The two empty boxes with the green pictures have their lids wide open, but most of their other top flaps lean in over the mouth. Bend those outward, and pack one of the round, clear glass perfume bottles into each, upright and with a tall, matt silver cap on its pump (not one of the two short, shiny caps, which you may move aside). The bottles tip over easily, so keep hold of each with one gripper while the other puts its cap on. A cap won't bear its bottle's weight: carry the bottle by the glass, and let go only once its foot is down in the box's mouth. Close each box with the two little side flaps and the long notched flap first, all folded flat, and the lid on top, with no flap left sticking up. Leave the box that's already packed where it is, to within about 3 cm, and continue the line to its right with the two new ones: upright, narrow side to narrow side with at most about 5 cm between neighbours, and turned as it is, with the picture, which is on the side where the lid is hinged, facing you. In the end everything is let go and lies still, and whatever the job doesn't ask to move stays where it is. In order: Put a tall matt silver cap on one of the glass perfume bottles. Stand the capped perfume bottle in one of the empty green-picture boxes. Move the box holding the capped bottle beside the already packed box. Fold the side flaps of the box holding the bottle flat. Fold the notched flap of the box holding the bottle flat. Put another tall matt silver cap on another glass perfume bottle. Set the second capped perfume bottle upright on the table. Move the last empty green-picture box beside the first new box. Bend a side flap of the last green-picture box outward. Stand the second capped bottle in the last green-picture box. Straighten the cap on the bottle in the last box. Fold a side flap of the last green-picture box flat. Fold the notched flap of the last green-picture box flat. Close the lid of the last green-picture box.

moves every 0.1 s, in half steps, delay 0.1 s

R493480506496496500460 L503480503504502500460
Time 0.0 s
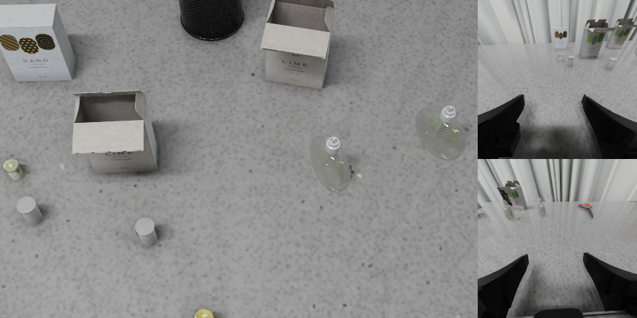C560 R574666294492537592600502508100 L425668297501535594600508496100

R484460513489492500460 L504462506509502499460
R474438529485488499476 L518460520507510498460
R469424542485488494495 L530460533504516500479
R464424548485486494500 L539454543507520498492
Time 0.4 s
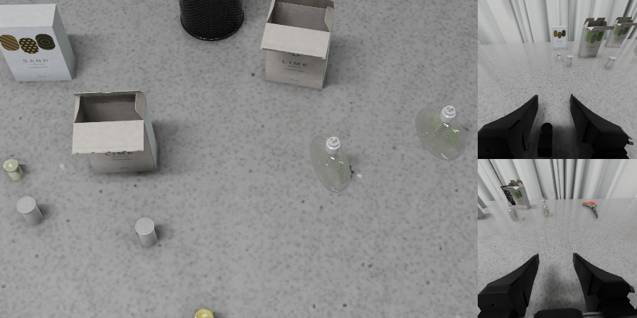C560 R571661297487545588599504513061 L427668298504537593599508492046

R459430557488486493500 L544442551511520498500
R455438562490486494500 L549432557515520495500
R451446565490488494500 L552426559517520496500
R448450568491488495500 L554428561519520496500
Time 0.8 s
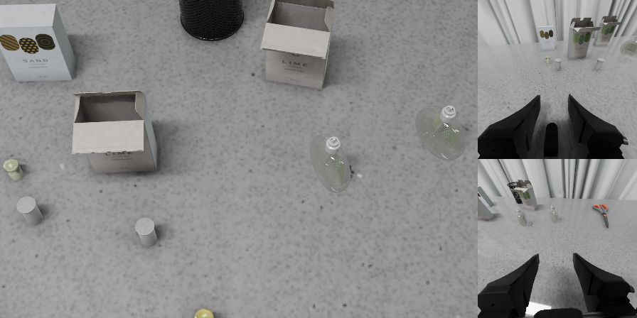C560 R564652305481553582598504520061 L434665305516538591598508480045

R446454569493488495500 L555432562520518497500
R446458567496488494500 L555436564520518497500
R442468568496488494500 L560442562519520495500
R437476568496488494500 L566448557517522494500
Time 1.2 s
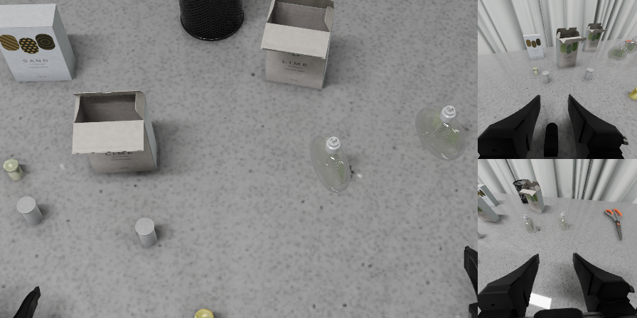C560 R555647315477559577597504526061 L442662313525535590595509471045

R435480567496490494500 L572454553517526494500
R434484565496490494500 L572462547516526491500
R433490562496490494500 L570466540513526488500
R434492560498488495500 L570468536512526485500
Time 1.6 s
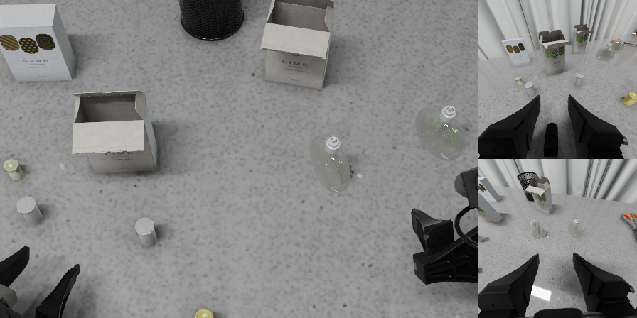C560 R544649326475566571595503531061 L453664318537535586590509457045

R436496555498490493500 L566470530509524487500
R442494546500490494500 L557468524509522487500
R450492536501492496500 L548466521509518487500
R463486529503494497500 L538464519509512487500
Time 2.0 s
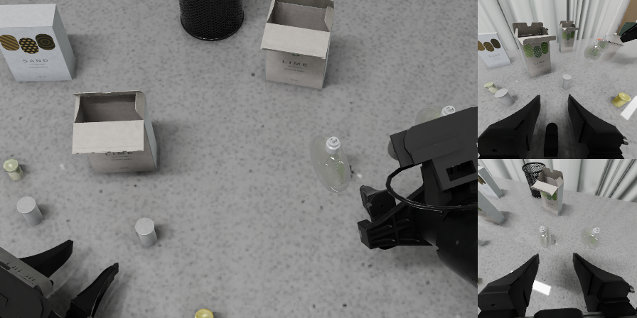C560 R534653333474570566594502535061 L461667320549536579584505446045

R472484523505494498500 L531462520511508487500
R475480520507496498500 L526462521511508487500
R478478517507496498500 L523460519511508489500
R481476516507496498500 L521460519511506489500
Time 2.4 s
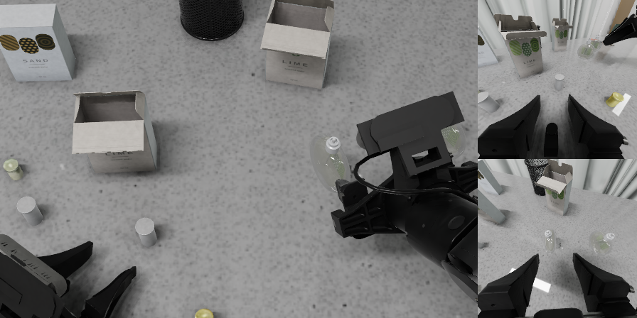C560 R530655336474572564593501537061 L465668319555536575581501441045

R484474513507496498500 L516460519513504490500
R489474511509496499500 L514458520513502490500
R489474511509496499500 L514458520513502490500
R487474512509496499500 L514458520513502490500
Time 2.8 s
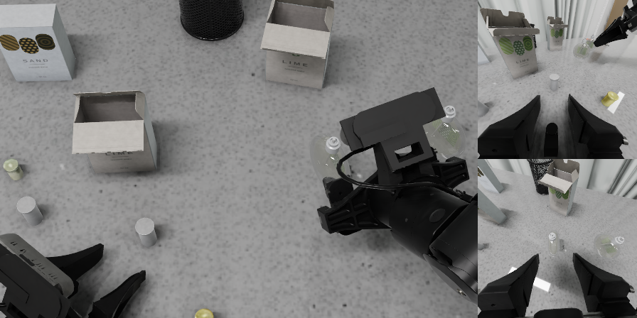C560 R528656338473573563593501538061 L467669319557536573579500439045

R489470511509496499500 L511458521513500490500
R493468508508498501500 L509456521512500492500
R498464506508498501500 L507454522514498492500
R499466504508498501500 L507454522514498492500
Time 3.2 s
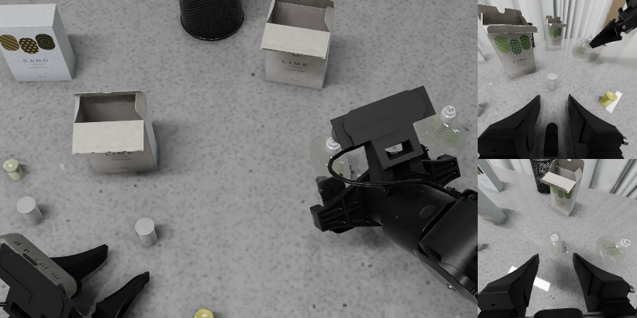C560 R526657338473573563592501538061 L468669319559536573578499438045

R500466504508498501500 L505456521514498492500
R500466504508498501500 L504456523512496492500
R501470503506498500500 L502462518511498494500
R503478499 L500472511508498495500
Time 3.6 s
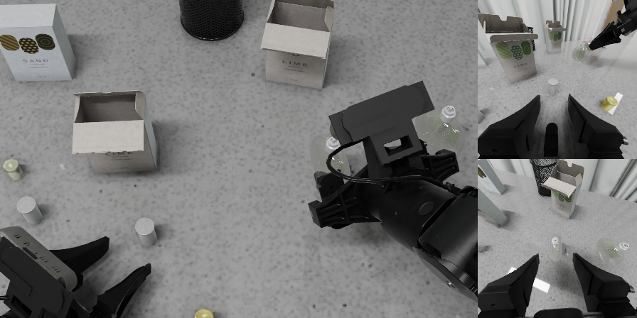C560 R526655339472572564592500540061 L468666321559533574578499438045

R503486497 L500482504506498496500
R503494497 L499490502
L499494502
hold
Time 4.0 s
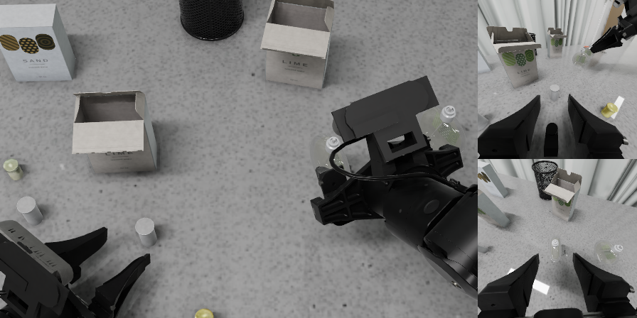C560 R526653339472571565592500540061 L468664322559530575579499439045

hold
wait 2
R496510511 L506504507
R490522520500498500500 L512508513
R487534529 L517514522
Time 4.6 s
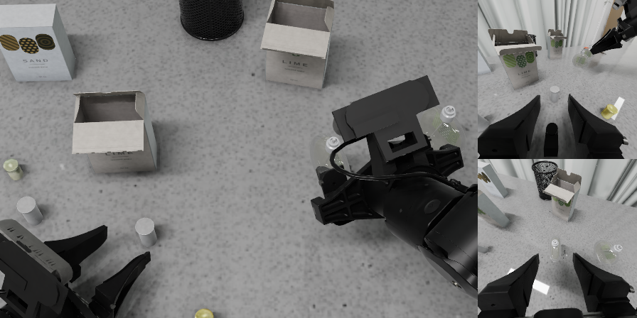C560 R526653339472571565592500540061 L469664323559529576579499439045

R484542535 L519520524
R485538533502498501500 L517520522
R489524524 L512514513
R491520522 L509512510
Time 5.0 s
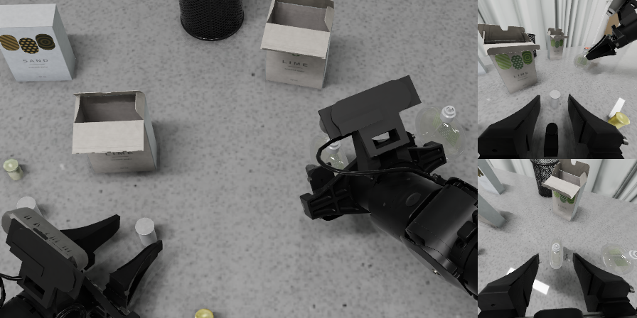C560 R524659343472571564591500541061 L471666327558529576579499439045

R492518521 L509512510
R492518521 L510512508502502501500
R495516519 L510510508
R495516519 L510508508
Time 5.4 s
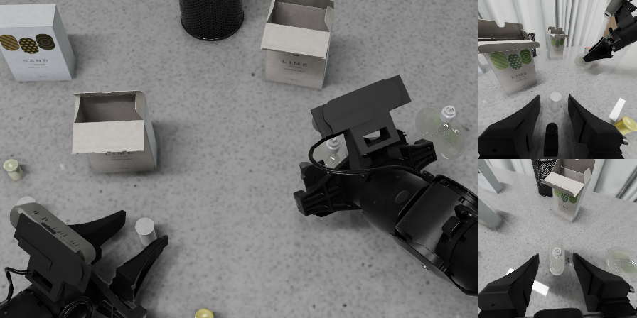C560 R522662346472571564591499541061 L472667328559529576579499439045

R495514518 L510508508
R494514517 L510508506
R497510514 L507506503
R498506510 L504506501
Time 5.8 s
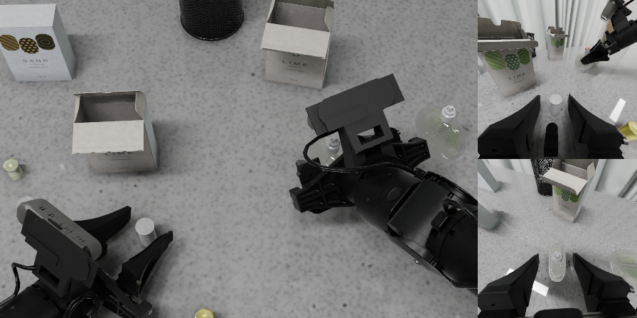C560 R522664347472571564591499541061 L474667330559529576579499439045

R500502506 L503504499
R500500506 L503504499
R500500506 L503504499
R500502506 L503504499
R500502504 L503504499
L503504499
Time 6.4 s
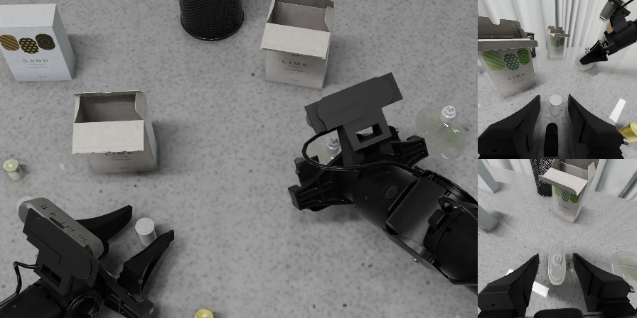C560 R522664348472571565591500541061 L474668330559529576579499439045

hold
hold
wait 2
R501500498500498500494 L501500498500500500494
R501502498498498499494 L501500498500500500494
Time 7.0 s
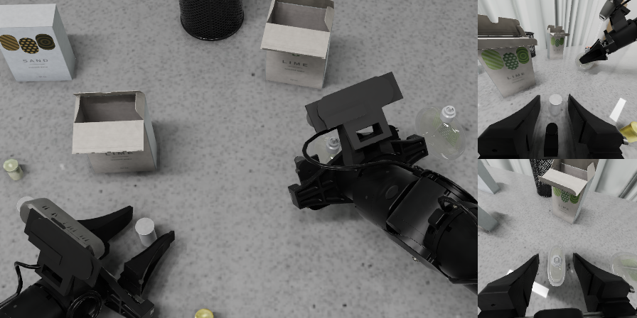C560 R522664349471570565591500541058 L474668330559529576579499439043

R501502498498500499488 L501500498500500500488
R499500497500500500488 L500500500500500500488
R501500498500500500488 L498500499500500500488
R501500498500500500488 L498500499500500500488
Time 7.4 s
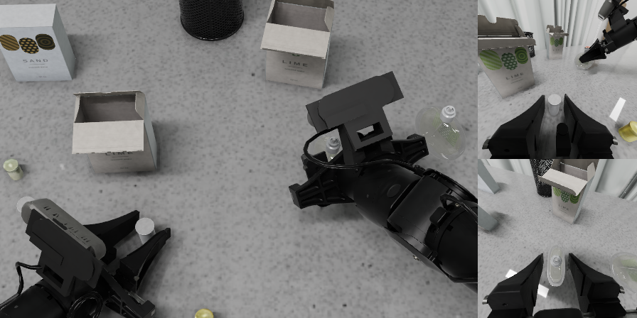C560 R522664349471571565591500541042 L474668329559529575579499439027

R499500497500500500488 L498500499500500500488
R499502497500500500488 L498500499500500500488
R499500497500500500488 L498500499500500500489
R499500497500500500488 L498500499500500500494
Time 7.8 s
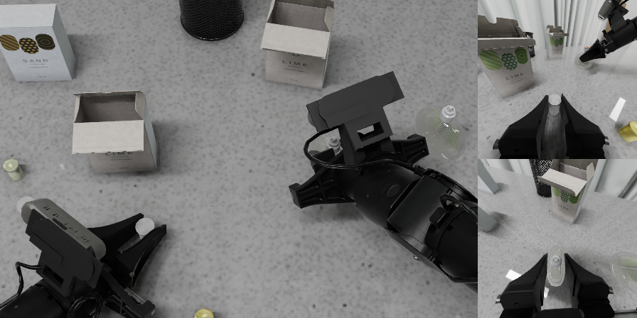C560 R522664349471571565591500540029 L474668329559529575579499438019

R499502497499498497494 L500500500500500500494
R500502500500500500494 L500500500500500500494
R500486494501496498494 L504480500500502500504
R498470489500494500504 L510462497
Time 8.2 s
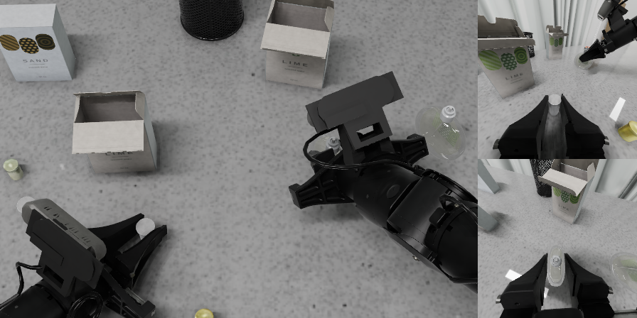C560 R522664349471571565591499541028 L474668329559529575578500438019

R499466476501484498500 L527444491500508500500
R496460471502476501500 L544436485499512497500
R497462475504474501500 L545446483498514499500
R497474469504472501500 L551452479498514499500
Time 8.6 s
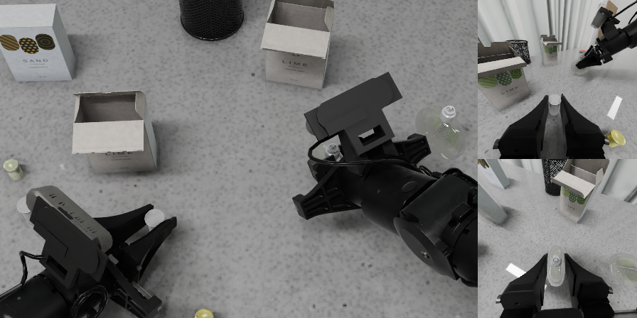C560 R521661344465572560586499552028 L480658328564528572575500433019

R497482463503470503500 L559458474498514499500
R497486464503474503500 L556464477498510499500
R495488462503474503500 L559466475499510497500
R492492458502472505500 L563464475499510497500
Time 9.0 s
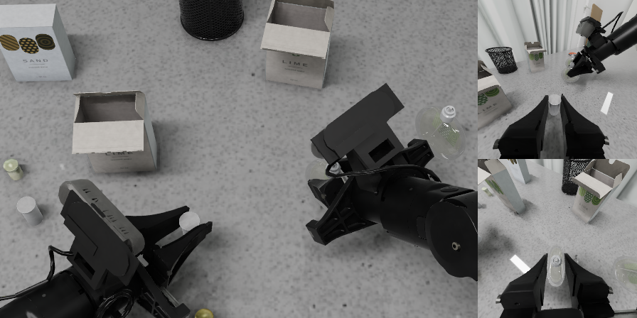C560 R520660337456572553575497566028 L490653323570528566569500427019

R494494461500476504500 L557468479499508497500
R492498460498474506500 L562468479499510497500
R491500456498472506500 L568468479499510497500
R492500460498476506500 L562474483498510499500
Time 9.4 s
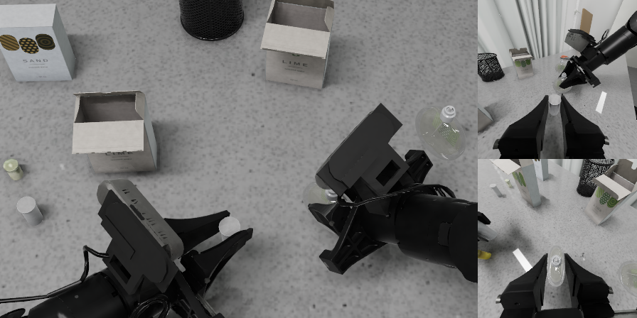C560 R520660330448572546563496578028 L501647319575526561563500422019

R490502464495476507500 L559480491499510502500
R491502469493480506500 L553484495497508501500
R490502470493480508500 L548486497497508501500
R489500474493484508500 L539488498498506499500
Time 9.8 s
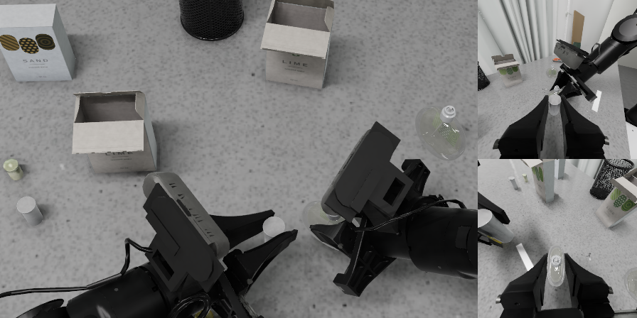C560 R520661326443572540552494585028 L510644318578526557559500419019

R489500479492488510500 L532490500498506499500
R488500480490490509500 L530492501
R488500480490490509500 L525492501
R488500480490490509500 L523490500500504500500
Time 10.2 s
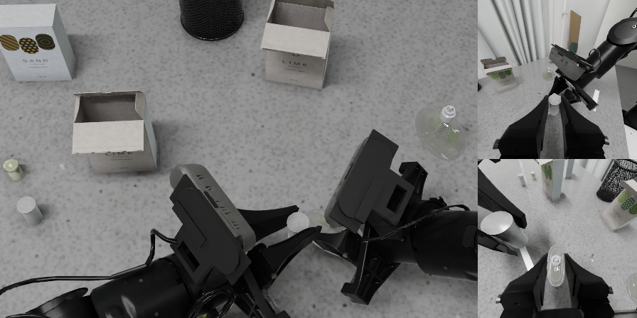C560 R520661325441572537546493588028 L514644319580526555557500418019

R488500482489492511500 L521490502
R487498484487494510500 L515490499
R487502484487496510500 L515492499
R486504482487496510500 L516492502
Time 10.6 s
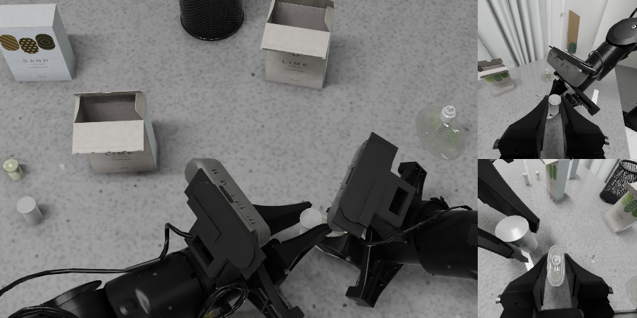C560 R520661324440572535543492590028 L516643319580526554556500417019

R487504484487496510500 L513492501
R487504484487498512500 L508492501
R486502486487498512500 L504492500
R486502486487498512500 L503492499
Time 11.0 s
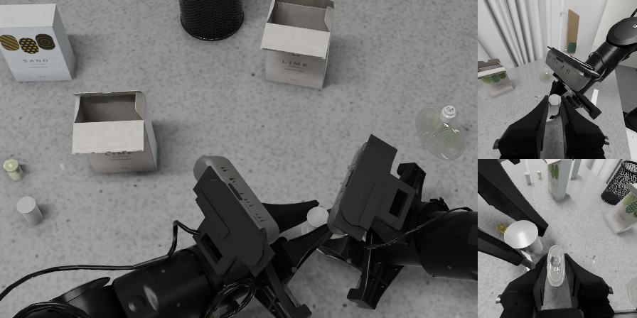C560 R520662324440572535542492590028 L518643320580526554555500417019

R486502486487500510500 L503490499
R486502486486500509500 L503490499
R489504489488500508500 L503492499
R492504493491500507500 L501494498
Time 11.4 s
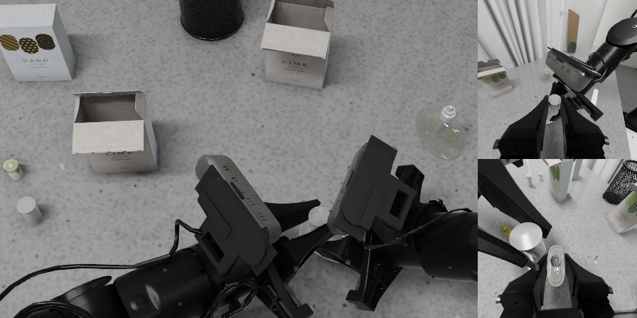C560 R519662323438571532542496591028 L518643320580526554555500417019

R495502496494500504500 L501494498
L498496499
L498496499
L498494499
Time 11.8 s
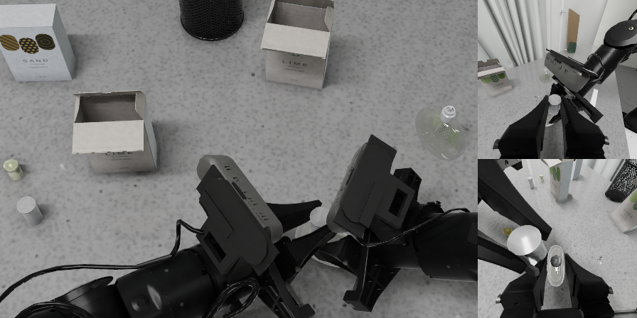C560 R518662323437571531543499590028 L518643319580526554556500417019

L498496499
L498496499
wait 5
L508502507
L515502512
L520504516
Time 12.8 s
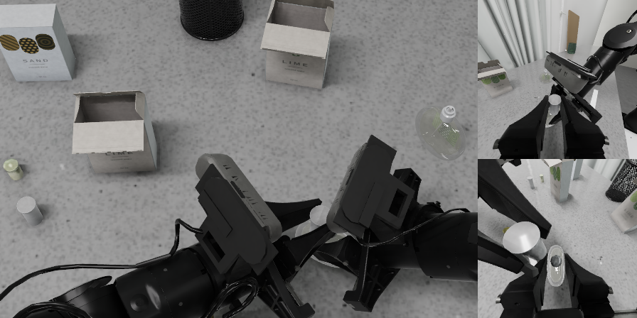C560 R518662322437571531543499590028 L519641320580525554556500417019

L523512519
L518520515497502503500
L512522509
L506520507496500505500
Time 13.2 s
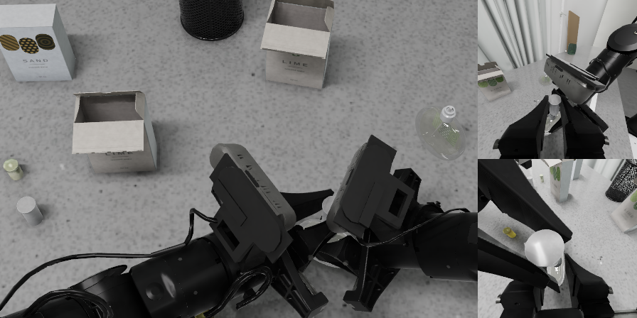C560 R518662322437571531543499590028 L521643322581526553555499417019

L504520506
L502518505
L502518505
L503518503
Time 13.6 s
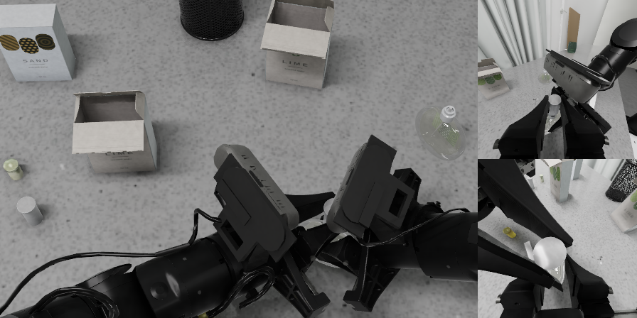C560 R518662322437571531543499590028 L522644322580527553555499417019

L503518503499500504500
L503518503
L503520503499502504500
L503524503
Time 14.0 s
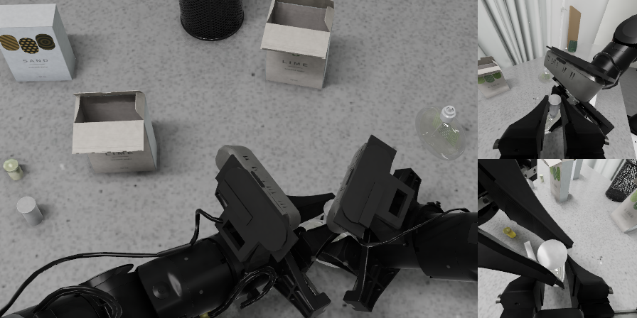C560 R518662322437571531543499590028 L522646322580528553556499417019

L503526503
L501522503
L499524502
L499528502
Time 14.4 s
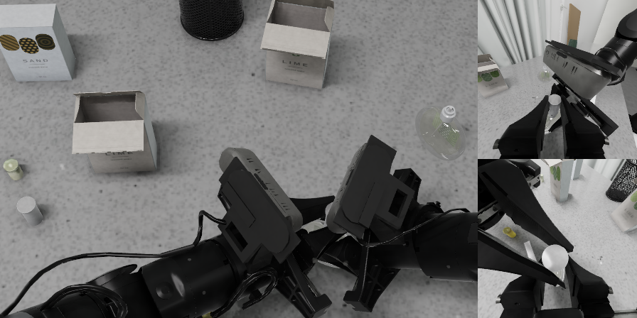C560 R518662322437571531543499590028 L522647322580528553555499417019

L499528502
L500524500
L500520500
L500518500
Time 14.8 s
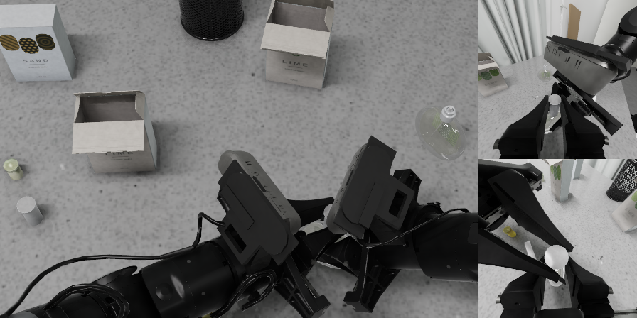C560 R518662322437571530542499591028 L522649323580528553555499417019

L501516498
L501514498
L500510500
L500506500
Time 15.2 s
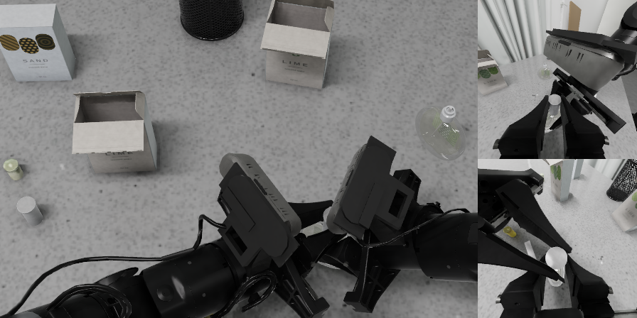C560 R518662322437571530542499591028 L522650323580529552555499417019

hold
hold
hold
L500500500499500502517
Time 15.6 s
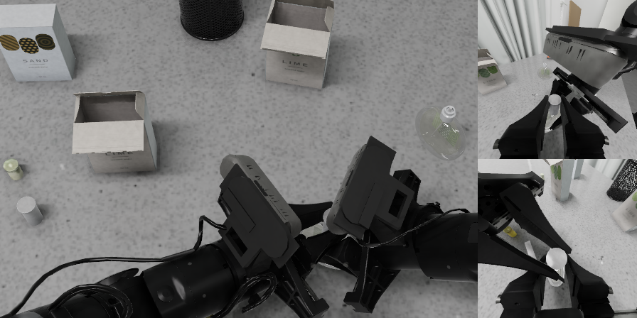C560 R518662322437571530542499591028 L522651323580529552555499417019

L500500500499500502517
L503500497499500502511
L508500490
L508500490
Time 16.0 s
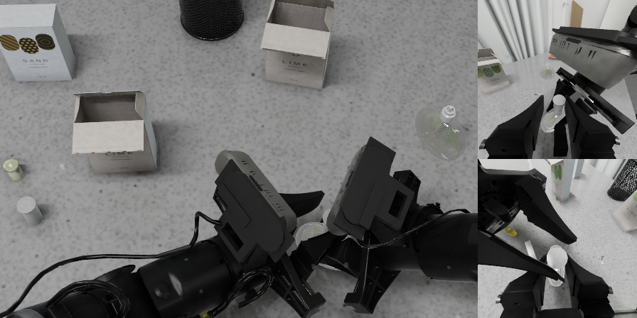C560 R518662322437571530542500591028 L521651324579529554557498418034

R499496502 L508500490
R499496504 L486500482
R499496504 L463502473
R499496504 L438506472
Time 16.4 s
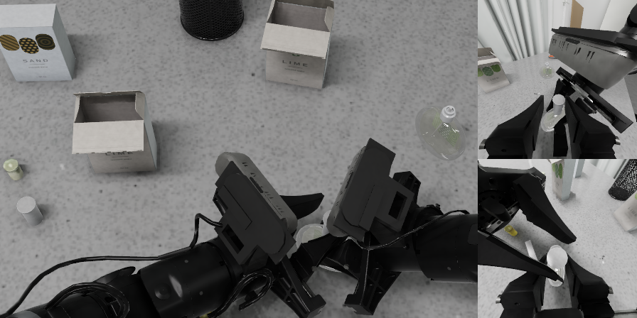C560 R518662321437572529541500591028 L520651322579530553556499417034

R500496504 L420510480502498501500
R500498504 L411512491
L404506510501478496500
L401504524500462494500
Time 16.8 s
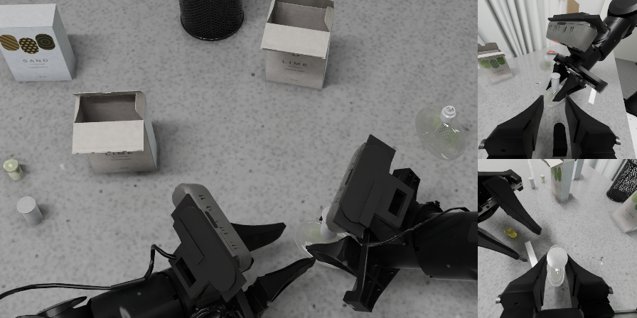C560 R518662322436571530542499591028 L508653317579531553555501417035

R510492495 L403508535500452494500
R518482492 L401510545500446494500
R510458497 L405512551501446496500
R497436503 L406512554501446496500
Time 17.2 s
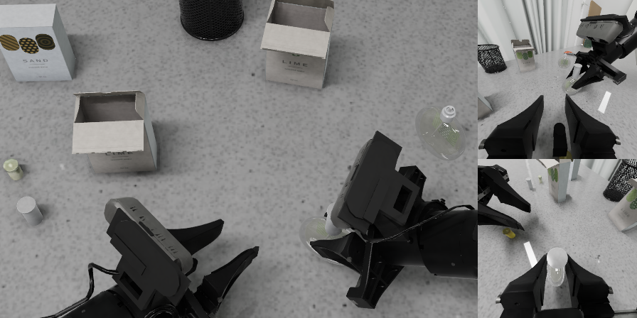C560 R519659323437571532544500590028 L494654321564530571574499433035

R481428510 L410514555503446499500
R471430514 L410516555503446499500
R465436519 L412520556503446499500
R462444522501498498500 L415526555502446501500
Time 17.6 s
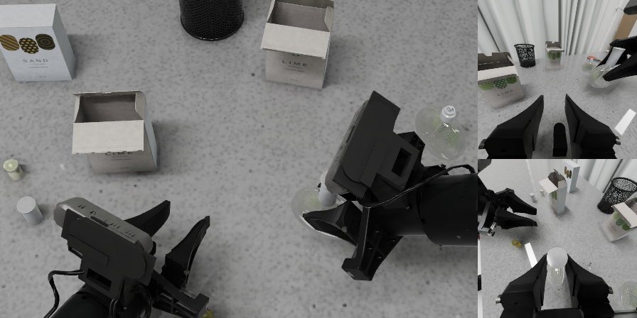C560 R515646326436570531543500590028 L482655328543527586590497456035

R460450525 L420534551500448504500
R463452524 L427534545500452504500
R475466520 L446524535500466504500
R483468517 L458518531502472505500
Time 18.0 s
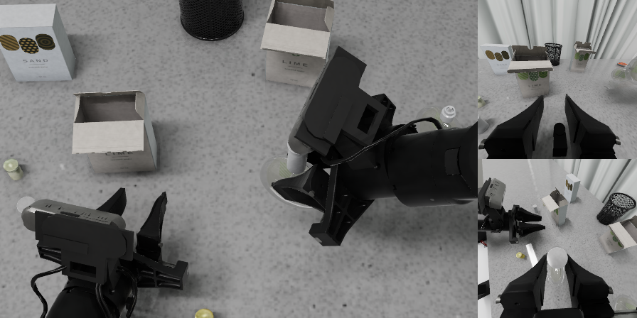C560 R508639329435571529542501591028 L472659334522527594598496478035

R485470518 L468516528502476505500
R485468516 L471516525502476505500
R488472515 L475514520502480505500
R493474512506502500500 L480512518502484505500
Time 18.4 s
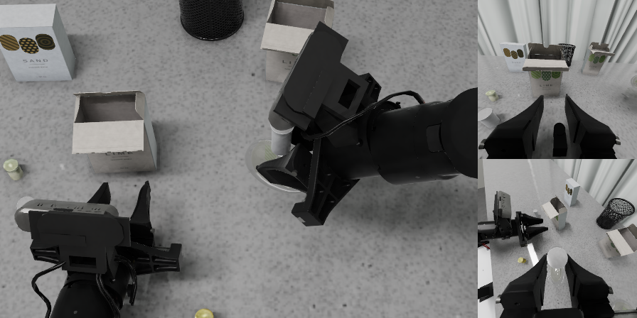C560 R505635331436571528541502591028 L467660337508527596600496493035

R495476513506502500500 L485512518502488505500
R495476513506502500500 L486512518502488507500
R495476513506502500500 L487512517500488506500
R498478510506502500500 L486510514500492506500
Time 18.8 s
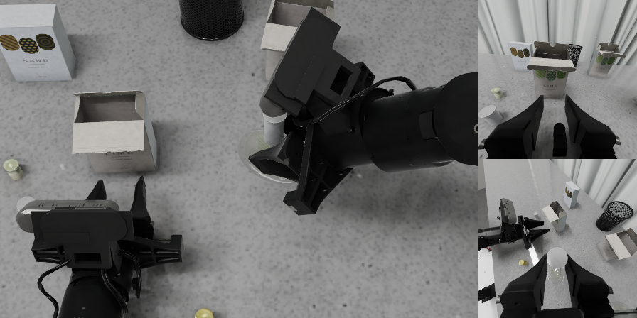C560 R504633332436572527541502591028 L466661339501527596600496500035

R498478510506502500500 L489510513502492505500
R498478510509502499500 L489510513502492505500
R499482508509502499500 L491508512502494505500
R501484509508502501500 L489506511
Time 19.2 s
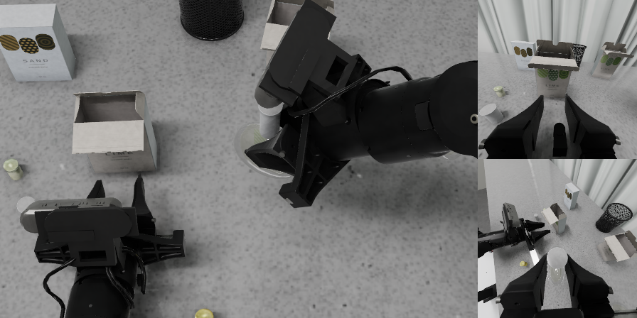C560 R503631333436572527541502591028 L466662339497527596600496504035

R503486508508502501500 L492506510
R503486508508504501500 L492506510
R503486508508504501500 L492504510
R503486508508502501500 L492504510
R502486507508502501500 L493504508
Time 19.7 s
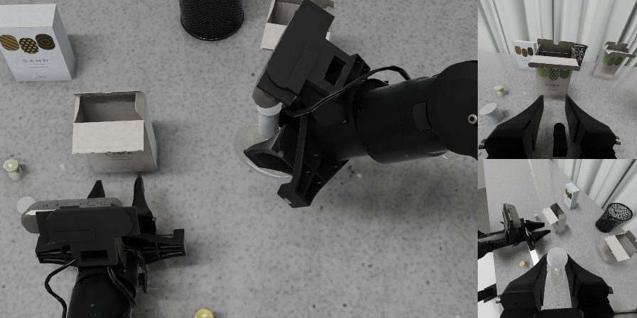C560 R503632333436572527541502591028 L466663339497527596600497504035

R502486507508502501500 L495500507
R502488507506502500500 L499500504
R501488503
R500490500
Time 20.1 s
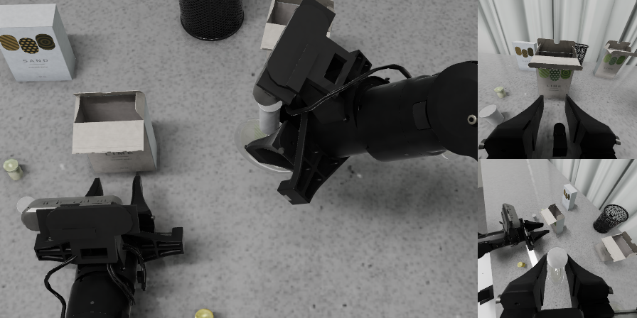C560 R503631334437572530542500591028 L465663340497526597600498504035

R500494500
R500498500
hold
hold
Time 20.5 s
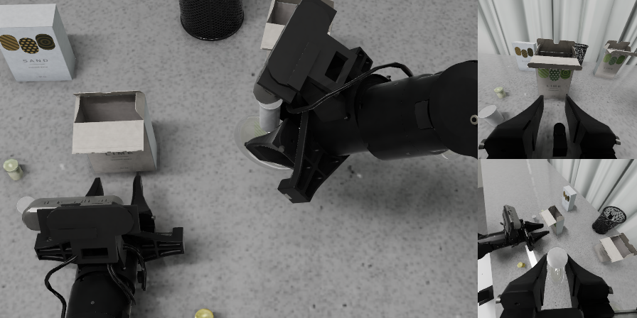C560 R503630334437571530542499591028 L465663340497526597600498504035

L499500504500500500540
L498502510500500500540
L498506521500500500540
L500508532500500500521
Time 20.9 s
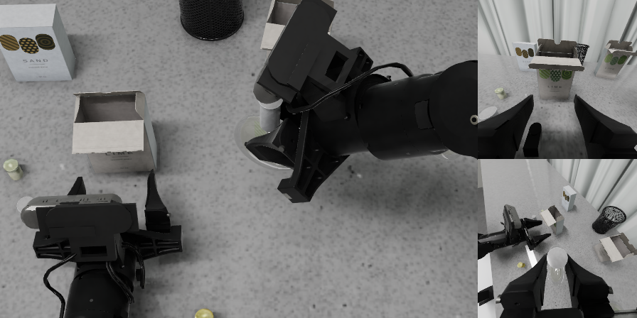C560 R503630334437571530542499591028 L464663342496525597600499505082

L500510539498500499508
L503510537
L504510534
L505506521
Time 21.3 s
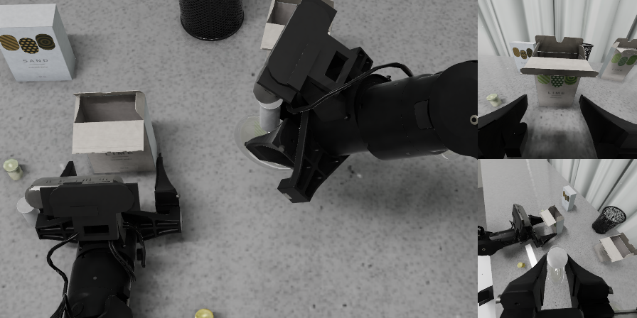C560 R503630334437571530542499591028 L464665348495525597600500505089

L504504517
L502502516
L504502517
L502500518
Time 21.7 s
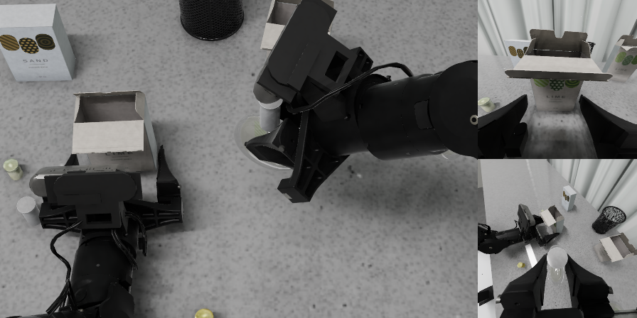C560 R503630334437571530542499591028 L464666351495526596600501505089

L503500514
L504498512
L504498512
L503498508
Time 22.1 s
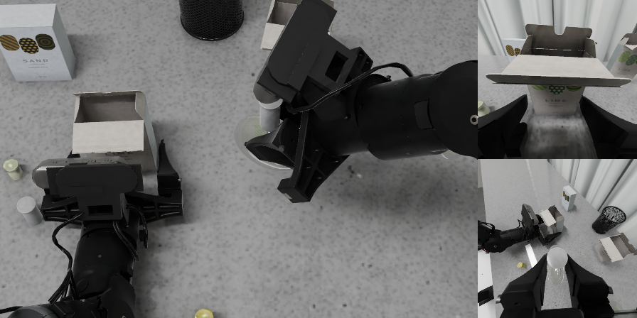C560 R503630334437571530542499591028 L464667353495526596600501505089

L503496503
L502496501
L502494501
L502494501
L502494501
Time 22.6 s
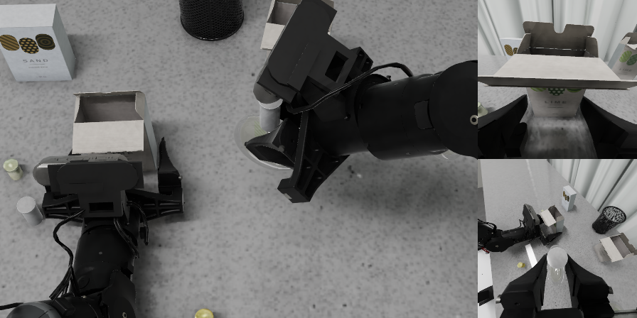C560 R503630334437571530542499591028 L464667354496526596600501504089

L502494501
L500494500
L500494500
L500494500
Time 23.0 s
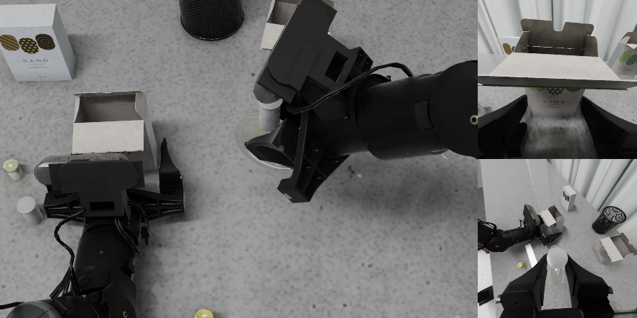C560 R503630334437571530542499591028 L464667354496527596600500504089

L500494500
L498496499
hold
hold
hold
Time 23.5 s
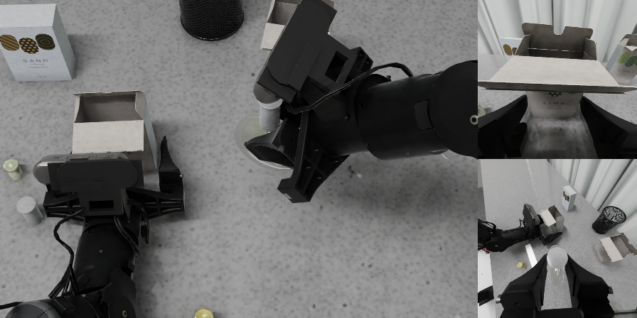C560 R503630334437571530542499591028 L464667354496527596600499504089

hold
L500500500502498501494
L500500500502498501494
L498500499502500501488
L497500501502500501488
L497500501500500500488
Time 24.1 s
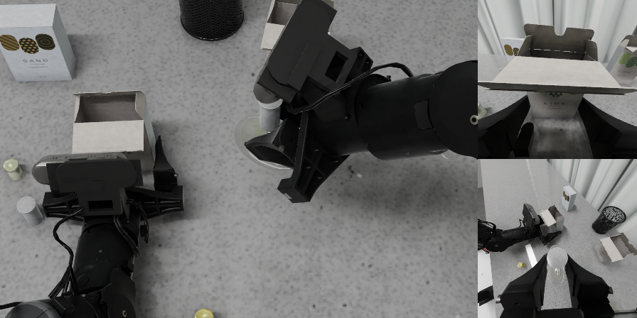C560 R503630334437571530542499591028 L464667354496526596600499505077

L500500500500500500488
L503502499501500503488
L502500501501500503494
L500500500500500500494
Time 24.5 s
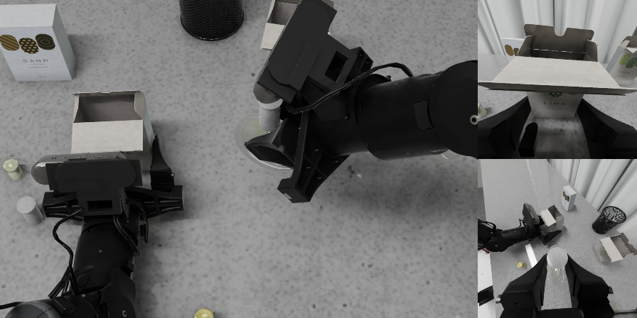C560 R503630334437571530542499591028 L464666354495526597600499505074

R490490503 L504492500500506500494
R480482507 L510480497500510500504
R465472514 L528476494499524502500
R450476517 L542474491499538502500
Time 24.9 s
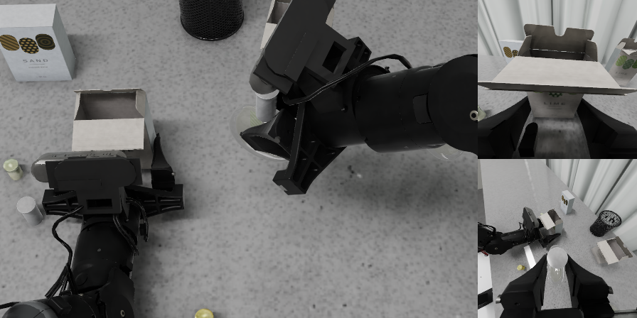C560 R501626335436570532543498590028 L465665354498525597600498502074

R441482520494498498500 L554484487499546502500
R438484521 L562492483499550502500
R438494523 L560502484499546502500
R437502525 L553506486499544502500
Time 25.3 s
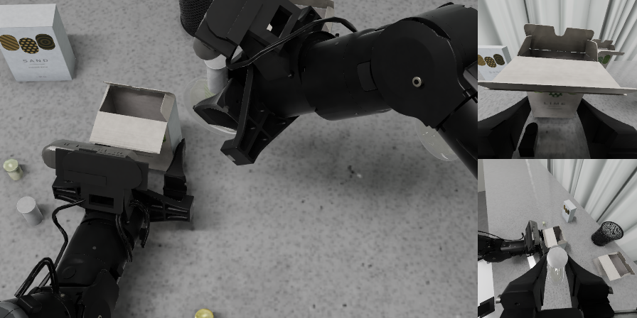C560 R489621339435570531542499591028 L475663352525526593597500474074

R441520526 L538510489500534500500
R449530526 L527514491498526499500
R467526519 L515514495498514499500
R478522517502502501500 L507514498498506499500
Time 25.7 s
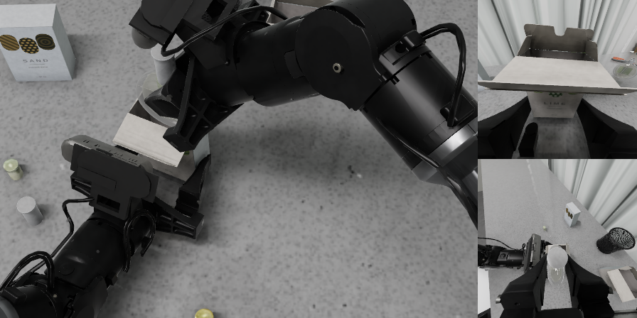C560 R480627343437572528541501591028 L481664350541526587590501457074

R485516516 L499512502
R488512515506502502500 L497510503
R491514512 L497504503
R495516509 L496500505
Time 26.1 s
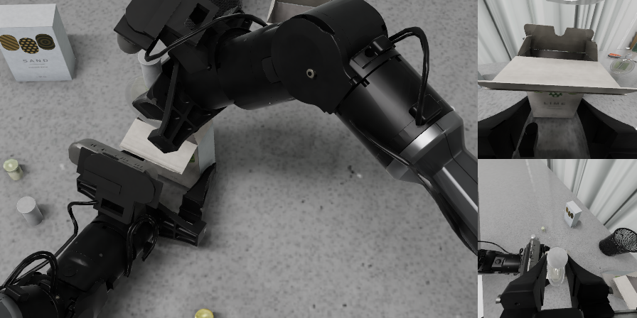C560 R477630345436571529542501591028 L481666350542527587590501456074

R497514507 L494500504
R497512507 L494500504
R497510507 L495500502
R499504504 L495500502
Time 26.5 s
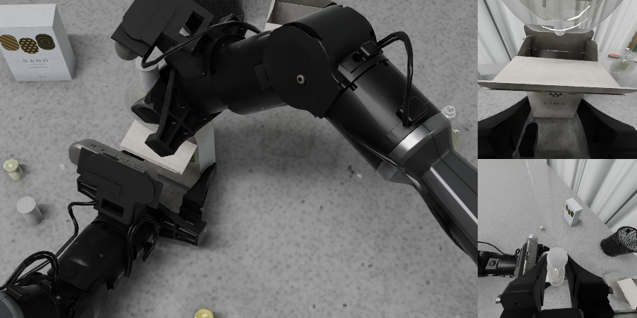C560 R477633346437572529543500591028 L481666350542527587590501456074

R499504502 L497500503
R499502502 L497500503
L497500503
R500494500 L497500503
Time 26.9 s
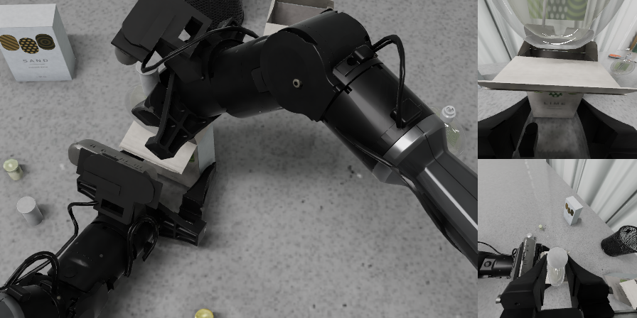C560 R476635346437572530542500591028 L481666350542526587590501457074

R500494500
R500494500
R501492498
R501492498
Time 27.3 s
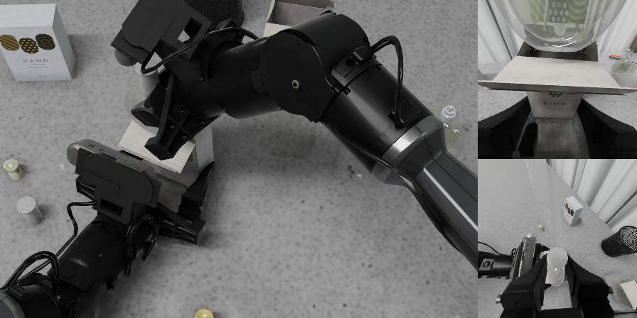C560 R476635346437572530542499591028 L481666350541526587590500457074

R501492498
R501492498
R501492498
R501492498
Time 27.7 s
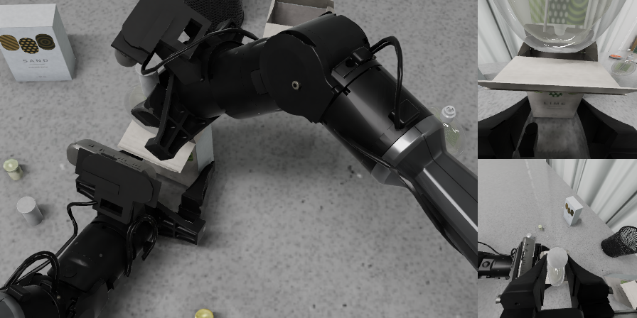C560 R476635346437571530542499591028 L481666350541526587590500457074

R501496498
hold
hold
hold
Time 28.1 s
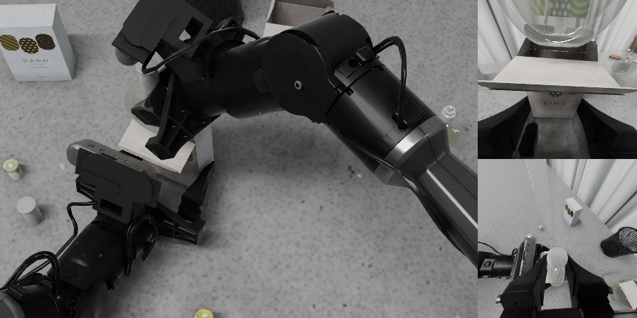C560 R476634346437571530542499591028 L481666350541526587590500457074

hold
R508504512
R517508522500504500500
R523508535
R527508542
R519506533
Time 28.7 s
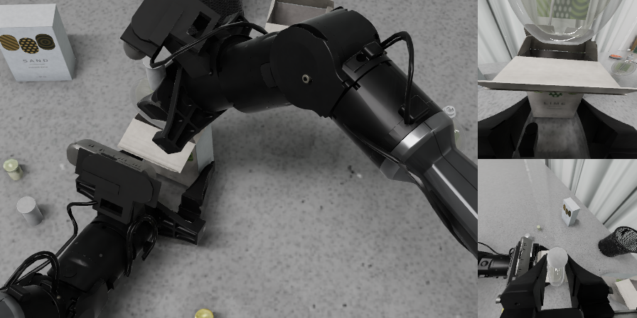C560 R478634349436570531543499590028 L481666350541526587590500457074

R511508521
R499512502
R491514490
R485516494
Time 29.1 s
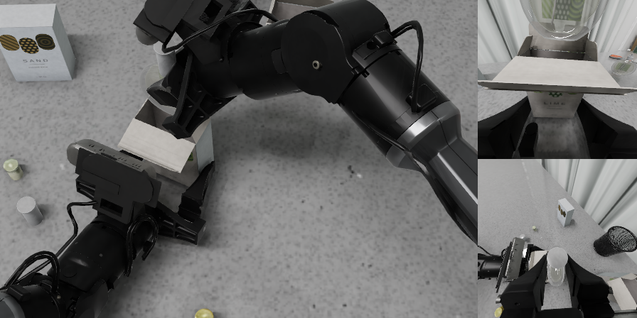C560 R480634351436570532544498590028 L481666350541526587590500457074

R482516502
R482516508
R483516515
R491512513
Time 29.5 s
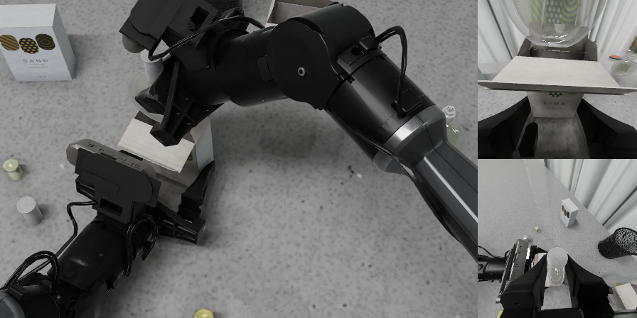C560 R476635351436570531543499590028 L480667350541526587591499458074

R494512510
R513516501
R529518492
R537516488
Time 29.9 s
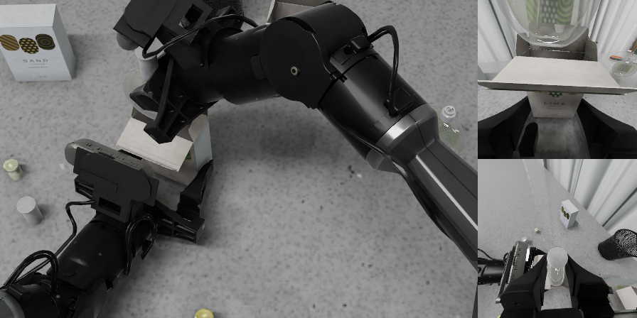C560 R477637350436571531543499590028 L480666351541526587591499458074

R540504492
R529496498
R518496503
R496498509
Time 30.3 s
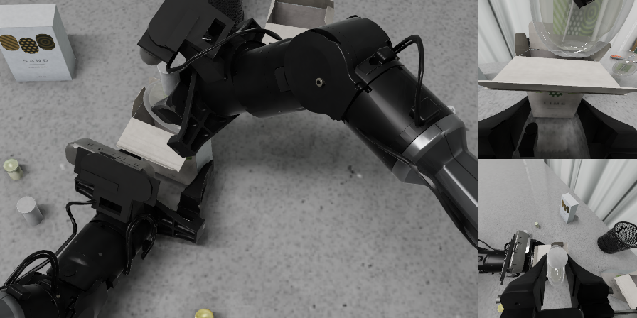C560 R481637348437571531543499590028 L480666351541526587591500458074

R481500516
R482510514
R490528509
R498540506
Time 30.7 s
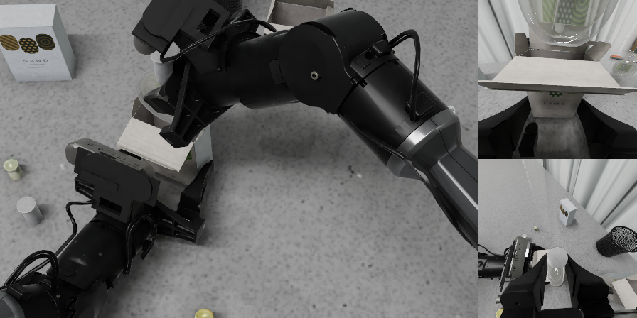C560 R479636350436569532543499590028 L480666351541526587591500458074

R500540506
R500538506
R499528504
R499526504
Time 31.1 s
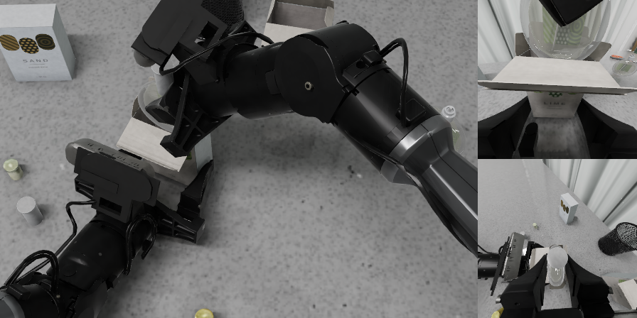C560 R479640350437570532544498590028 L480666351541526587591500458074

R497524503
R497526501
R497524501
R499520502
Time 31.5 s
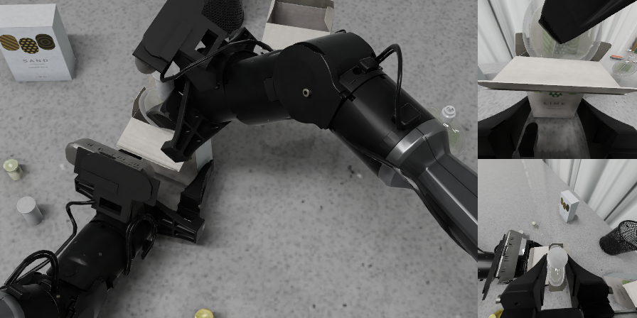C560 R479643350437570532544499590028 L480666351541526587591500458074

R499512502
R500510500
R500510500
R499510502
R499508502
R500508500
R500508500
R500508500
R500506500
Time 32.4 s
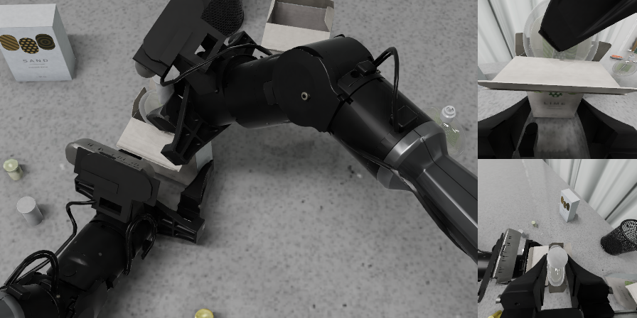C560 R479643350437571532544499590028 L480666351541526587591500458074

hold
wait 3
R499500502
R499500504
R499500504
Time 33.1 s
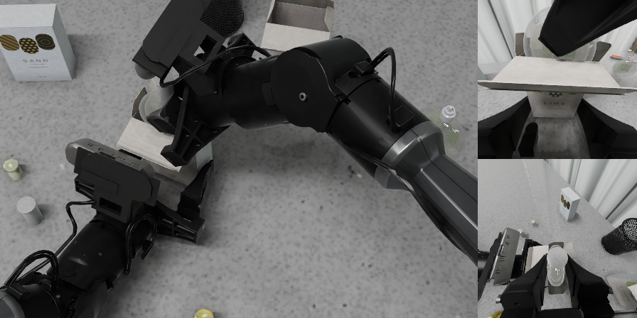C560 R478644350437571531544499590028 L480666351541526587591500458074

hold
R499494502
R499492502
R499492502
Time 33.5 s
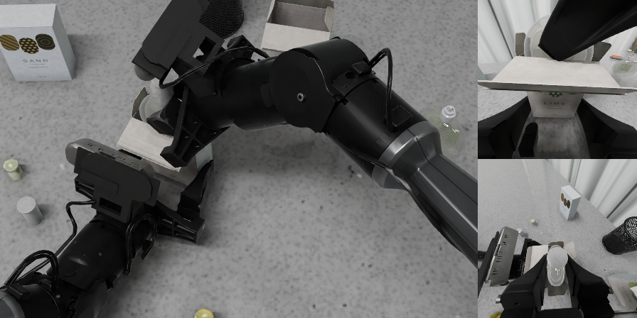C560 R478645351437571531544499590028 L480666351541526587591500458074

R499496502
hold
hold
hold
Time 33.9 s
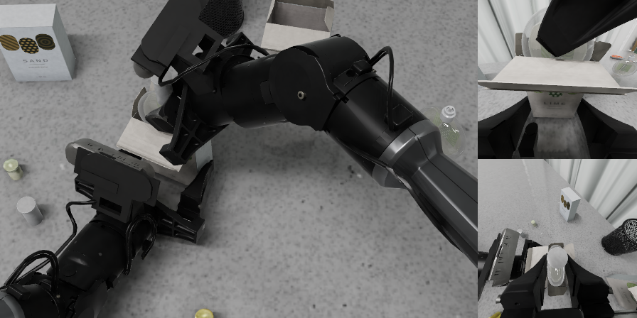C560 R478644351437571531543499590028 L480666351541526587591500458074

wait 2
R500500500500500500514
R500500500500500500505
hold
R503504499
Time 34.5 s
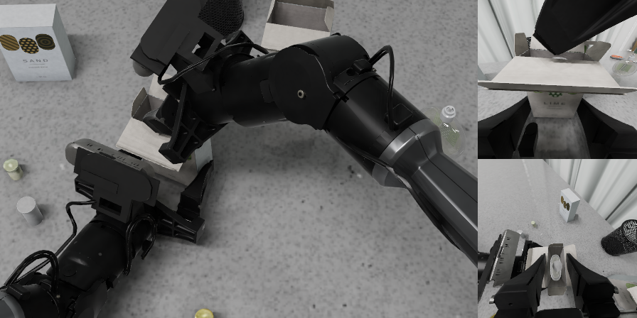C560 R478644351437570532543499590034 L480667351541526587591499458074

R503504499
R503504499
R503504499
R501504498
R501504498
R503496499
R503486497
R512476492
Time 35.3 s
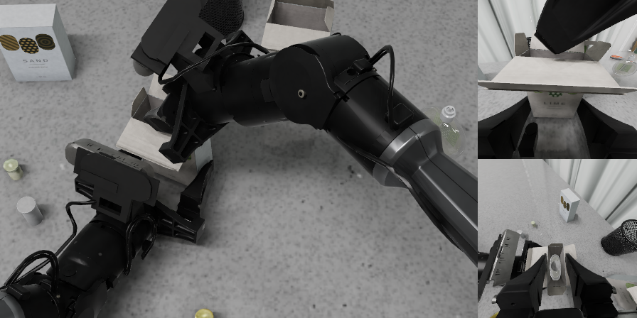C560 R478644351437571531544499590034 L480667351541526587591499458074

R521462489
R539464483
R550472476
R542486480
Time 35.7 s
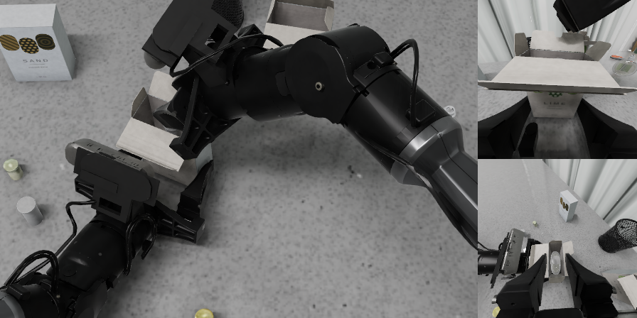C560 R483638348437571532544499590034 L480667351541526587591499458074

R534500483
R529508486
R528510487
R523506490
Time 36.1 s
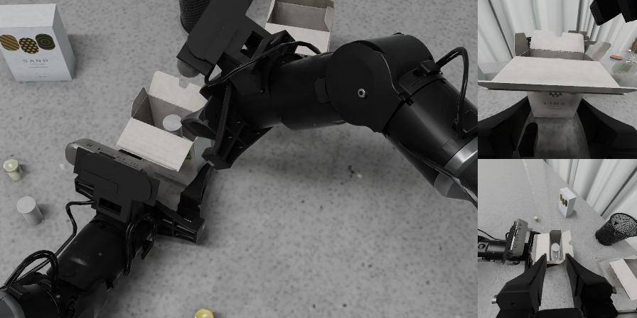C560 R489638345437571531544500590034 L480667351541526587591499458074

R517504494501500498500
R513508494
R513512494
R513516494
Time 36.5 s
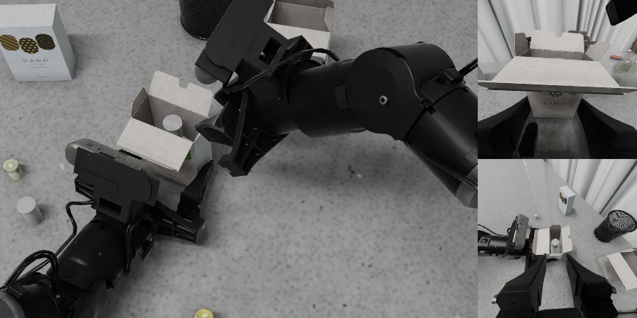C560 R492638344437571531544499590034 L480667351541526587591499458074

R512516496
R510514497
R504512500
R502510501
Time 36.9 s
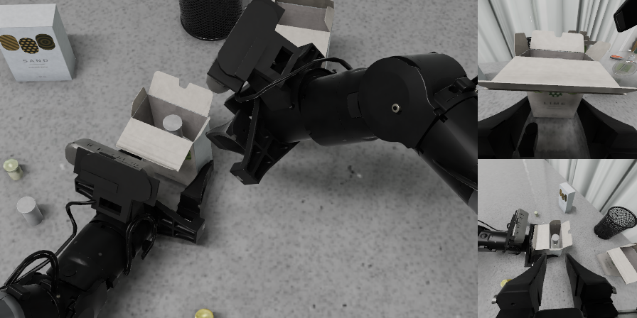C560 R494639343437571532544499590034 L480667351541526587591499458074

R499508502
R499508502
R497508501
R497508501
R497508501
R499508502
R499508502
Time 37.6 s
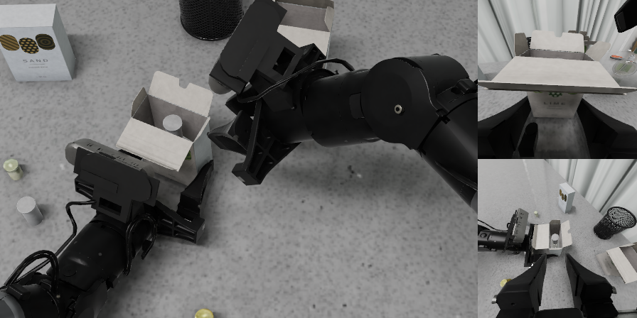C560 R494639343437571532544499590034 L480667351541526587591499458074

R497508501
R499506502
R499506502
R500506500
hold
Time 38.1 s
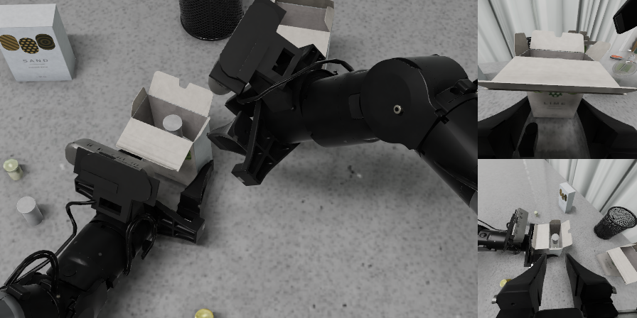C560 R494640343437571532544499590034 L480667351541526587591499458074

hold
hold
hold
R500500500500500500467
R500500500500500500467
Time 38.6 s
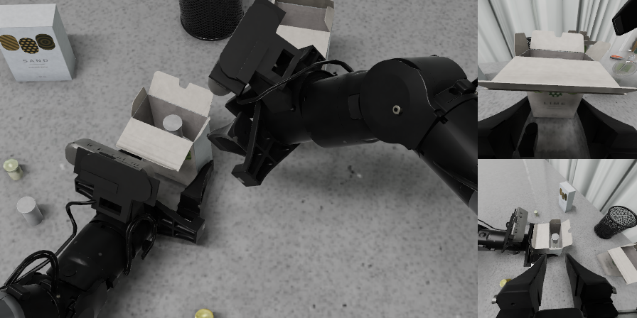C560 R494640343437571531544499590018 L480667351541526587591500458074

R500500500500500500483
hold
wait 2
R499516502
R499530502
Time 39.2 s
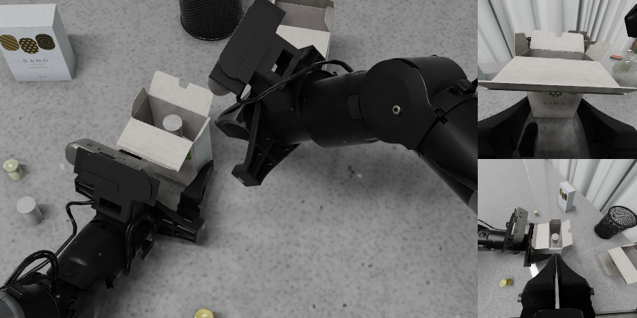C560 R494640343437571531544499590000 L480667351541526587591500458074

R497540503
R494542504
R484526507
R477510510
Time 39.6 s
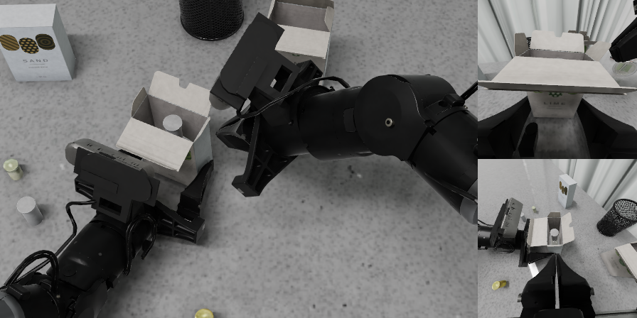C560 R494647344438571532544499590000 L480667351541526587591500458074

R470494510
R468480511
R469472509
R469472507
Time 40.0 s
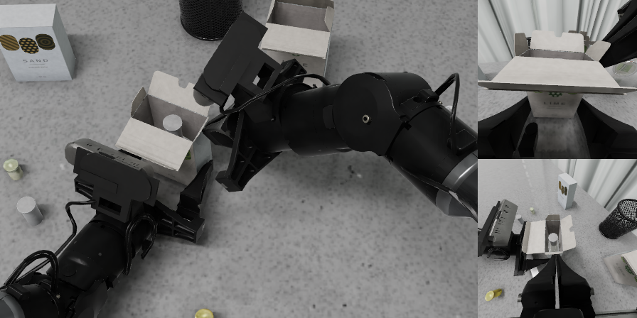C560 R490648346438572531545500589000 L480667351540526588591499459074

R469476509
R467482509
R473498503
R481510499
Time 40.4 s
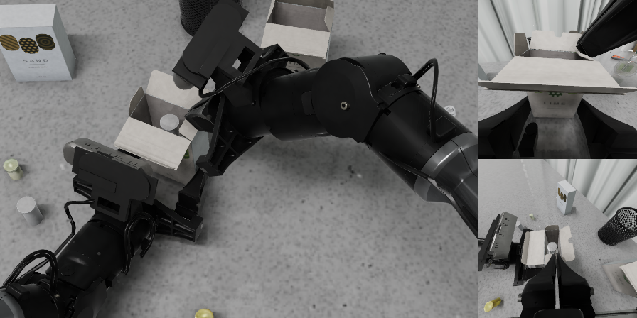C560 R485646349437571532545500589000 L480667351540526588591499459074

R488508498
R490508498
R493504497
R495498496
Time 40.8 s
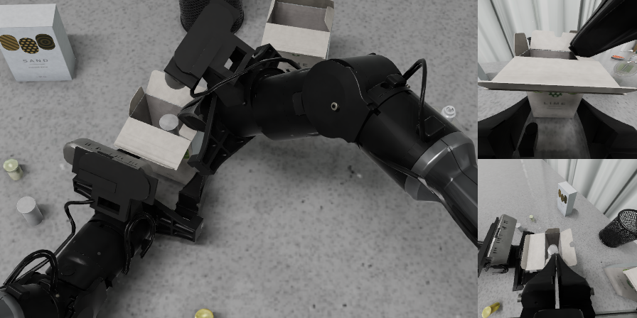C560 R484646349436570532545499589000 L480667351540526588591499459074

R495474496 L503498497501500503500
R496452494 L503496497502500505500
R486444497 L506490496508498518500
R480444501 L503488499513496527500
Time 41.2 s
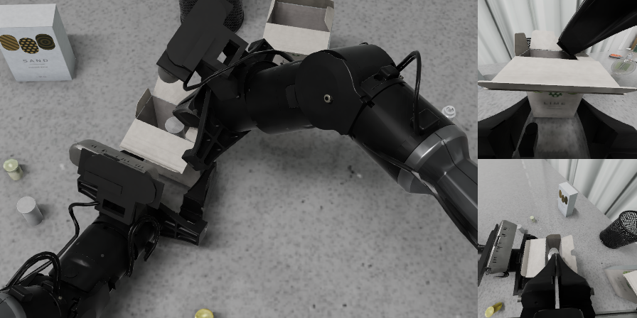C560 R483643350437571531544500590000 L481666350541526587590504457074

R477448504 L503486499515494534500
R478452502 L503486499515494534500
R482446502 L503488499515494534500
R487438499 L503488499515494534500
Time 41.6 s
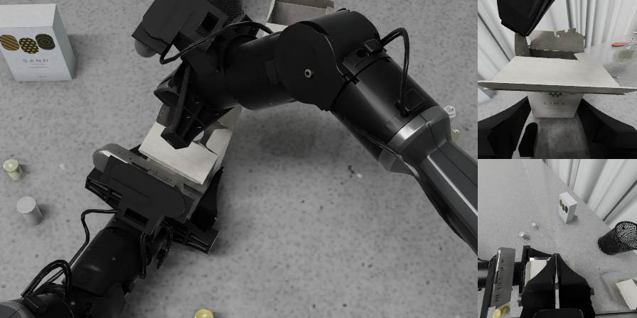C560 R478637352437572530544501590000 L484664349536525590587526458074

R489464500 L499490502510494523500
R487492501 L494494504506496511500
R485514505 L489496506
R482522508506500502500 L489496506
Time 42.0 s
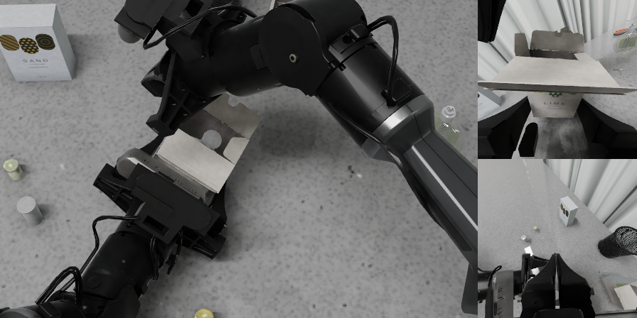C560 R476637352438573529543501590000 L485664348533525591583538459074

R500512500507500503500 L489496506
R516500491507500503500 L489496506
R525480486507500503500 L489498506498496493500
R529460486509500505500 L489498506497496490500
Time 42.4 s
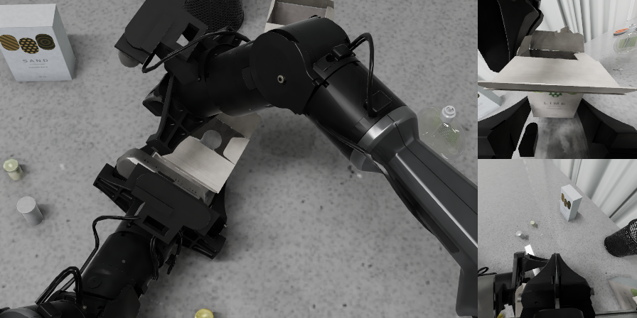C560 R476645352438574528544502590000 L485664348533525591583538459074

R513468494509500504500 L484502509490498475500
R494484504507500503500 L481506510482500463500
R479506511507500503500 L483510511479502453500
R467526513506498502500 L484514509477502453500
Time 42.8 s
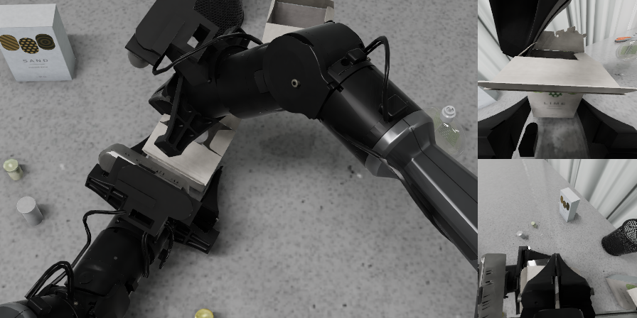C560 R476643352437571531544500590000 L482665349537526589588521458074

R476524508 L487512506481500460500
R490518503 L492508505487500472500
R501508496 L494504504493500484500
R507500494500498494500 L494502504497498492500
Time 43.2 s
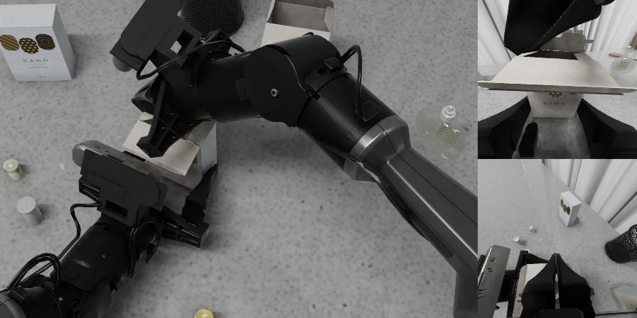C560 R472646354435569532544500590000 L481666349542527587590502456074

R514482491500498494500 L494502504
R520468486500498494500 L493502506
R523460485 L494500504
R527456487 L494500504
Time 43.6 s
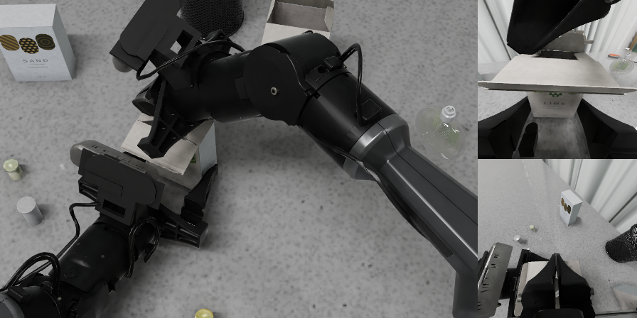C560 R473646353436570531544500590000 L481666349542527587590500456074

R530454488 L494500504
R529450492
R526448493506500500500
R526452493
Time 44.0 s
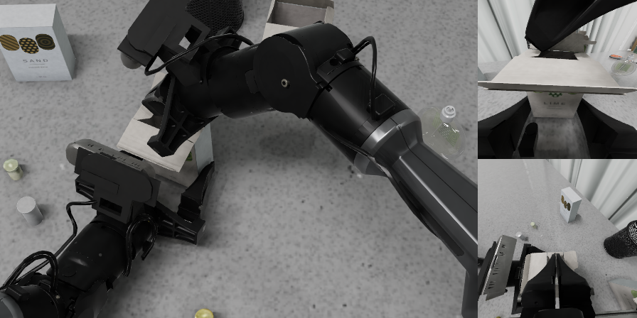C560 R476644352437572529544501590000 L480667350541527587590499457074

R525456490
R523454490506500500500
R519458490506500502500
R514464492506500502500
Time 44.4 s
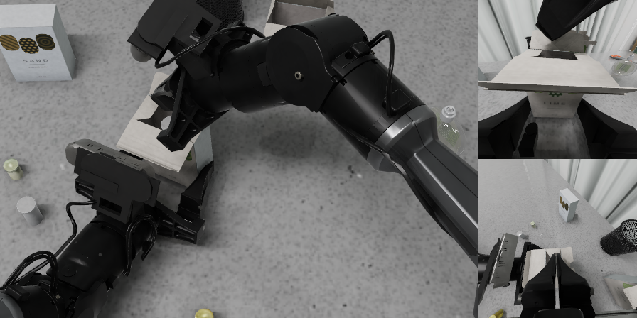C560 R478641352437572530544501590000 L480667350541527587591499458074

R511468494
R509470493
R509468493506498500500
R509468493506498500500
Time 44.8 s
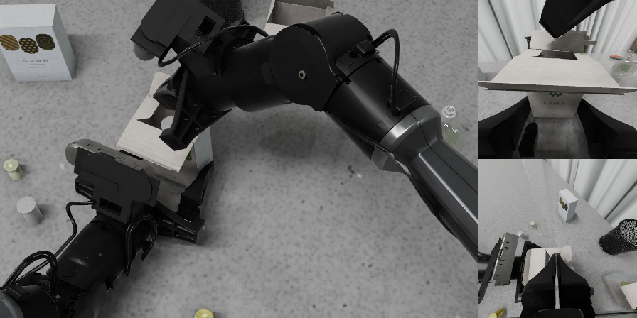C560 R479641352437572530544501590000 L480667350541527587591499458074

R507472494
R505482498
R502492501
R501496503
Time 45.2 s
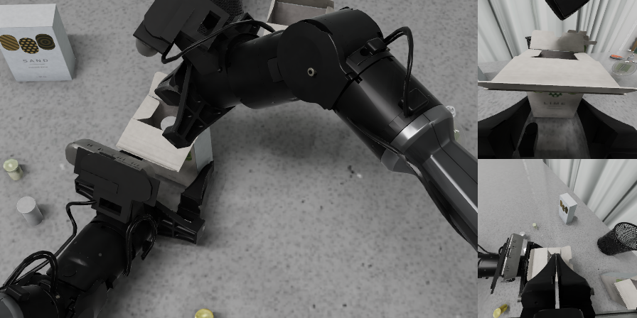C560 R480638351437571531543500590000 L480667350541527587591499458074

hold
hold
hold
hold
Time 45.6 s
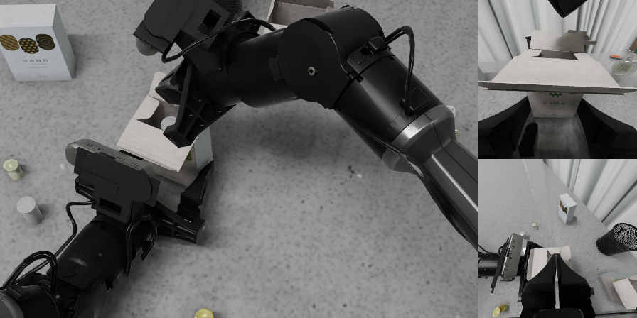C560 R480637351437571531543499590000 L480667350541527587591499458074

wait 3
R513500522
R528500543
R538502557
R538508562
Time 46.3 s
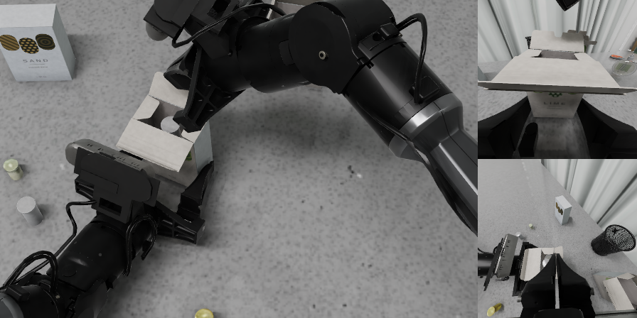C560 R484635357438571533544497590000 L480667350541527587591499458074

R522526538
R506544517
R495554502
R491558501
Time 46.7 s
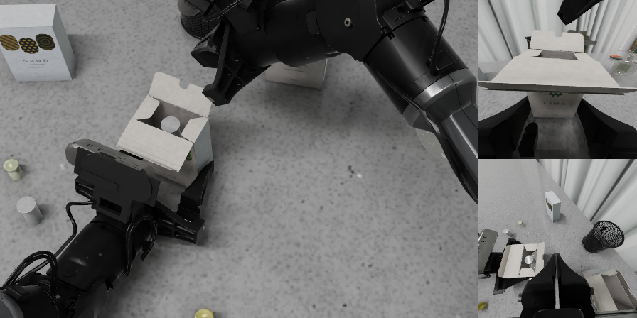C560 R488641363438572532543497590000 L480667350541527587591499458074

R486536486
R479512471
R472490457
R468476449500500506500
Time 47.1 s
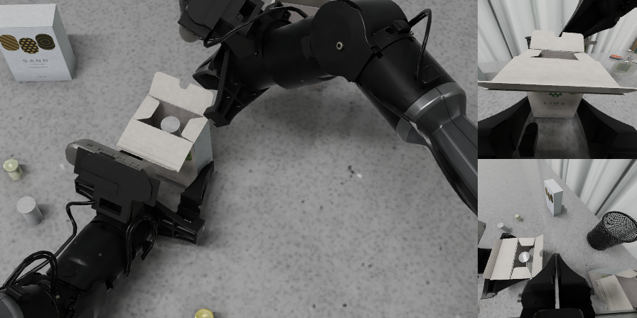C560 R487646360438572531543498590000 L480667350541527587591499458074

R469484447
R473500449
R476516456
R479526464
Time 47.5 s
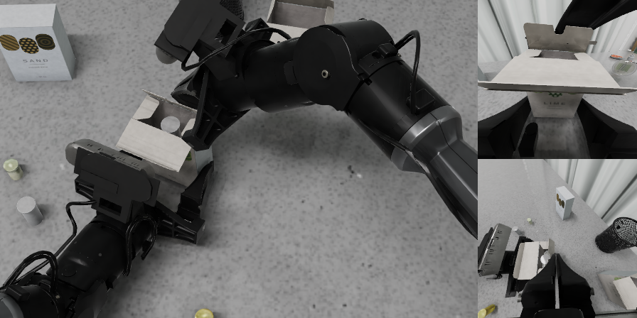C560 R482644352437571531542498591000 L480667350541527587591499458074

R486520480
R492512488
R513492473
R532480455
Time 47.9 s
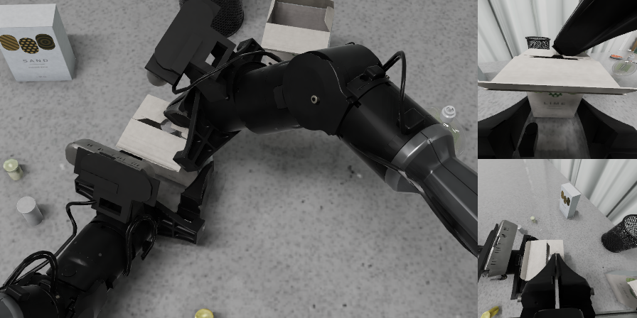C560 R482646349437571531543498590000 L480667350541527587591499458074

R535476449
R532488439
R530506432
R521518440
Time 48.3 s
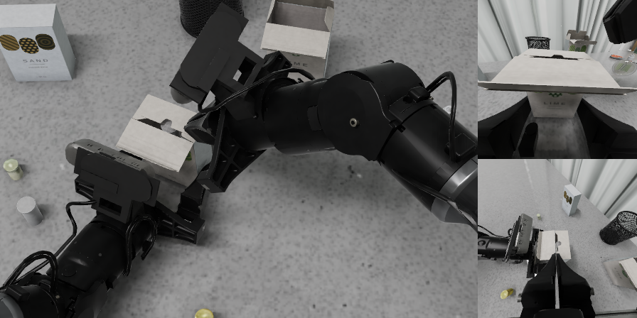C560 R489641339437571532544498590000 L480667350541527587591499458074

R505538464
R495554485
R493570495
R492576499
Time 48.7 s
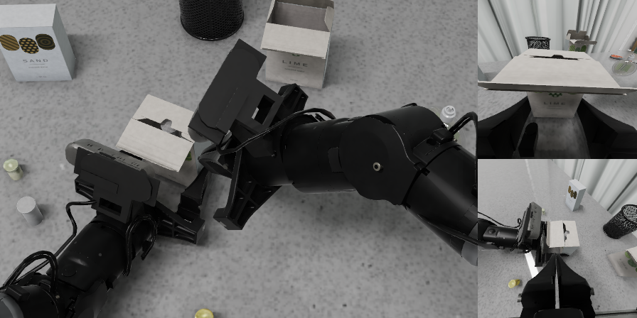C560 R490645335437570532543497590000 L480667350541527587591499458074

R479558505
R469542509
R461534513493500497500
R457524516494500500500
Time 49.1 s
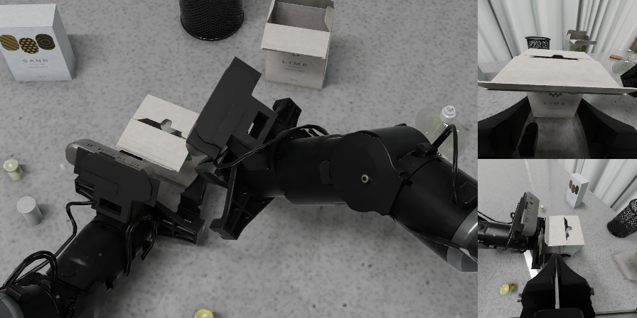C560 R488650336436570533543497590000 L480667350541527587591499458074

R469502509
R481484499494500498500
R481468504494500498500
R476462512
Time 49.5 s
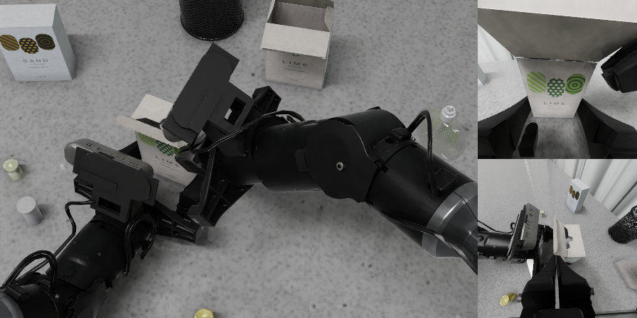C560 R484646338436569533543498590000 L480667350541527587591499458074

R480474529495500496500
R486490542493502495500
R496512550493502495500
R505526553493502495500
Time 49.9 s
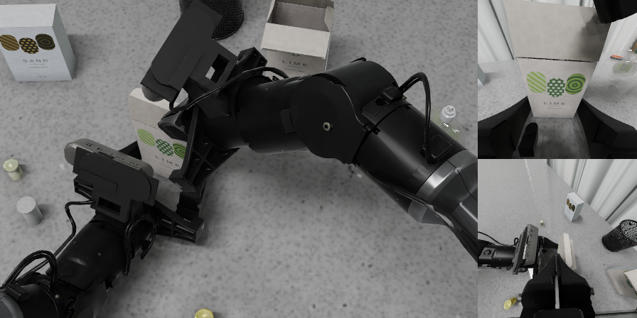C560 R481638344436569532543498590000 L480667350541527587591499458074

R507540548495502496500
R504546540
R498540523
R496530511
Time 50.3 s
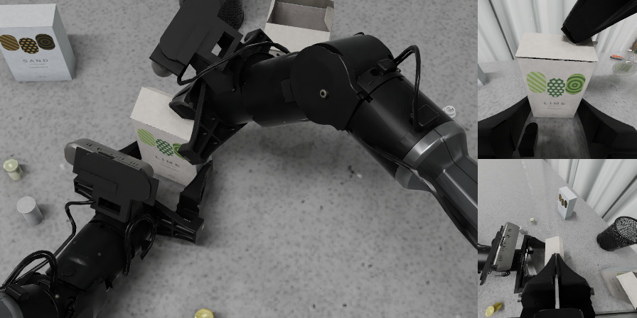C560 R483644351438572532543498590000 L480667350541527587591499458074

R494516504
R495512502
R503490497
R511466494
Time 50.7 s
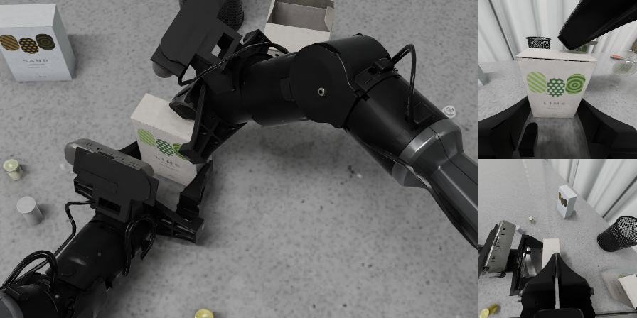C560 R483644351438571532543497590000 L480667350541527587591499458074

R514462491
R517462489
R512476492
R507490494
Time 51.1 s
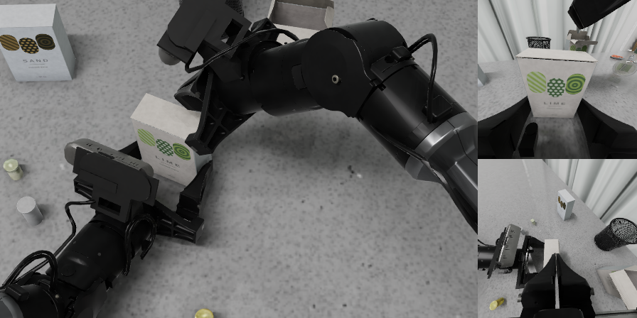C560 R485639350437571532543498590000 L480667350541527587591499458074

R503500497
hold
hold
R522492493497508501540 L502490507
R542482486497514501540 L502480516500498500500
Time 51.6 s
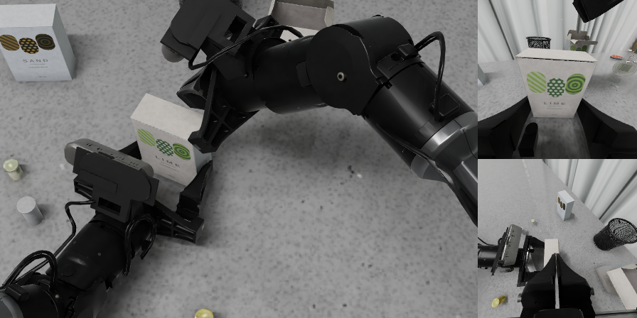C560 R486637350437571532544498590012 L480667350541527587591499458074

R567486487497518501540 L500476528500490500500
R581496490497520501528 L497474535501482498500
R587506497500522500514 L495472541503478497500
R558510501500516500500 L495480530503484497500
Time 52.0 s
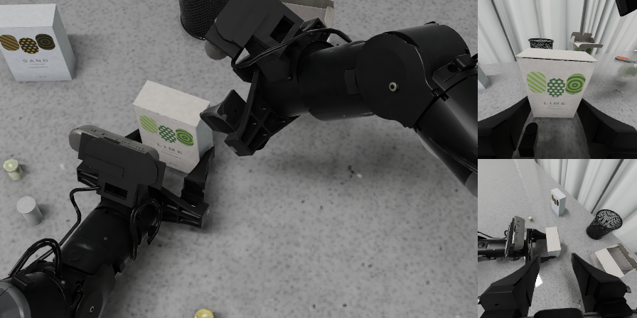C560 R499634347441571538553499585060 L480664355534528590593500464074

R555516502500514500500 L492486531501484498500
R563524503498514499500 L490488537501482498500
R578532502498516499500 L488486542501480498500
R556526504499512502500 L490486532503486499500
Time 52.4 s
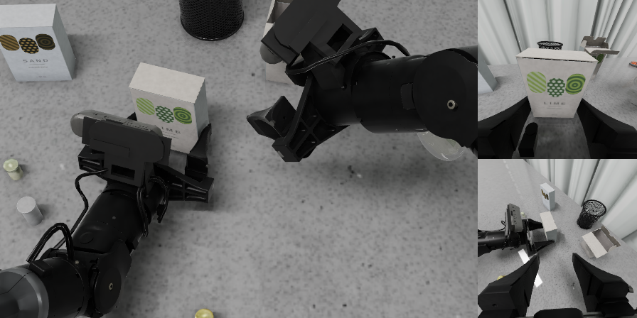C560 R508634346444571542559498581060 L479663360526528592596499473074

R554528506499512502500 L486488531503486499500
R561532504497512501500 L481488533503484499500
R575538505498514499500 L473486541503480499500
R554534506498510499500 L479486533503486499500
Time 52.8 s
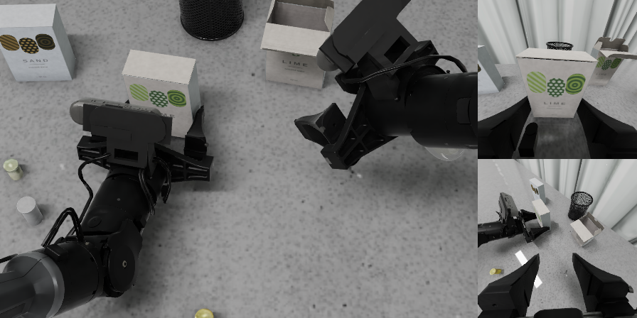C560 R521636345447571547565498576060 L476664366516528594599499483074

R554536506497510501500 L473486530503486499500
R560542506496512500500 L466486534504484500500
R573548505496514500500 L461486539504482500500
R552542505496510500500 L469484531504486500500
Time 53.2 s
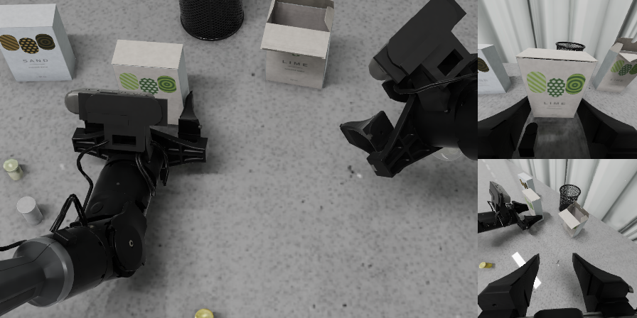C560 R532639345451570551570497571060 L472665371508529595600499492074

R553542508495512502500 L469482531504488500500
R562546507493514502500 L467482535506490500500
R574552507493516502500 L463484539506492500500
R554546506493510502500 L471482530506494500500
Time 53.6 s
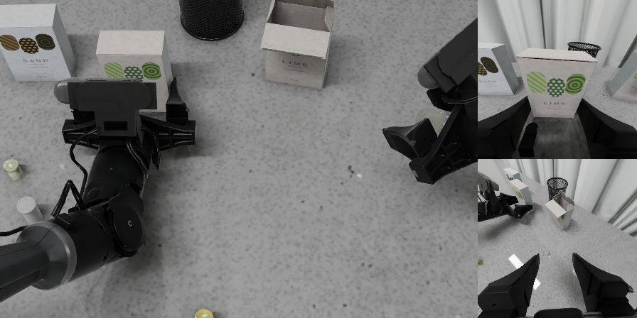C560 R544642345455570555575497566060 L467666376501529596600499499074

R547546507493510502500 L476482529506498500500
R544546508493512502500 L482484530
R547548507492514503500 L486484531506504500500
R540546507492512503500 L488486525
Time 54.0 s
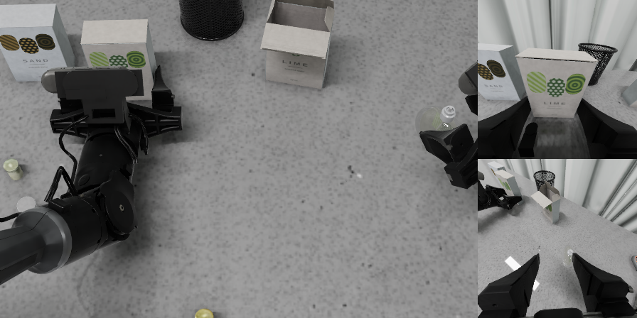C560 R552645346459570559580496560060 L463666380498528596600499502074

R526542506492508503500 L493486519
R519540507492508503500 L495488518
R514542508492508503500 L498490516
R514542508490508505500 L498492516
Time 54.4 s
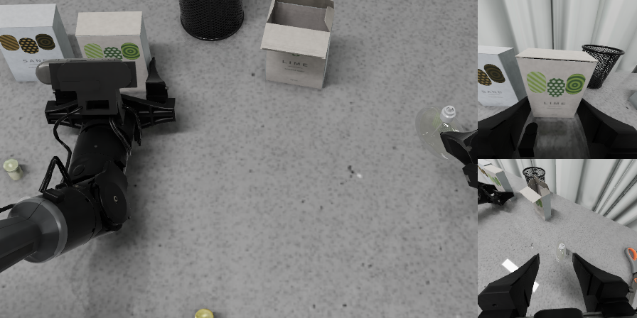C560 R557647346462569561582495556060 L461667383499527596600499502074

R512542507490508505500 L498492516
R510544508490508505500 L499494515
R508544507490508505500 L498494512
R505546508490508505500 L498496510
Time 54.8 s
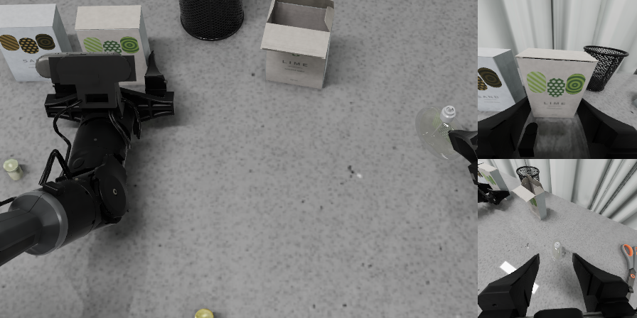C560 R559648347464569563584495553060 L461666385499526597600499501074

R501548509490508505500 L499498513
R499546508488506504500 L498498510
R496544505487504506500 L500496506
R495544502487502506500
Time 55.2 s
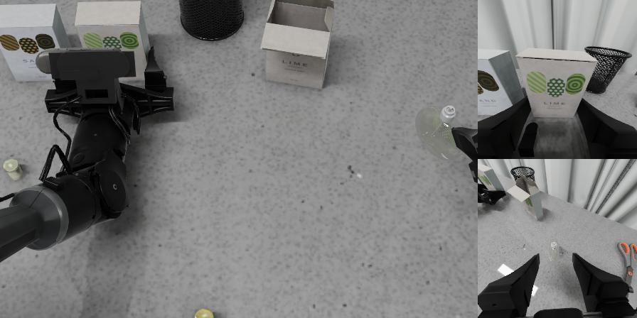C560 R560648348466568565586494551060 L461666386499525597600499501074

R495542502488500504500
R495544502488500504500
R495542502486500503500
R495534502489500502500
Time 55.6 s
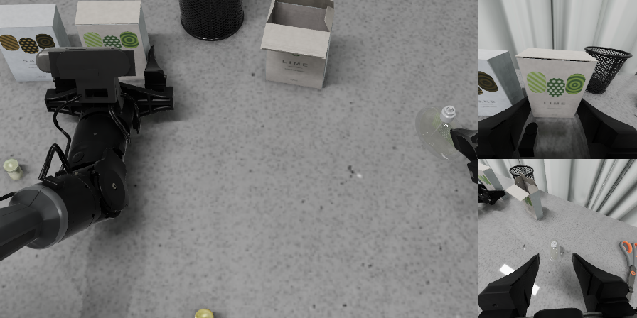C560 R560651348466569563586497550060 L461666387499526597600499501074

R496520500493500502500
R496510499
R499504497
hold
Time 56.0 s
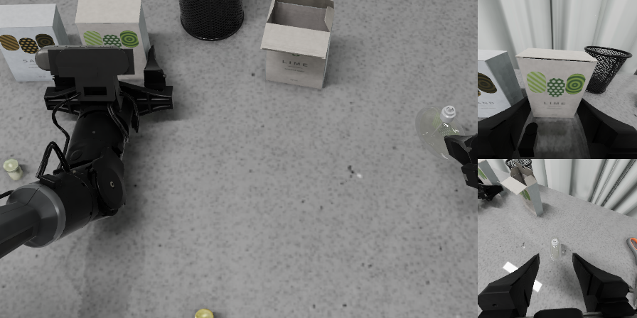C560 R559653348465571561586499550060 L461667387500526597600499500074

hold
hold
L501498498500500500514
L501500498500500500511
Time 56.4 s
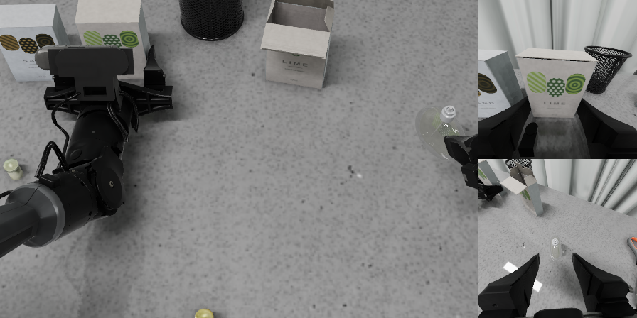C560 R559653348465571561587499550060 L461667387501527596600499500078

L501498498500498500506
L498496499
L496496499
L497496501
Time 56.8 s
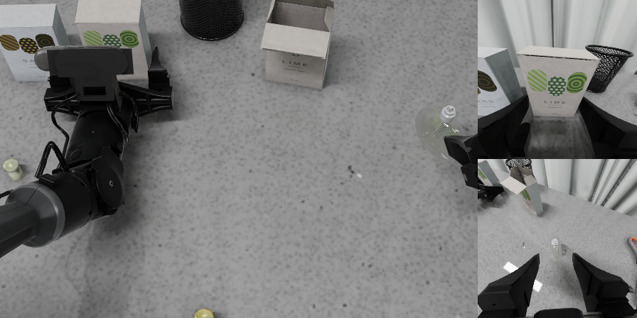C560 R559653348465571561587499550060 L461667387500527596600498500084

L497496475
L495498451
L495492429
L495488419
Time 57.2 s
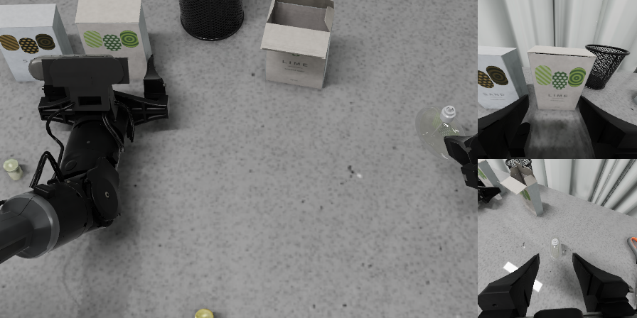C560 R559653348465571561587499550060 L459666380499527596600500501084

L492486415
L494490442
L491490445501500498500
L486488437
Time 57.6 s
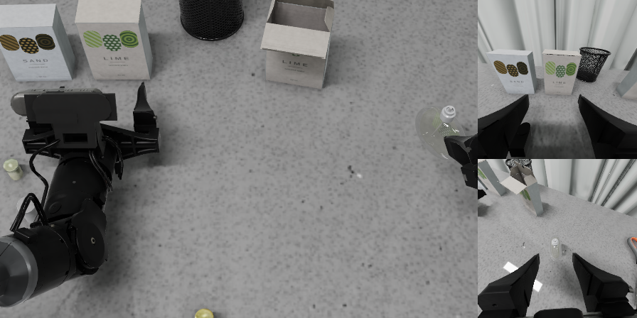C560 R559653348465571561587499550060 L458662369500526597600500501084

L482486424498502499500
L489494446
L484496447497504501500
L480496441495506502500
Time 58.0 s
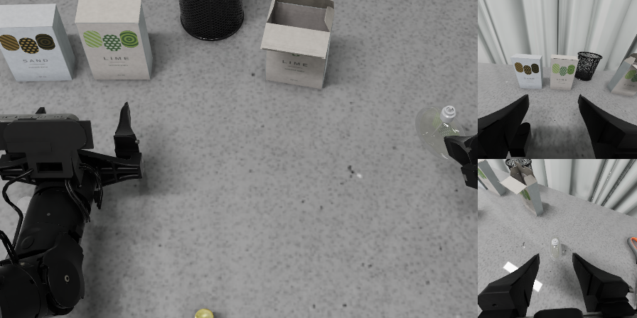C560 R559653348465571561587499550060 L454657358501525597600498500084

L475494430495508502500
L485506451494508504500
L480514452493510506500
L475520443491512507500
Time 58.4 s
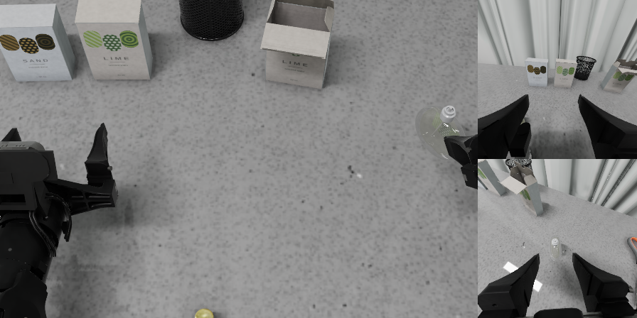C560 R559653348465571561587499550060 L450652348504523597600496497084

L468520432491514507500
L479524453489510506500
L482538459489510506500
L482550459489510506500
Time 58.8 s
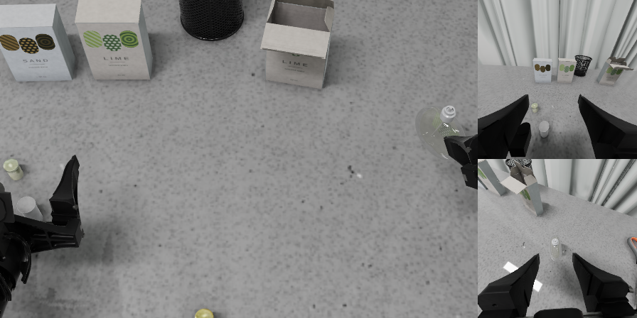C560 R559653348465571561587499550060 L444650338509523597600498491084

L478554457490510505500
L485550466490510505500
L492550477488508504500
L495552485489508502500
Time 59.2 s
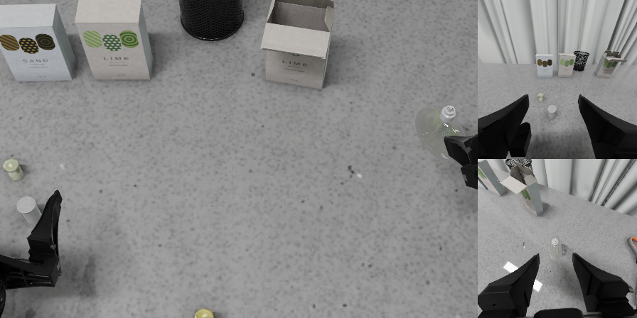C560 R559653348465571561587499550060 L440653330513524596599499486084

L495552490489506502500
L495546492489504502500
L495540496491504501500
L494536498492502499500
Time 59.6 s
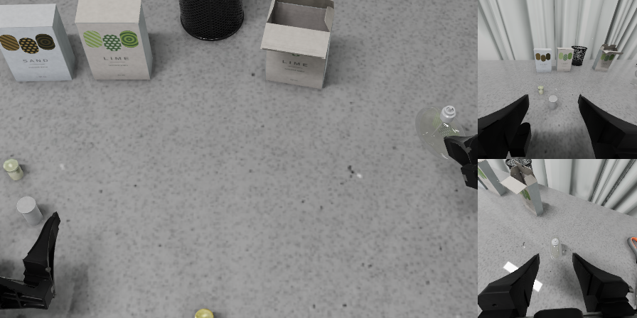C560 R559653348465571561587499550060 L439657328516526595599500483084

L497538501492502499500
L500542506492502499500
L498542510490502498500
L498540510490500498500
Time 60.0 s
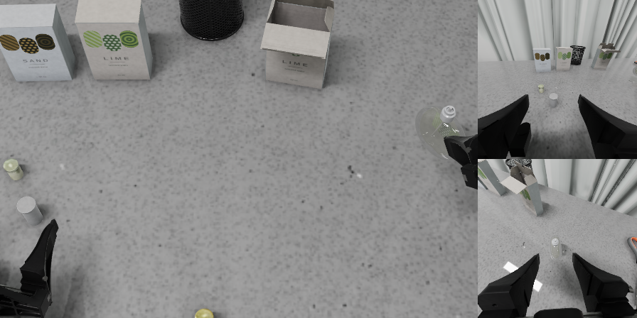C560 R559653348465571561587499550060 L439658327518524595598501481084

L499536508487500499500
L497536507487498499500
L497536507488498498500
L495536507488496498500
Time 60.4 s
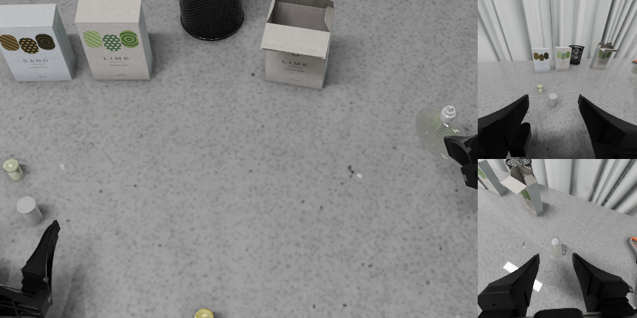C560 R559653348465571561587499550060 L439659327519525595598501480084

L496528505490496498500
L497518503494498500500
L497510501
L497506501
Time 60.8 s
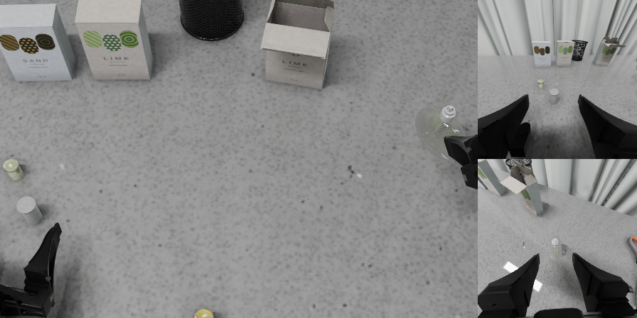C560 R559653348465571561587499550060 L439662328518528594598500481084

hold
hold
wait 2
R494510510 L503504508500500500494
R488520519500496500500 L504510517500500500494
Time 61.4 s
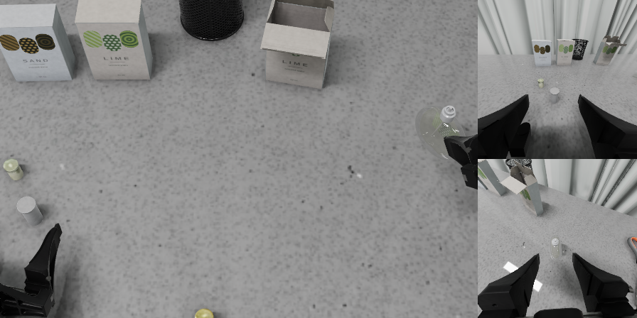C560 R559654348465571561586499550060 L439663328518529594598500481082

R482530530 L503514525500500500488
R482528536504496500500 L504510529502500501488
R484520537506498500500 L504504529504500500488
R491508529506500500500 L505498521506500500488
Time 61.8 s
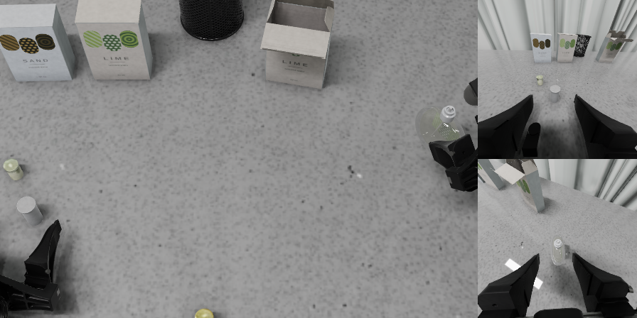C560 R556661352464573558585500553060 L439668331518531593598499481066

R493502525 L504494519506500500488
R491498524506500500500 L501492520504500501488
R491498524506500500500 L504492519504500501488
R491496524506500500500 L504492519504500501492
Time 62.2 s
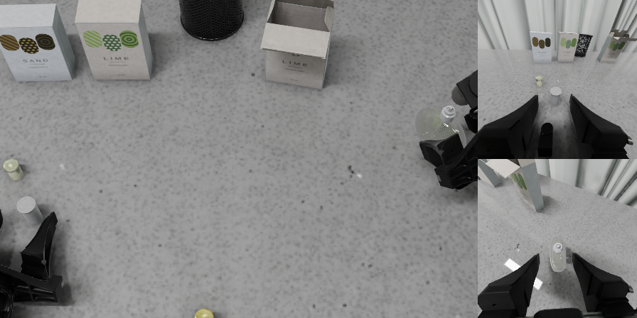C560 R555664354464573558585500553060 L440668334518531593598498482048

R491494522506500502500 L504494517
R491494522506500502500 L504492517
R492494521506500500500 L505490515
R494490517506502500500 L504488512
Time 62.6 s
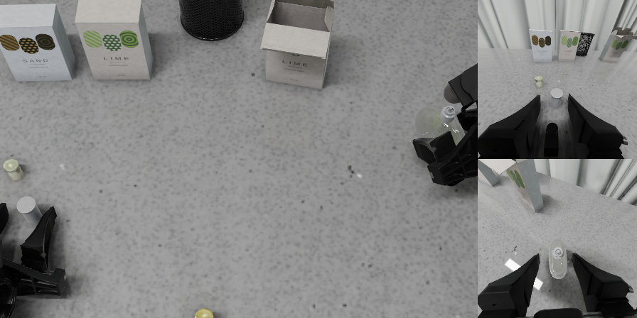C560 R554666356463573558585501553060 L440670335518531593598499482045

R497486514508502501500 L505486508506502500500
R498482512506500500500 L504486506
R498484510506500500500 L504484506
R498484510 L502486505
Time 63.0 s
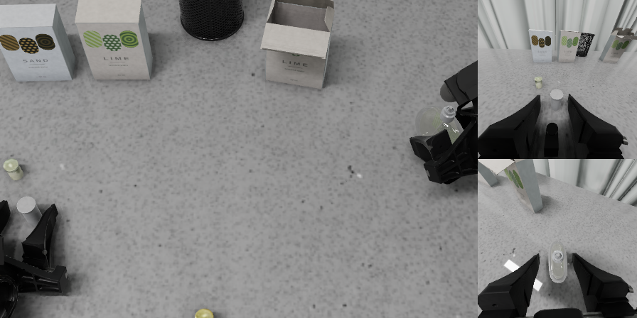C560 R554666356463572558585500553060 L440670336518531593598498482045

R499484508 L502486505
R497486507 L503488503
R498490506 L504490501
R499492504 L502492501
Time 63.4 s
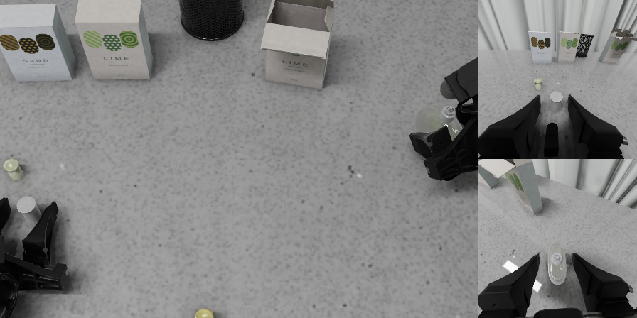C560 R553665357463572559585499553060 L440669336518530594598499482045

R499494502 L502494501
L500494500
L500496500
hold
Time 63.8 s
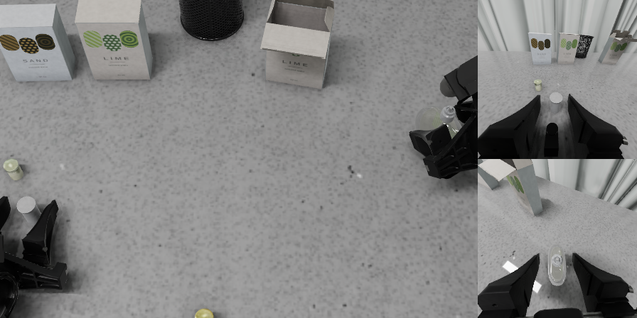C560 R553664357463571560585499553060 L440668336518529594598499481045

hold
hold
R500498500500500500494 L500500500500498500494
R500498500500500500494 L500500500500498500494
R500500500500500500488 L500500500500500500488
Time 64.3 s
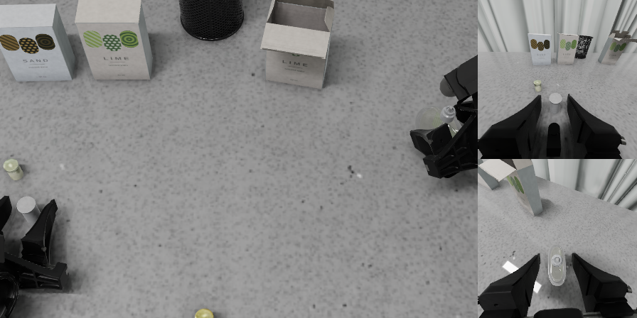C560 R553664358463571560585499553055 L440668336518529594598499481040

R501500498500500500488 L498500499500498500488
R501500498500500500488 L498500499498498499488
R501500498500500500488 L500500500498500499488
R501500498500500500488 L500502500498500499488
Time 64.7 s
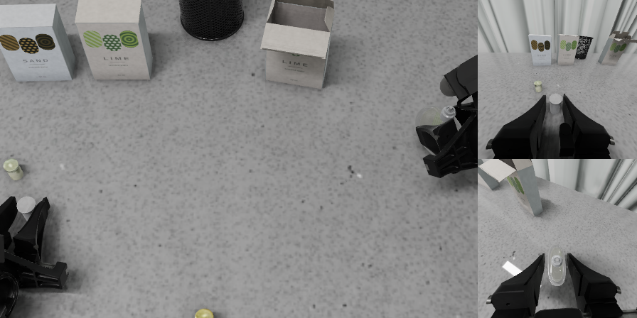C560 R553664358463571560585499553036 L440668337518529594598500482021

R501500498500500500488 L500504500498500499488
R501500498500500500488 L500504500498500499489
R501502498500500500488 L500504500498500499494
R500502500500500500494 L500504500500500500494
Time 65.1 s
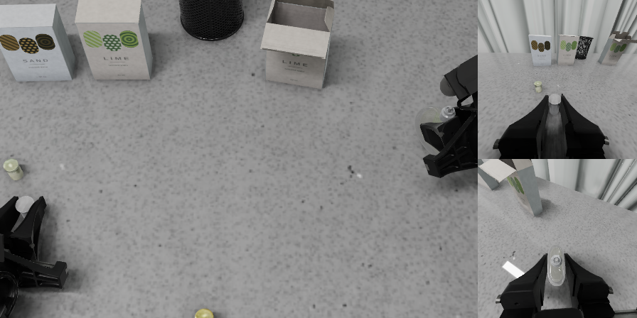C560 R553664358463571560585499553028 L440668337518529594598500482018

R501500498500500500494 L500504500499500502494
R490486492500498500494 L510482497500506500504
R477470487500494500504 L517462496500510500500
R454468474499484502500 L538448489500518500500
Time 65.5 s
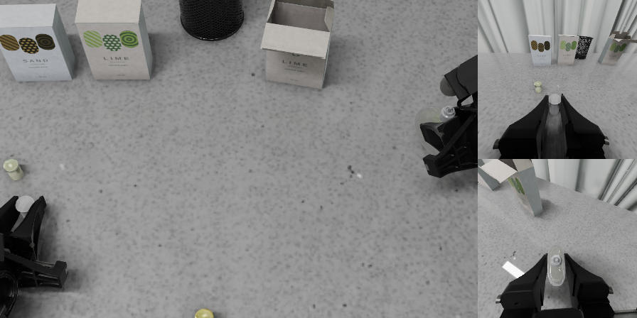C560 R553663357463571560585499553028 L441665336520529594598499479018

R436472467500476500500 L556444483502526501500
R425474462500470500500 L565448480500530500500
R447480475501478498500 L549466485500522500500
R445486475501480498500 L554474482500520500500
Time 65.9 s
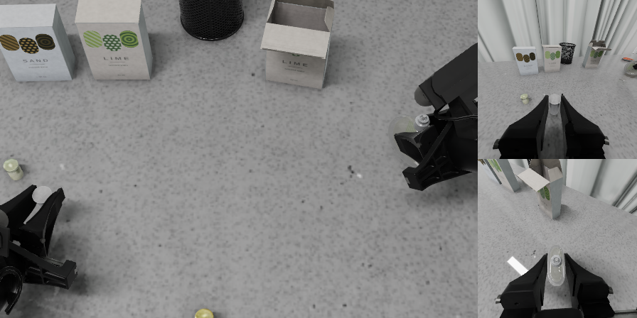C560 R542660351455572553577500564029 L450657334533528590594500466018

R440488473503478499500 L564474478500522500500
R428490466502476501500 L576468476501524498500
R442494471500482500500 L556476483501518498500
R441498469500482500500 L557480481501518498500
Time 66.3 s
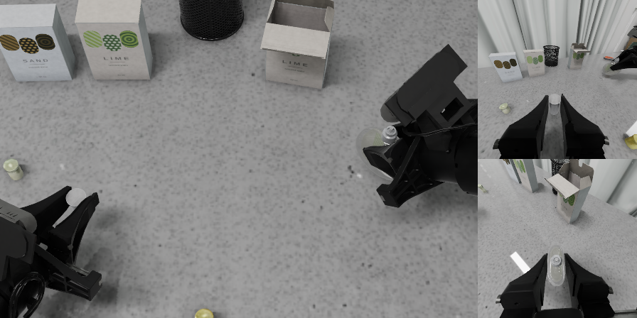C560 R532659346450571549569499573029 L461653331544528586589500454018

R436502465500480500500 L566480478501520498500
R428504459500478500500 L578476475501522498500
R447504471500484500500 L556480483501516498500
R446502473500484500500 L555480485501516498500
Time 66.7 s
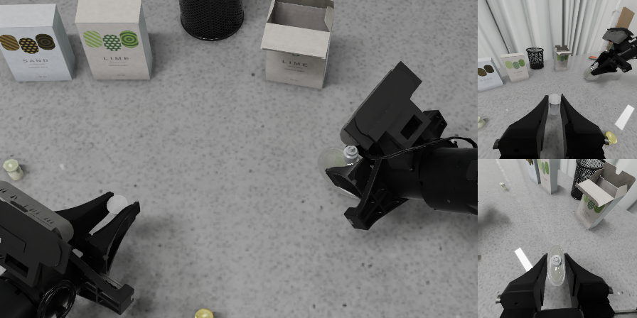C560 R523659341445571543561499579029 L471650327553527580584500445018

R439504470500482500500 L566480485501518498500
R428504466500480500500 L580478482501524498500
R445504477500484500500 L558488488500516500500
R450506481500484500500 L556492494499516502500
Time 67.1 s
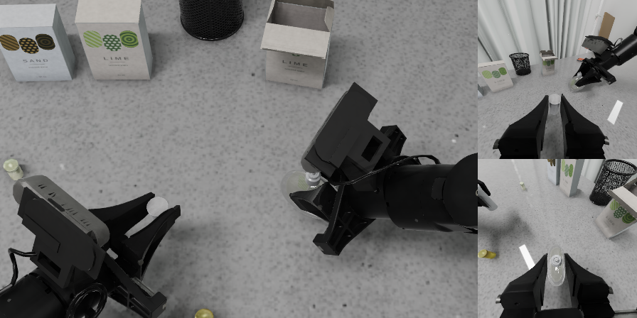C560 R512660334440572536550499586029 L483645324563525574576500435018

R452506486502484501500 L558494494499518502500
R448506484502482501500 L559492497500518500500
R452504486499484502500 L553492497500518500500
R463504490499486502500 L545494500500516500500
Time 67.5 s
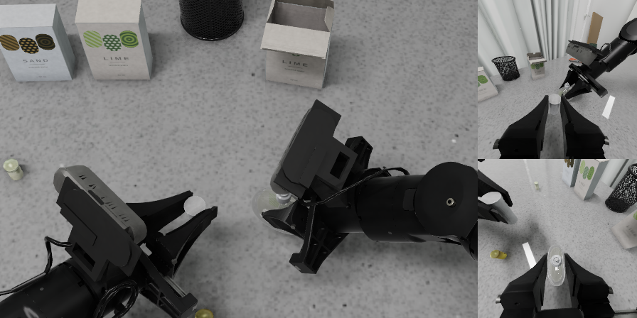C560 R505661330437572531542498591029 L491644324569526568570501429019

R471504493499488502500 L538492502500514500500
R475504493497488501500 L532492501501512498500
R477504493497488501500 L527492502499510497500
R479502492497490501500 L523492502499508497500
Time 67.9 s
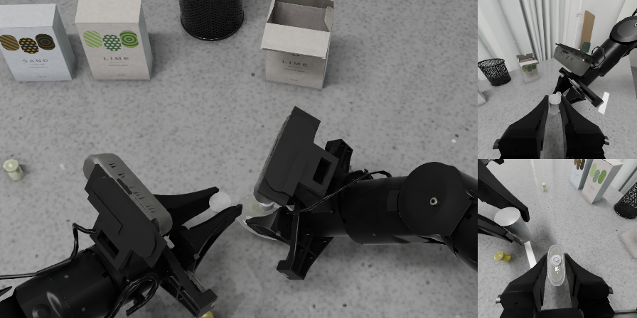C560 R502661329436571528537498593029 L496644324573526563565501424019

R483502494497492501500 L516494502
R485502494497494501500 L516494504
R484504496497494501500 L517494506
R484504496497494501500 L515494506
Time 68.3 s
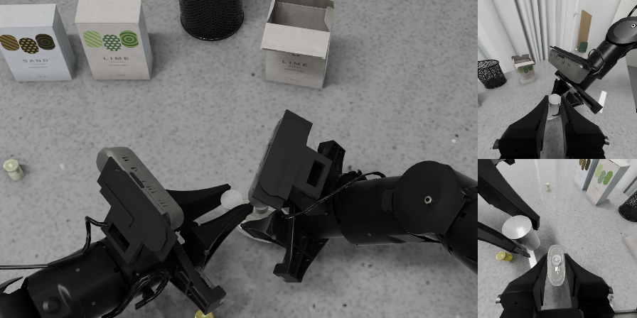C560 R501662329435571526535497594029 L499644325575527561563501422019

R486504497 L509494504
R488502498 L505494504
R490500498 L503496503
R490500498 L501496503
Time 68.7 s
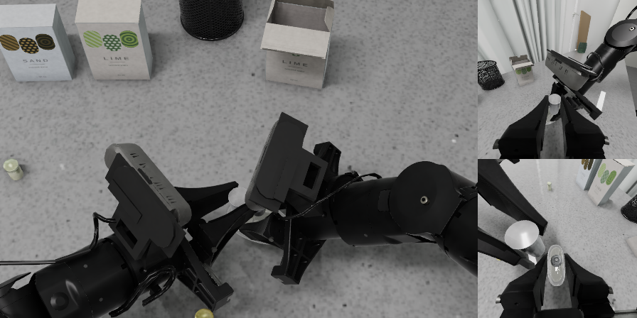C560 R501662329435572526534497594029 L500643325575526561563501422019

R490498498 L502496501
R493500497 L502496501
R497500497
hold
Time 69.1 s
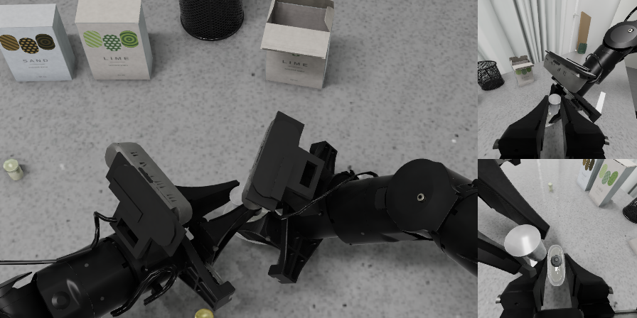C560 R500662328434571524533498594029 L500643325575526561563500423019

hold
hold
hold
L506500507
L512500513
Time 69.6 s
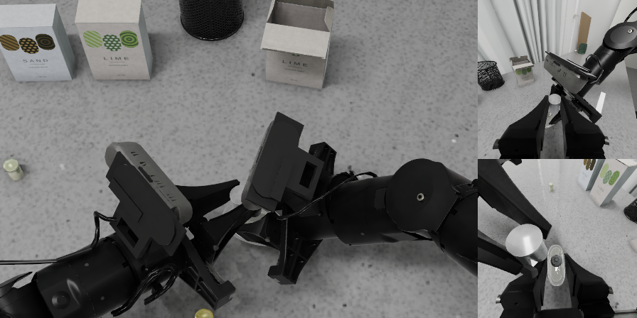C560 R499662328434571524533499594029 L500643325575526561563500423019

L514502518
L514504518
L508508512
L504510506
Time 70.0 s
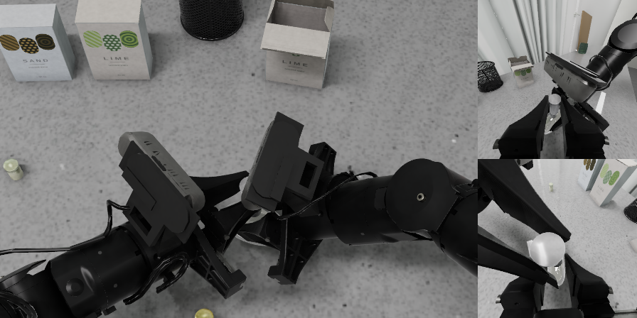C560 R499662328434571524533499594029 L502644328574527561563500423019

L502508501500500500500
L503506499498502499500
L503506499
L501506498
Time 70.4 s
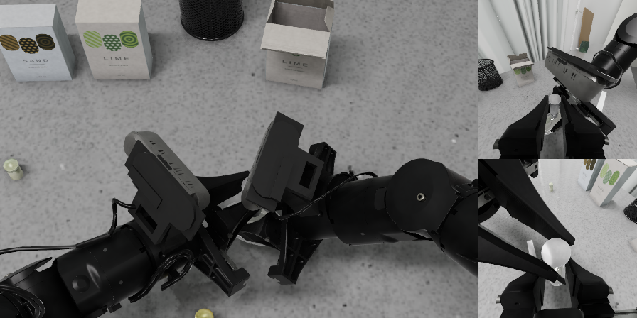C560 R499662328434571524533499594029 L503646329574528561564500423019

L501504498500502500500
L501502498
L501504498500502500500
L501506498499502502500
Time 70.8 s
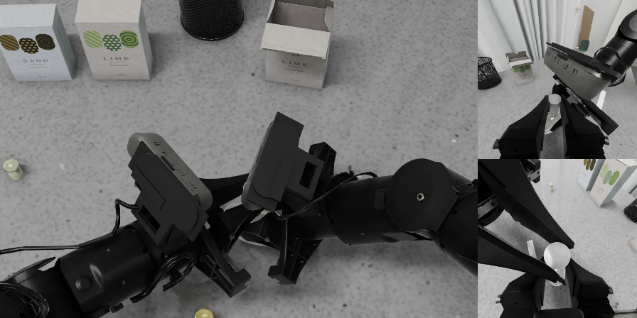C560 R499662328434571524533499594029 L503647329574529561564500423019

L501510498
L500514500
L498510499
L499512497
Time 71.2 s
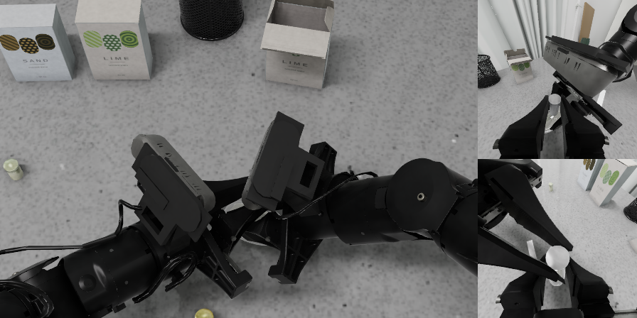C560 R500662328434571524533499594029 L503649329574530560563500422019

L499514497
L497512497
L497506497
L497504497
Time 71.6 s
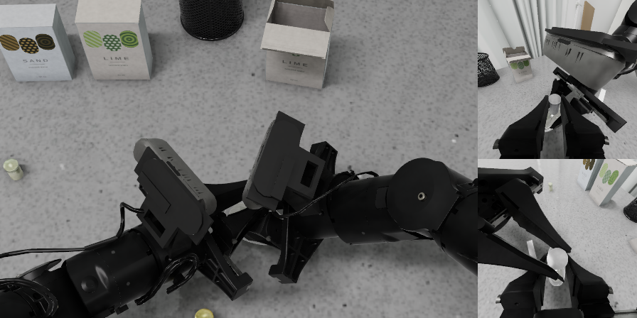C560 R500662328434571524533499594029 L503650329574530560563500422019

L497504497
L497502497
L497504497
L497504497
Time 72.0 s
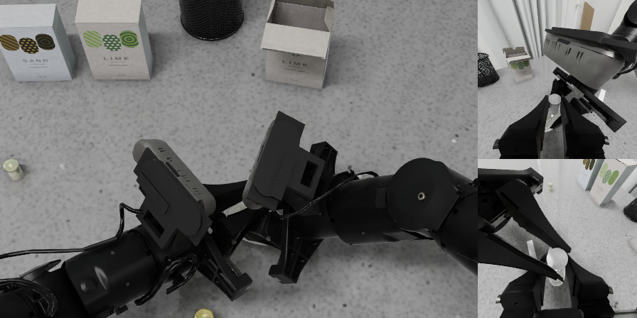C560 R500662328434571524533499594029 L503650329574529560563500422019

L499504497
hold
hold
hold
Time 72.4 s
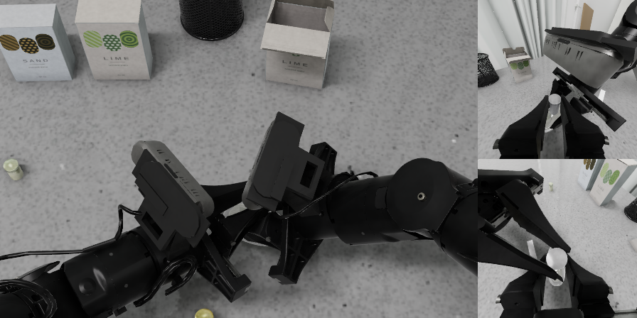C560 R500662328434571524533499594029 L503650329575529560563500422019

L498502499498500499517
L498502499498498499517
L500500500498500499511
R499498504 L507500494
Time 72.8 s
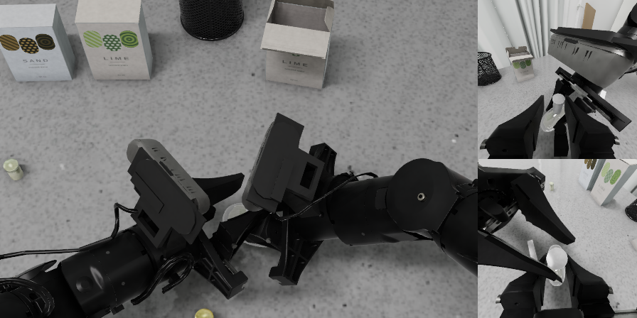C560 R500663328434572523532499595029 L502651330574529561564499423034

R499498504 L507500494
R500498504 L507500494
R500498504 L507500494
L491500484
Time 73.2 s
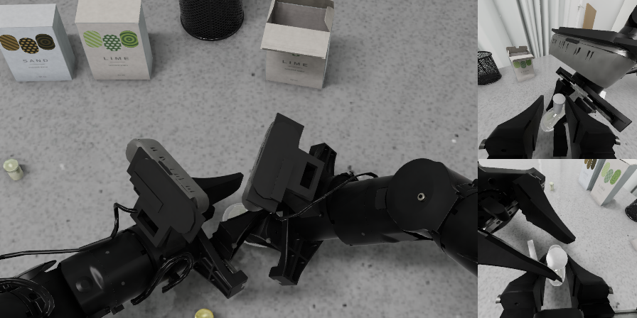C560 R500663328434572523532499595029 L502651330574529561564498423034

L476500474
R499498504 L451504460
R502496505 L434506455
R502496505 L440504466
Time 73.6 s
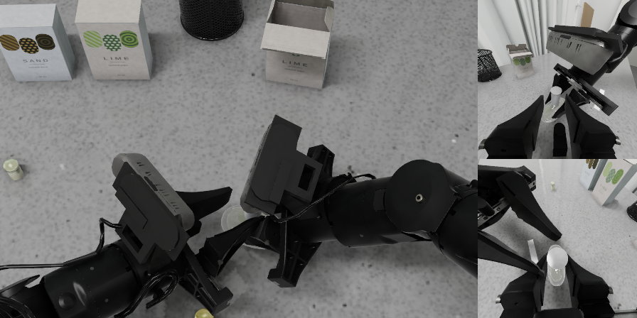C560 R499662328434572523532499595029 L498652324575530559562499422035

R519486496 L452500503503486499500
R535474486 L459498534504474495500
R546452481498500499500 L478500558504468495500
R550438476496500499500 L495502569502466494500
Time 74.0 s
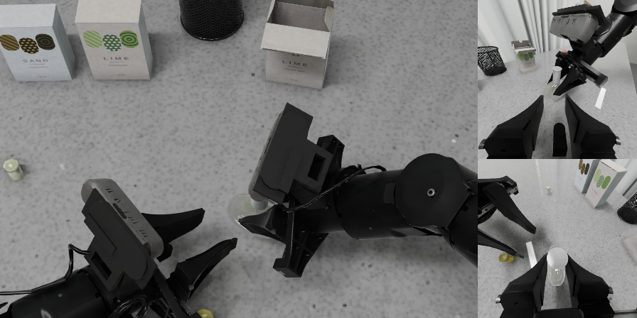C560 R503657329434570526535498594029 L492653323571530564567500425035

R548436476 L508504574501468496500
R541430482497502497500 L517500579501470496500
R536426484 L520496581501472496500
R533426487497504497500 L522496577501474496500
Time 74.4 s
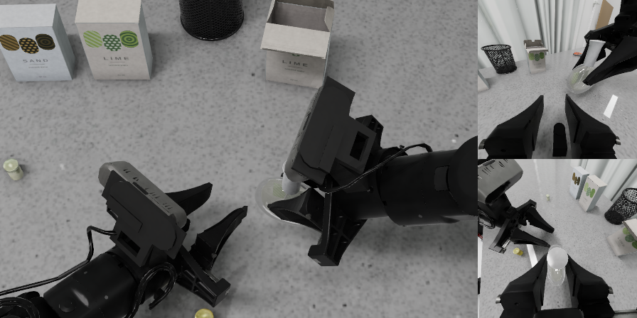C560 R509644327434570527537499593029 L496656333562530573576499435035

R534426490497506497500 L525494580503472497500
R533426491497506497500 L528494584503472497500
R530442494497506497500 L521490573505476498500
R527454496499506497500 L521488574506476496500
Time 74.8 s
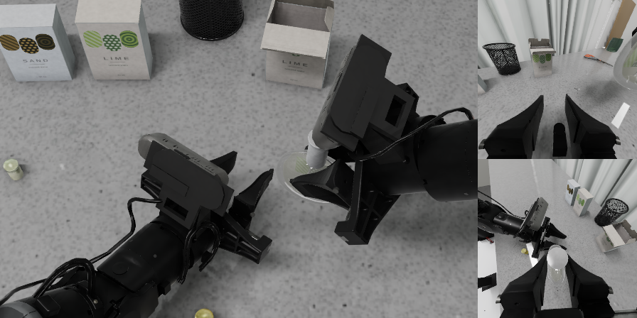C560 R514630326435570529540499592029 L502659344553531579584499445035

R526462495499506497500 L525486580506476496500
R520472497 L518482569508478497500
R515480499 L516480570508476497500
R512490502 L516480570508476497500
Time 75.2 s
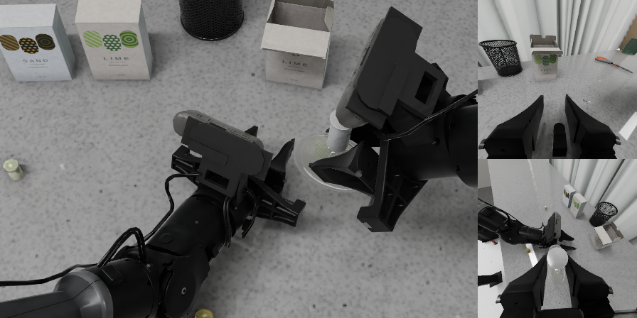C560 R517624325436571530541499591029 L508661353545531584588498453035

R511496504 L516476569508476497500
R509500504 L503472548508482497500
R505504504 L499470542510484497500
R503504503 L498468540510484497500
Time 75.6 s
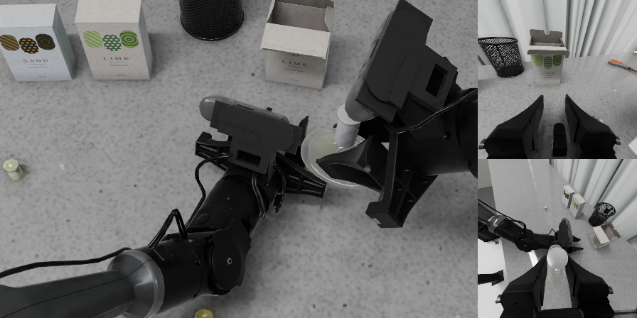C560 R518623325436571530541499591029 L512665362535531589593498464035

R504504506 L499468540510484497500
R502506505 L497466535508486497500
R502504505 L495464530508490497500
R500504504 L494462526510490497500
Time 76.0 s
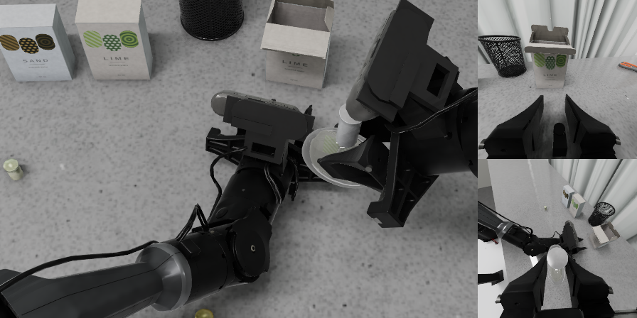C560 R518623325436571530542499591029 L513666366528530591596499471035

R501504503 L494462526510490497500
R501504503 L496462526510490497500
R501504503 L496460522508492497500
R501502503 L495458519508494497500
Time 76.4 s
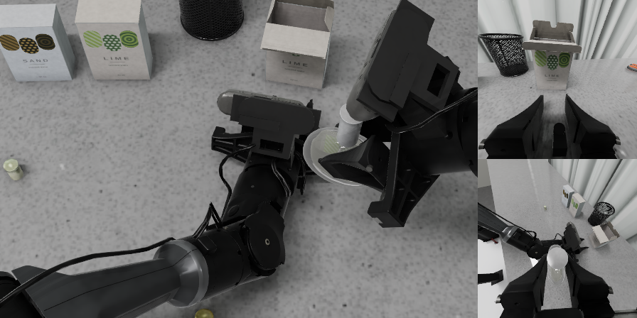C560 R518623325436571530542499591029 L513668369522529593597499478035

L494456517508496497500
L494454515509498499500
L495452513509500499500
L494452510509502499500
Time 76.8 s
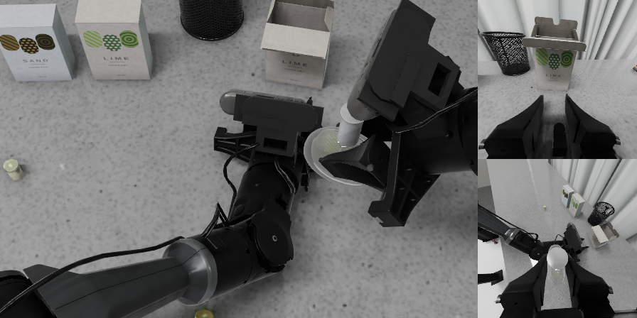C560 R518623325437571530542499591029 L513669369519530594598499480035

L494452510508502497500
L494452510508502497500
L495454509508502497500
L497462507507502498500
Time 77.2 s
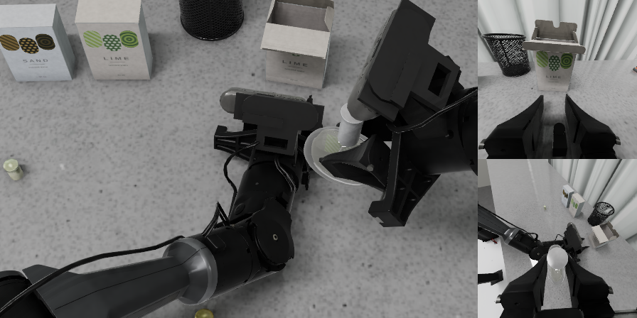C560 R518623325437571530542499591029 L513667370519529594598499480035

L498476506
L499490502
L502500501
hold
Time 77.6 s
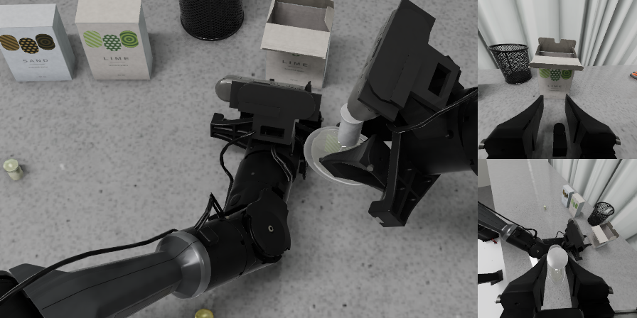C560 R518623325437571530542499591029 L512663371520526595598499480035

hold
hold
hold
L501502503500500500540
L503504508500500500540
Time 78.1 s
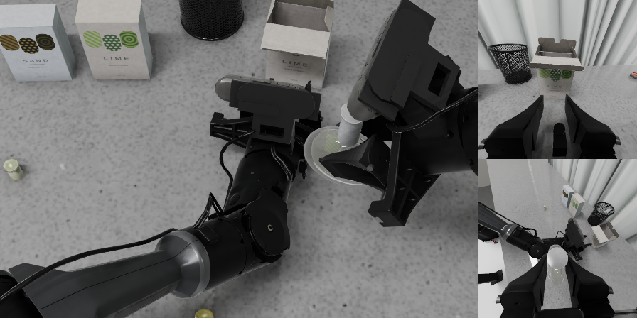C560 R518623325437571530542499591029 L513663371520526595598499480050

L505506521500500500539
L504512534500500500520
L506520541499500502508
L504522540
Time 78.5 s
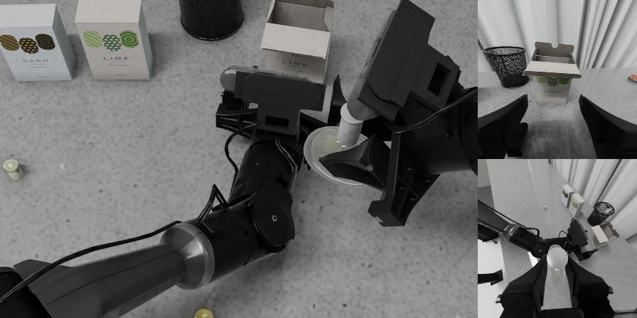C560 R518623325437571530542499591029 L514662374521524595598498479088

L504520534
L502516522
L502514516
L502514516
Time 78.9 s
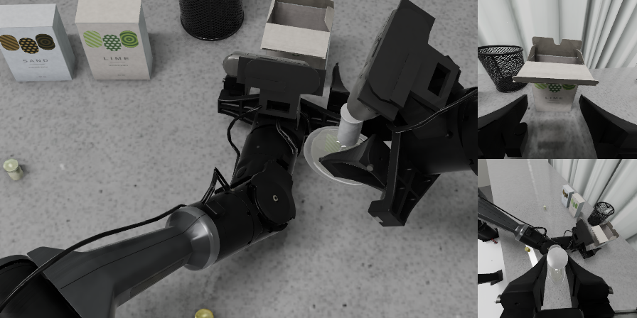C560 R518623325437571530542499591029 L515664380521524595598499479089

L502512518
L501512520
L499512515
L498512512
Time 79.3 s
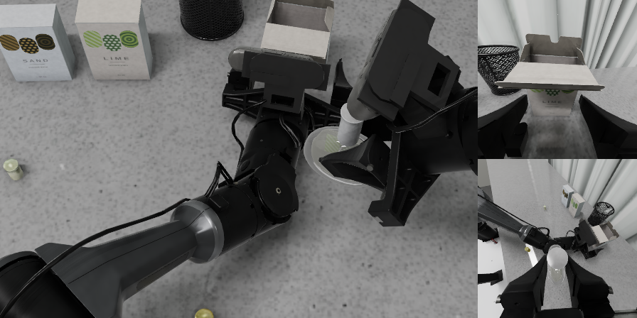C560 R518623325437571530542499591029 L516664382521524595598500478089

L498512512
L498510510
L498508506
L497508503
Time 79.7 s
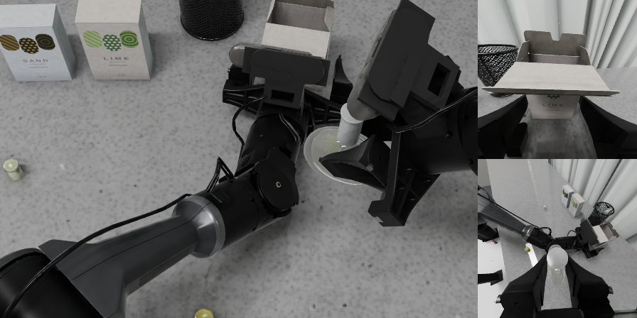C560 R518623325437571530542499591029 L516665384521524595598500478089

L497506503
L497506501
L497508501
L497506501
L497504501
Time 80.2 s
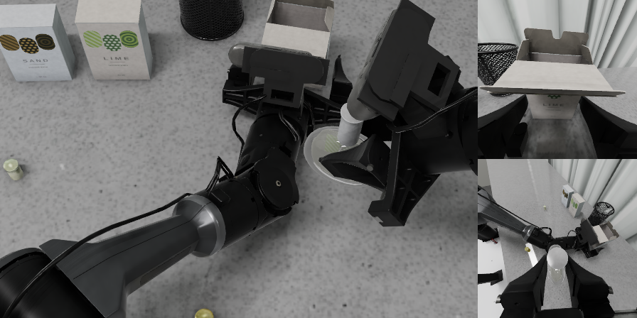C560 R518623325437571530542499591029 L516666384521525595598499479089

hold
hold
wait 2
L500500500500502500494
L500500500500502500494
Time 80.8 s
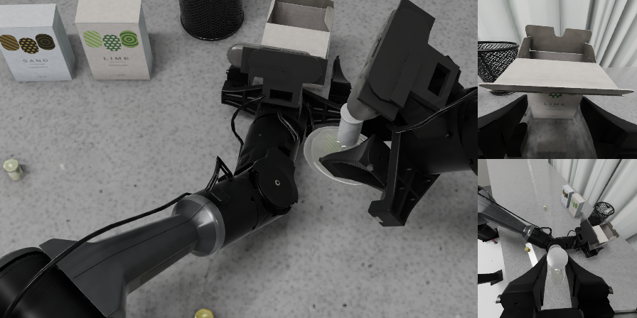C560 R518623325437571530542499591029 L515666384520526595598499479087

L500500500500502500488
L501498498500502500488
L501498498500500500488
L501500498500500500488
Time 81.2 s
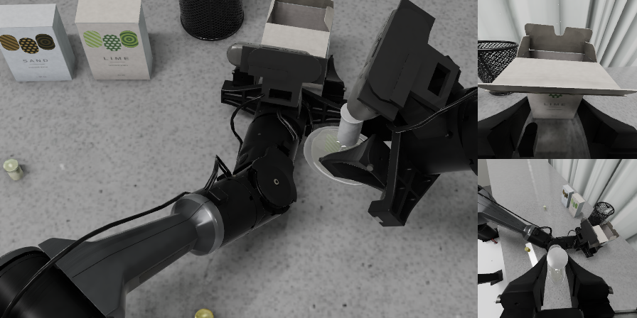C560 R518623325437571530542499591029 L515666384521526594598499479074

L501498498500500500494
L501498498500500500494
L498490495500500500494
L493480491500500500504
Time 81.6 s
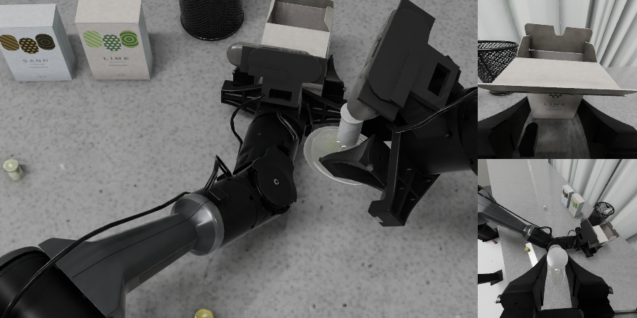C560 R518623325437571530542499591029 L515666384521526594598499479074

L483474478500504500500
L472468468500508500500
L464470460503510499500
L460474459503510499500
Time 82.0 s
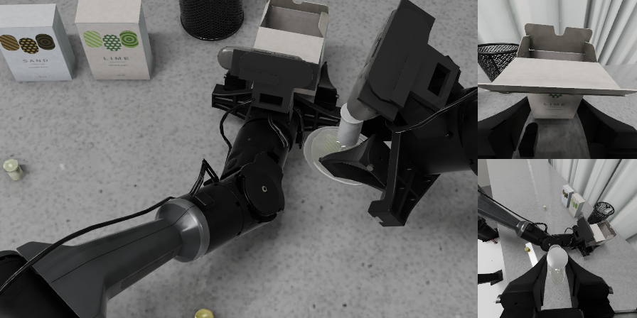C560 R518623325437571530542499591029 L512663378525527593597500474074

L458482458503508499500
L458488458503508499500
R494500515 L456494457503508497500
R488500530 L456496459503506497500
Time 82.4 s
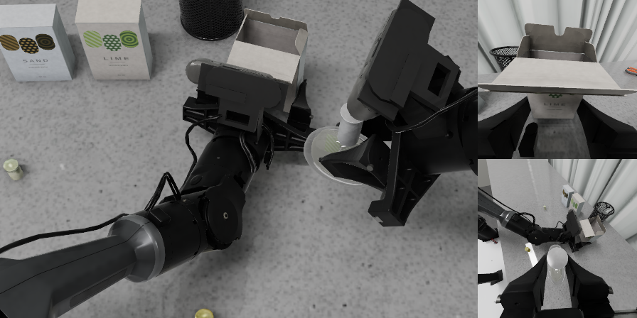C560 R518623325437571530542499591029 L506662372530528591595500469074

R473496554 L455496461503504497500
R461490567 L455494466505504498500
R468486550 L465492480508500497500
R461486545 L467496481508500497500
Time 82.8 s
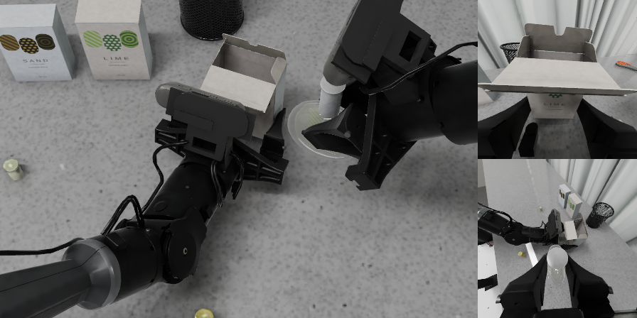C560 R514625336437572529542500591029 L499662362536529589593500462074

R450482545 L462502477506500496500
R459478534 L468502483506500496500
R451480528 L469506486506500496500
R442480529 L470508484506502496500
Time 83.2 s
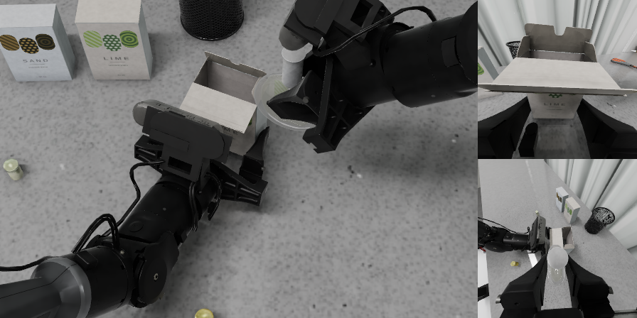C560 R506627343437572528542501591029 L495663358539529587591500459074

R454476519506502502500 L474506490506500496500
R447484514506502502500 L480510497506498496500
R444484513507502503500 L482512502507496494500
R453478512509502504500 L486510503507494494500
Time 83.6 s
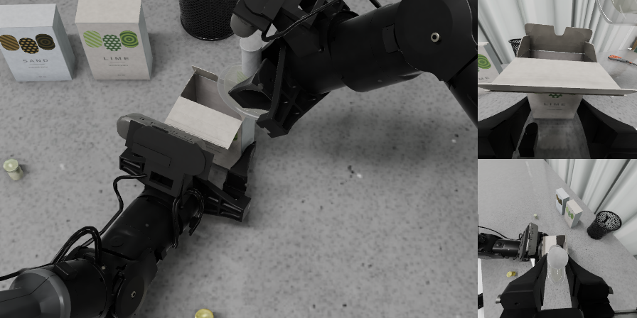C560 R497630348438574527542502591029 L492665355541529586590501457074

R460482510509502504500 L489510506504494495500
R467482507511500504500 L490508509504494495500
R471478508511502504500 L491510512504494495500
R477474504511502504500 L491508512504494495500
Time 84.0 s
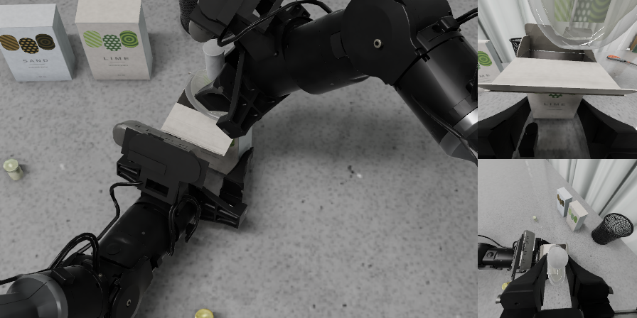C560 R491634350438574527542503591029 L491665354542528586590500456074

R485472501511502504500 L493508512504492495500
R491468501511500504500 L493510512503492497500
R494470500511500504500 L493506512503492497500
R494474500511500504500 L493506512503494497500
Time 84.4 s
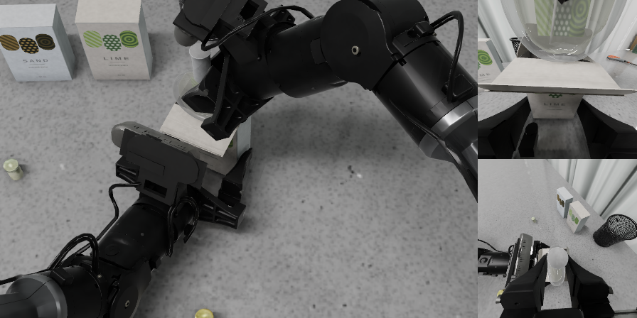C560 R488637351438574527543502590029 L491666354542528586590500456074

R493474497511500504500 L493504512504494495500
R495478496509500504500 L496502511503494497500
R498482495507498503500 L496500509503496497500
R498480493507498503500 L498500506
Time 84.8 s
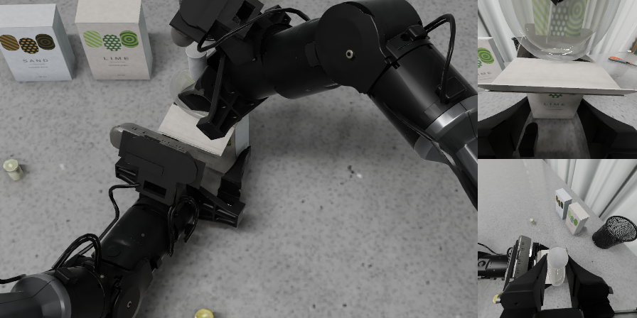C560 R487637352437572529543501590029 L490666355540526588591499458074

R501480492506498502500
R501480492
R502480490
R502480490
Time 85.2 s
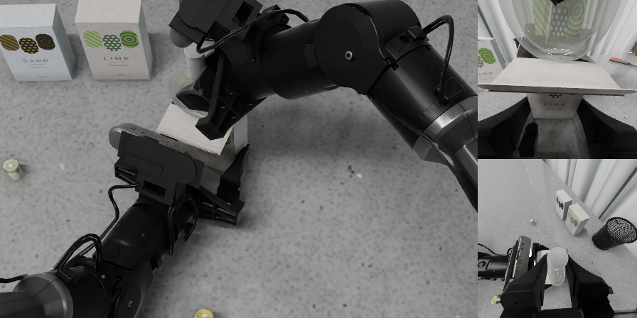C560 R486637352437572530543500590028 L490666355540526588591499459074

R502480490
R502480490
R501482492
R501482492
R502484494
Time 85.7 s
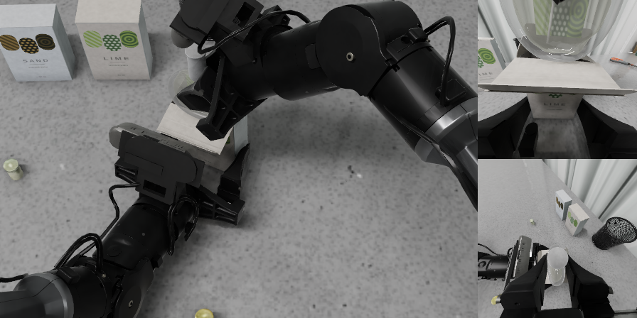C560 R487637352437572530543500590028 L490666355540526588591499459074

R501484496
R501486498
R502490501
R501492503
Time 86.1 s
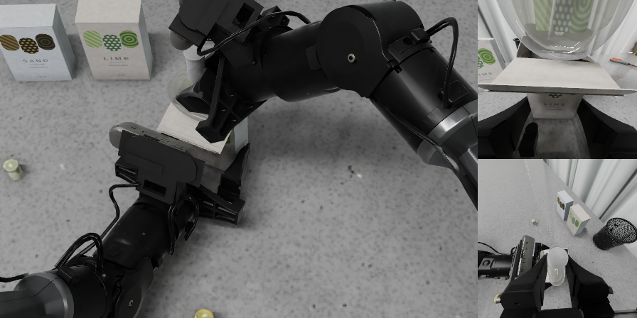C560 R487636351437572529542500591028 L490666355540525588591499459074

R501494503
R501496503
R501496503
R501496503
R501496503
R499496502
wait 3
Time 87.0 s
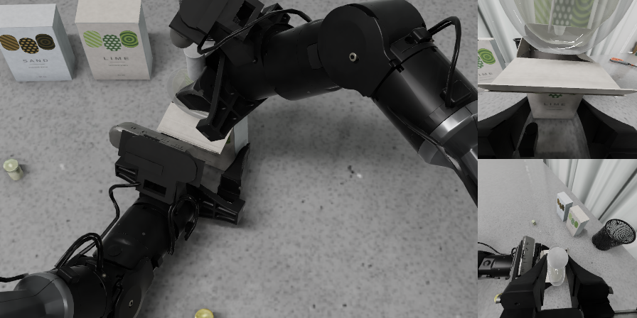C560 R487635351436571530542500591028 L490666355540525588591499459074

hold
R508488497
R516478491
R542468491501502498500
R566464491
R568474496498504499500
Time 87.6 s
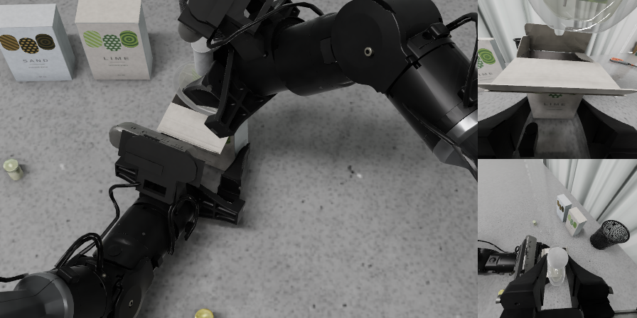C560 R492629350437570532543498590028 L490666355540526588591499459074

R571502510496508499500 L498486499501500503500
R569526520494510500500 L498474499502498505500
R568540528492510499500 L498464499502498505500
R562548539494512500500 L500462500508498514500
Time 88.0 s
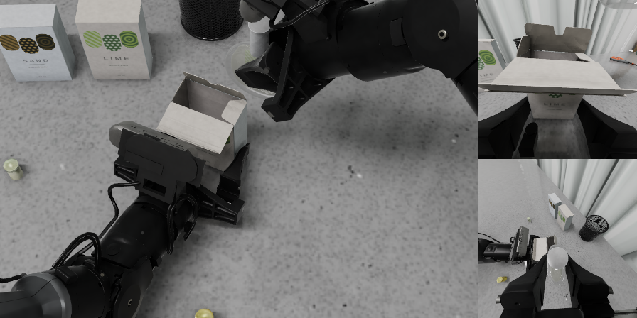C560 R504628352439571535547497588028 L490665355539527588591501459074

R557552548495512502500 L504464500511500521500
R550554549497512503500 L505468498514500525500
R544562553497510503500 L505472498513500527500
R539572556495510502500 L505474498515500527500
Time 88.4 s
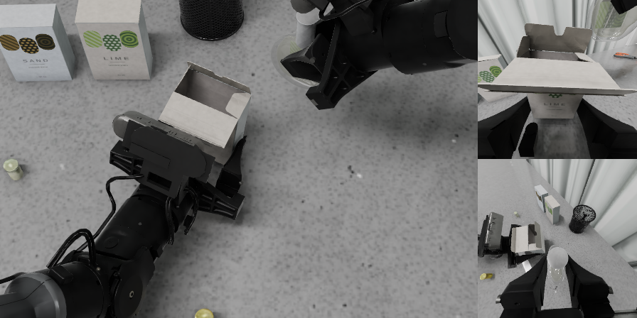C560 R514633360441570540552495585028 L489661356535526590590515460074

R536580557493510502500 L505476498515500527500
R534588556490512503500 L505478498514502529500
R532590555490512503500 L505478498514500529500
R529588552492510503500 L507476498515500527500
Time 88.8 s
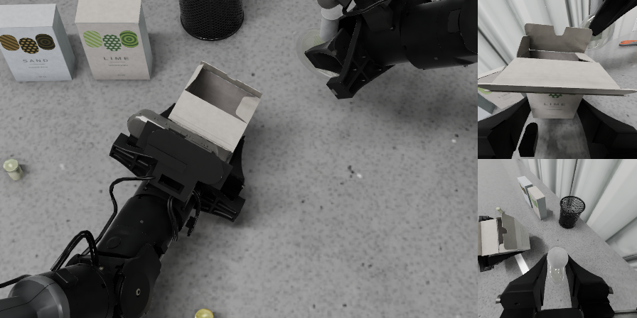C560 R520643369444571543557495582028 L489659356531525591586533461074

R524588544492508503500 L507478498517500528500
R519582533492508503500 L504478500518500526500
R514574525492506503500 L505480498516500525500
R508556514492504503500 L507484498511502517500
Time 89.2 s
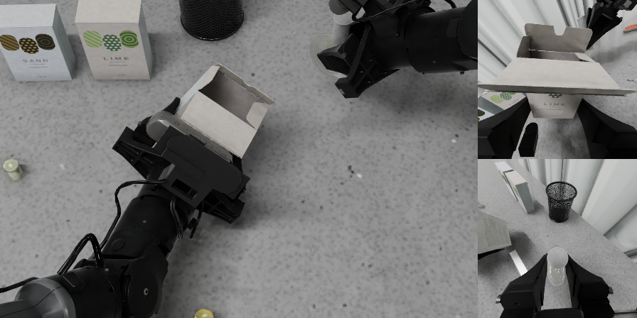C560 R524653375446571545561496579028 L489658356527523593579549465074

R504548506492502503500 L507486498513502522500
R501546503492502503500 L507484498516500530500
R501548498492502503500 L507482498521500536500
R499548497492502503500 L509486499520500538500
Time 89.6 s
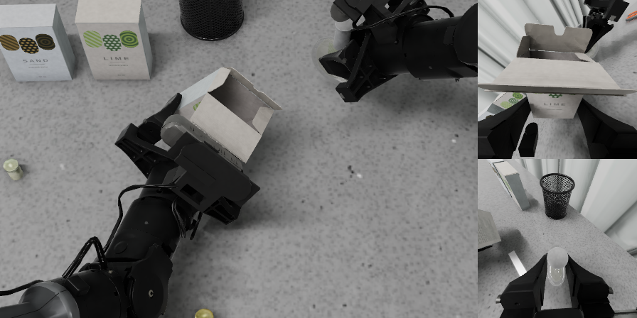C560 R525657377446570546561495579028 L489656356524520595571564469074

R500544496492500503500 L509492499514500529500
R500538496492500503500 L509494499514502531500
R498538493490500503500 L509492499517502534500
R498536493490500503500 L509490499518502537500
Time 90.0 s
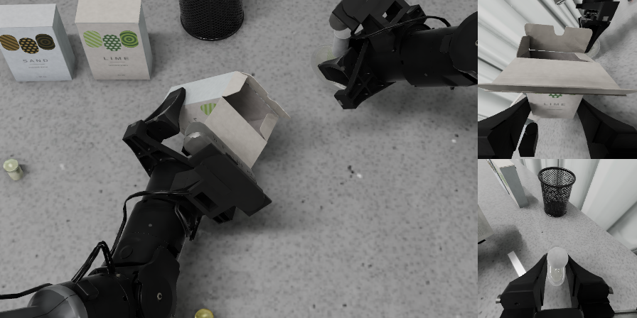C560 R525660377446570546561495579028 L488654356521515596557578475074

R499534491490500503500 L510488497518500537500
R499530491490500503500 L510488497516500532500
R499528491490500503500 L511490498513502527500
R499526491492500503500 L511492500510502519500
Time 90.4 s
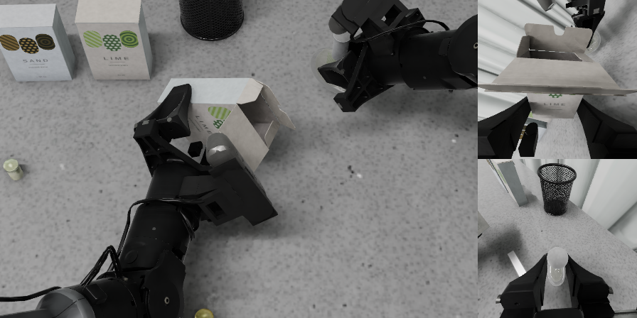C560 R525661377446570546561495579028 L488653356519511598543588482074

R499526491492500503500 L511494498506502511500
R499524491490500503500 L511496498504502506500
R498520493493500502500 L511498498
R500512496493500502500 L511500498
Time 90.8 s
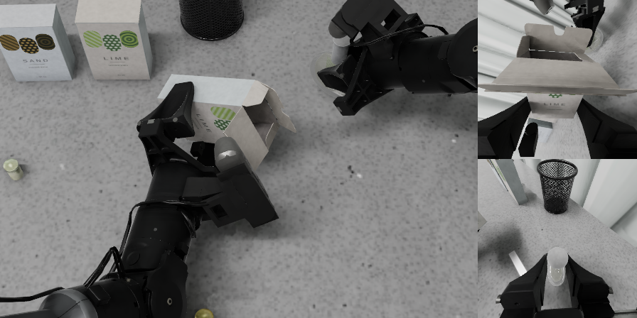C560 R525663377446571545561497579028 L488652356518509598537592485074

R498506495 L511500498
R500502496 L511500498
R497500497 L507498498
R497500497 L504498500
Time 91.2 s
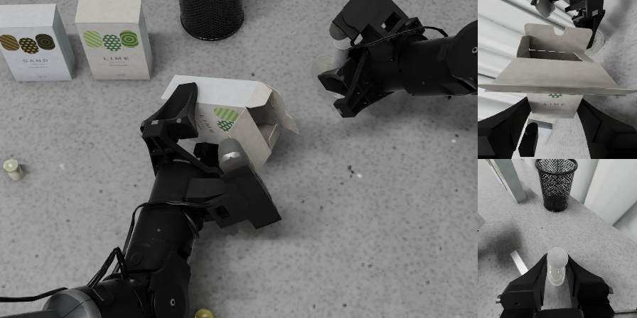C560 R525664377445571544562499579028 L489652356518509598537592485074

hold
hold
hold
hold
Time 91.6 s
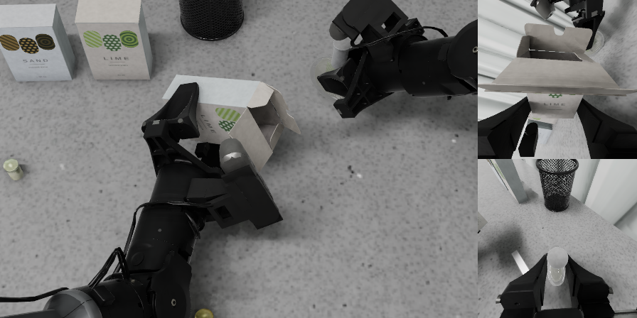C560 R525664376445571543562500579028 L489652356519509598537592485074

hold
hold
R500500500503500499532
R500500500503500499532
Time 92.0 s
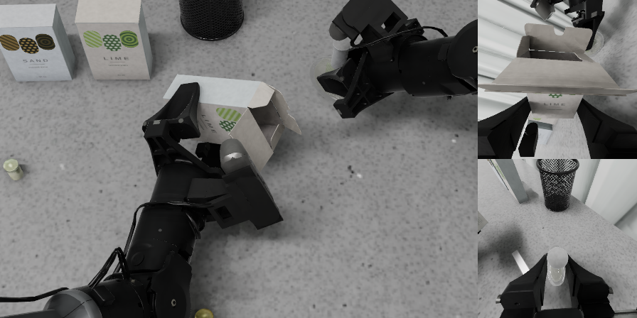C560 R525664376445571543561500579034 L489652356519509598536592485074

R500500500503500499520
hold
hold
hold
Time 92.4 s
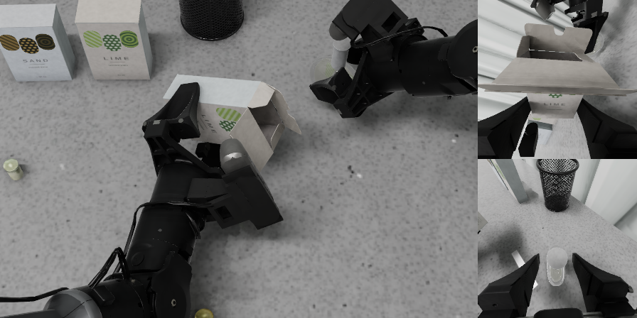C560 R525664376445571544561499579059 L489652356519509598537592485074

hold
hold
hold
R513486490
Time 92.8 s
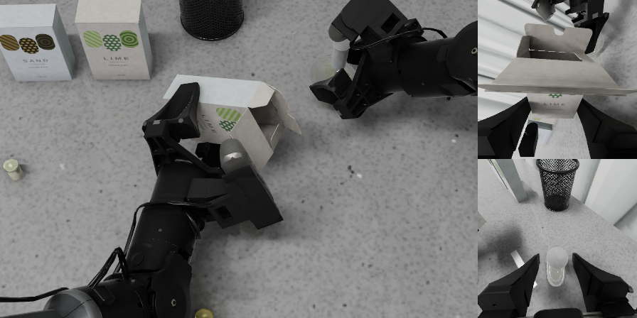C560 R525665376445571544561498579059 L489652356519509598537592485074

R522472481
R545452462
R561442446
R565440431
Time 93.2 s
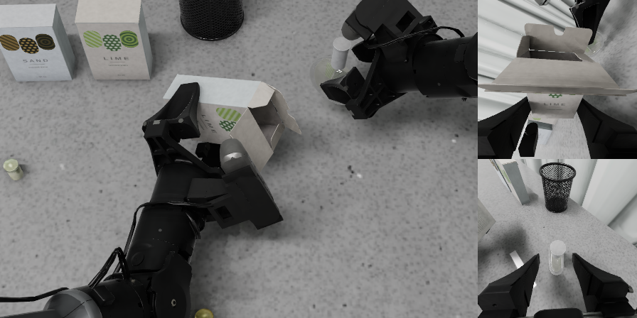C560 R529659373445570545562497579059 L489652356519509598537592485074

R563442426
R538446418494490500500
R516448414492482499500
R477464431492480499500
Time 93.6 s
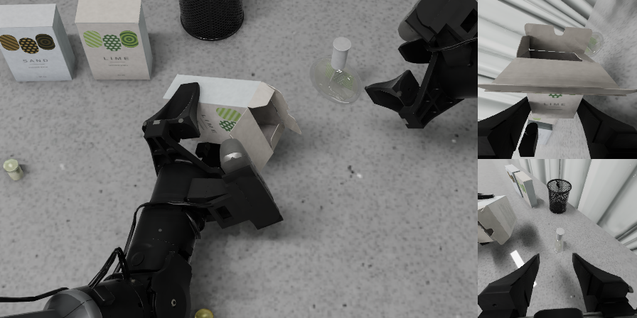C560 R537643359443569545560496580059 L489652356519509598537592485074

R448478450490480498500
R443492470490484498500
R437496484492486499500
R442498495494490500500
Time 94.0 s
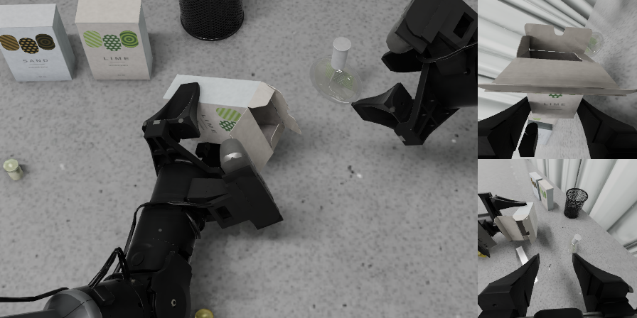C560 R530638352440570539552497586059 L489652356519509598537592485074

R448502501494492500500
R460512504492494499500
R467520507490494498500
R473524509490496498500
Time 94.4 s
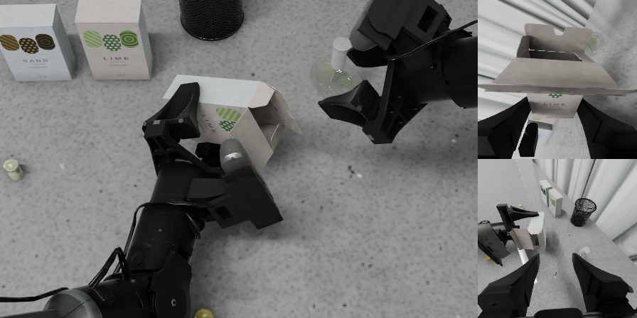C560 R521634351438569536547496588059 L489652356519509598537592485074

R475524510490496498500
R479524511492496499500
R480522512492496499500
R486522509493498497500
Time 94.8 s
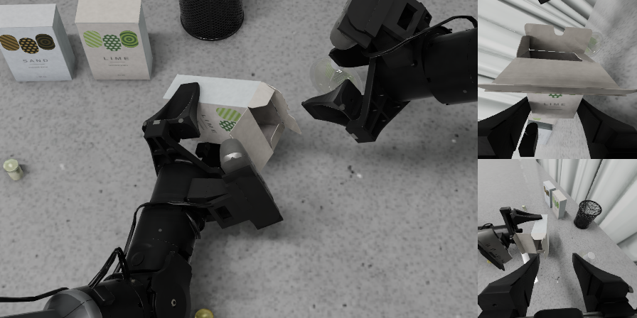C560 R518635351437569534544496590059 L489652356519509598537592485074

R485524511493498497500
R483528511492496499500
R487526510492498499500
R492526510492498499500
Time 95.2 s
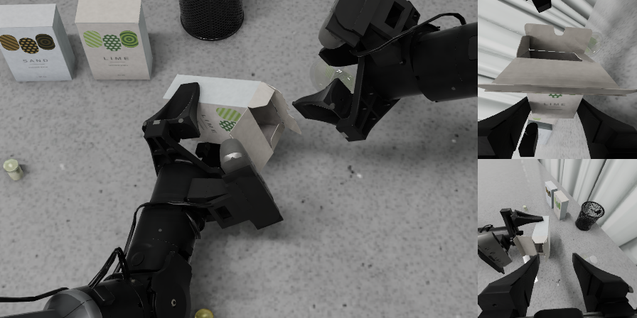C560 R516636351436570533543497590059 L489652356519509598537592485074

R495520509494498500500
R496518509
R497518507
R497518507
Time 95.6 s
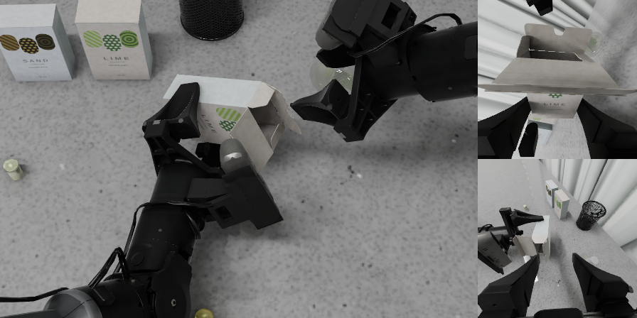C560 R516636352436570532542497590059 L489652356519509598537592485074

R498516506
R499508504
hold
hold
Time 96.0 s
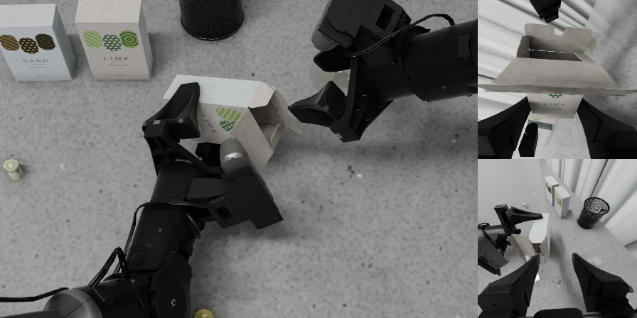C560 R515638352437571530542499591059 L489652356519509598537592485074

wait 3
R488514504
R474526505
R463536512
R459540516
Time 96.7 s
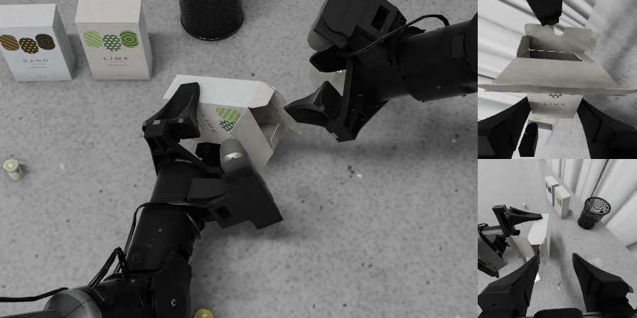C560 R513640353436571530542499591059 L489652356519509598537592485074

R461540517499502497500
R466534517
R476520512500502494500
R487512510500502489500
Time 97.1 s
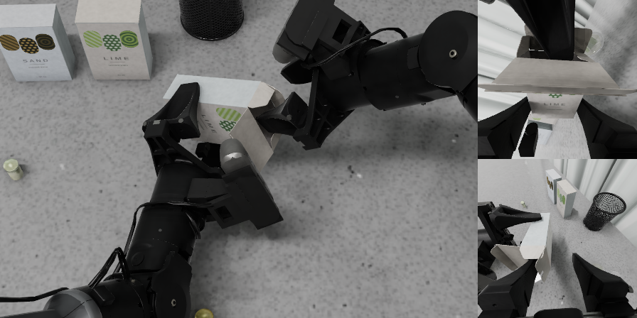C560 R506647355437572527541501591059 L489652356519509598537592485074

R497508507501502487500
R502510501499502487500
R506510496497502490500
R506508496500500494500
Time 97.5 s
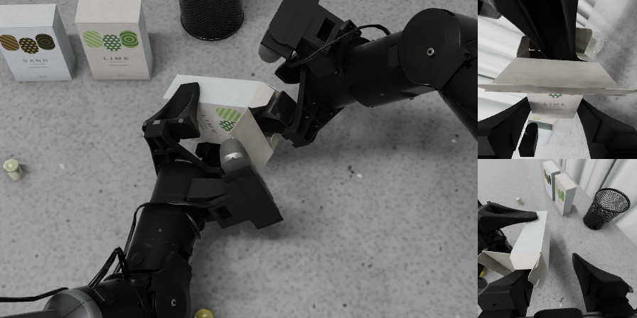C560 R506649356441576527542500591059 L489652356519509598537592485074

R508504495
R511502494
R516504491
R521502491
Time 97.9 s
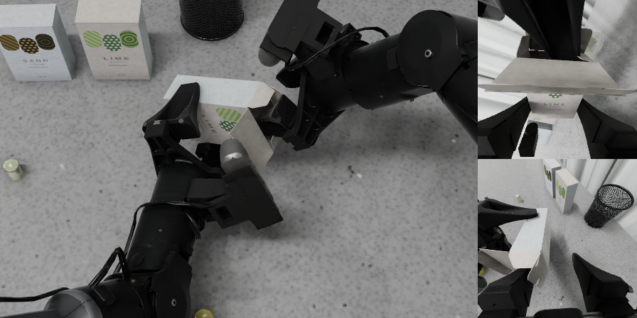C560 R507650356441577526542501591059 L490652356519509598536592484074

R523502490
R523502490
R523502490
R523500490506502502500
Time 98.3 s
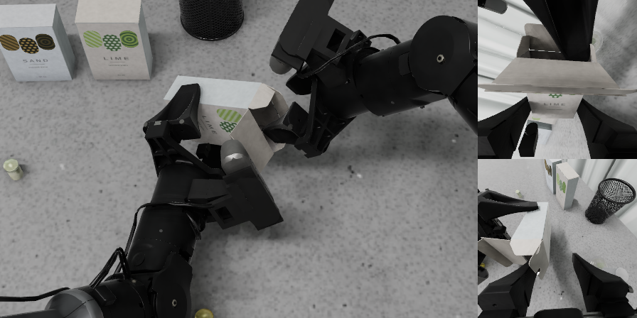C560 R510652354442577525541501591059 L490653356519509598536592484074

R520500493507502505500
R517500494507502505500
R512496496507502505500
R510496495507502505500
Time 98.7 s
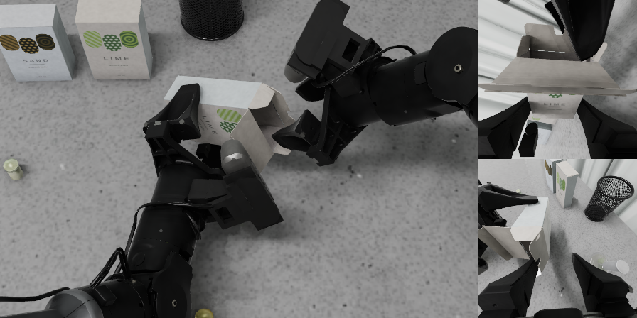C560 R512652353440575527542501591059 L490653356519509598536592484074

R518482492507502505500
R528470487508502507500
R534460483506500507500
R533460481
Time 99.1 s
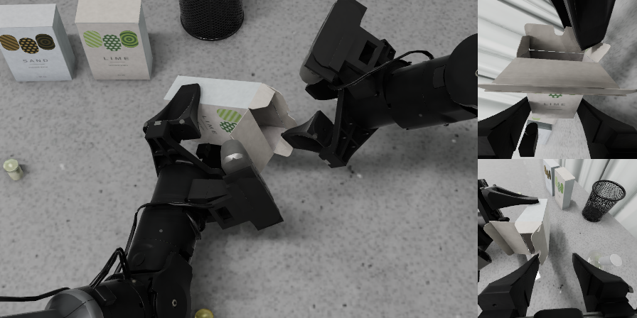C560 R516649352437572530543499590059 L490652356519509598536592484074

R520476482
R508490484
R503498486
R502500488
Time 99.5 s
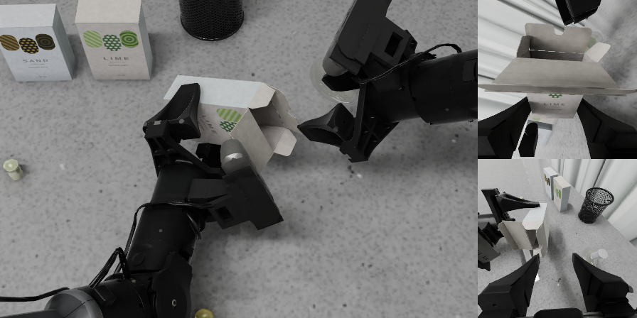C560 R518646352436571531542499591059 L490652356519509598536592484074

R502500490
R501500492
R500502494
R501502496
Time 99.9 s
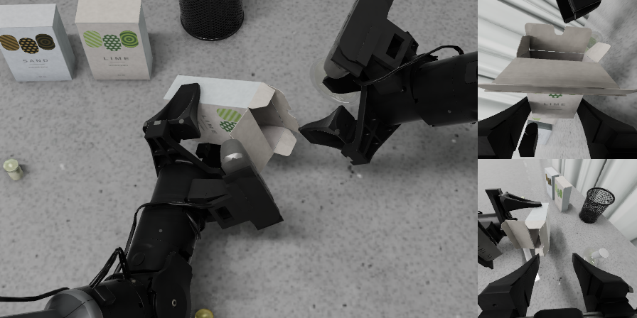C560 R518645350436571530542499591059 L490652356519509598536592484074

hold
hold
hold
R513494501501504498500
R525486503501508498500
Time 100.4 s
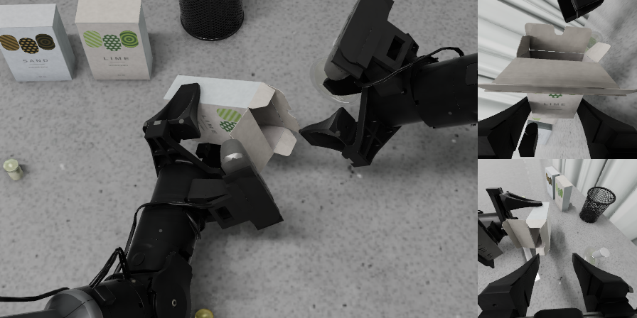C560 R518645350436571530542499591059 L490652356519509598536592484074

R544490519500516500500 L500502500497502492500
R558498538498522499500 L500506500493502484500
R563512552498524499500 L500512500487502473500
R562520562501524498500 L500520500481502465500
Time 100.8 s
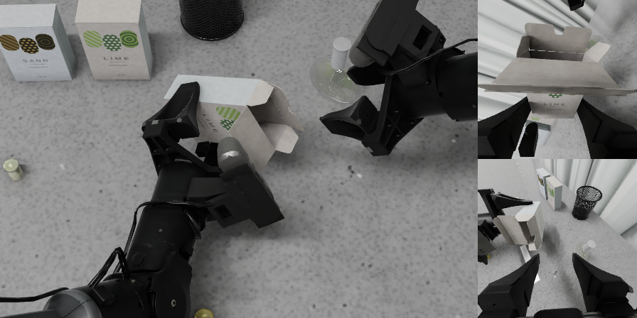C560 R526644353439571536550500586059 L490652356520509598544588483074

R551532573501524498500 L500522500476504461500
R542538580503524499500 L500522500475504458500
R520546581503518499500 L501522498475504458500
R505550577503512499500 L499522497475504458500
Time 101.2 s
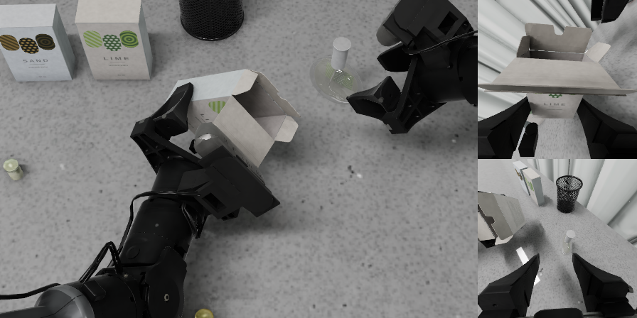C560 R533650363444572541559500581059 L490653356523514596564572474074

R485550567504508500500 L499522497475504458500
R470546555504504500500 L499522497475504458500
R463536546506502500500 L499522497475504460500
R461528539506500500500 L498522495475504460500
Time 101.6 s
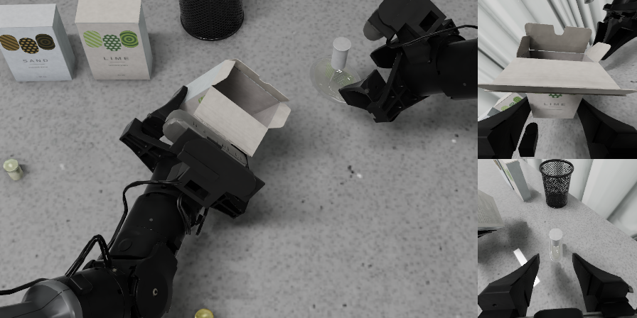C560 R530661371445573541561501579059 L491654356529519594579550466074

R468518533506500500500 L498524495475502460500
R476510529508502501500 L497526497475502458500
R482502523508502501500 L497528497475502458500
R486496520509502499500 L496530499475502458500
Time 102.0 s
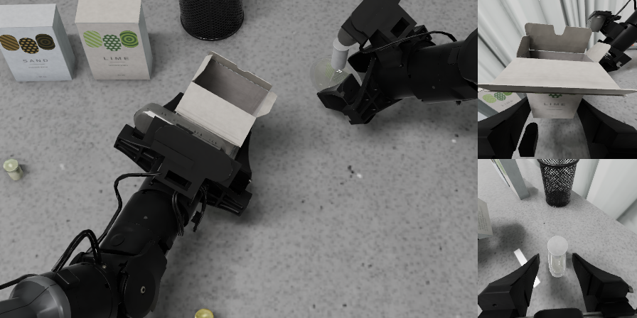C560 R527665374445572541561502579059 L491655356534522592588528461074

R490490515507500498500 L496532499476502463500
R492486514507500498500 L496534499477502465500
R495486513506500500500 L496542499483502478500
R496486509506500500500 L496548499488500491500
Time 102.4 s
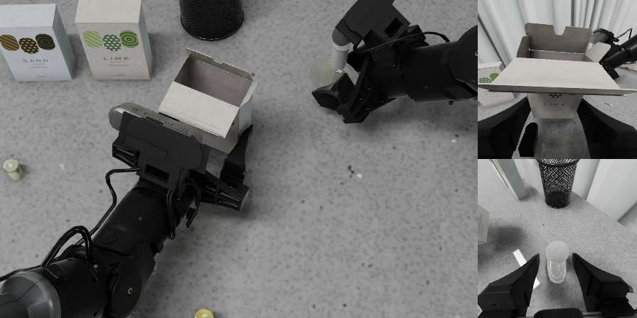C560 R526666375445572542561501579059 L491657355541523589591500458074

R496488509507500498500 L494548500493498502500
R496486509507500498500 L493542502497498503500
R497488507 L493538502
R498492506 L492532503
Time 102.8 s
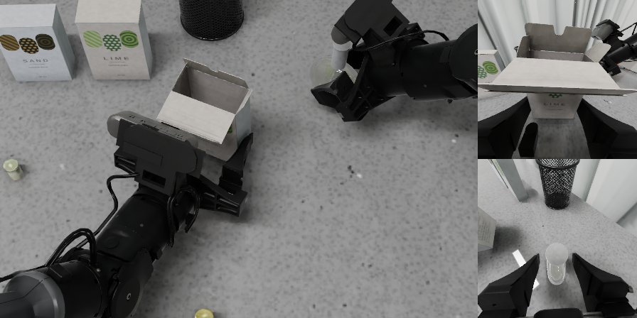C560 R525665376445571543561500579059 L491661355541524588591498458074

R499494504 L490532503
R499496502 L490534503497496503500
L490532503496496505500
L490526503496496505500
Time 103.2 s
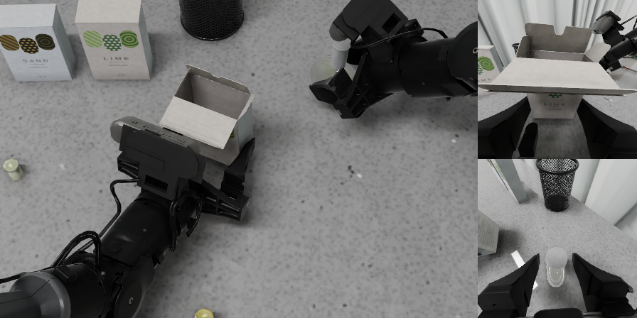C560 R525665377445571544562499579059 L492663355542524588590498457074

L489522502499496504500
L489520502
L489520502
L489520502497496503500
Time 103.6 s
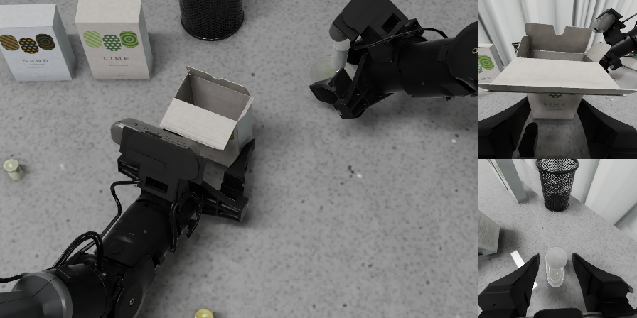C560 R525665377445571544561499579059 L492664355541524588591498458074

L491516501
L493510502
L496506500
hold
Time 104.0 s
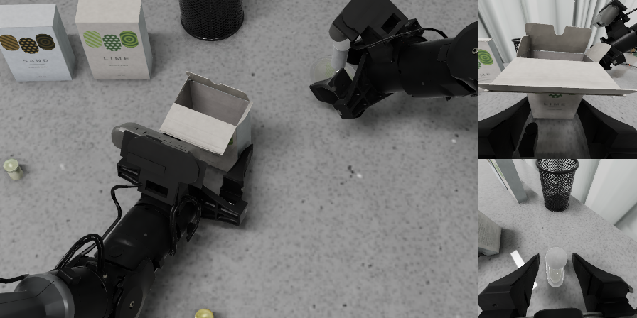C560 R525665377445571544561499579059 L491666355541525588591499458074

hold
hold
hold
hold
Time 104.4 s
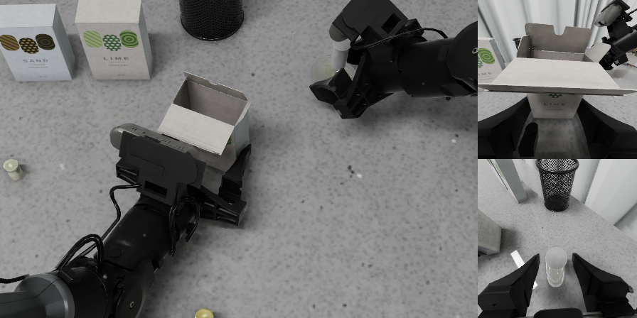C560 R525665377445571544561499579059 L491666355540526588591499459074

R500500500500502500494
R500500500500500500494
R501500498498500499488
R501500498497500501488
R501500498497500501488
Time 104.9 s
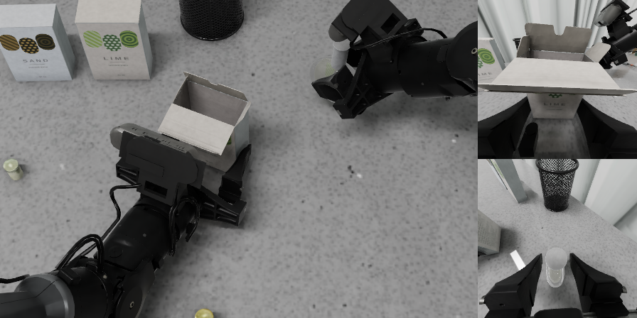C560 R525665377445571544561498579044 L491666355540526588591499459074

R501498498499500502488
R501498498499500502488
R501500498497500501488
R501500498499500502488
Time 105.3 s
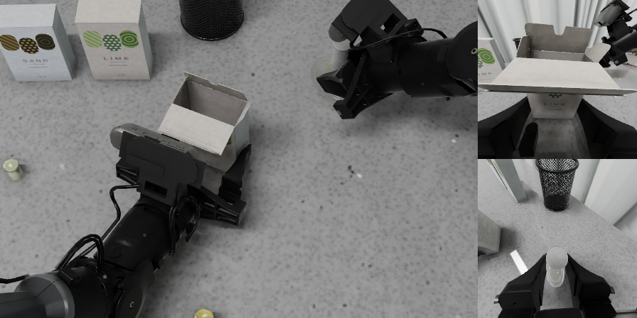C560 R525665377445571544561499579028 L491666355540526588591499459074

R500498500499500502488
R500500500500500500494
R500500500500500500494
R500498500500500500494
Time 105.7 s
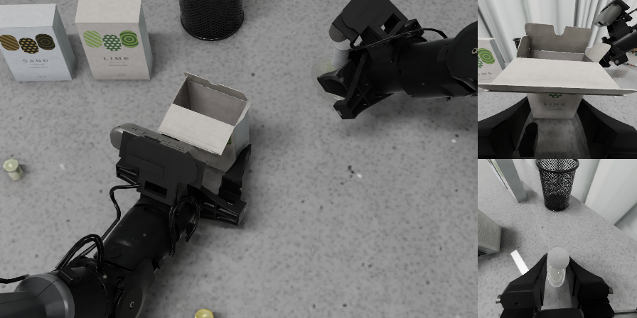C560 R525665376445571544561499579028 L491666355540526588591499459074

R500500500500500500504
R498480499
R499462497
R490424487
R484390481
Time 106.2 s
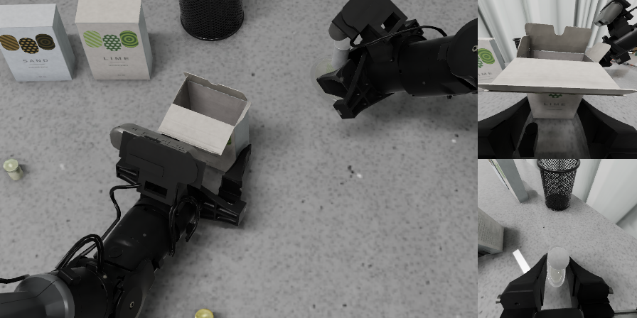C560 R525662375445572541561502579028 L491666355540526588591499459074

R469370469506494500500
R458370458506490500500
R445382449506486500500
R438394444504486500500
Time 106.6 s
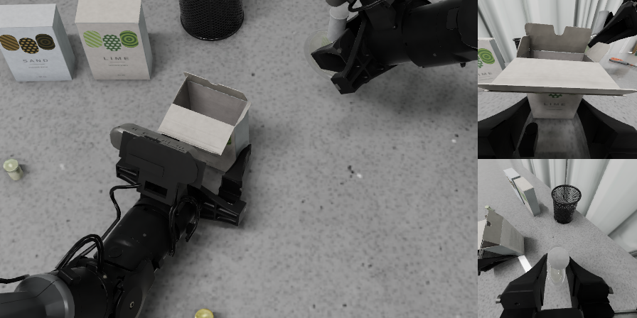C560 R521645370443572540558501581028 L491666355540526588591499459074

R428406442506486502500
R420416441506486502500
R419434449506488502500
R422450457506490502500
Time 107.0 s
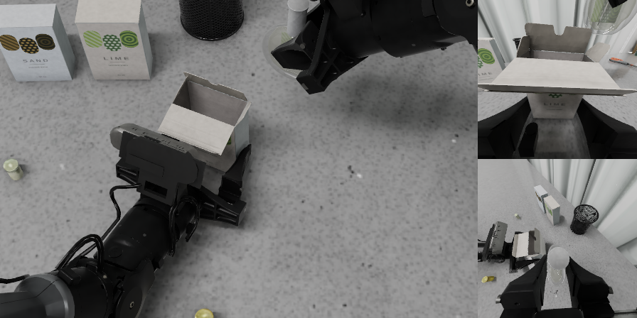C560 R506630358439572533548501588028 L491666355540526588591499459074

R431462467507492503500
R430476475507492503500
R432486482507492503500
R439492491507494503500
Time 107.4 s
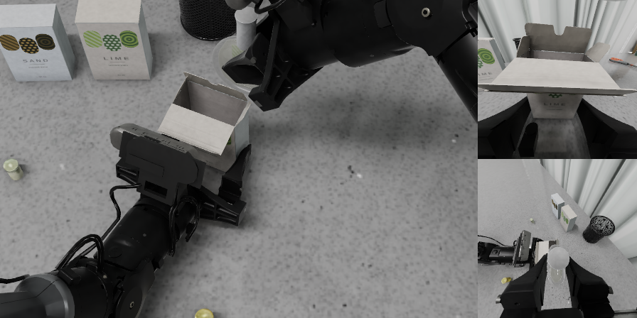C560 R495626351437572528542501591028 L491666355540526588591499459074

R450510502506498502500
R460520508506502502500
R466520515507504503500
R474516518507506503500
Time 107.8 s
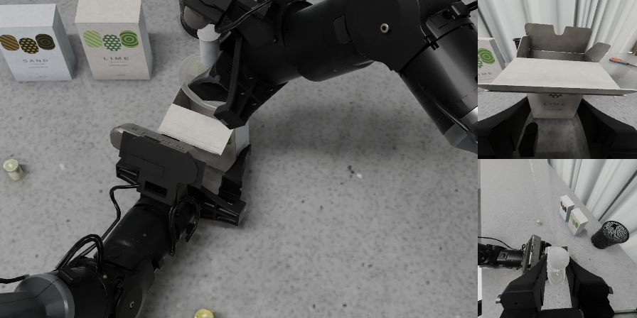C560 R490628348436573526539502592028 L491666355540526588591499459074

R481516521507506503500
R488516521507506503500
R489516522509506504500
R489516522509506504500
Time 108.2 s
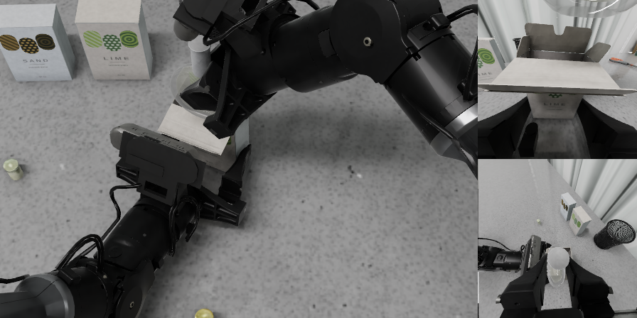C560 R488632348437573526540502592028 L491666355540526588591499459074

R488508519509504504500
R489500517511502504500
R489498517511502504500
R490498515511502504500
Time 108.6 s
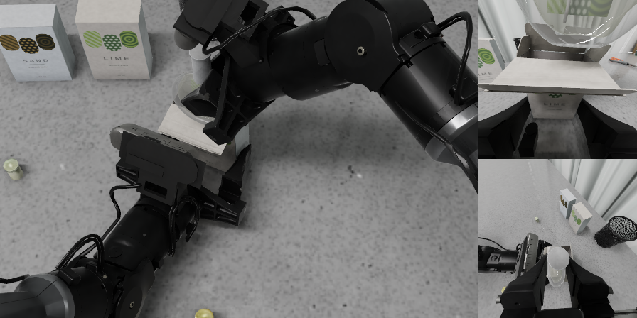C560 R488635349437574526540502592028 L491666355540526588591499459074

R490492515510502506500
R488490515510504506500
R489486513510504506500
R491486513509504505500
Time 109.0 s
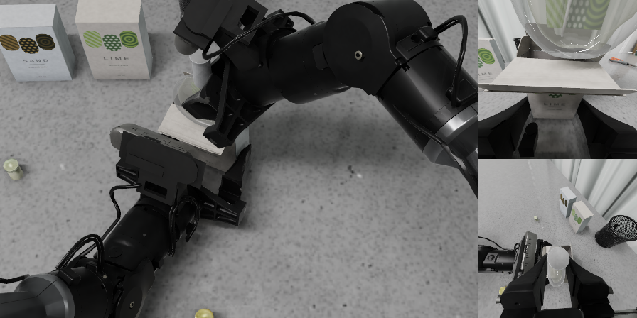C560 R488637349438574526540501592028 L491666355540526588591499459074

R491484513509504505500
R494484510509502505500
R495488509506502502500
R498492506
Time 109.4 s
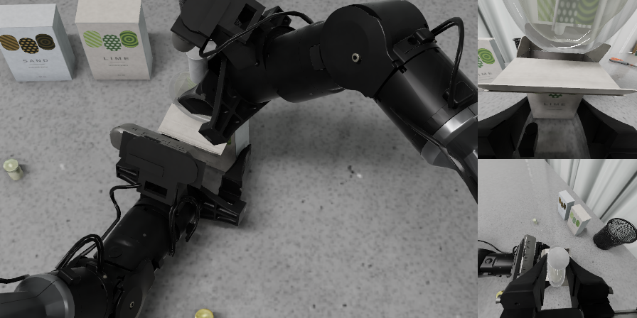C560 R487635350436571529541500591028 L491666355540526588591499459074

R497494501
hold
hold
hold
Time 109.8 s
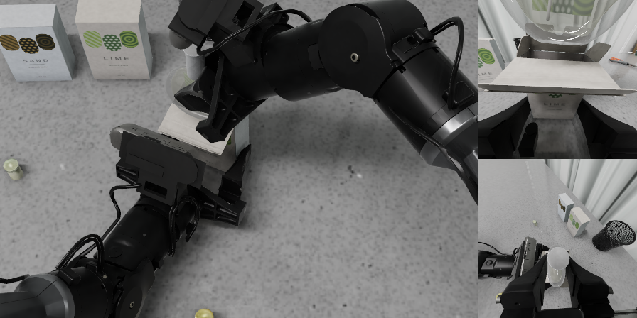C560 R486634350436571530541499591028 L491666355540526588591499459074

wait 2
R502504501
R500504500
R501504498
R501506498
R501506498
R507512509
R512518520
R517516532
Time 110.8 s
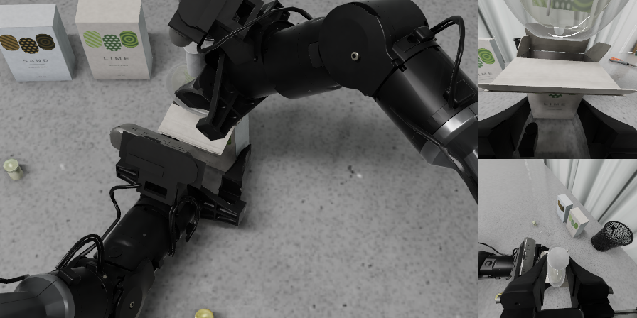C560 R487634351436571530541498591028 L491666355540526588591499459074

R521508540
R514498529
R509494516
R497494497
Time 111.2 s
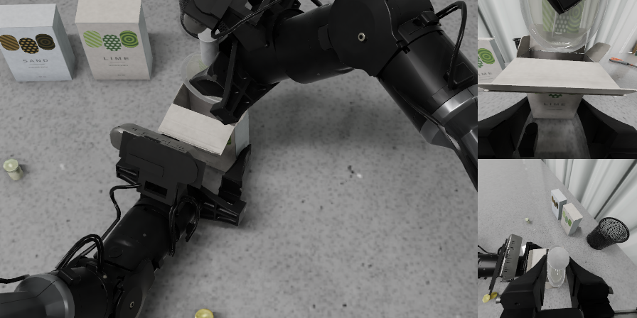C560 R490637357438572530542498591028 L491666355540526588591499459074

R489498485
R483500489
R480500497
R478496502
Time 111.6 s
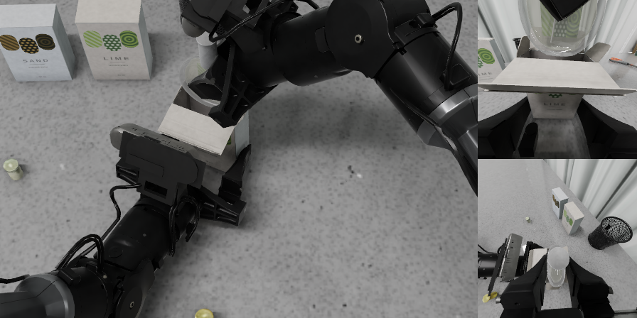C560 R488638355437573529541499591028 L491666355540526588591499459074

R477496508
R484496509
R489492506
R507492498
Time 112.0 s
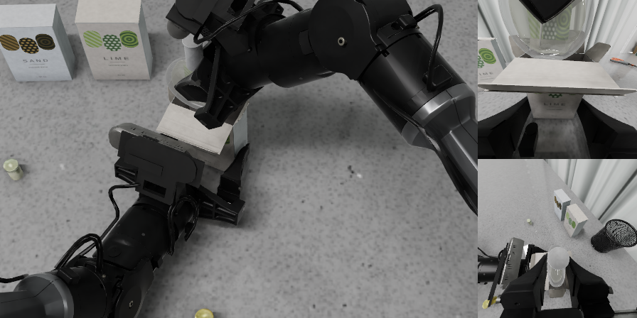C560 R485639356437572529541500591028 L490666355540526588591499459074

R523490490
R523498492
R516500498505500504500
R506504500504500506500
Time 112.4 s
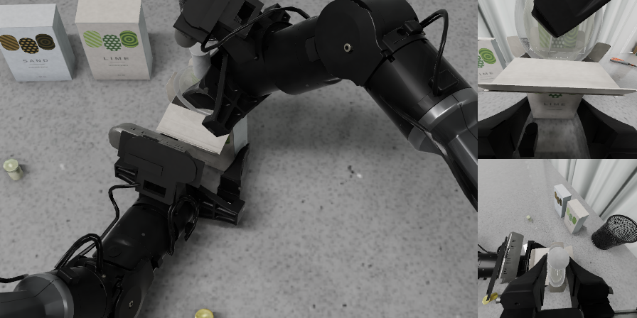C560 R488641355438573528541499591028 L490666355540526588591499459074

R504506501504500506500
R502506501504502506500
R502498501504502506500
R502494501504502506500
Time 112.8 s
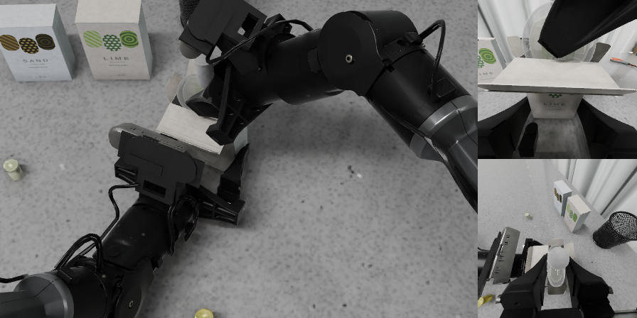C560 R488645355438573528541499591028 L490666355540526588591499459074

R503496499
R503498499
R501498498
R503496499
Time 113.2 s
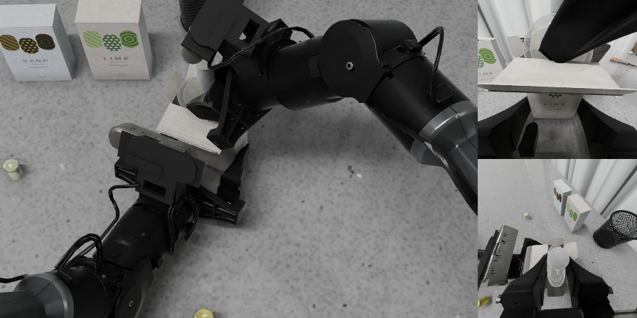C560 R488646355437572530541499591028 L490666355540526588591499459074

R503496499
R503496499
R503496499
R503496497
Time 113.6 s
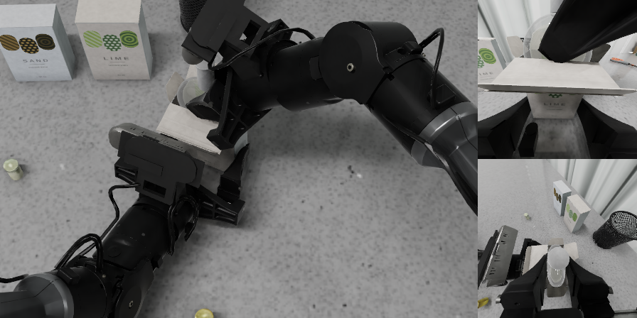C560 R488646355437571530541498591028 L490666355540526588591499459074

R503496499
R503496499
R503496499
R501496498
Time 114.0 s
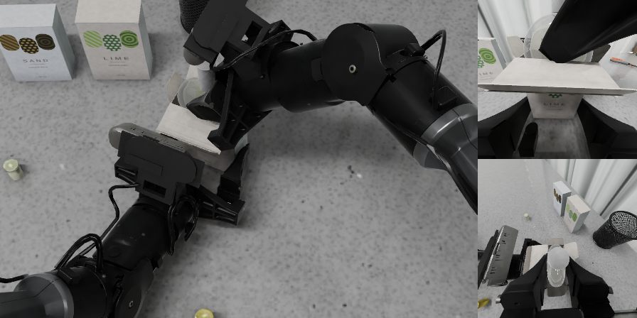C560 R488646355436571530541499591028 L490666355540526588591499459074

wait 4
R497494501
R497490503
R497490503
R497492503
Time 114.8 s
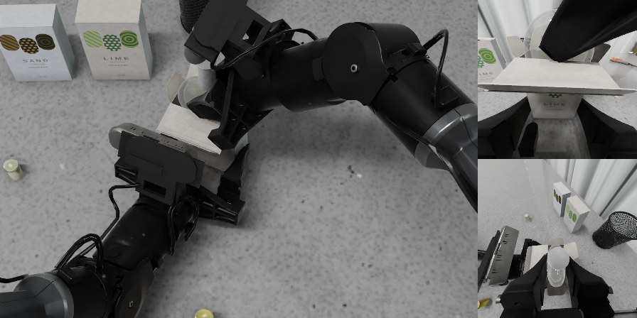C560 R488644355436570530542499591028 L490666355540526588591499459074

hold
hold
hold
hold
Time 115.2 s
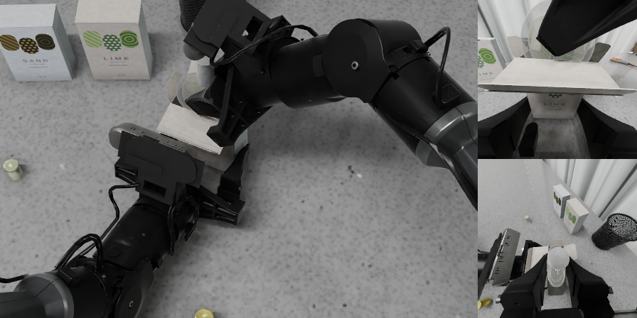C560 R488644355435570530542499591028 L490666355540526588591499459074

R499504502
R499508502
R500508500
R500508500
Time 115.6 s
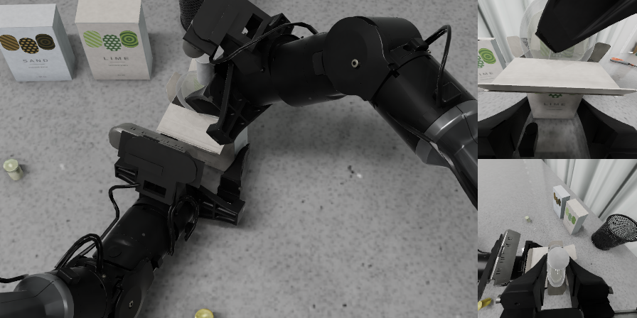C560 R488644355436570530542499591028 L490666355540526588591499459074

hold
hold
hold
R498502499498498499514
R500502500499498497505
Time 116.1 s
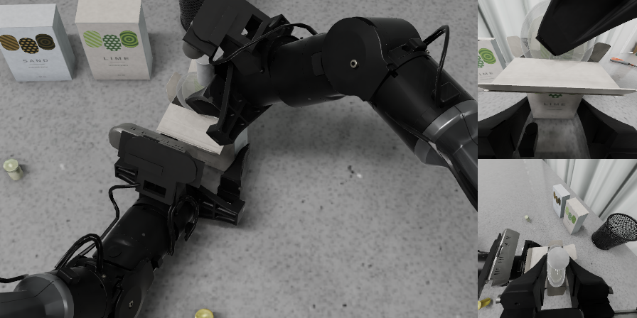C560 R488644356436570530542499591033 L490666355540526588591499459074

hold
R501508498
R501510498
R501508498
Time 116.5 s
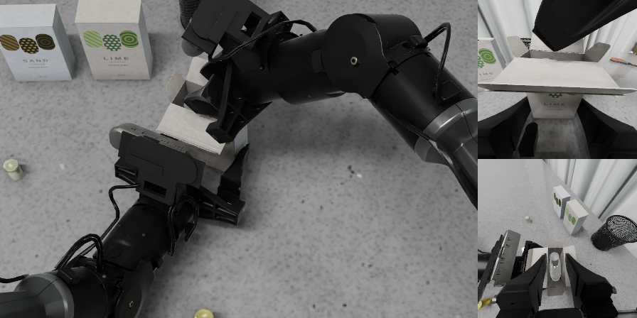C560 R488643356436570530541498591034 L490666355540526588591499459074

R500504500
hold
hold
R503492499
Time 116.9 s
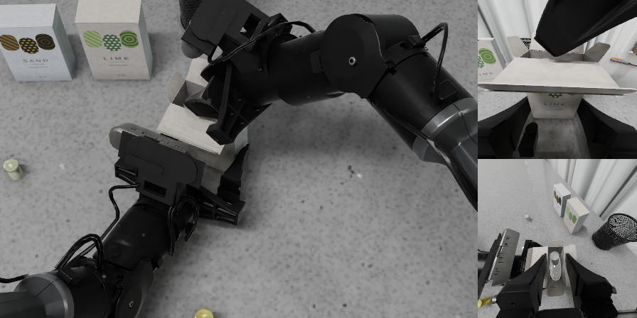C560 R488644355436571529541499591034 L490666355540526588591499459074

R503486499
R513474494
R521464491
R541468484
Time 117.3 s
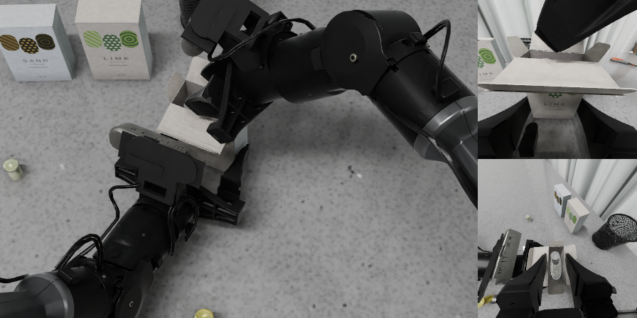C560 R489643355437572528540500591034 L490666355540526588591499459074

R554468478
R544478481
R538492480
R531502480
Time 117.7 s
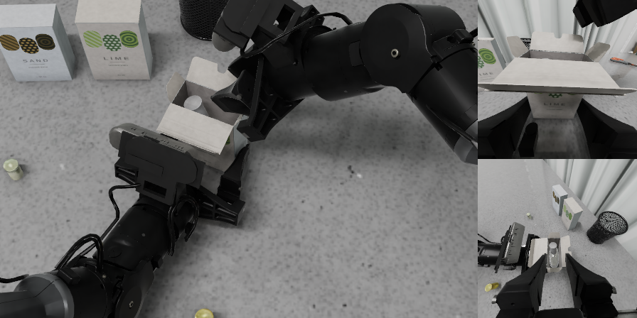C560 R496638352437572530541498591034 L490666355540526588591499459074

R531506482497500501500
R527502487
R519500490
R514504491
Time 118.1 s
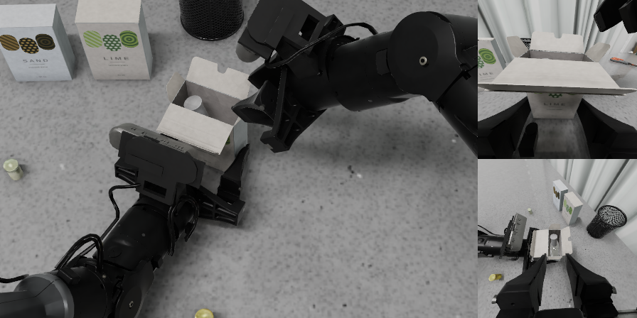C560 R501639350438572529541499591034 L490666355540526588591499459074

R514506492
R514508492
R515508495
R510508495
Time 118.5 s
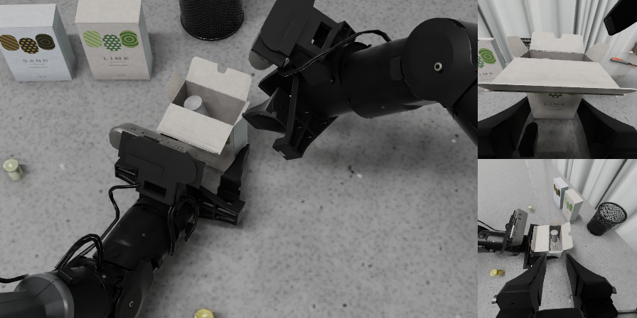C560 R503640348437572529541499591034 L490666355540526588591499459074

R507504498
hold
hold
hold
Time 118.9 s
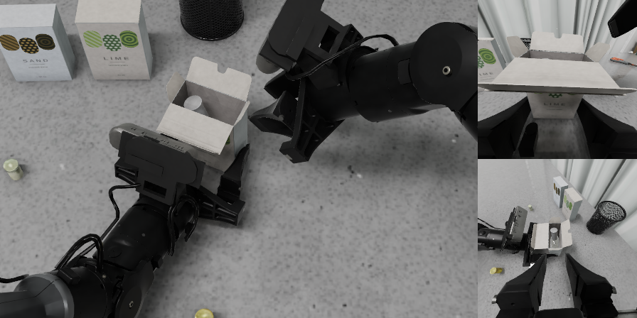C560 R504640348437572529541498591034 L490666355540526588591499459074

hold
hold
hold
hold
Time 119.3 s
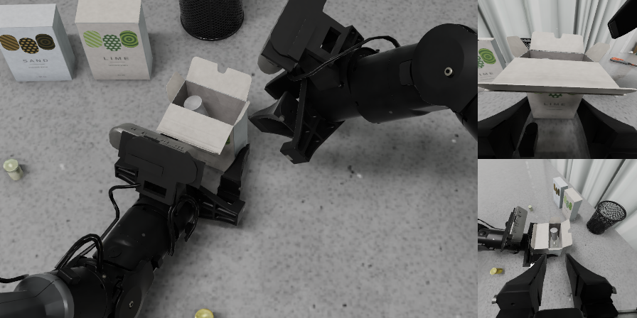C560 R504640348437572529541499591034 L490666355540526588591499459074

hold
hold
R483490506500500500467
R467478513500500500467
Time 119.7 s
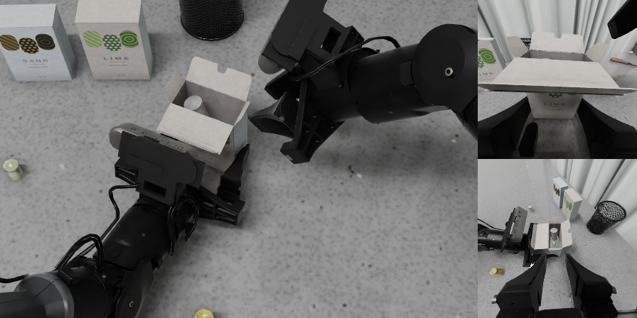C560 R504640348436571530541499591018 L490666355540526588591499459074

R442482523500500500483
R426500525
R434512522
R433524523
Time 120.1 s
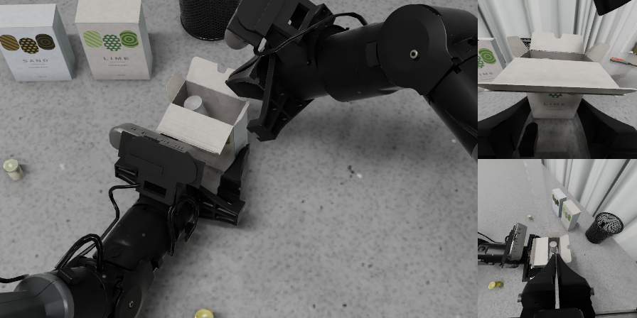C560 R494637353435570530542499591000 L490666355540526588591499459074

R432528527
R441524525
R462528515
R480532507
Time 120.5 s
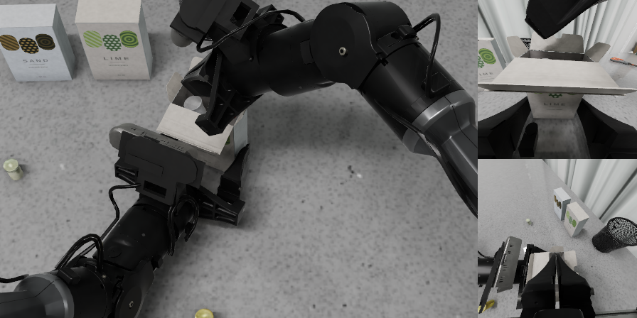C560 R484643356436572528541501591000 L490666355540526588591499459074

R492526505
R494524504
R495520502
R493516502
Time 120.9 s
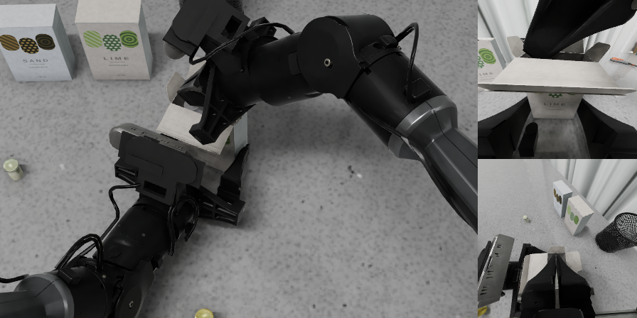C560 R484648357437572529542500591000 L490666355540526588591499459074

R494508500
R496506499
R501506496
R505504493
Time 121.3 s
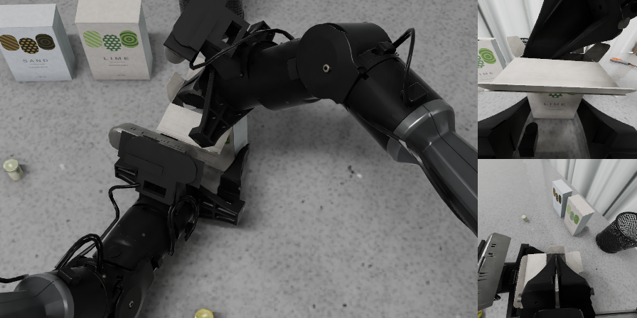C560 R484649358436571530542500591000 L490666355540526588591499459074

R510504491
R516504491
R521504491
R523506492
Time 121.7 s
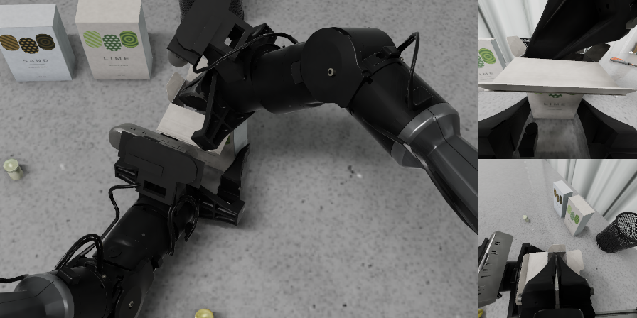C560 R485648356435570530542499591000 L490666355540526588591499459074

R520506493
R520508493
R522508493
R519510495
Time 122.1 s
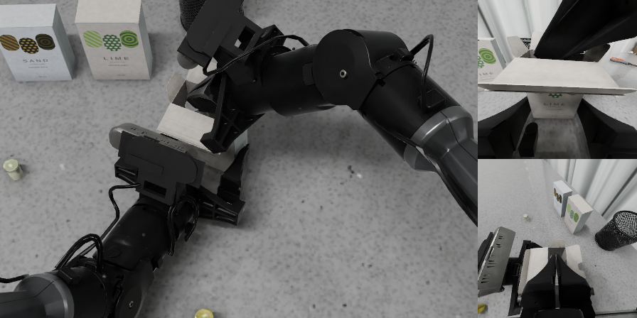C560 R487648356435570530542499591000 L490666355540526588591499459074

R517510496
R515510495
R513510494
R510510495
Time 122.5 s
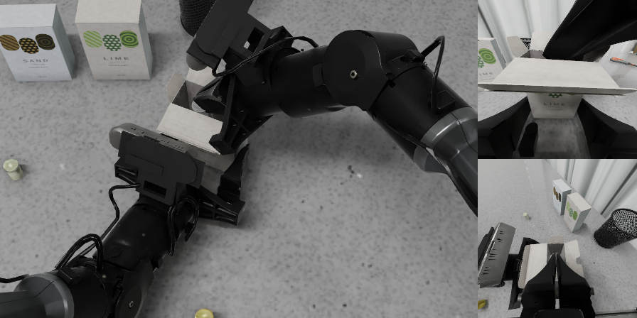C560 R489648355435570530542499591000 L490666355540526588591499459074

R507510498
R505510498
R505510498
R505508498
R505508498
R503508497
R503508499
R503506499
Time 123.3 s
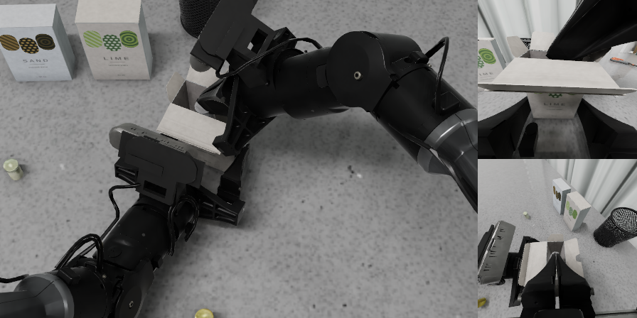C560 R489648355436570530542499591000 L490666355540526588591499459074

R503506499
R501506498
R501506498
R501504498
R501504498
R501504498
R501504498
R501504498
hold
R501504498
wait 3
R498490499
R498478499
R503456497
R510436497
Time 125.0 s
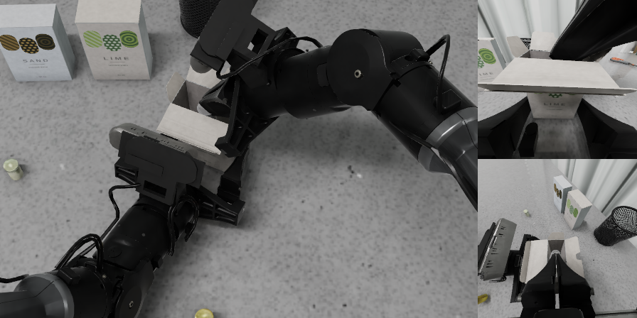C560 R490648354438573528540500592000 L490666355540526588591499459074

R524430494504502506500
R533426493509504510500
R523430496513504511500
R522442493513502511500
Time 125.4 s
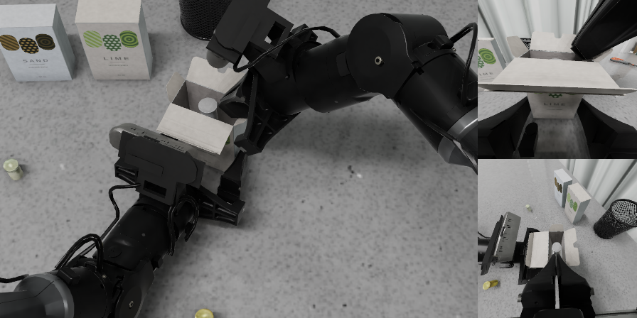C560 R497644352440576526541501591000 L490666355540526588591499459074

R518454492510502513500
R520460493508502512500
R515458495510502513500
R507458498510502513500
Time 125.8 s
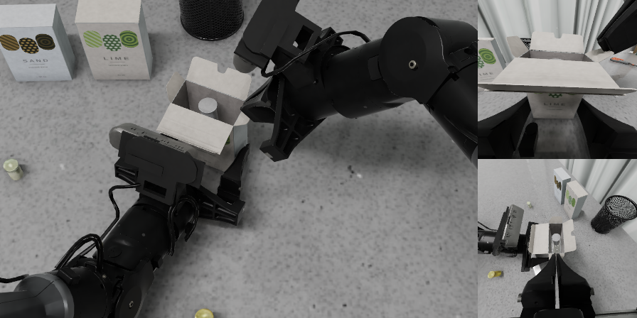C560 R502644349440576526541501591000 L490666355540526588591499459074

R502460501510502513500
R500464504510502513500
R500468504511502511500
R500468506513504511500
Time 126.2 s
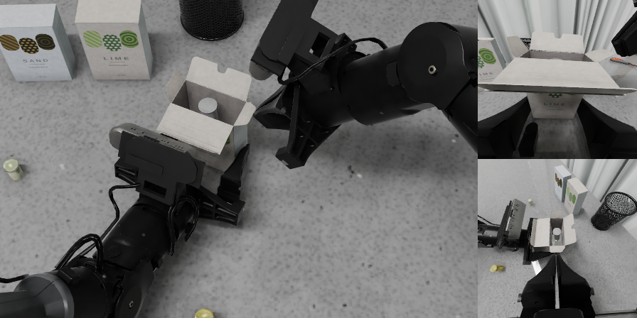C560 R504644347440576525540502592000 L490666355540526588591499459074

R499468508512504513500
R494464510512504513500
R491462513512504513500
R488460515510504513500
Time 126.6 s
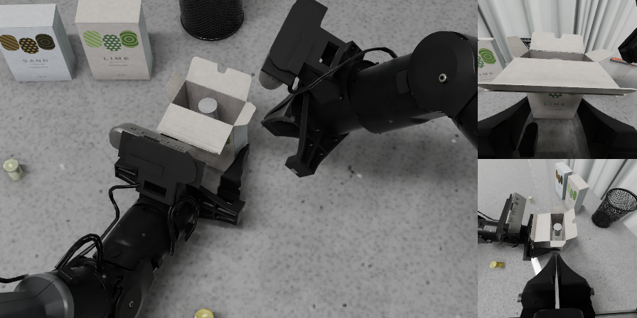C560 R506645346440576525540501592000 L490666355540526588591499459074

R488460515510504513500
R488460515510504513500
R486460514510504513500
R489464513509504510500
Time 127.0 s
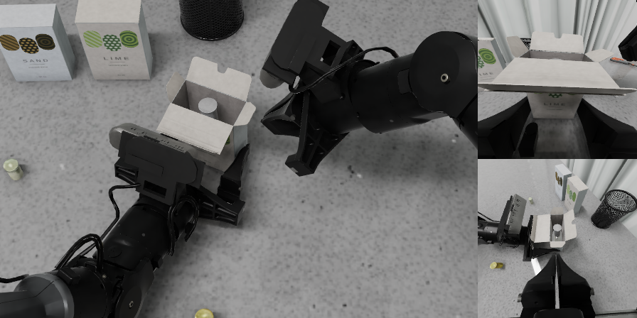C560 R505644347438574526540501591000 L490666355540526588591499459074

R492472510508502507500
R493482506505500504500
R497490503
hold
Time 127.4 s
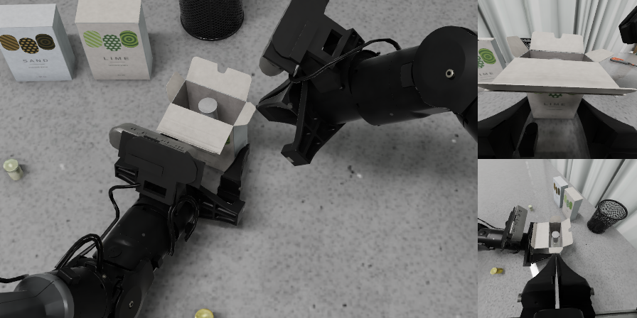C560 R504641348436571529541499591000 L490666355540526588591499459074

hold
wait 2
R505526498
R510552495
R510578495
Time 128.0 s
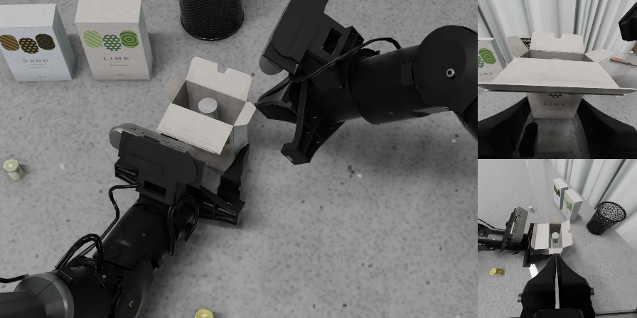C560 R504643348436571529540499591000 L490666355540526588591499459074

R507590498
R491560507
R475534514
R474500507
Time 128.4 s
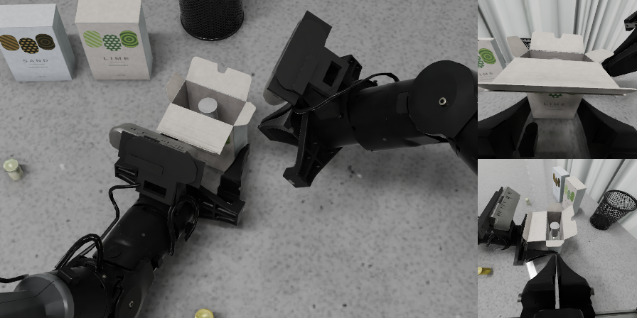C560 R504652349436570531541498591000 L490666355540526588591499459074

R480472501
R483466500
R483474500495500496500
R475490503495500496500
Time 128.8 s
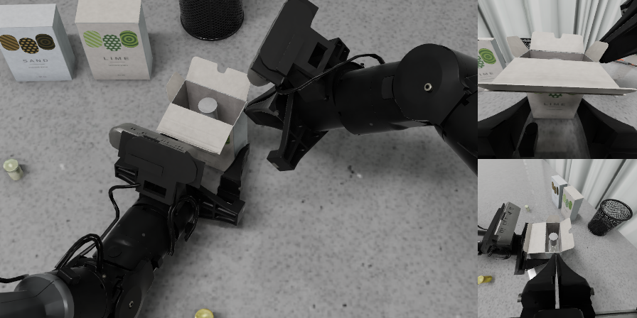C560 R501645351435569532542498591000 L490666355540526588591499459074

R470502506495498496500
R470514506493498495500
R472520506493498495500
R479526505495500496500
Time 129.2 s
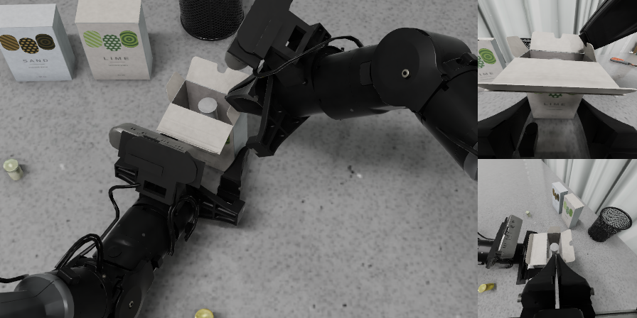C560 R495643353435569531542499591000 L490666355540526588591499459074

R484530502
R489524502
R494518504
R499510502
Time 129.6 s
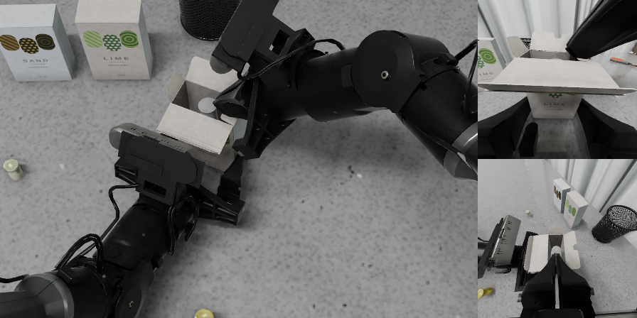C560 R493646353435570529541500591000 L490666355540526588591499459074

R499502502
R499478502 L502498501502500505500
R497454501 L502496501503500508500
R489454502 L507490498507500520500
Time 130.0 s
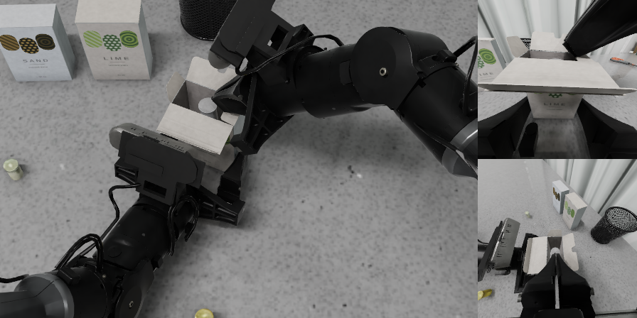C560 R493642354435569531542499591000 L490666355540525588591500459074

R481466504 L510486495513498528500
R479478505 L513484494516498536500
R478482507 L514486492517498539500
R481474505 L514486492517500539500
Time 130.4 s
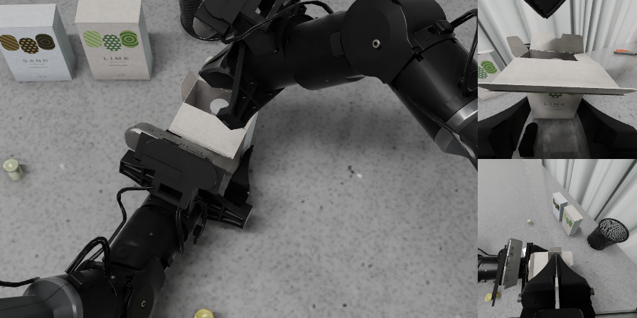C560 R489635355435570530541499591000 L492665355535525590590519460074

R485464505 L514486491517500539500
R487490506 L511490494513500527500
R487520506 L506492496507500516500
R484542509 L504494500504502506500
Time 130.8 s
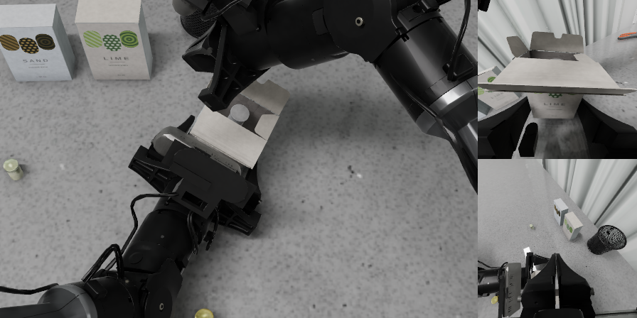C560 R486632356435570529541500591000 L493664354531525592585536462074

R482550512 L504496500
R500542506 L503496499
R518530498 L503496499
R526512493 L502496501501502498500
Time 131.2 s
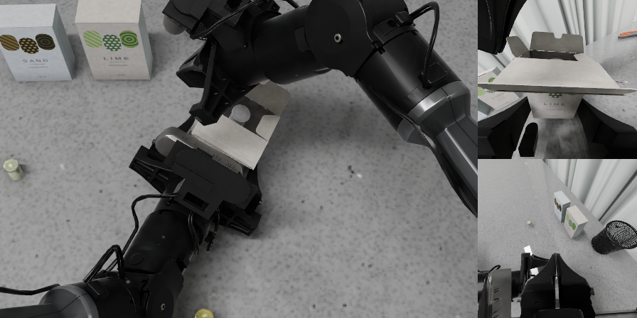C560 R485640356436571528541501591000 L493664354531525592585536462074

R531498491 L500498500498502493500
R513508499 L494502504492502477500
R493516508 L489506506484502464500
R477530515 L484510507481502454500
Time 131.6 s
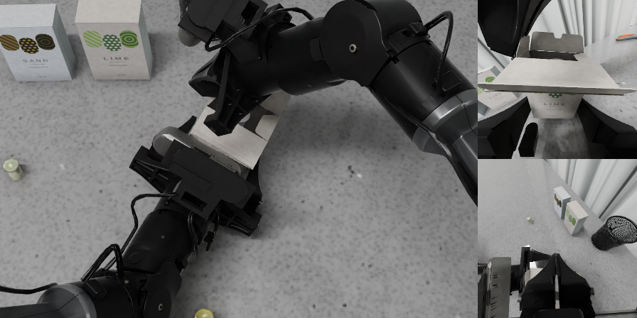C560 R487641356436571529541500591000 L493664354534525591587527460074

R465548519 L484514507478502451500
R473540513 L488512504483502461500
R484526507 L490510503487500472500
R496514500 L495504502493500484500
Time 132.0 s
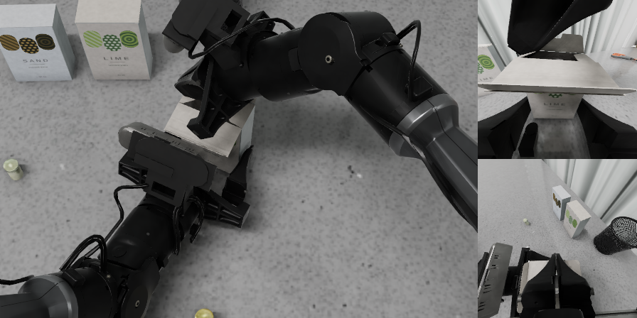C560 R483645358435570530542499591000 L491666355540526588591503458074

R501506498 L495502502497498492500
R508488495 L495502502
R514474491 L495500502
R519466490 L495500502
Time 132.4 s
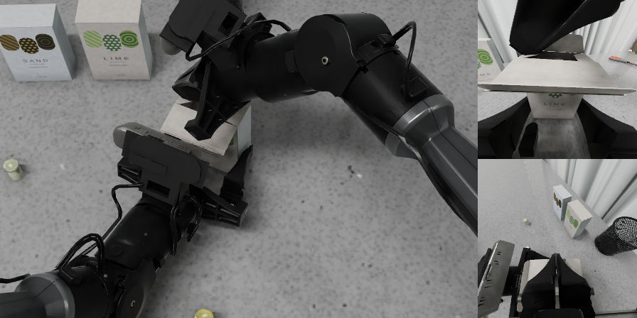C560 R483646357436571529541501591000 L491666355540526588591500458074

R526464495 L495500502
R527462496 L496500500
R527464497 L497500501
R525468497
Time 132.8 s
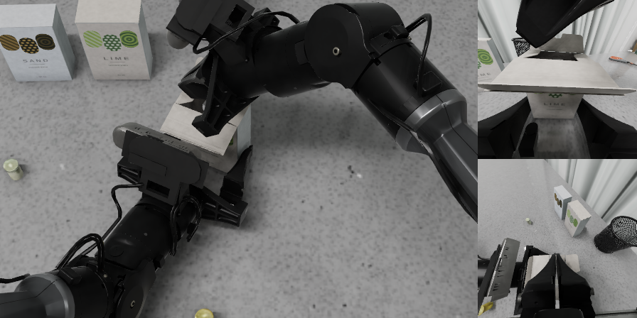C560 R485642357436571528541501591000 L491666355540526588591500458074

R525472497
R523474496
R523476496
R519480495
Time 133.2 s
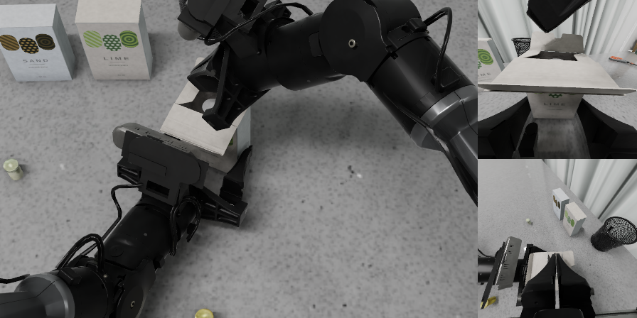C560 R488639356436571529542501591000 L491666355540526588591500458074

R515486495
R510490495
R508494497
R508494497
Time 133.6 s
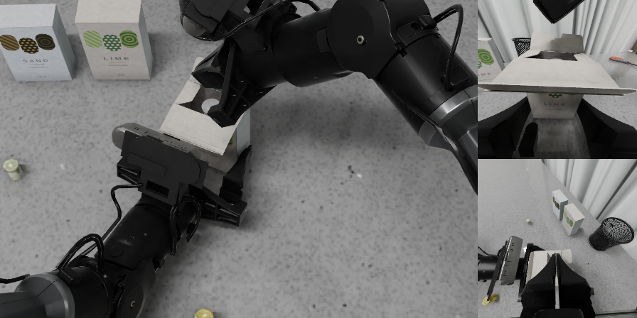C560 R489638356436571529542500591000 L491666355540526588591500458074

R508494497
R508496497
R507500498
R504502501
R501504503
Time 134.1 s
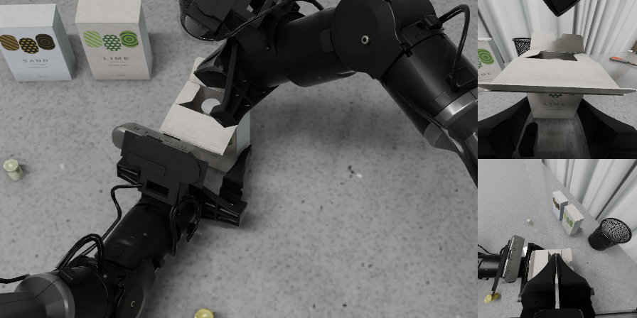C560 R489637356436571530542499591000 L491666355540526588591500458074

R502502501
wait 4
R474514507
R449526515
R451540515
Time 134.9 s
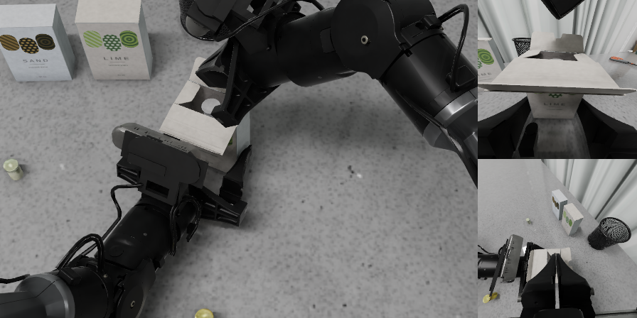C560 R489638356437571530542499591000 L491666355540526588591500458074

R462546511
R479538509
R491532507
R492522503
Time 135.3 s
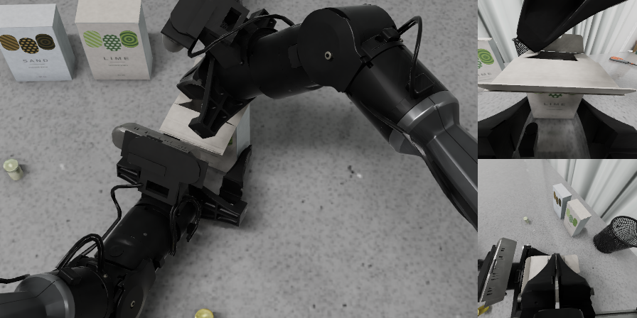C560 R484646358438572529541499591000 L491666355540526588591500459074

R493510502
R494506500
R494502500
R502480494
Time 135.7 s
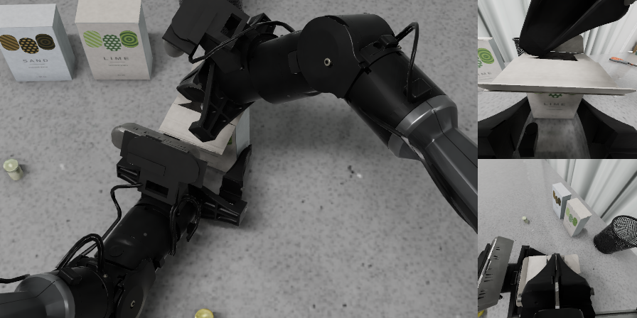C560 R484646358437571530542499591000 L491666355540526588591499459074

R510458491
R526446493
R537436499
R529450503
R515468501
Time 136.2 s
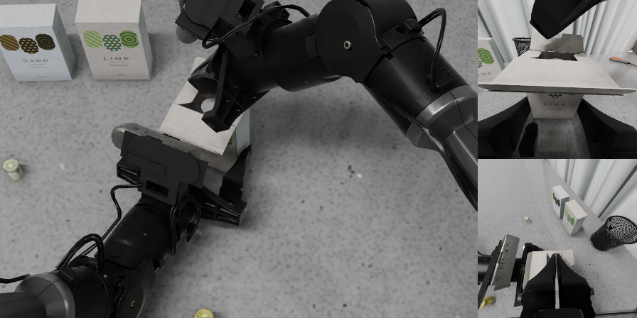C560 R489640357437572529542500591000 L491666355540526588591499459074

R501482498
R496486499
R496486499
R496486500
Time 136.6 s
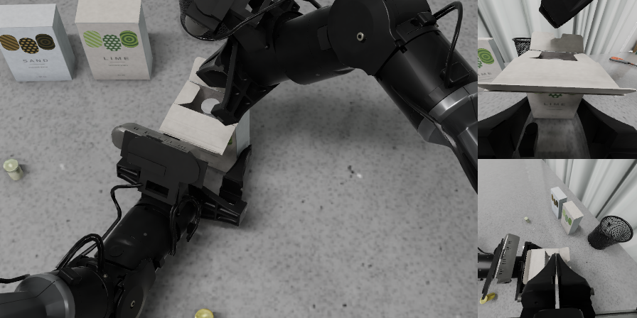C560 R489639357437572529542500591000 L491666355540526588591499459074

R496488499
R498492499
R498496499
hold
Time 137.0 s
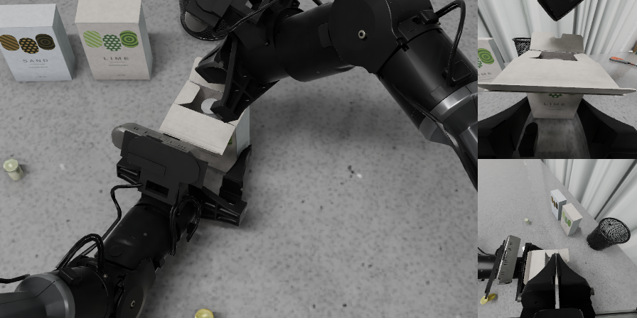C560 R489638357437571530542499591000 L491666355540526588591499459074

hold
hold
hold
R512500518
R527498536
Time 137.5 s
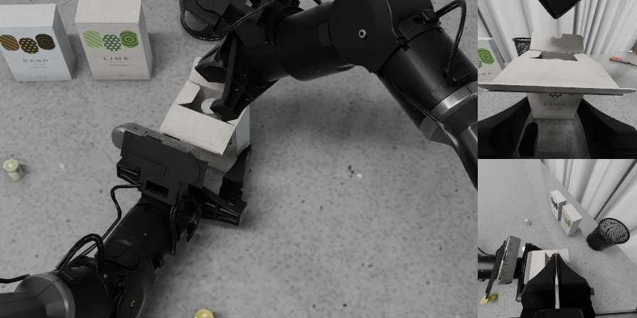C560 R489637358436571530542499591000 L491666355540526588591499459074

R539502554
R545512560
R530536544
R515552523
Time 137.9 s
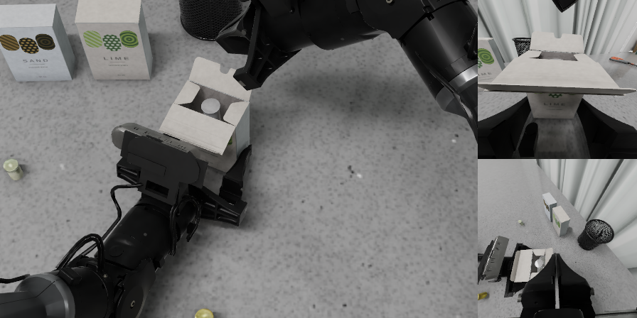C560 R496636366436571531543499590000 L491666355540526588591499459074

R503560510
R499566508
R494542493
R487518478
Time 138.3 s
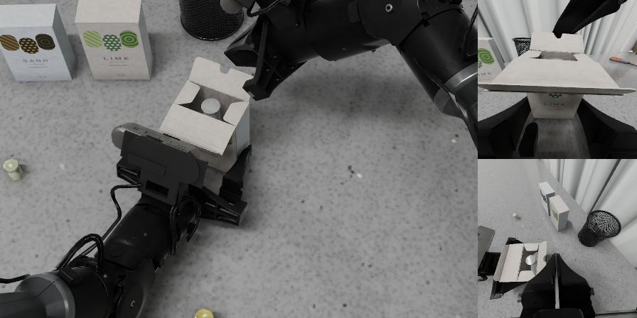C560 R496644367437572529542500591000 L491666355540526588591499459074

R481494465
R476482456
R475492454
R477508455
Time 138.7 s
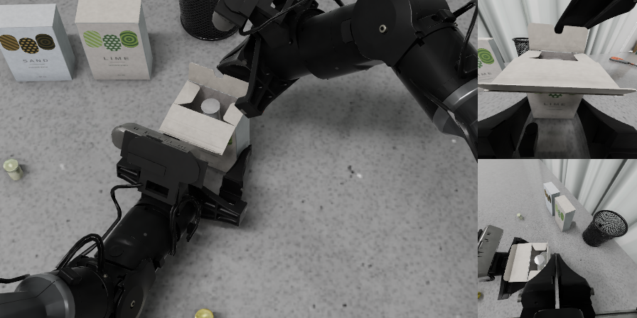C560 R493642360436571530541500591000 L491666355540526588591499459074

R482524463
R487534472
R495530485
R498520495
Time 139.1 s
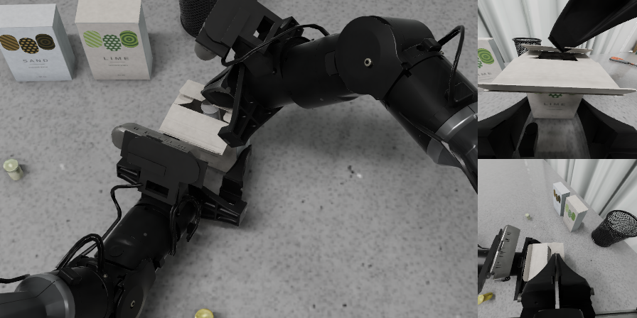C560 R490645354436571529542500591000 L491666355540526588591499459074

R519500479
R537486461
R543482456
R542494447
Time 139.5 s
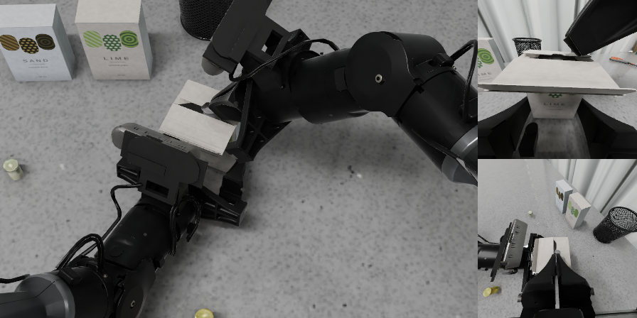C560 R494642348436571530541499591000 L491666355540526588591499459074

R539514438
R530526445
R515546472
R503562493
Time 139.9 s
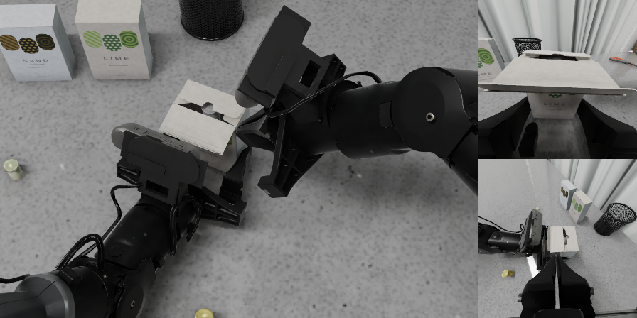C560 R500641339436570531542498591000 L491666355540526588591499459074

R497578503
R497584503
R486568509495498496500
R473552513495498496500
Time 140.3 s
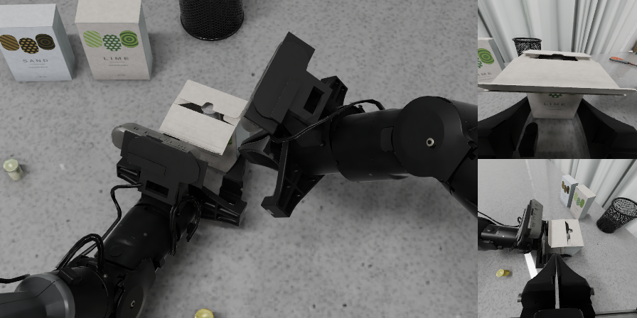C560 R499648339435569532542497591000 L491666355540526588591499459074

R466542517493498495500
R462532520495500496500
R473508513495500496500
R484490507496500494500
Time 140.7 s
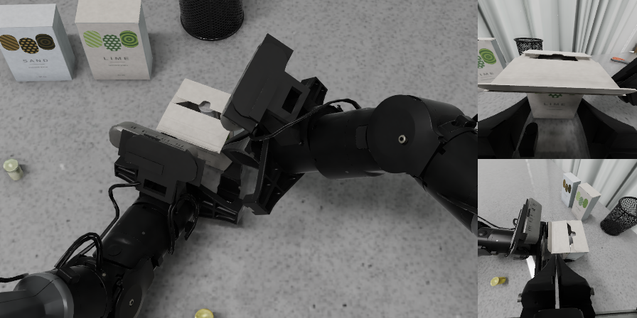C560 R495649342435569531542498591000 L489666356539526588592499460074

R483476511496500494500 L506502496
R481474516496498494500 L505502498
R484484535494498493500 L503500497
R490498548494500493500
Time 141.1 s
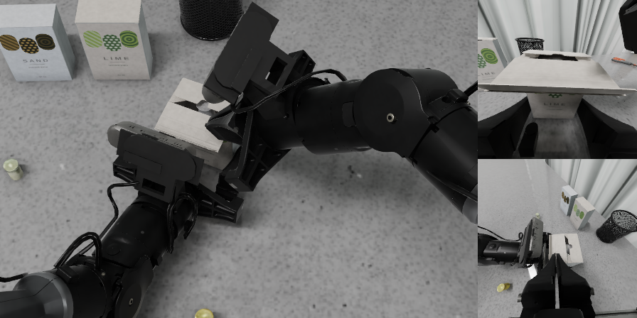C560 R491639344434568532541498591000 L490666356539526588592499460074

R500520556494500493500
R509534559494502493500
R511548554496500494500
R510554547496500494500
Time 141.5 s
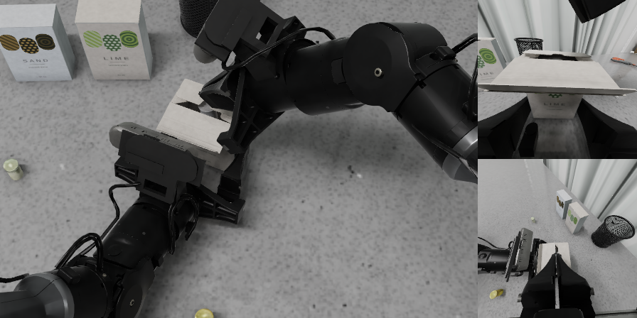C560 R491639351435569531542499591000 L490666355539526588591499460074

R506548530
R502538516
R501526509
R502520507
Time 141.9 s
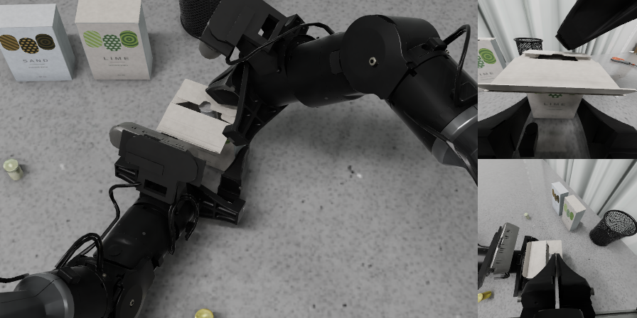C560 R492643355436571530541499591000 L490666355539526588591499459074

R509496504
R517472500
R522468498
R524472494
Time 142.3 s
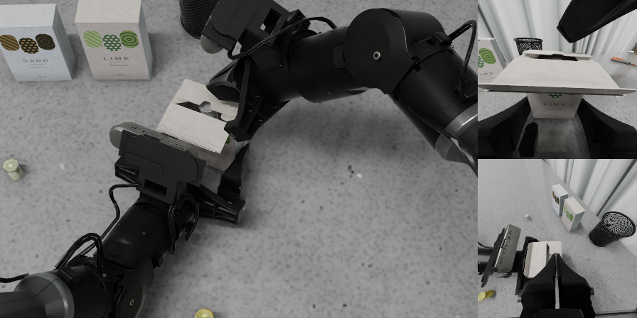C560 R493640355436570530541500591000 L490666355539526588591499459074

R518488498
R513500501
R507508503
R507508505
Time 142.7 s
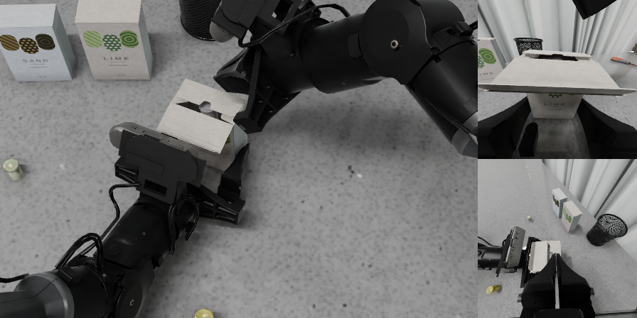C560 R494637354435570530541499591000 L490666355539526588591499459074

R507508505
R507508505
R505508504
R503506503
R502506501
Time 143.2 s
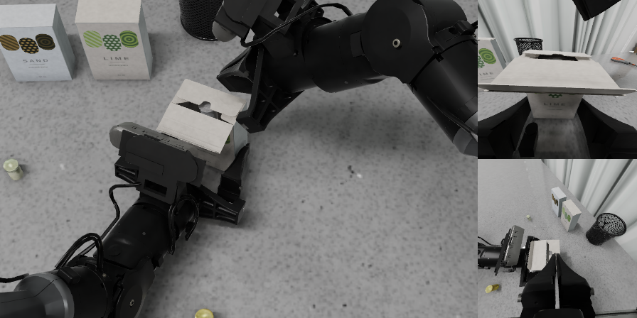C560 R495637354436571530542499591000 L490666355539526588591499459074

R500506500
R500506500
R500504500
R500504500
R500504500
hold
R500504500
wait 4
R510510474
R523516447
R518508453
R513504449505498504500
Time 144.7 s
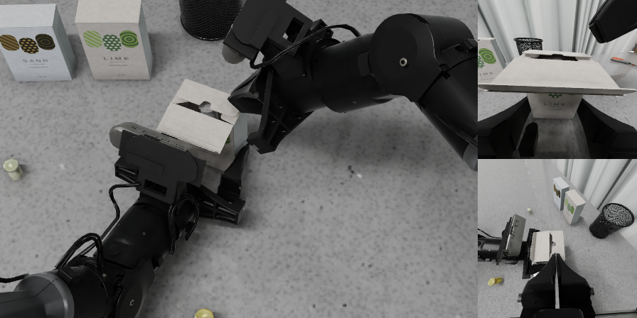C560 R499642348438574528542500591000 L490666355539526588591499459074

R509514443507498505500
R505514453505498504500
R497524473
R492534488
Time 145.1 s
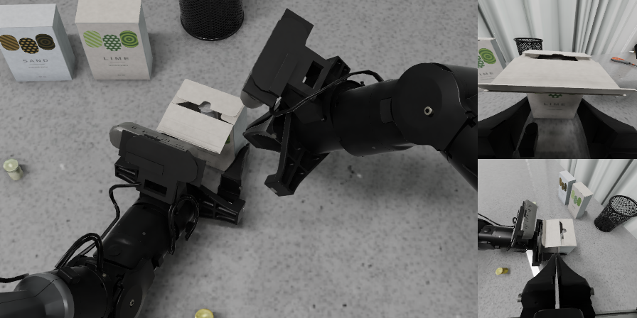C560 R501645341438573529541499591000 L490666355539526588591499459074

R489544496
R487544499
R487532501
R479522505
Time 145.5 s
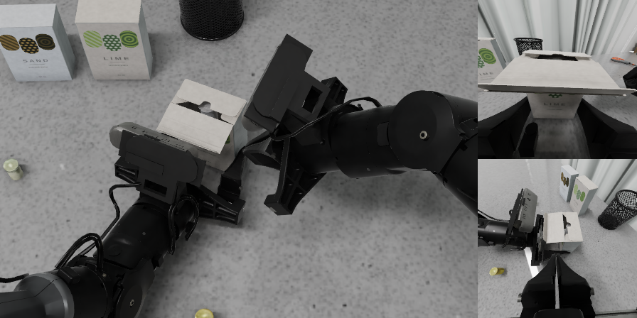C560 R501651341437571531541498591000 L490666355539526588591499459074

R474516507
R472514506
R476506508
R477500508
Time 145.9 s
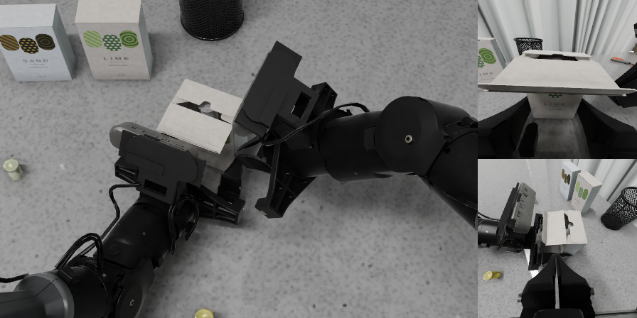C560 R498653341437572530541499591000 L490666355539526588591499459074

R477496508
R477496510
R477498510
R482498508
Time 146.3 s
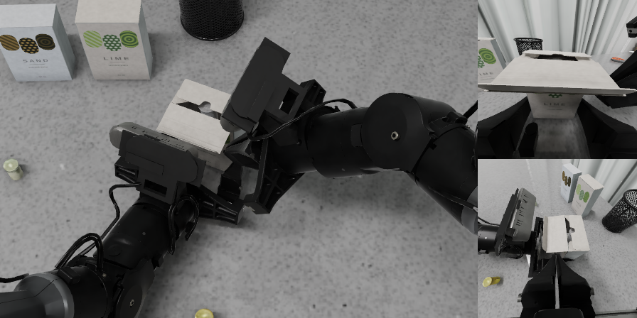C560 R495653343436571530541499591000 L490666355539526588591499459074

R486500503
R491500501
R491498501
R493498502
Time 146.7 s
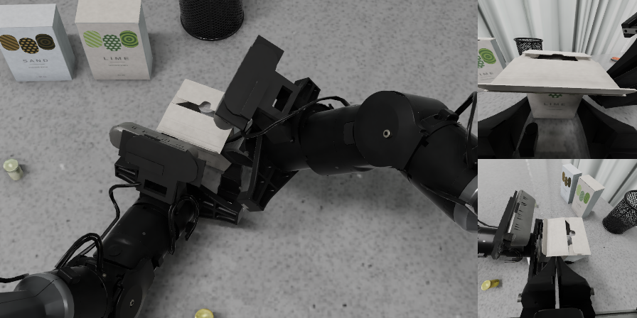C560 R494653343436571530541499591000 L490666355539526588591499459074

R493498502
R493500502
R496500500
hold
hold
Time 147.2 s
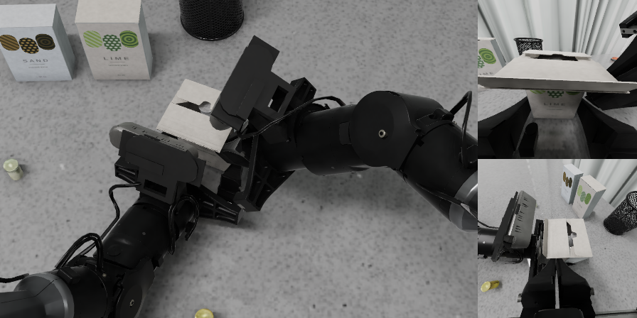C560 R494653343436571529541499591000 L490666355539526588591499459074

hold
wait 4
R497484501
R494470500
R490460503
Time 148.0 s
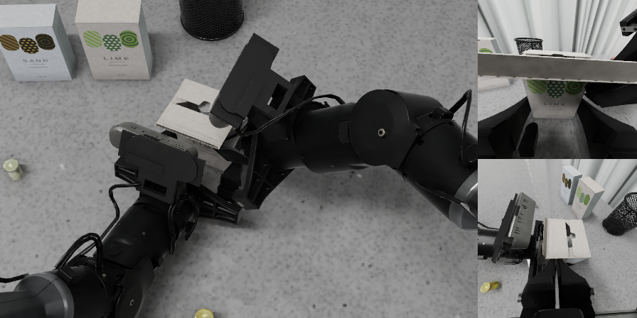C560 R493652344437571530542498591000 L490666356539526588591499460074

R486456503
R486462508
R489472511
R494480517
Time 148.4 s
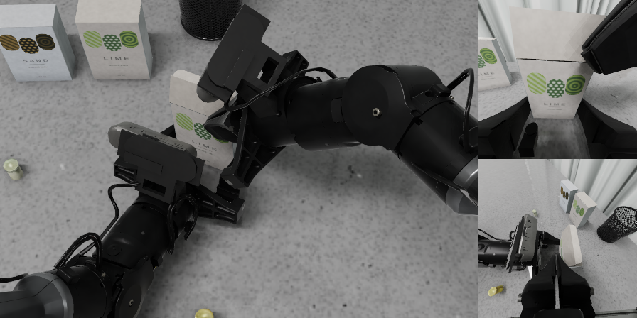C560 R491644346436570531541498591000 L490666356539526588591499460074

R500484523
R504490527
R509496531
R514504531
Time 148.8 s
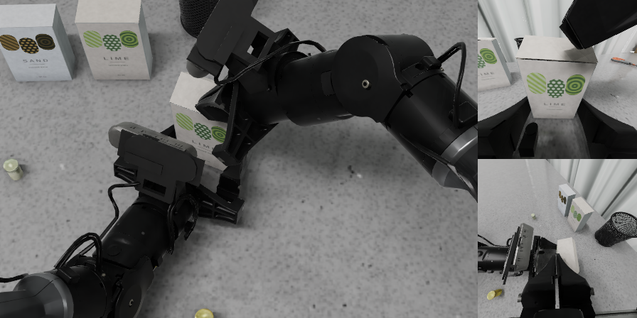C560 R489642350436571530541498591000 L490666356539526588591499460074

R514510529
R513516527
R510520523
R508514514
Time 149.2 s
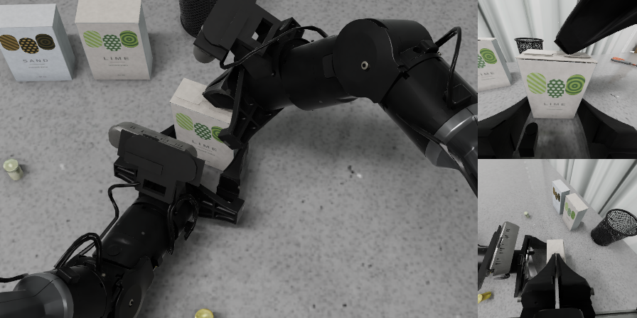C560 R491646355438572530541499591000 L490666356539526588591499460074

R503506508
R504506506
R505508504
R505506504
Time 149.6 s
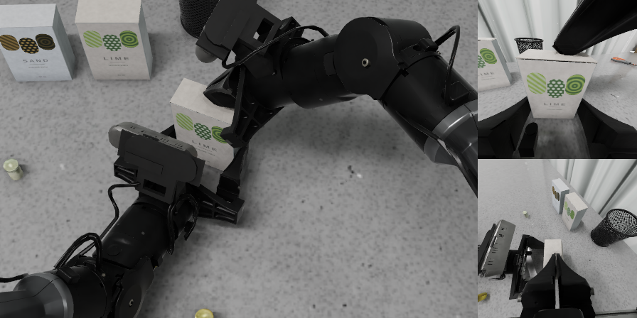C560 R491646356437571530541498591000 L490666356539526588591499460074

R506506502
R513480499
R522454493
R525450490
R524452488
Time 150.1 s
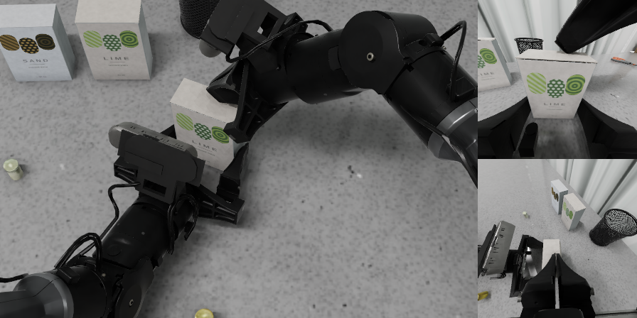C560 R493644356437572529541499591000 L490666356539526588591499460074

R518462488
R513468490
R507474492
R507476494
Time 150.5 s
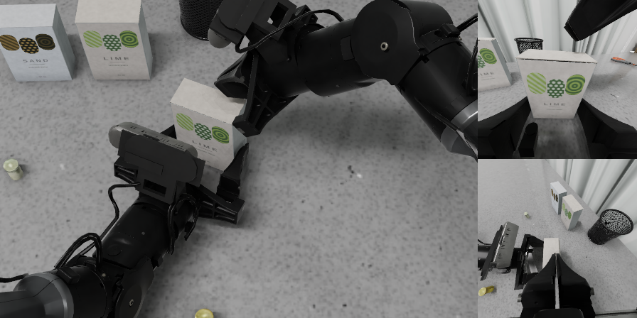C560 R494642356437572529541500591000 L490666355539526588591499459074

R507476494
R507476494
R505480493
R503488497
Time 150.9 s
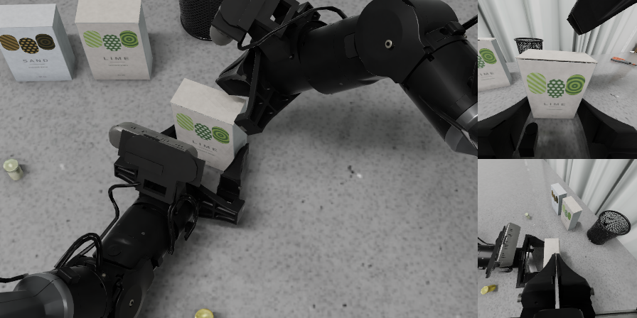C560 R495639355437572529541499591000 L490666355539526588591499459074

R501496498
hold
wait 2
R510500495500500500540 L497488507501496498500
R518498492500500500540 L496476516501492498500
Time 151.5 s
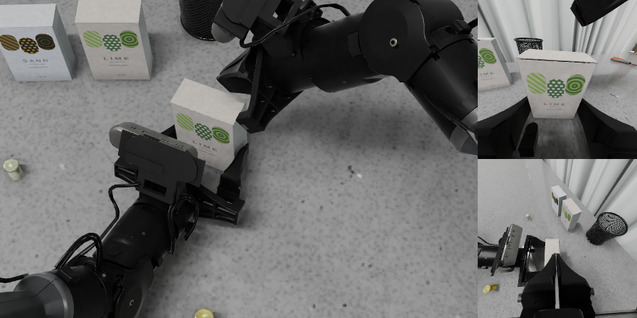C560 R495638355436571530541499591012 L490666355539526588591500459074

R534496483500500500540 L492470533501480498500
R545498479498500499528 L485466550501466498500
R549498474497500501514 L478468562501458496500
R549500472 L473480569501454498500
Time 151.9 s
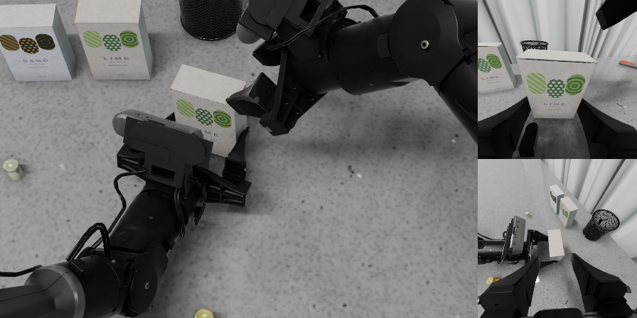C560 R501636353437571531542498591058 L490663360530527592595499470074

R548502471 L473494575501454498500
R548504471 L474498578502454501500
R529508479 L480494557504468501500
R522510483496496500500 L485494550504484501500
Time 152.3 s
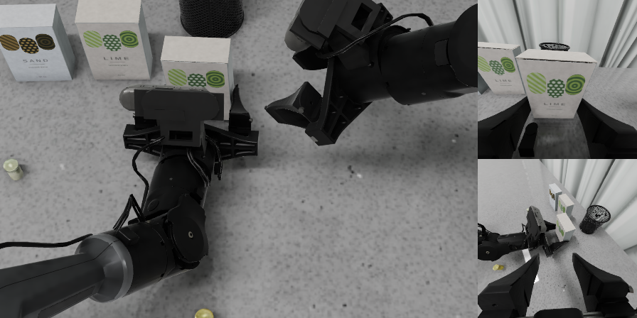C560 R511633348437570533543497590060 L486665373503528596600498497074

R517514485494496500500 L492492548504494501500
R517516485494496500500 L493490551
R511518487493496502500 L494490545
R509518488493498502500 L495490536
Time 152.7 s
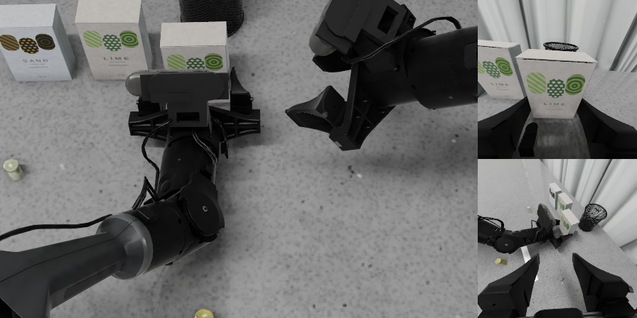C560 R515632347437571533542496590060 L485666379500527596600498501074

R506518490493498502500 L499490532
R505518491491498501500 L500492528
R504520491491496501500 L501492526
R504520491491496501500 L501494526
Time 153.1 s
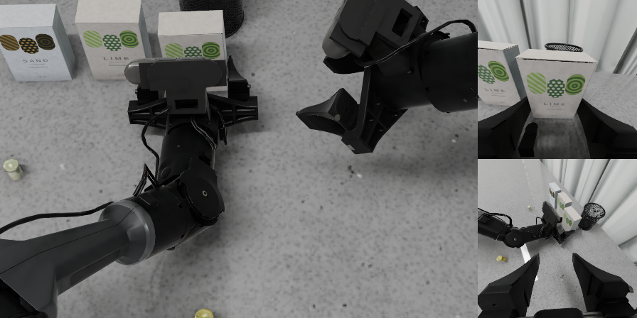C560 R517631346437571533543496590060 L485666383499527596600497502074

R498520493493496502500 L501494520501504503500
R498520493493498502500 L502496518501504503500
R498520493491498501500 L501498520501506503500
R498522495491498501500 L501498515501506503500
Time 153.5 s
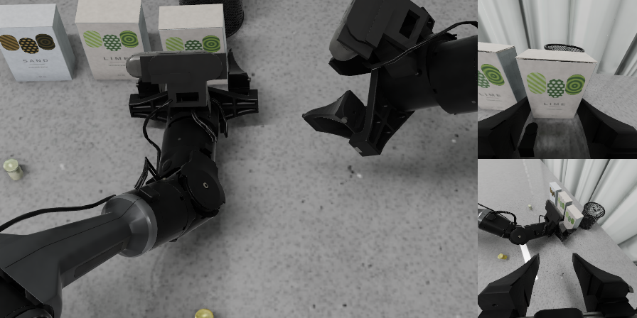C560 R518631345437571533542495590060 L485666385499526597600497502074

R497522497490498503500 L499498513
R495522496492498503500 L501498509
R495522496493498502500 L501498509
R493522497493496502500 L501498509
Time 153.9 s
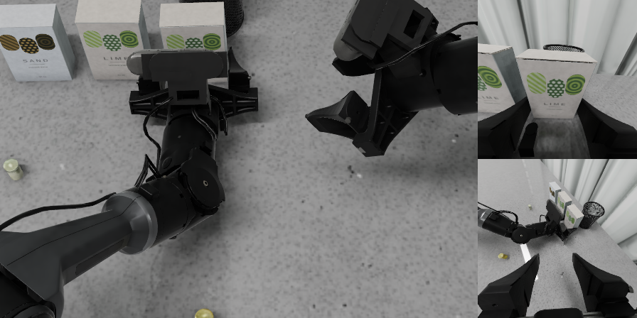C560 R519631345437571533543496590060 L485666385499525597600498501074

R492522499493498502500 L501498509
R494520500493498502500 L500498506
R496520500494498500500
R496516500
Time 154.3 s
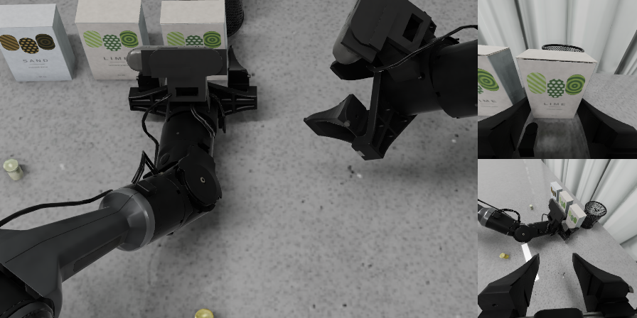C560 R518632344436571531542497591060 L485666386501526597600499499074

R498510499
R498504499
hold
hold
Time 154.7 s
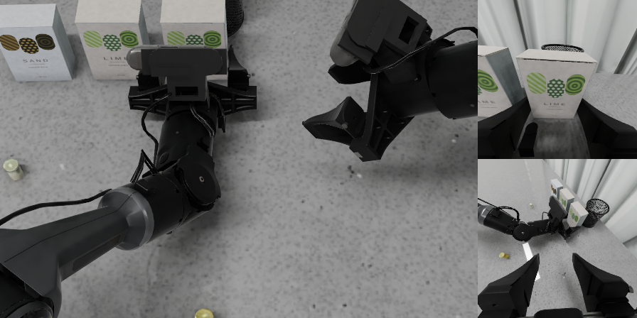C560 R518633345437571530542499591060 L485666387501526597600499499074

hold
hold
hold
L500498500500500500514
L501498498500500500511
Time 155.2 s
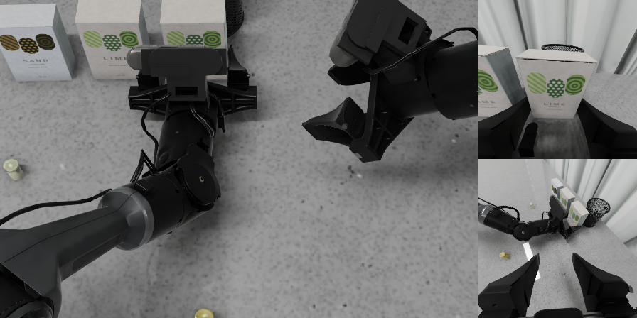C560 R518633344437571530541499591060 L485666387501526597600499499078

L501498498500500500506
hold
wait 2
L498498482
L498498465
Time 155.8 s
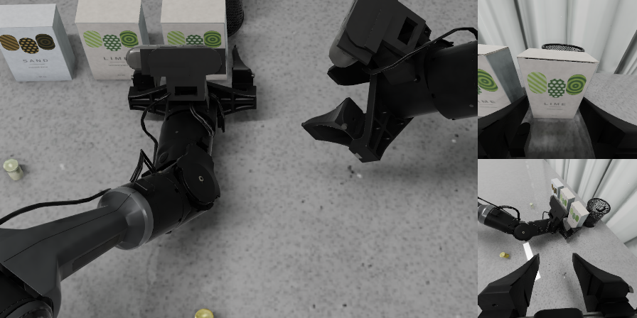C560 R518633344437571530541499591060 L485666386501526596600499499084

L498492439
L502484423
L502482434
L500472440
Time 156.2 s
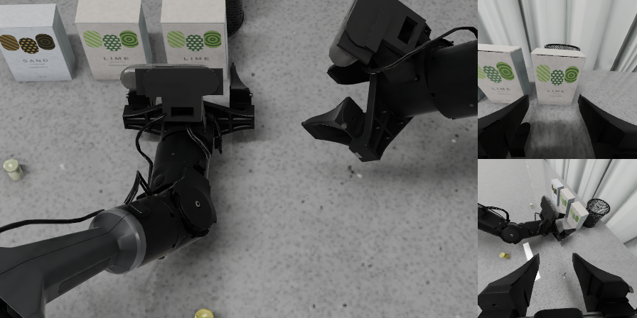C560 R518633344437571530541499591060 L484664378502526596600499499084

L497464441
L496472449
L497484463
L497498475
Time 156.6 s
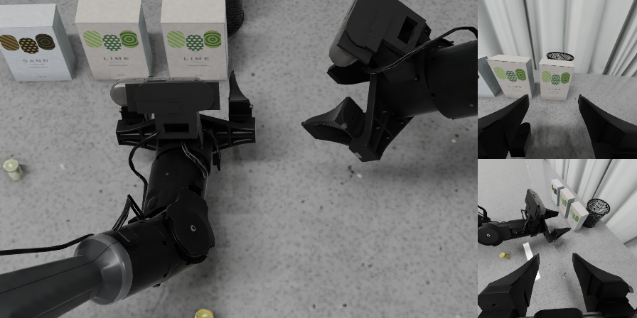C560 R518633344437571530541499591060 L484656369502525597600496499084

L500506478496500505500
L501506481496500505500
L501508481498500506500
L502510479498500506500
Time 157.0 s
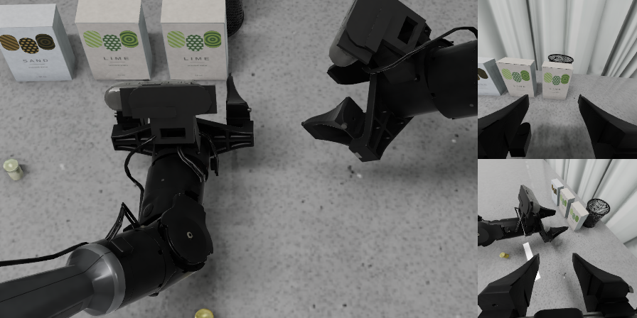C560 R518633344437571530541499591060 L484655366501525597600495500084

L502512484497500507500
L502514490497500507500
L502516494498502506500
L502516494500502506500
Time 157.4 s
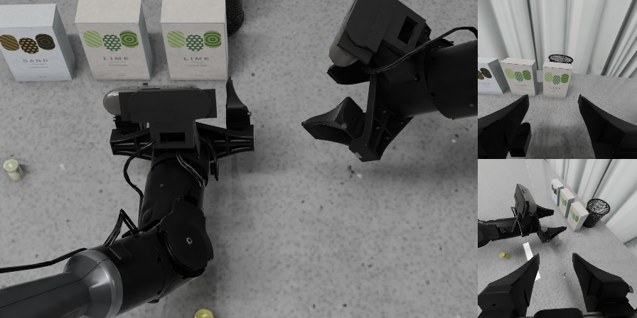C560 R518633344437571530541499591060 L484654365501525597600496501084

L504516495498502506500
L503514497500502506500
L505512498
L503512497
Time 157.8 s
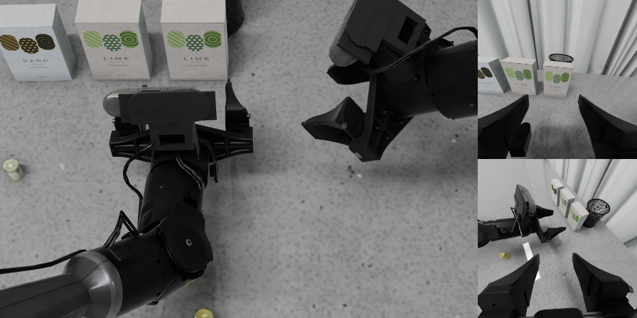C560 R518633344437571530541499591060 L484655364500525597600497500084

L503510499
L502508501
L502508501
L500504500
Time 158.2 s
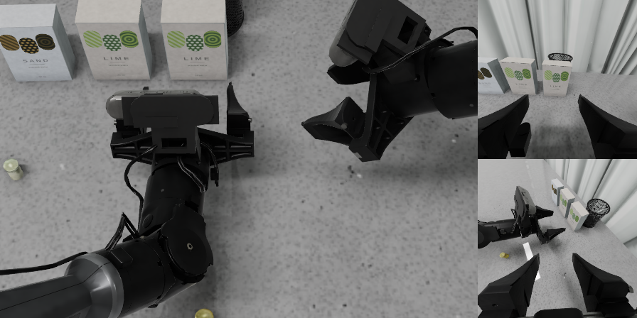C560 R518633344437571530541499591060 L484655364501525597600498500084

hold
hold
hold
hold
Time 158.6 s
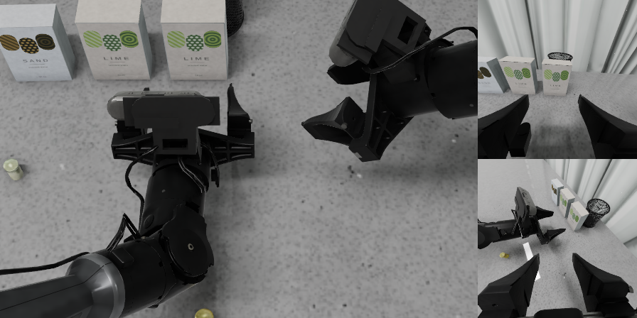C560 R518633344437571530541499591060 L484656364501526597600499500084

hold
hold
hold
hold
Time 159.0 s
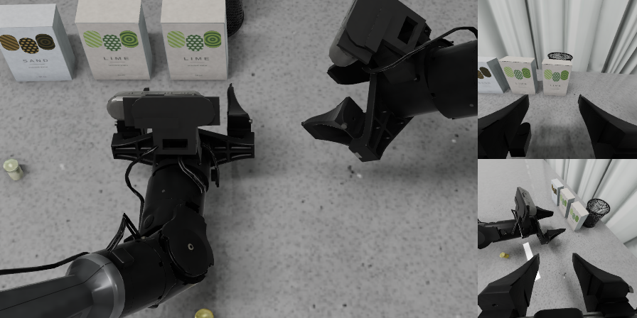C560 R518633344437571530541499591060 L484656364501526597600499500084

hold
hold
hold
hold
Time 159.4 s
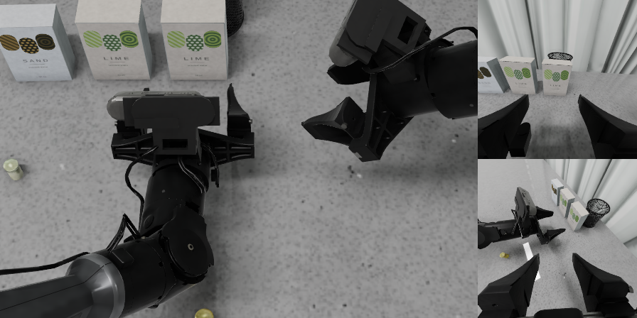C560 R518633344437571530541499591060 L484656364501526597600499500084

done
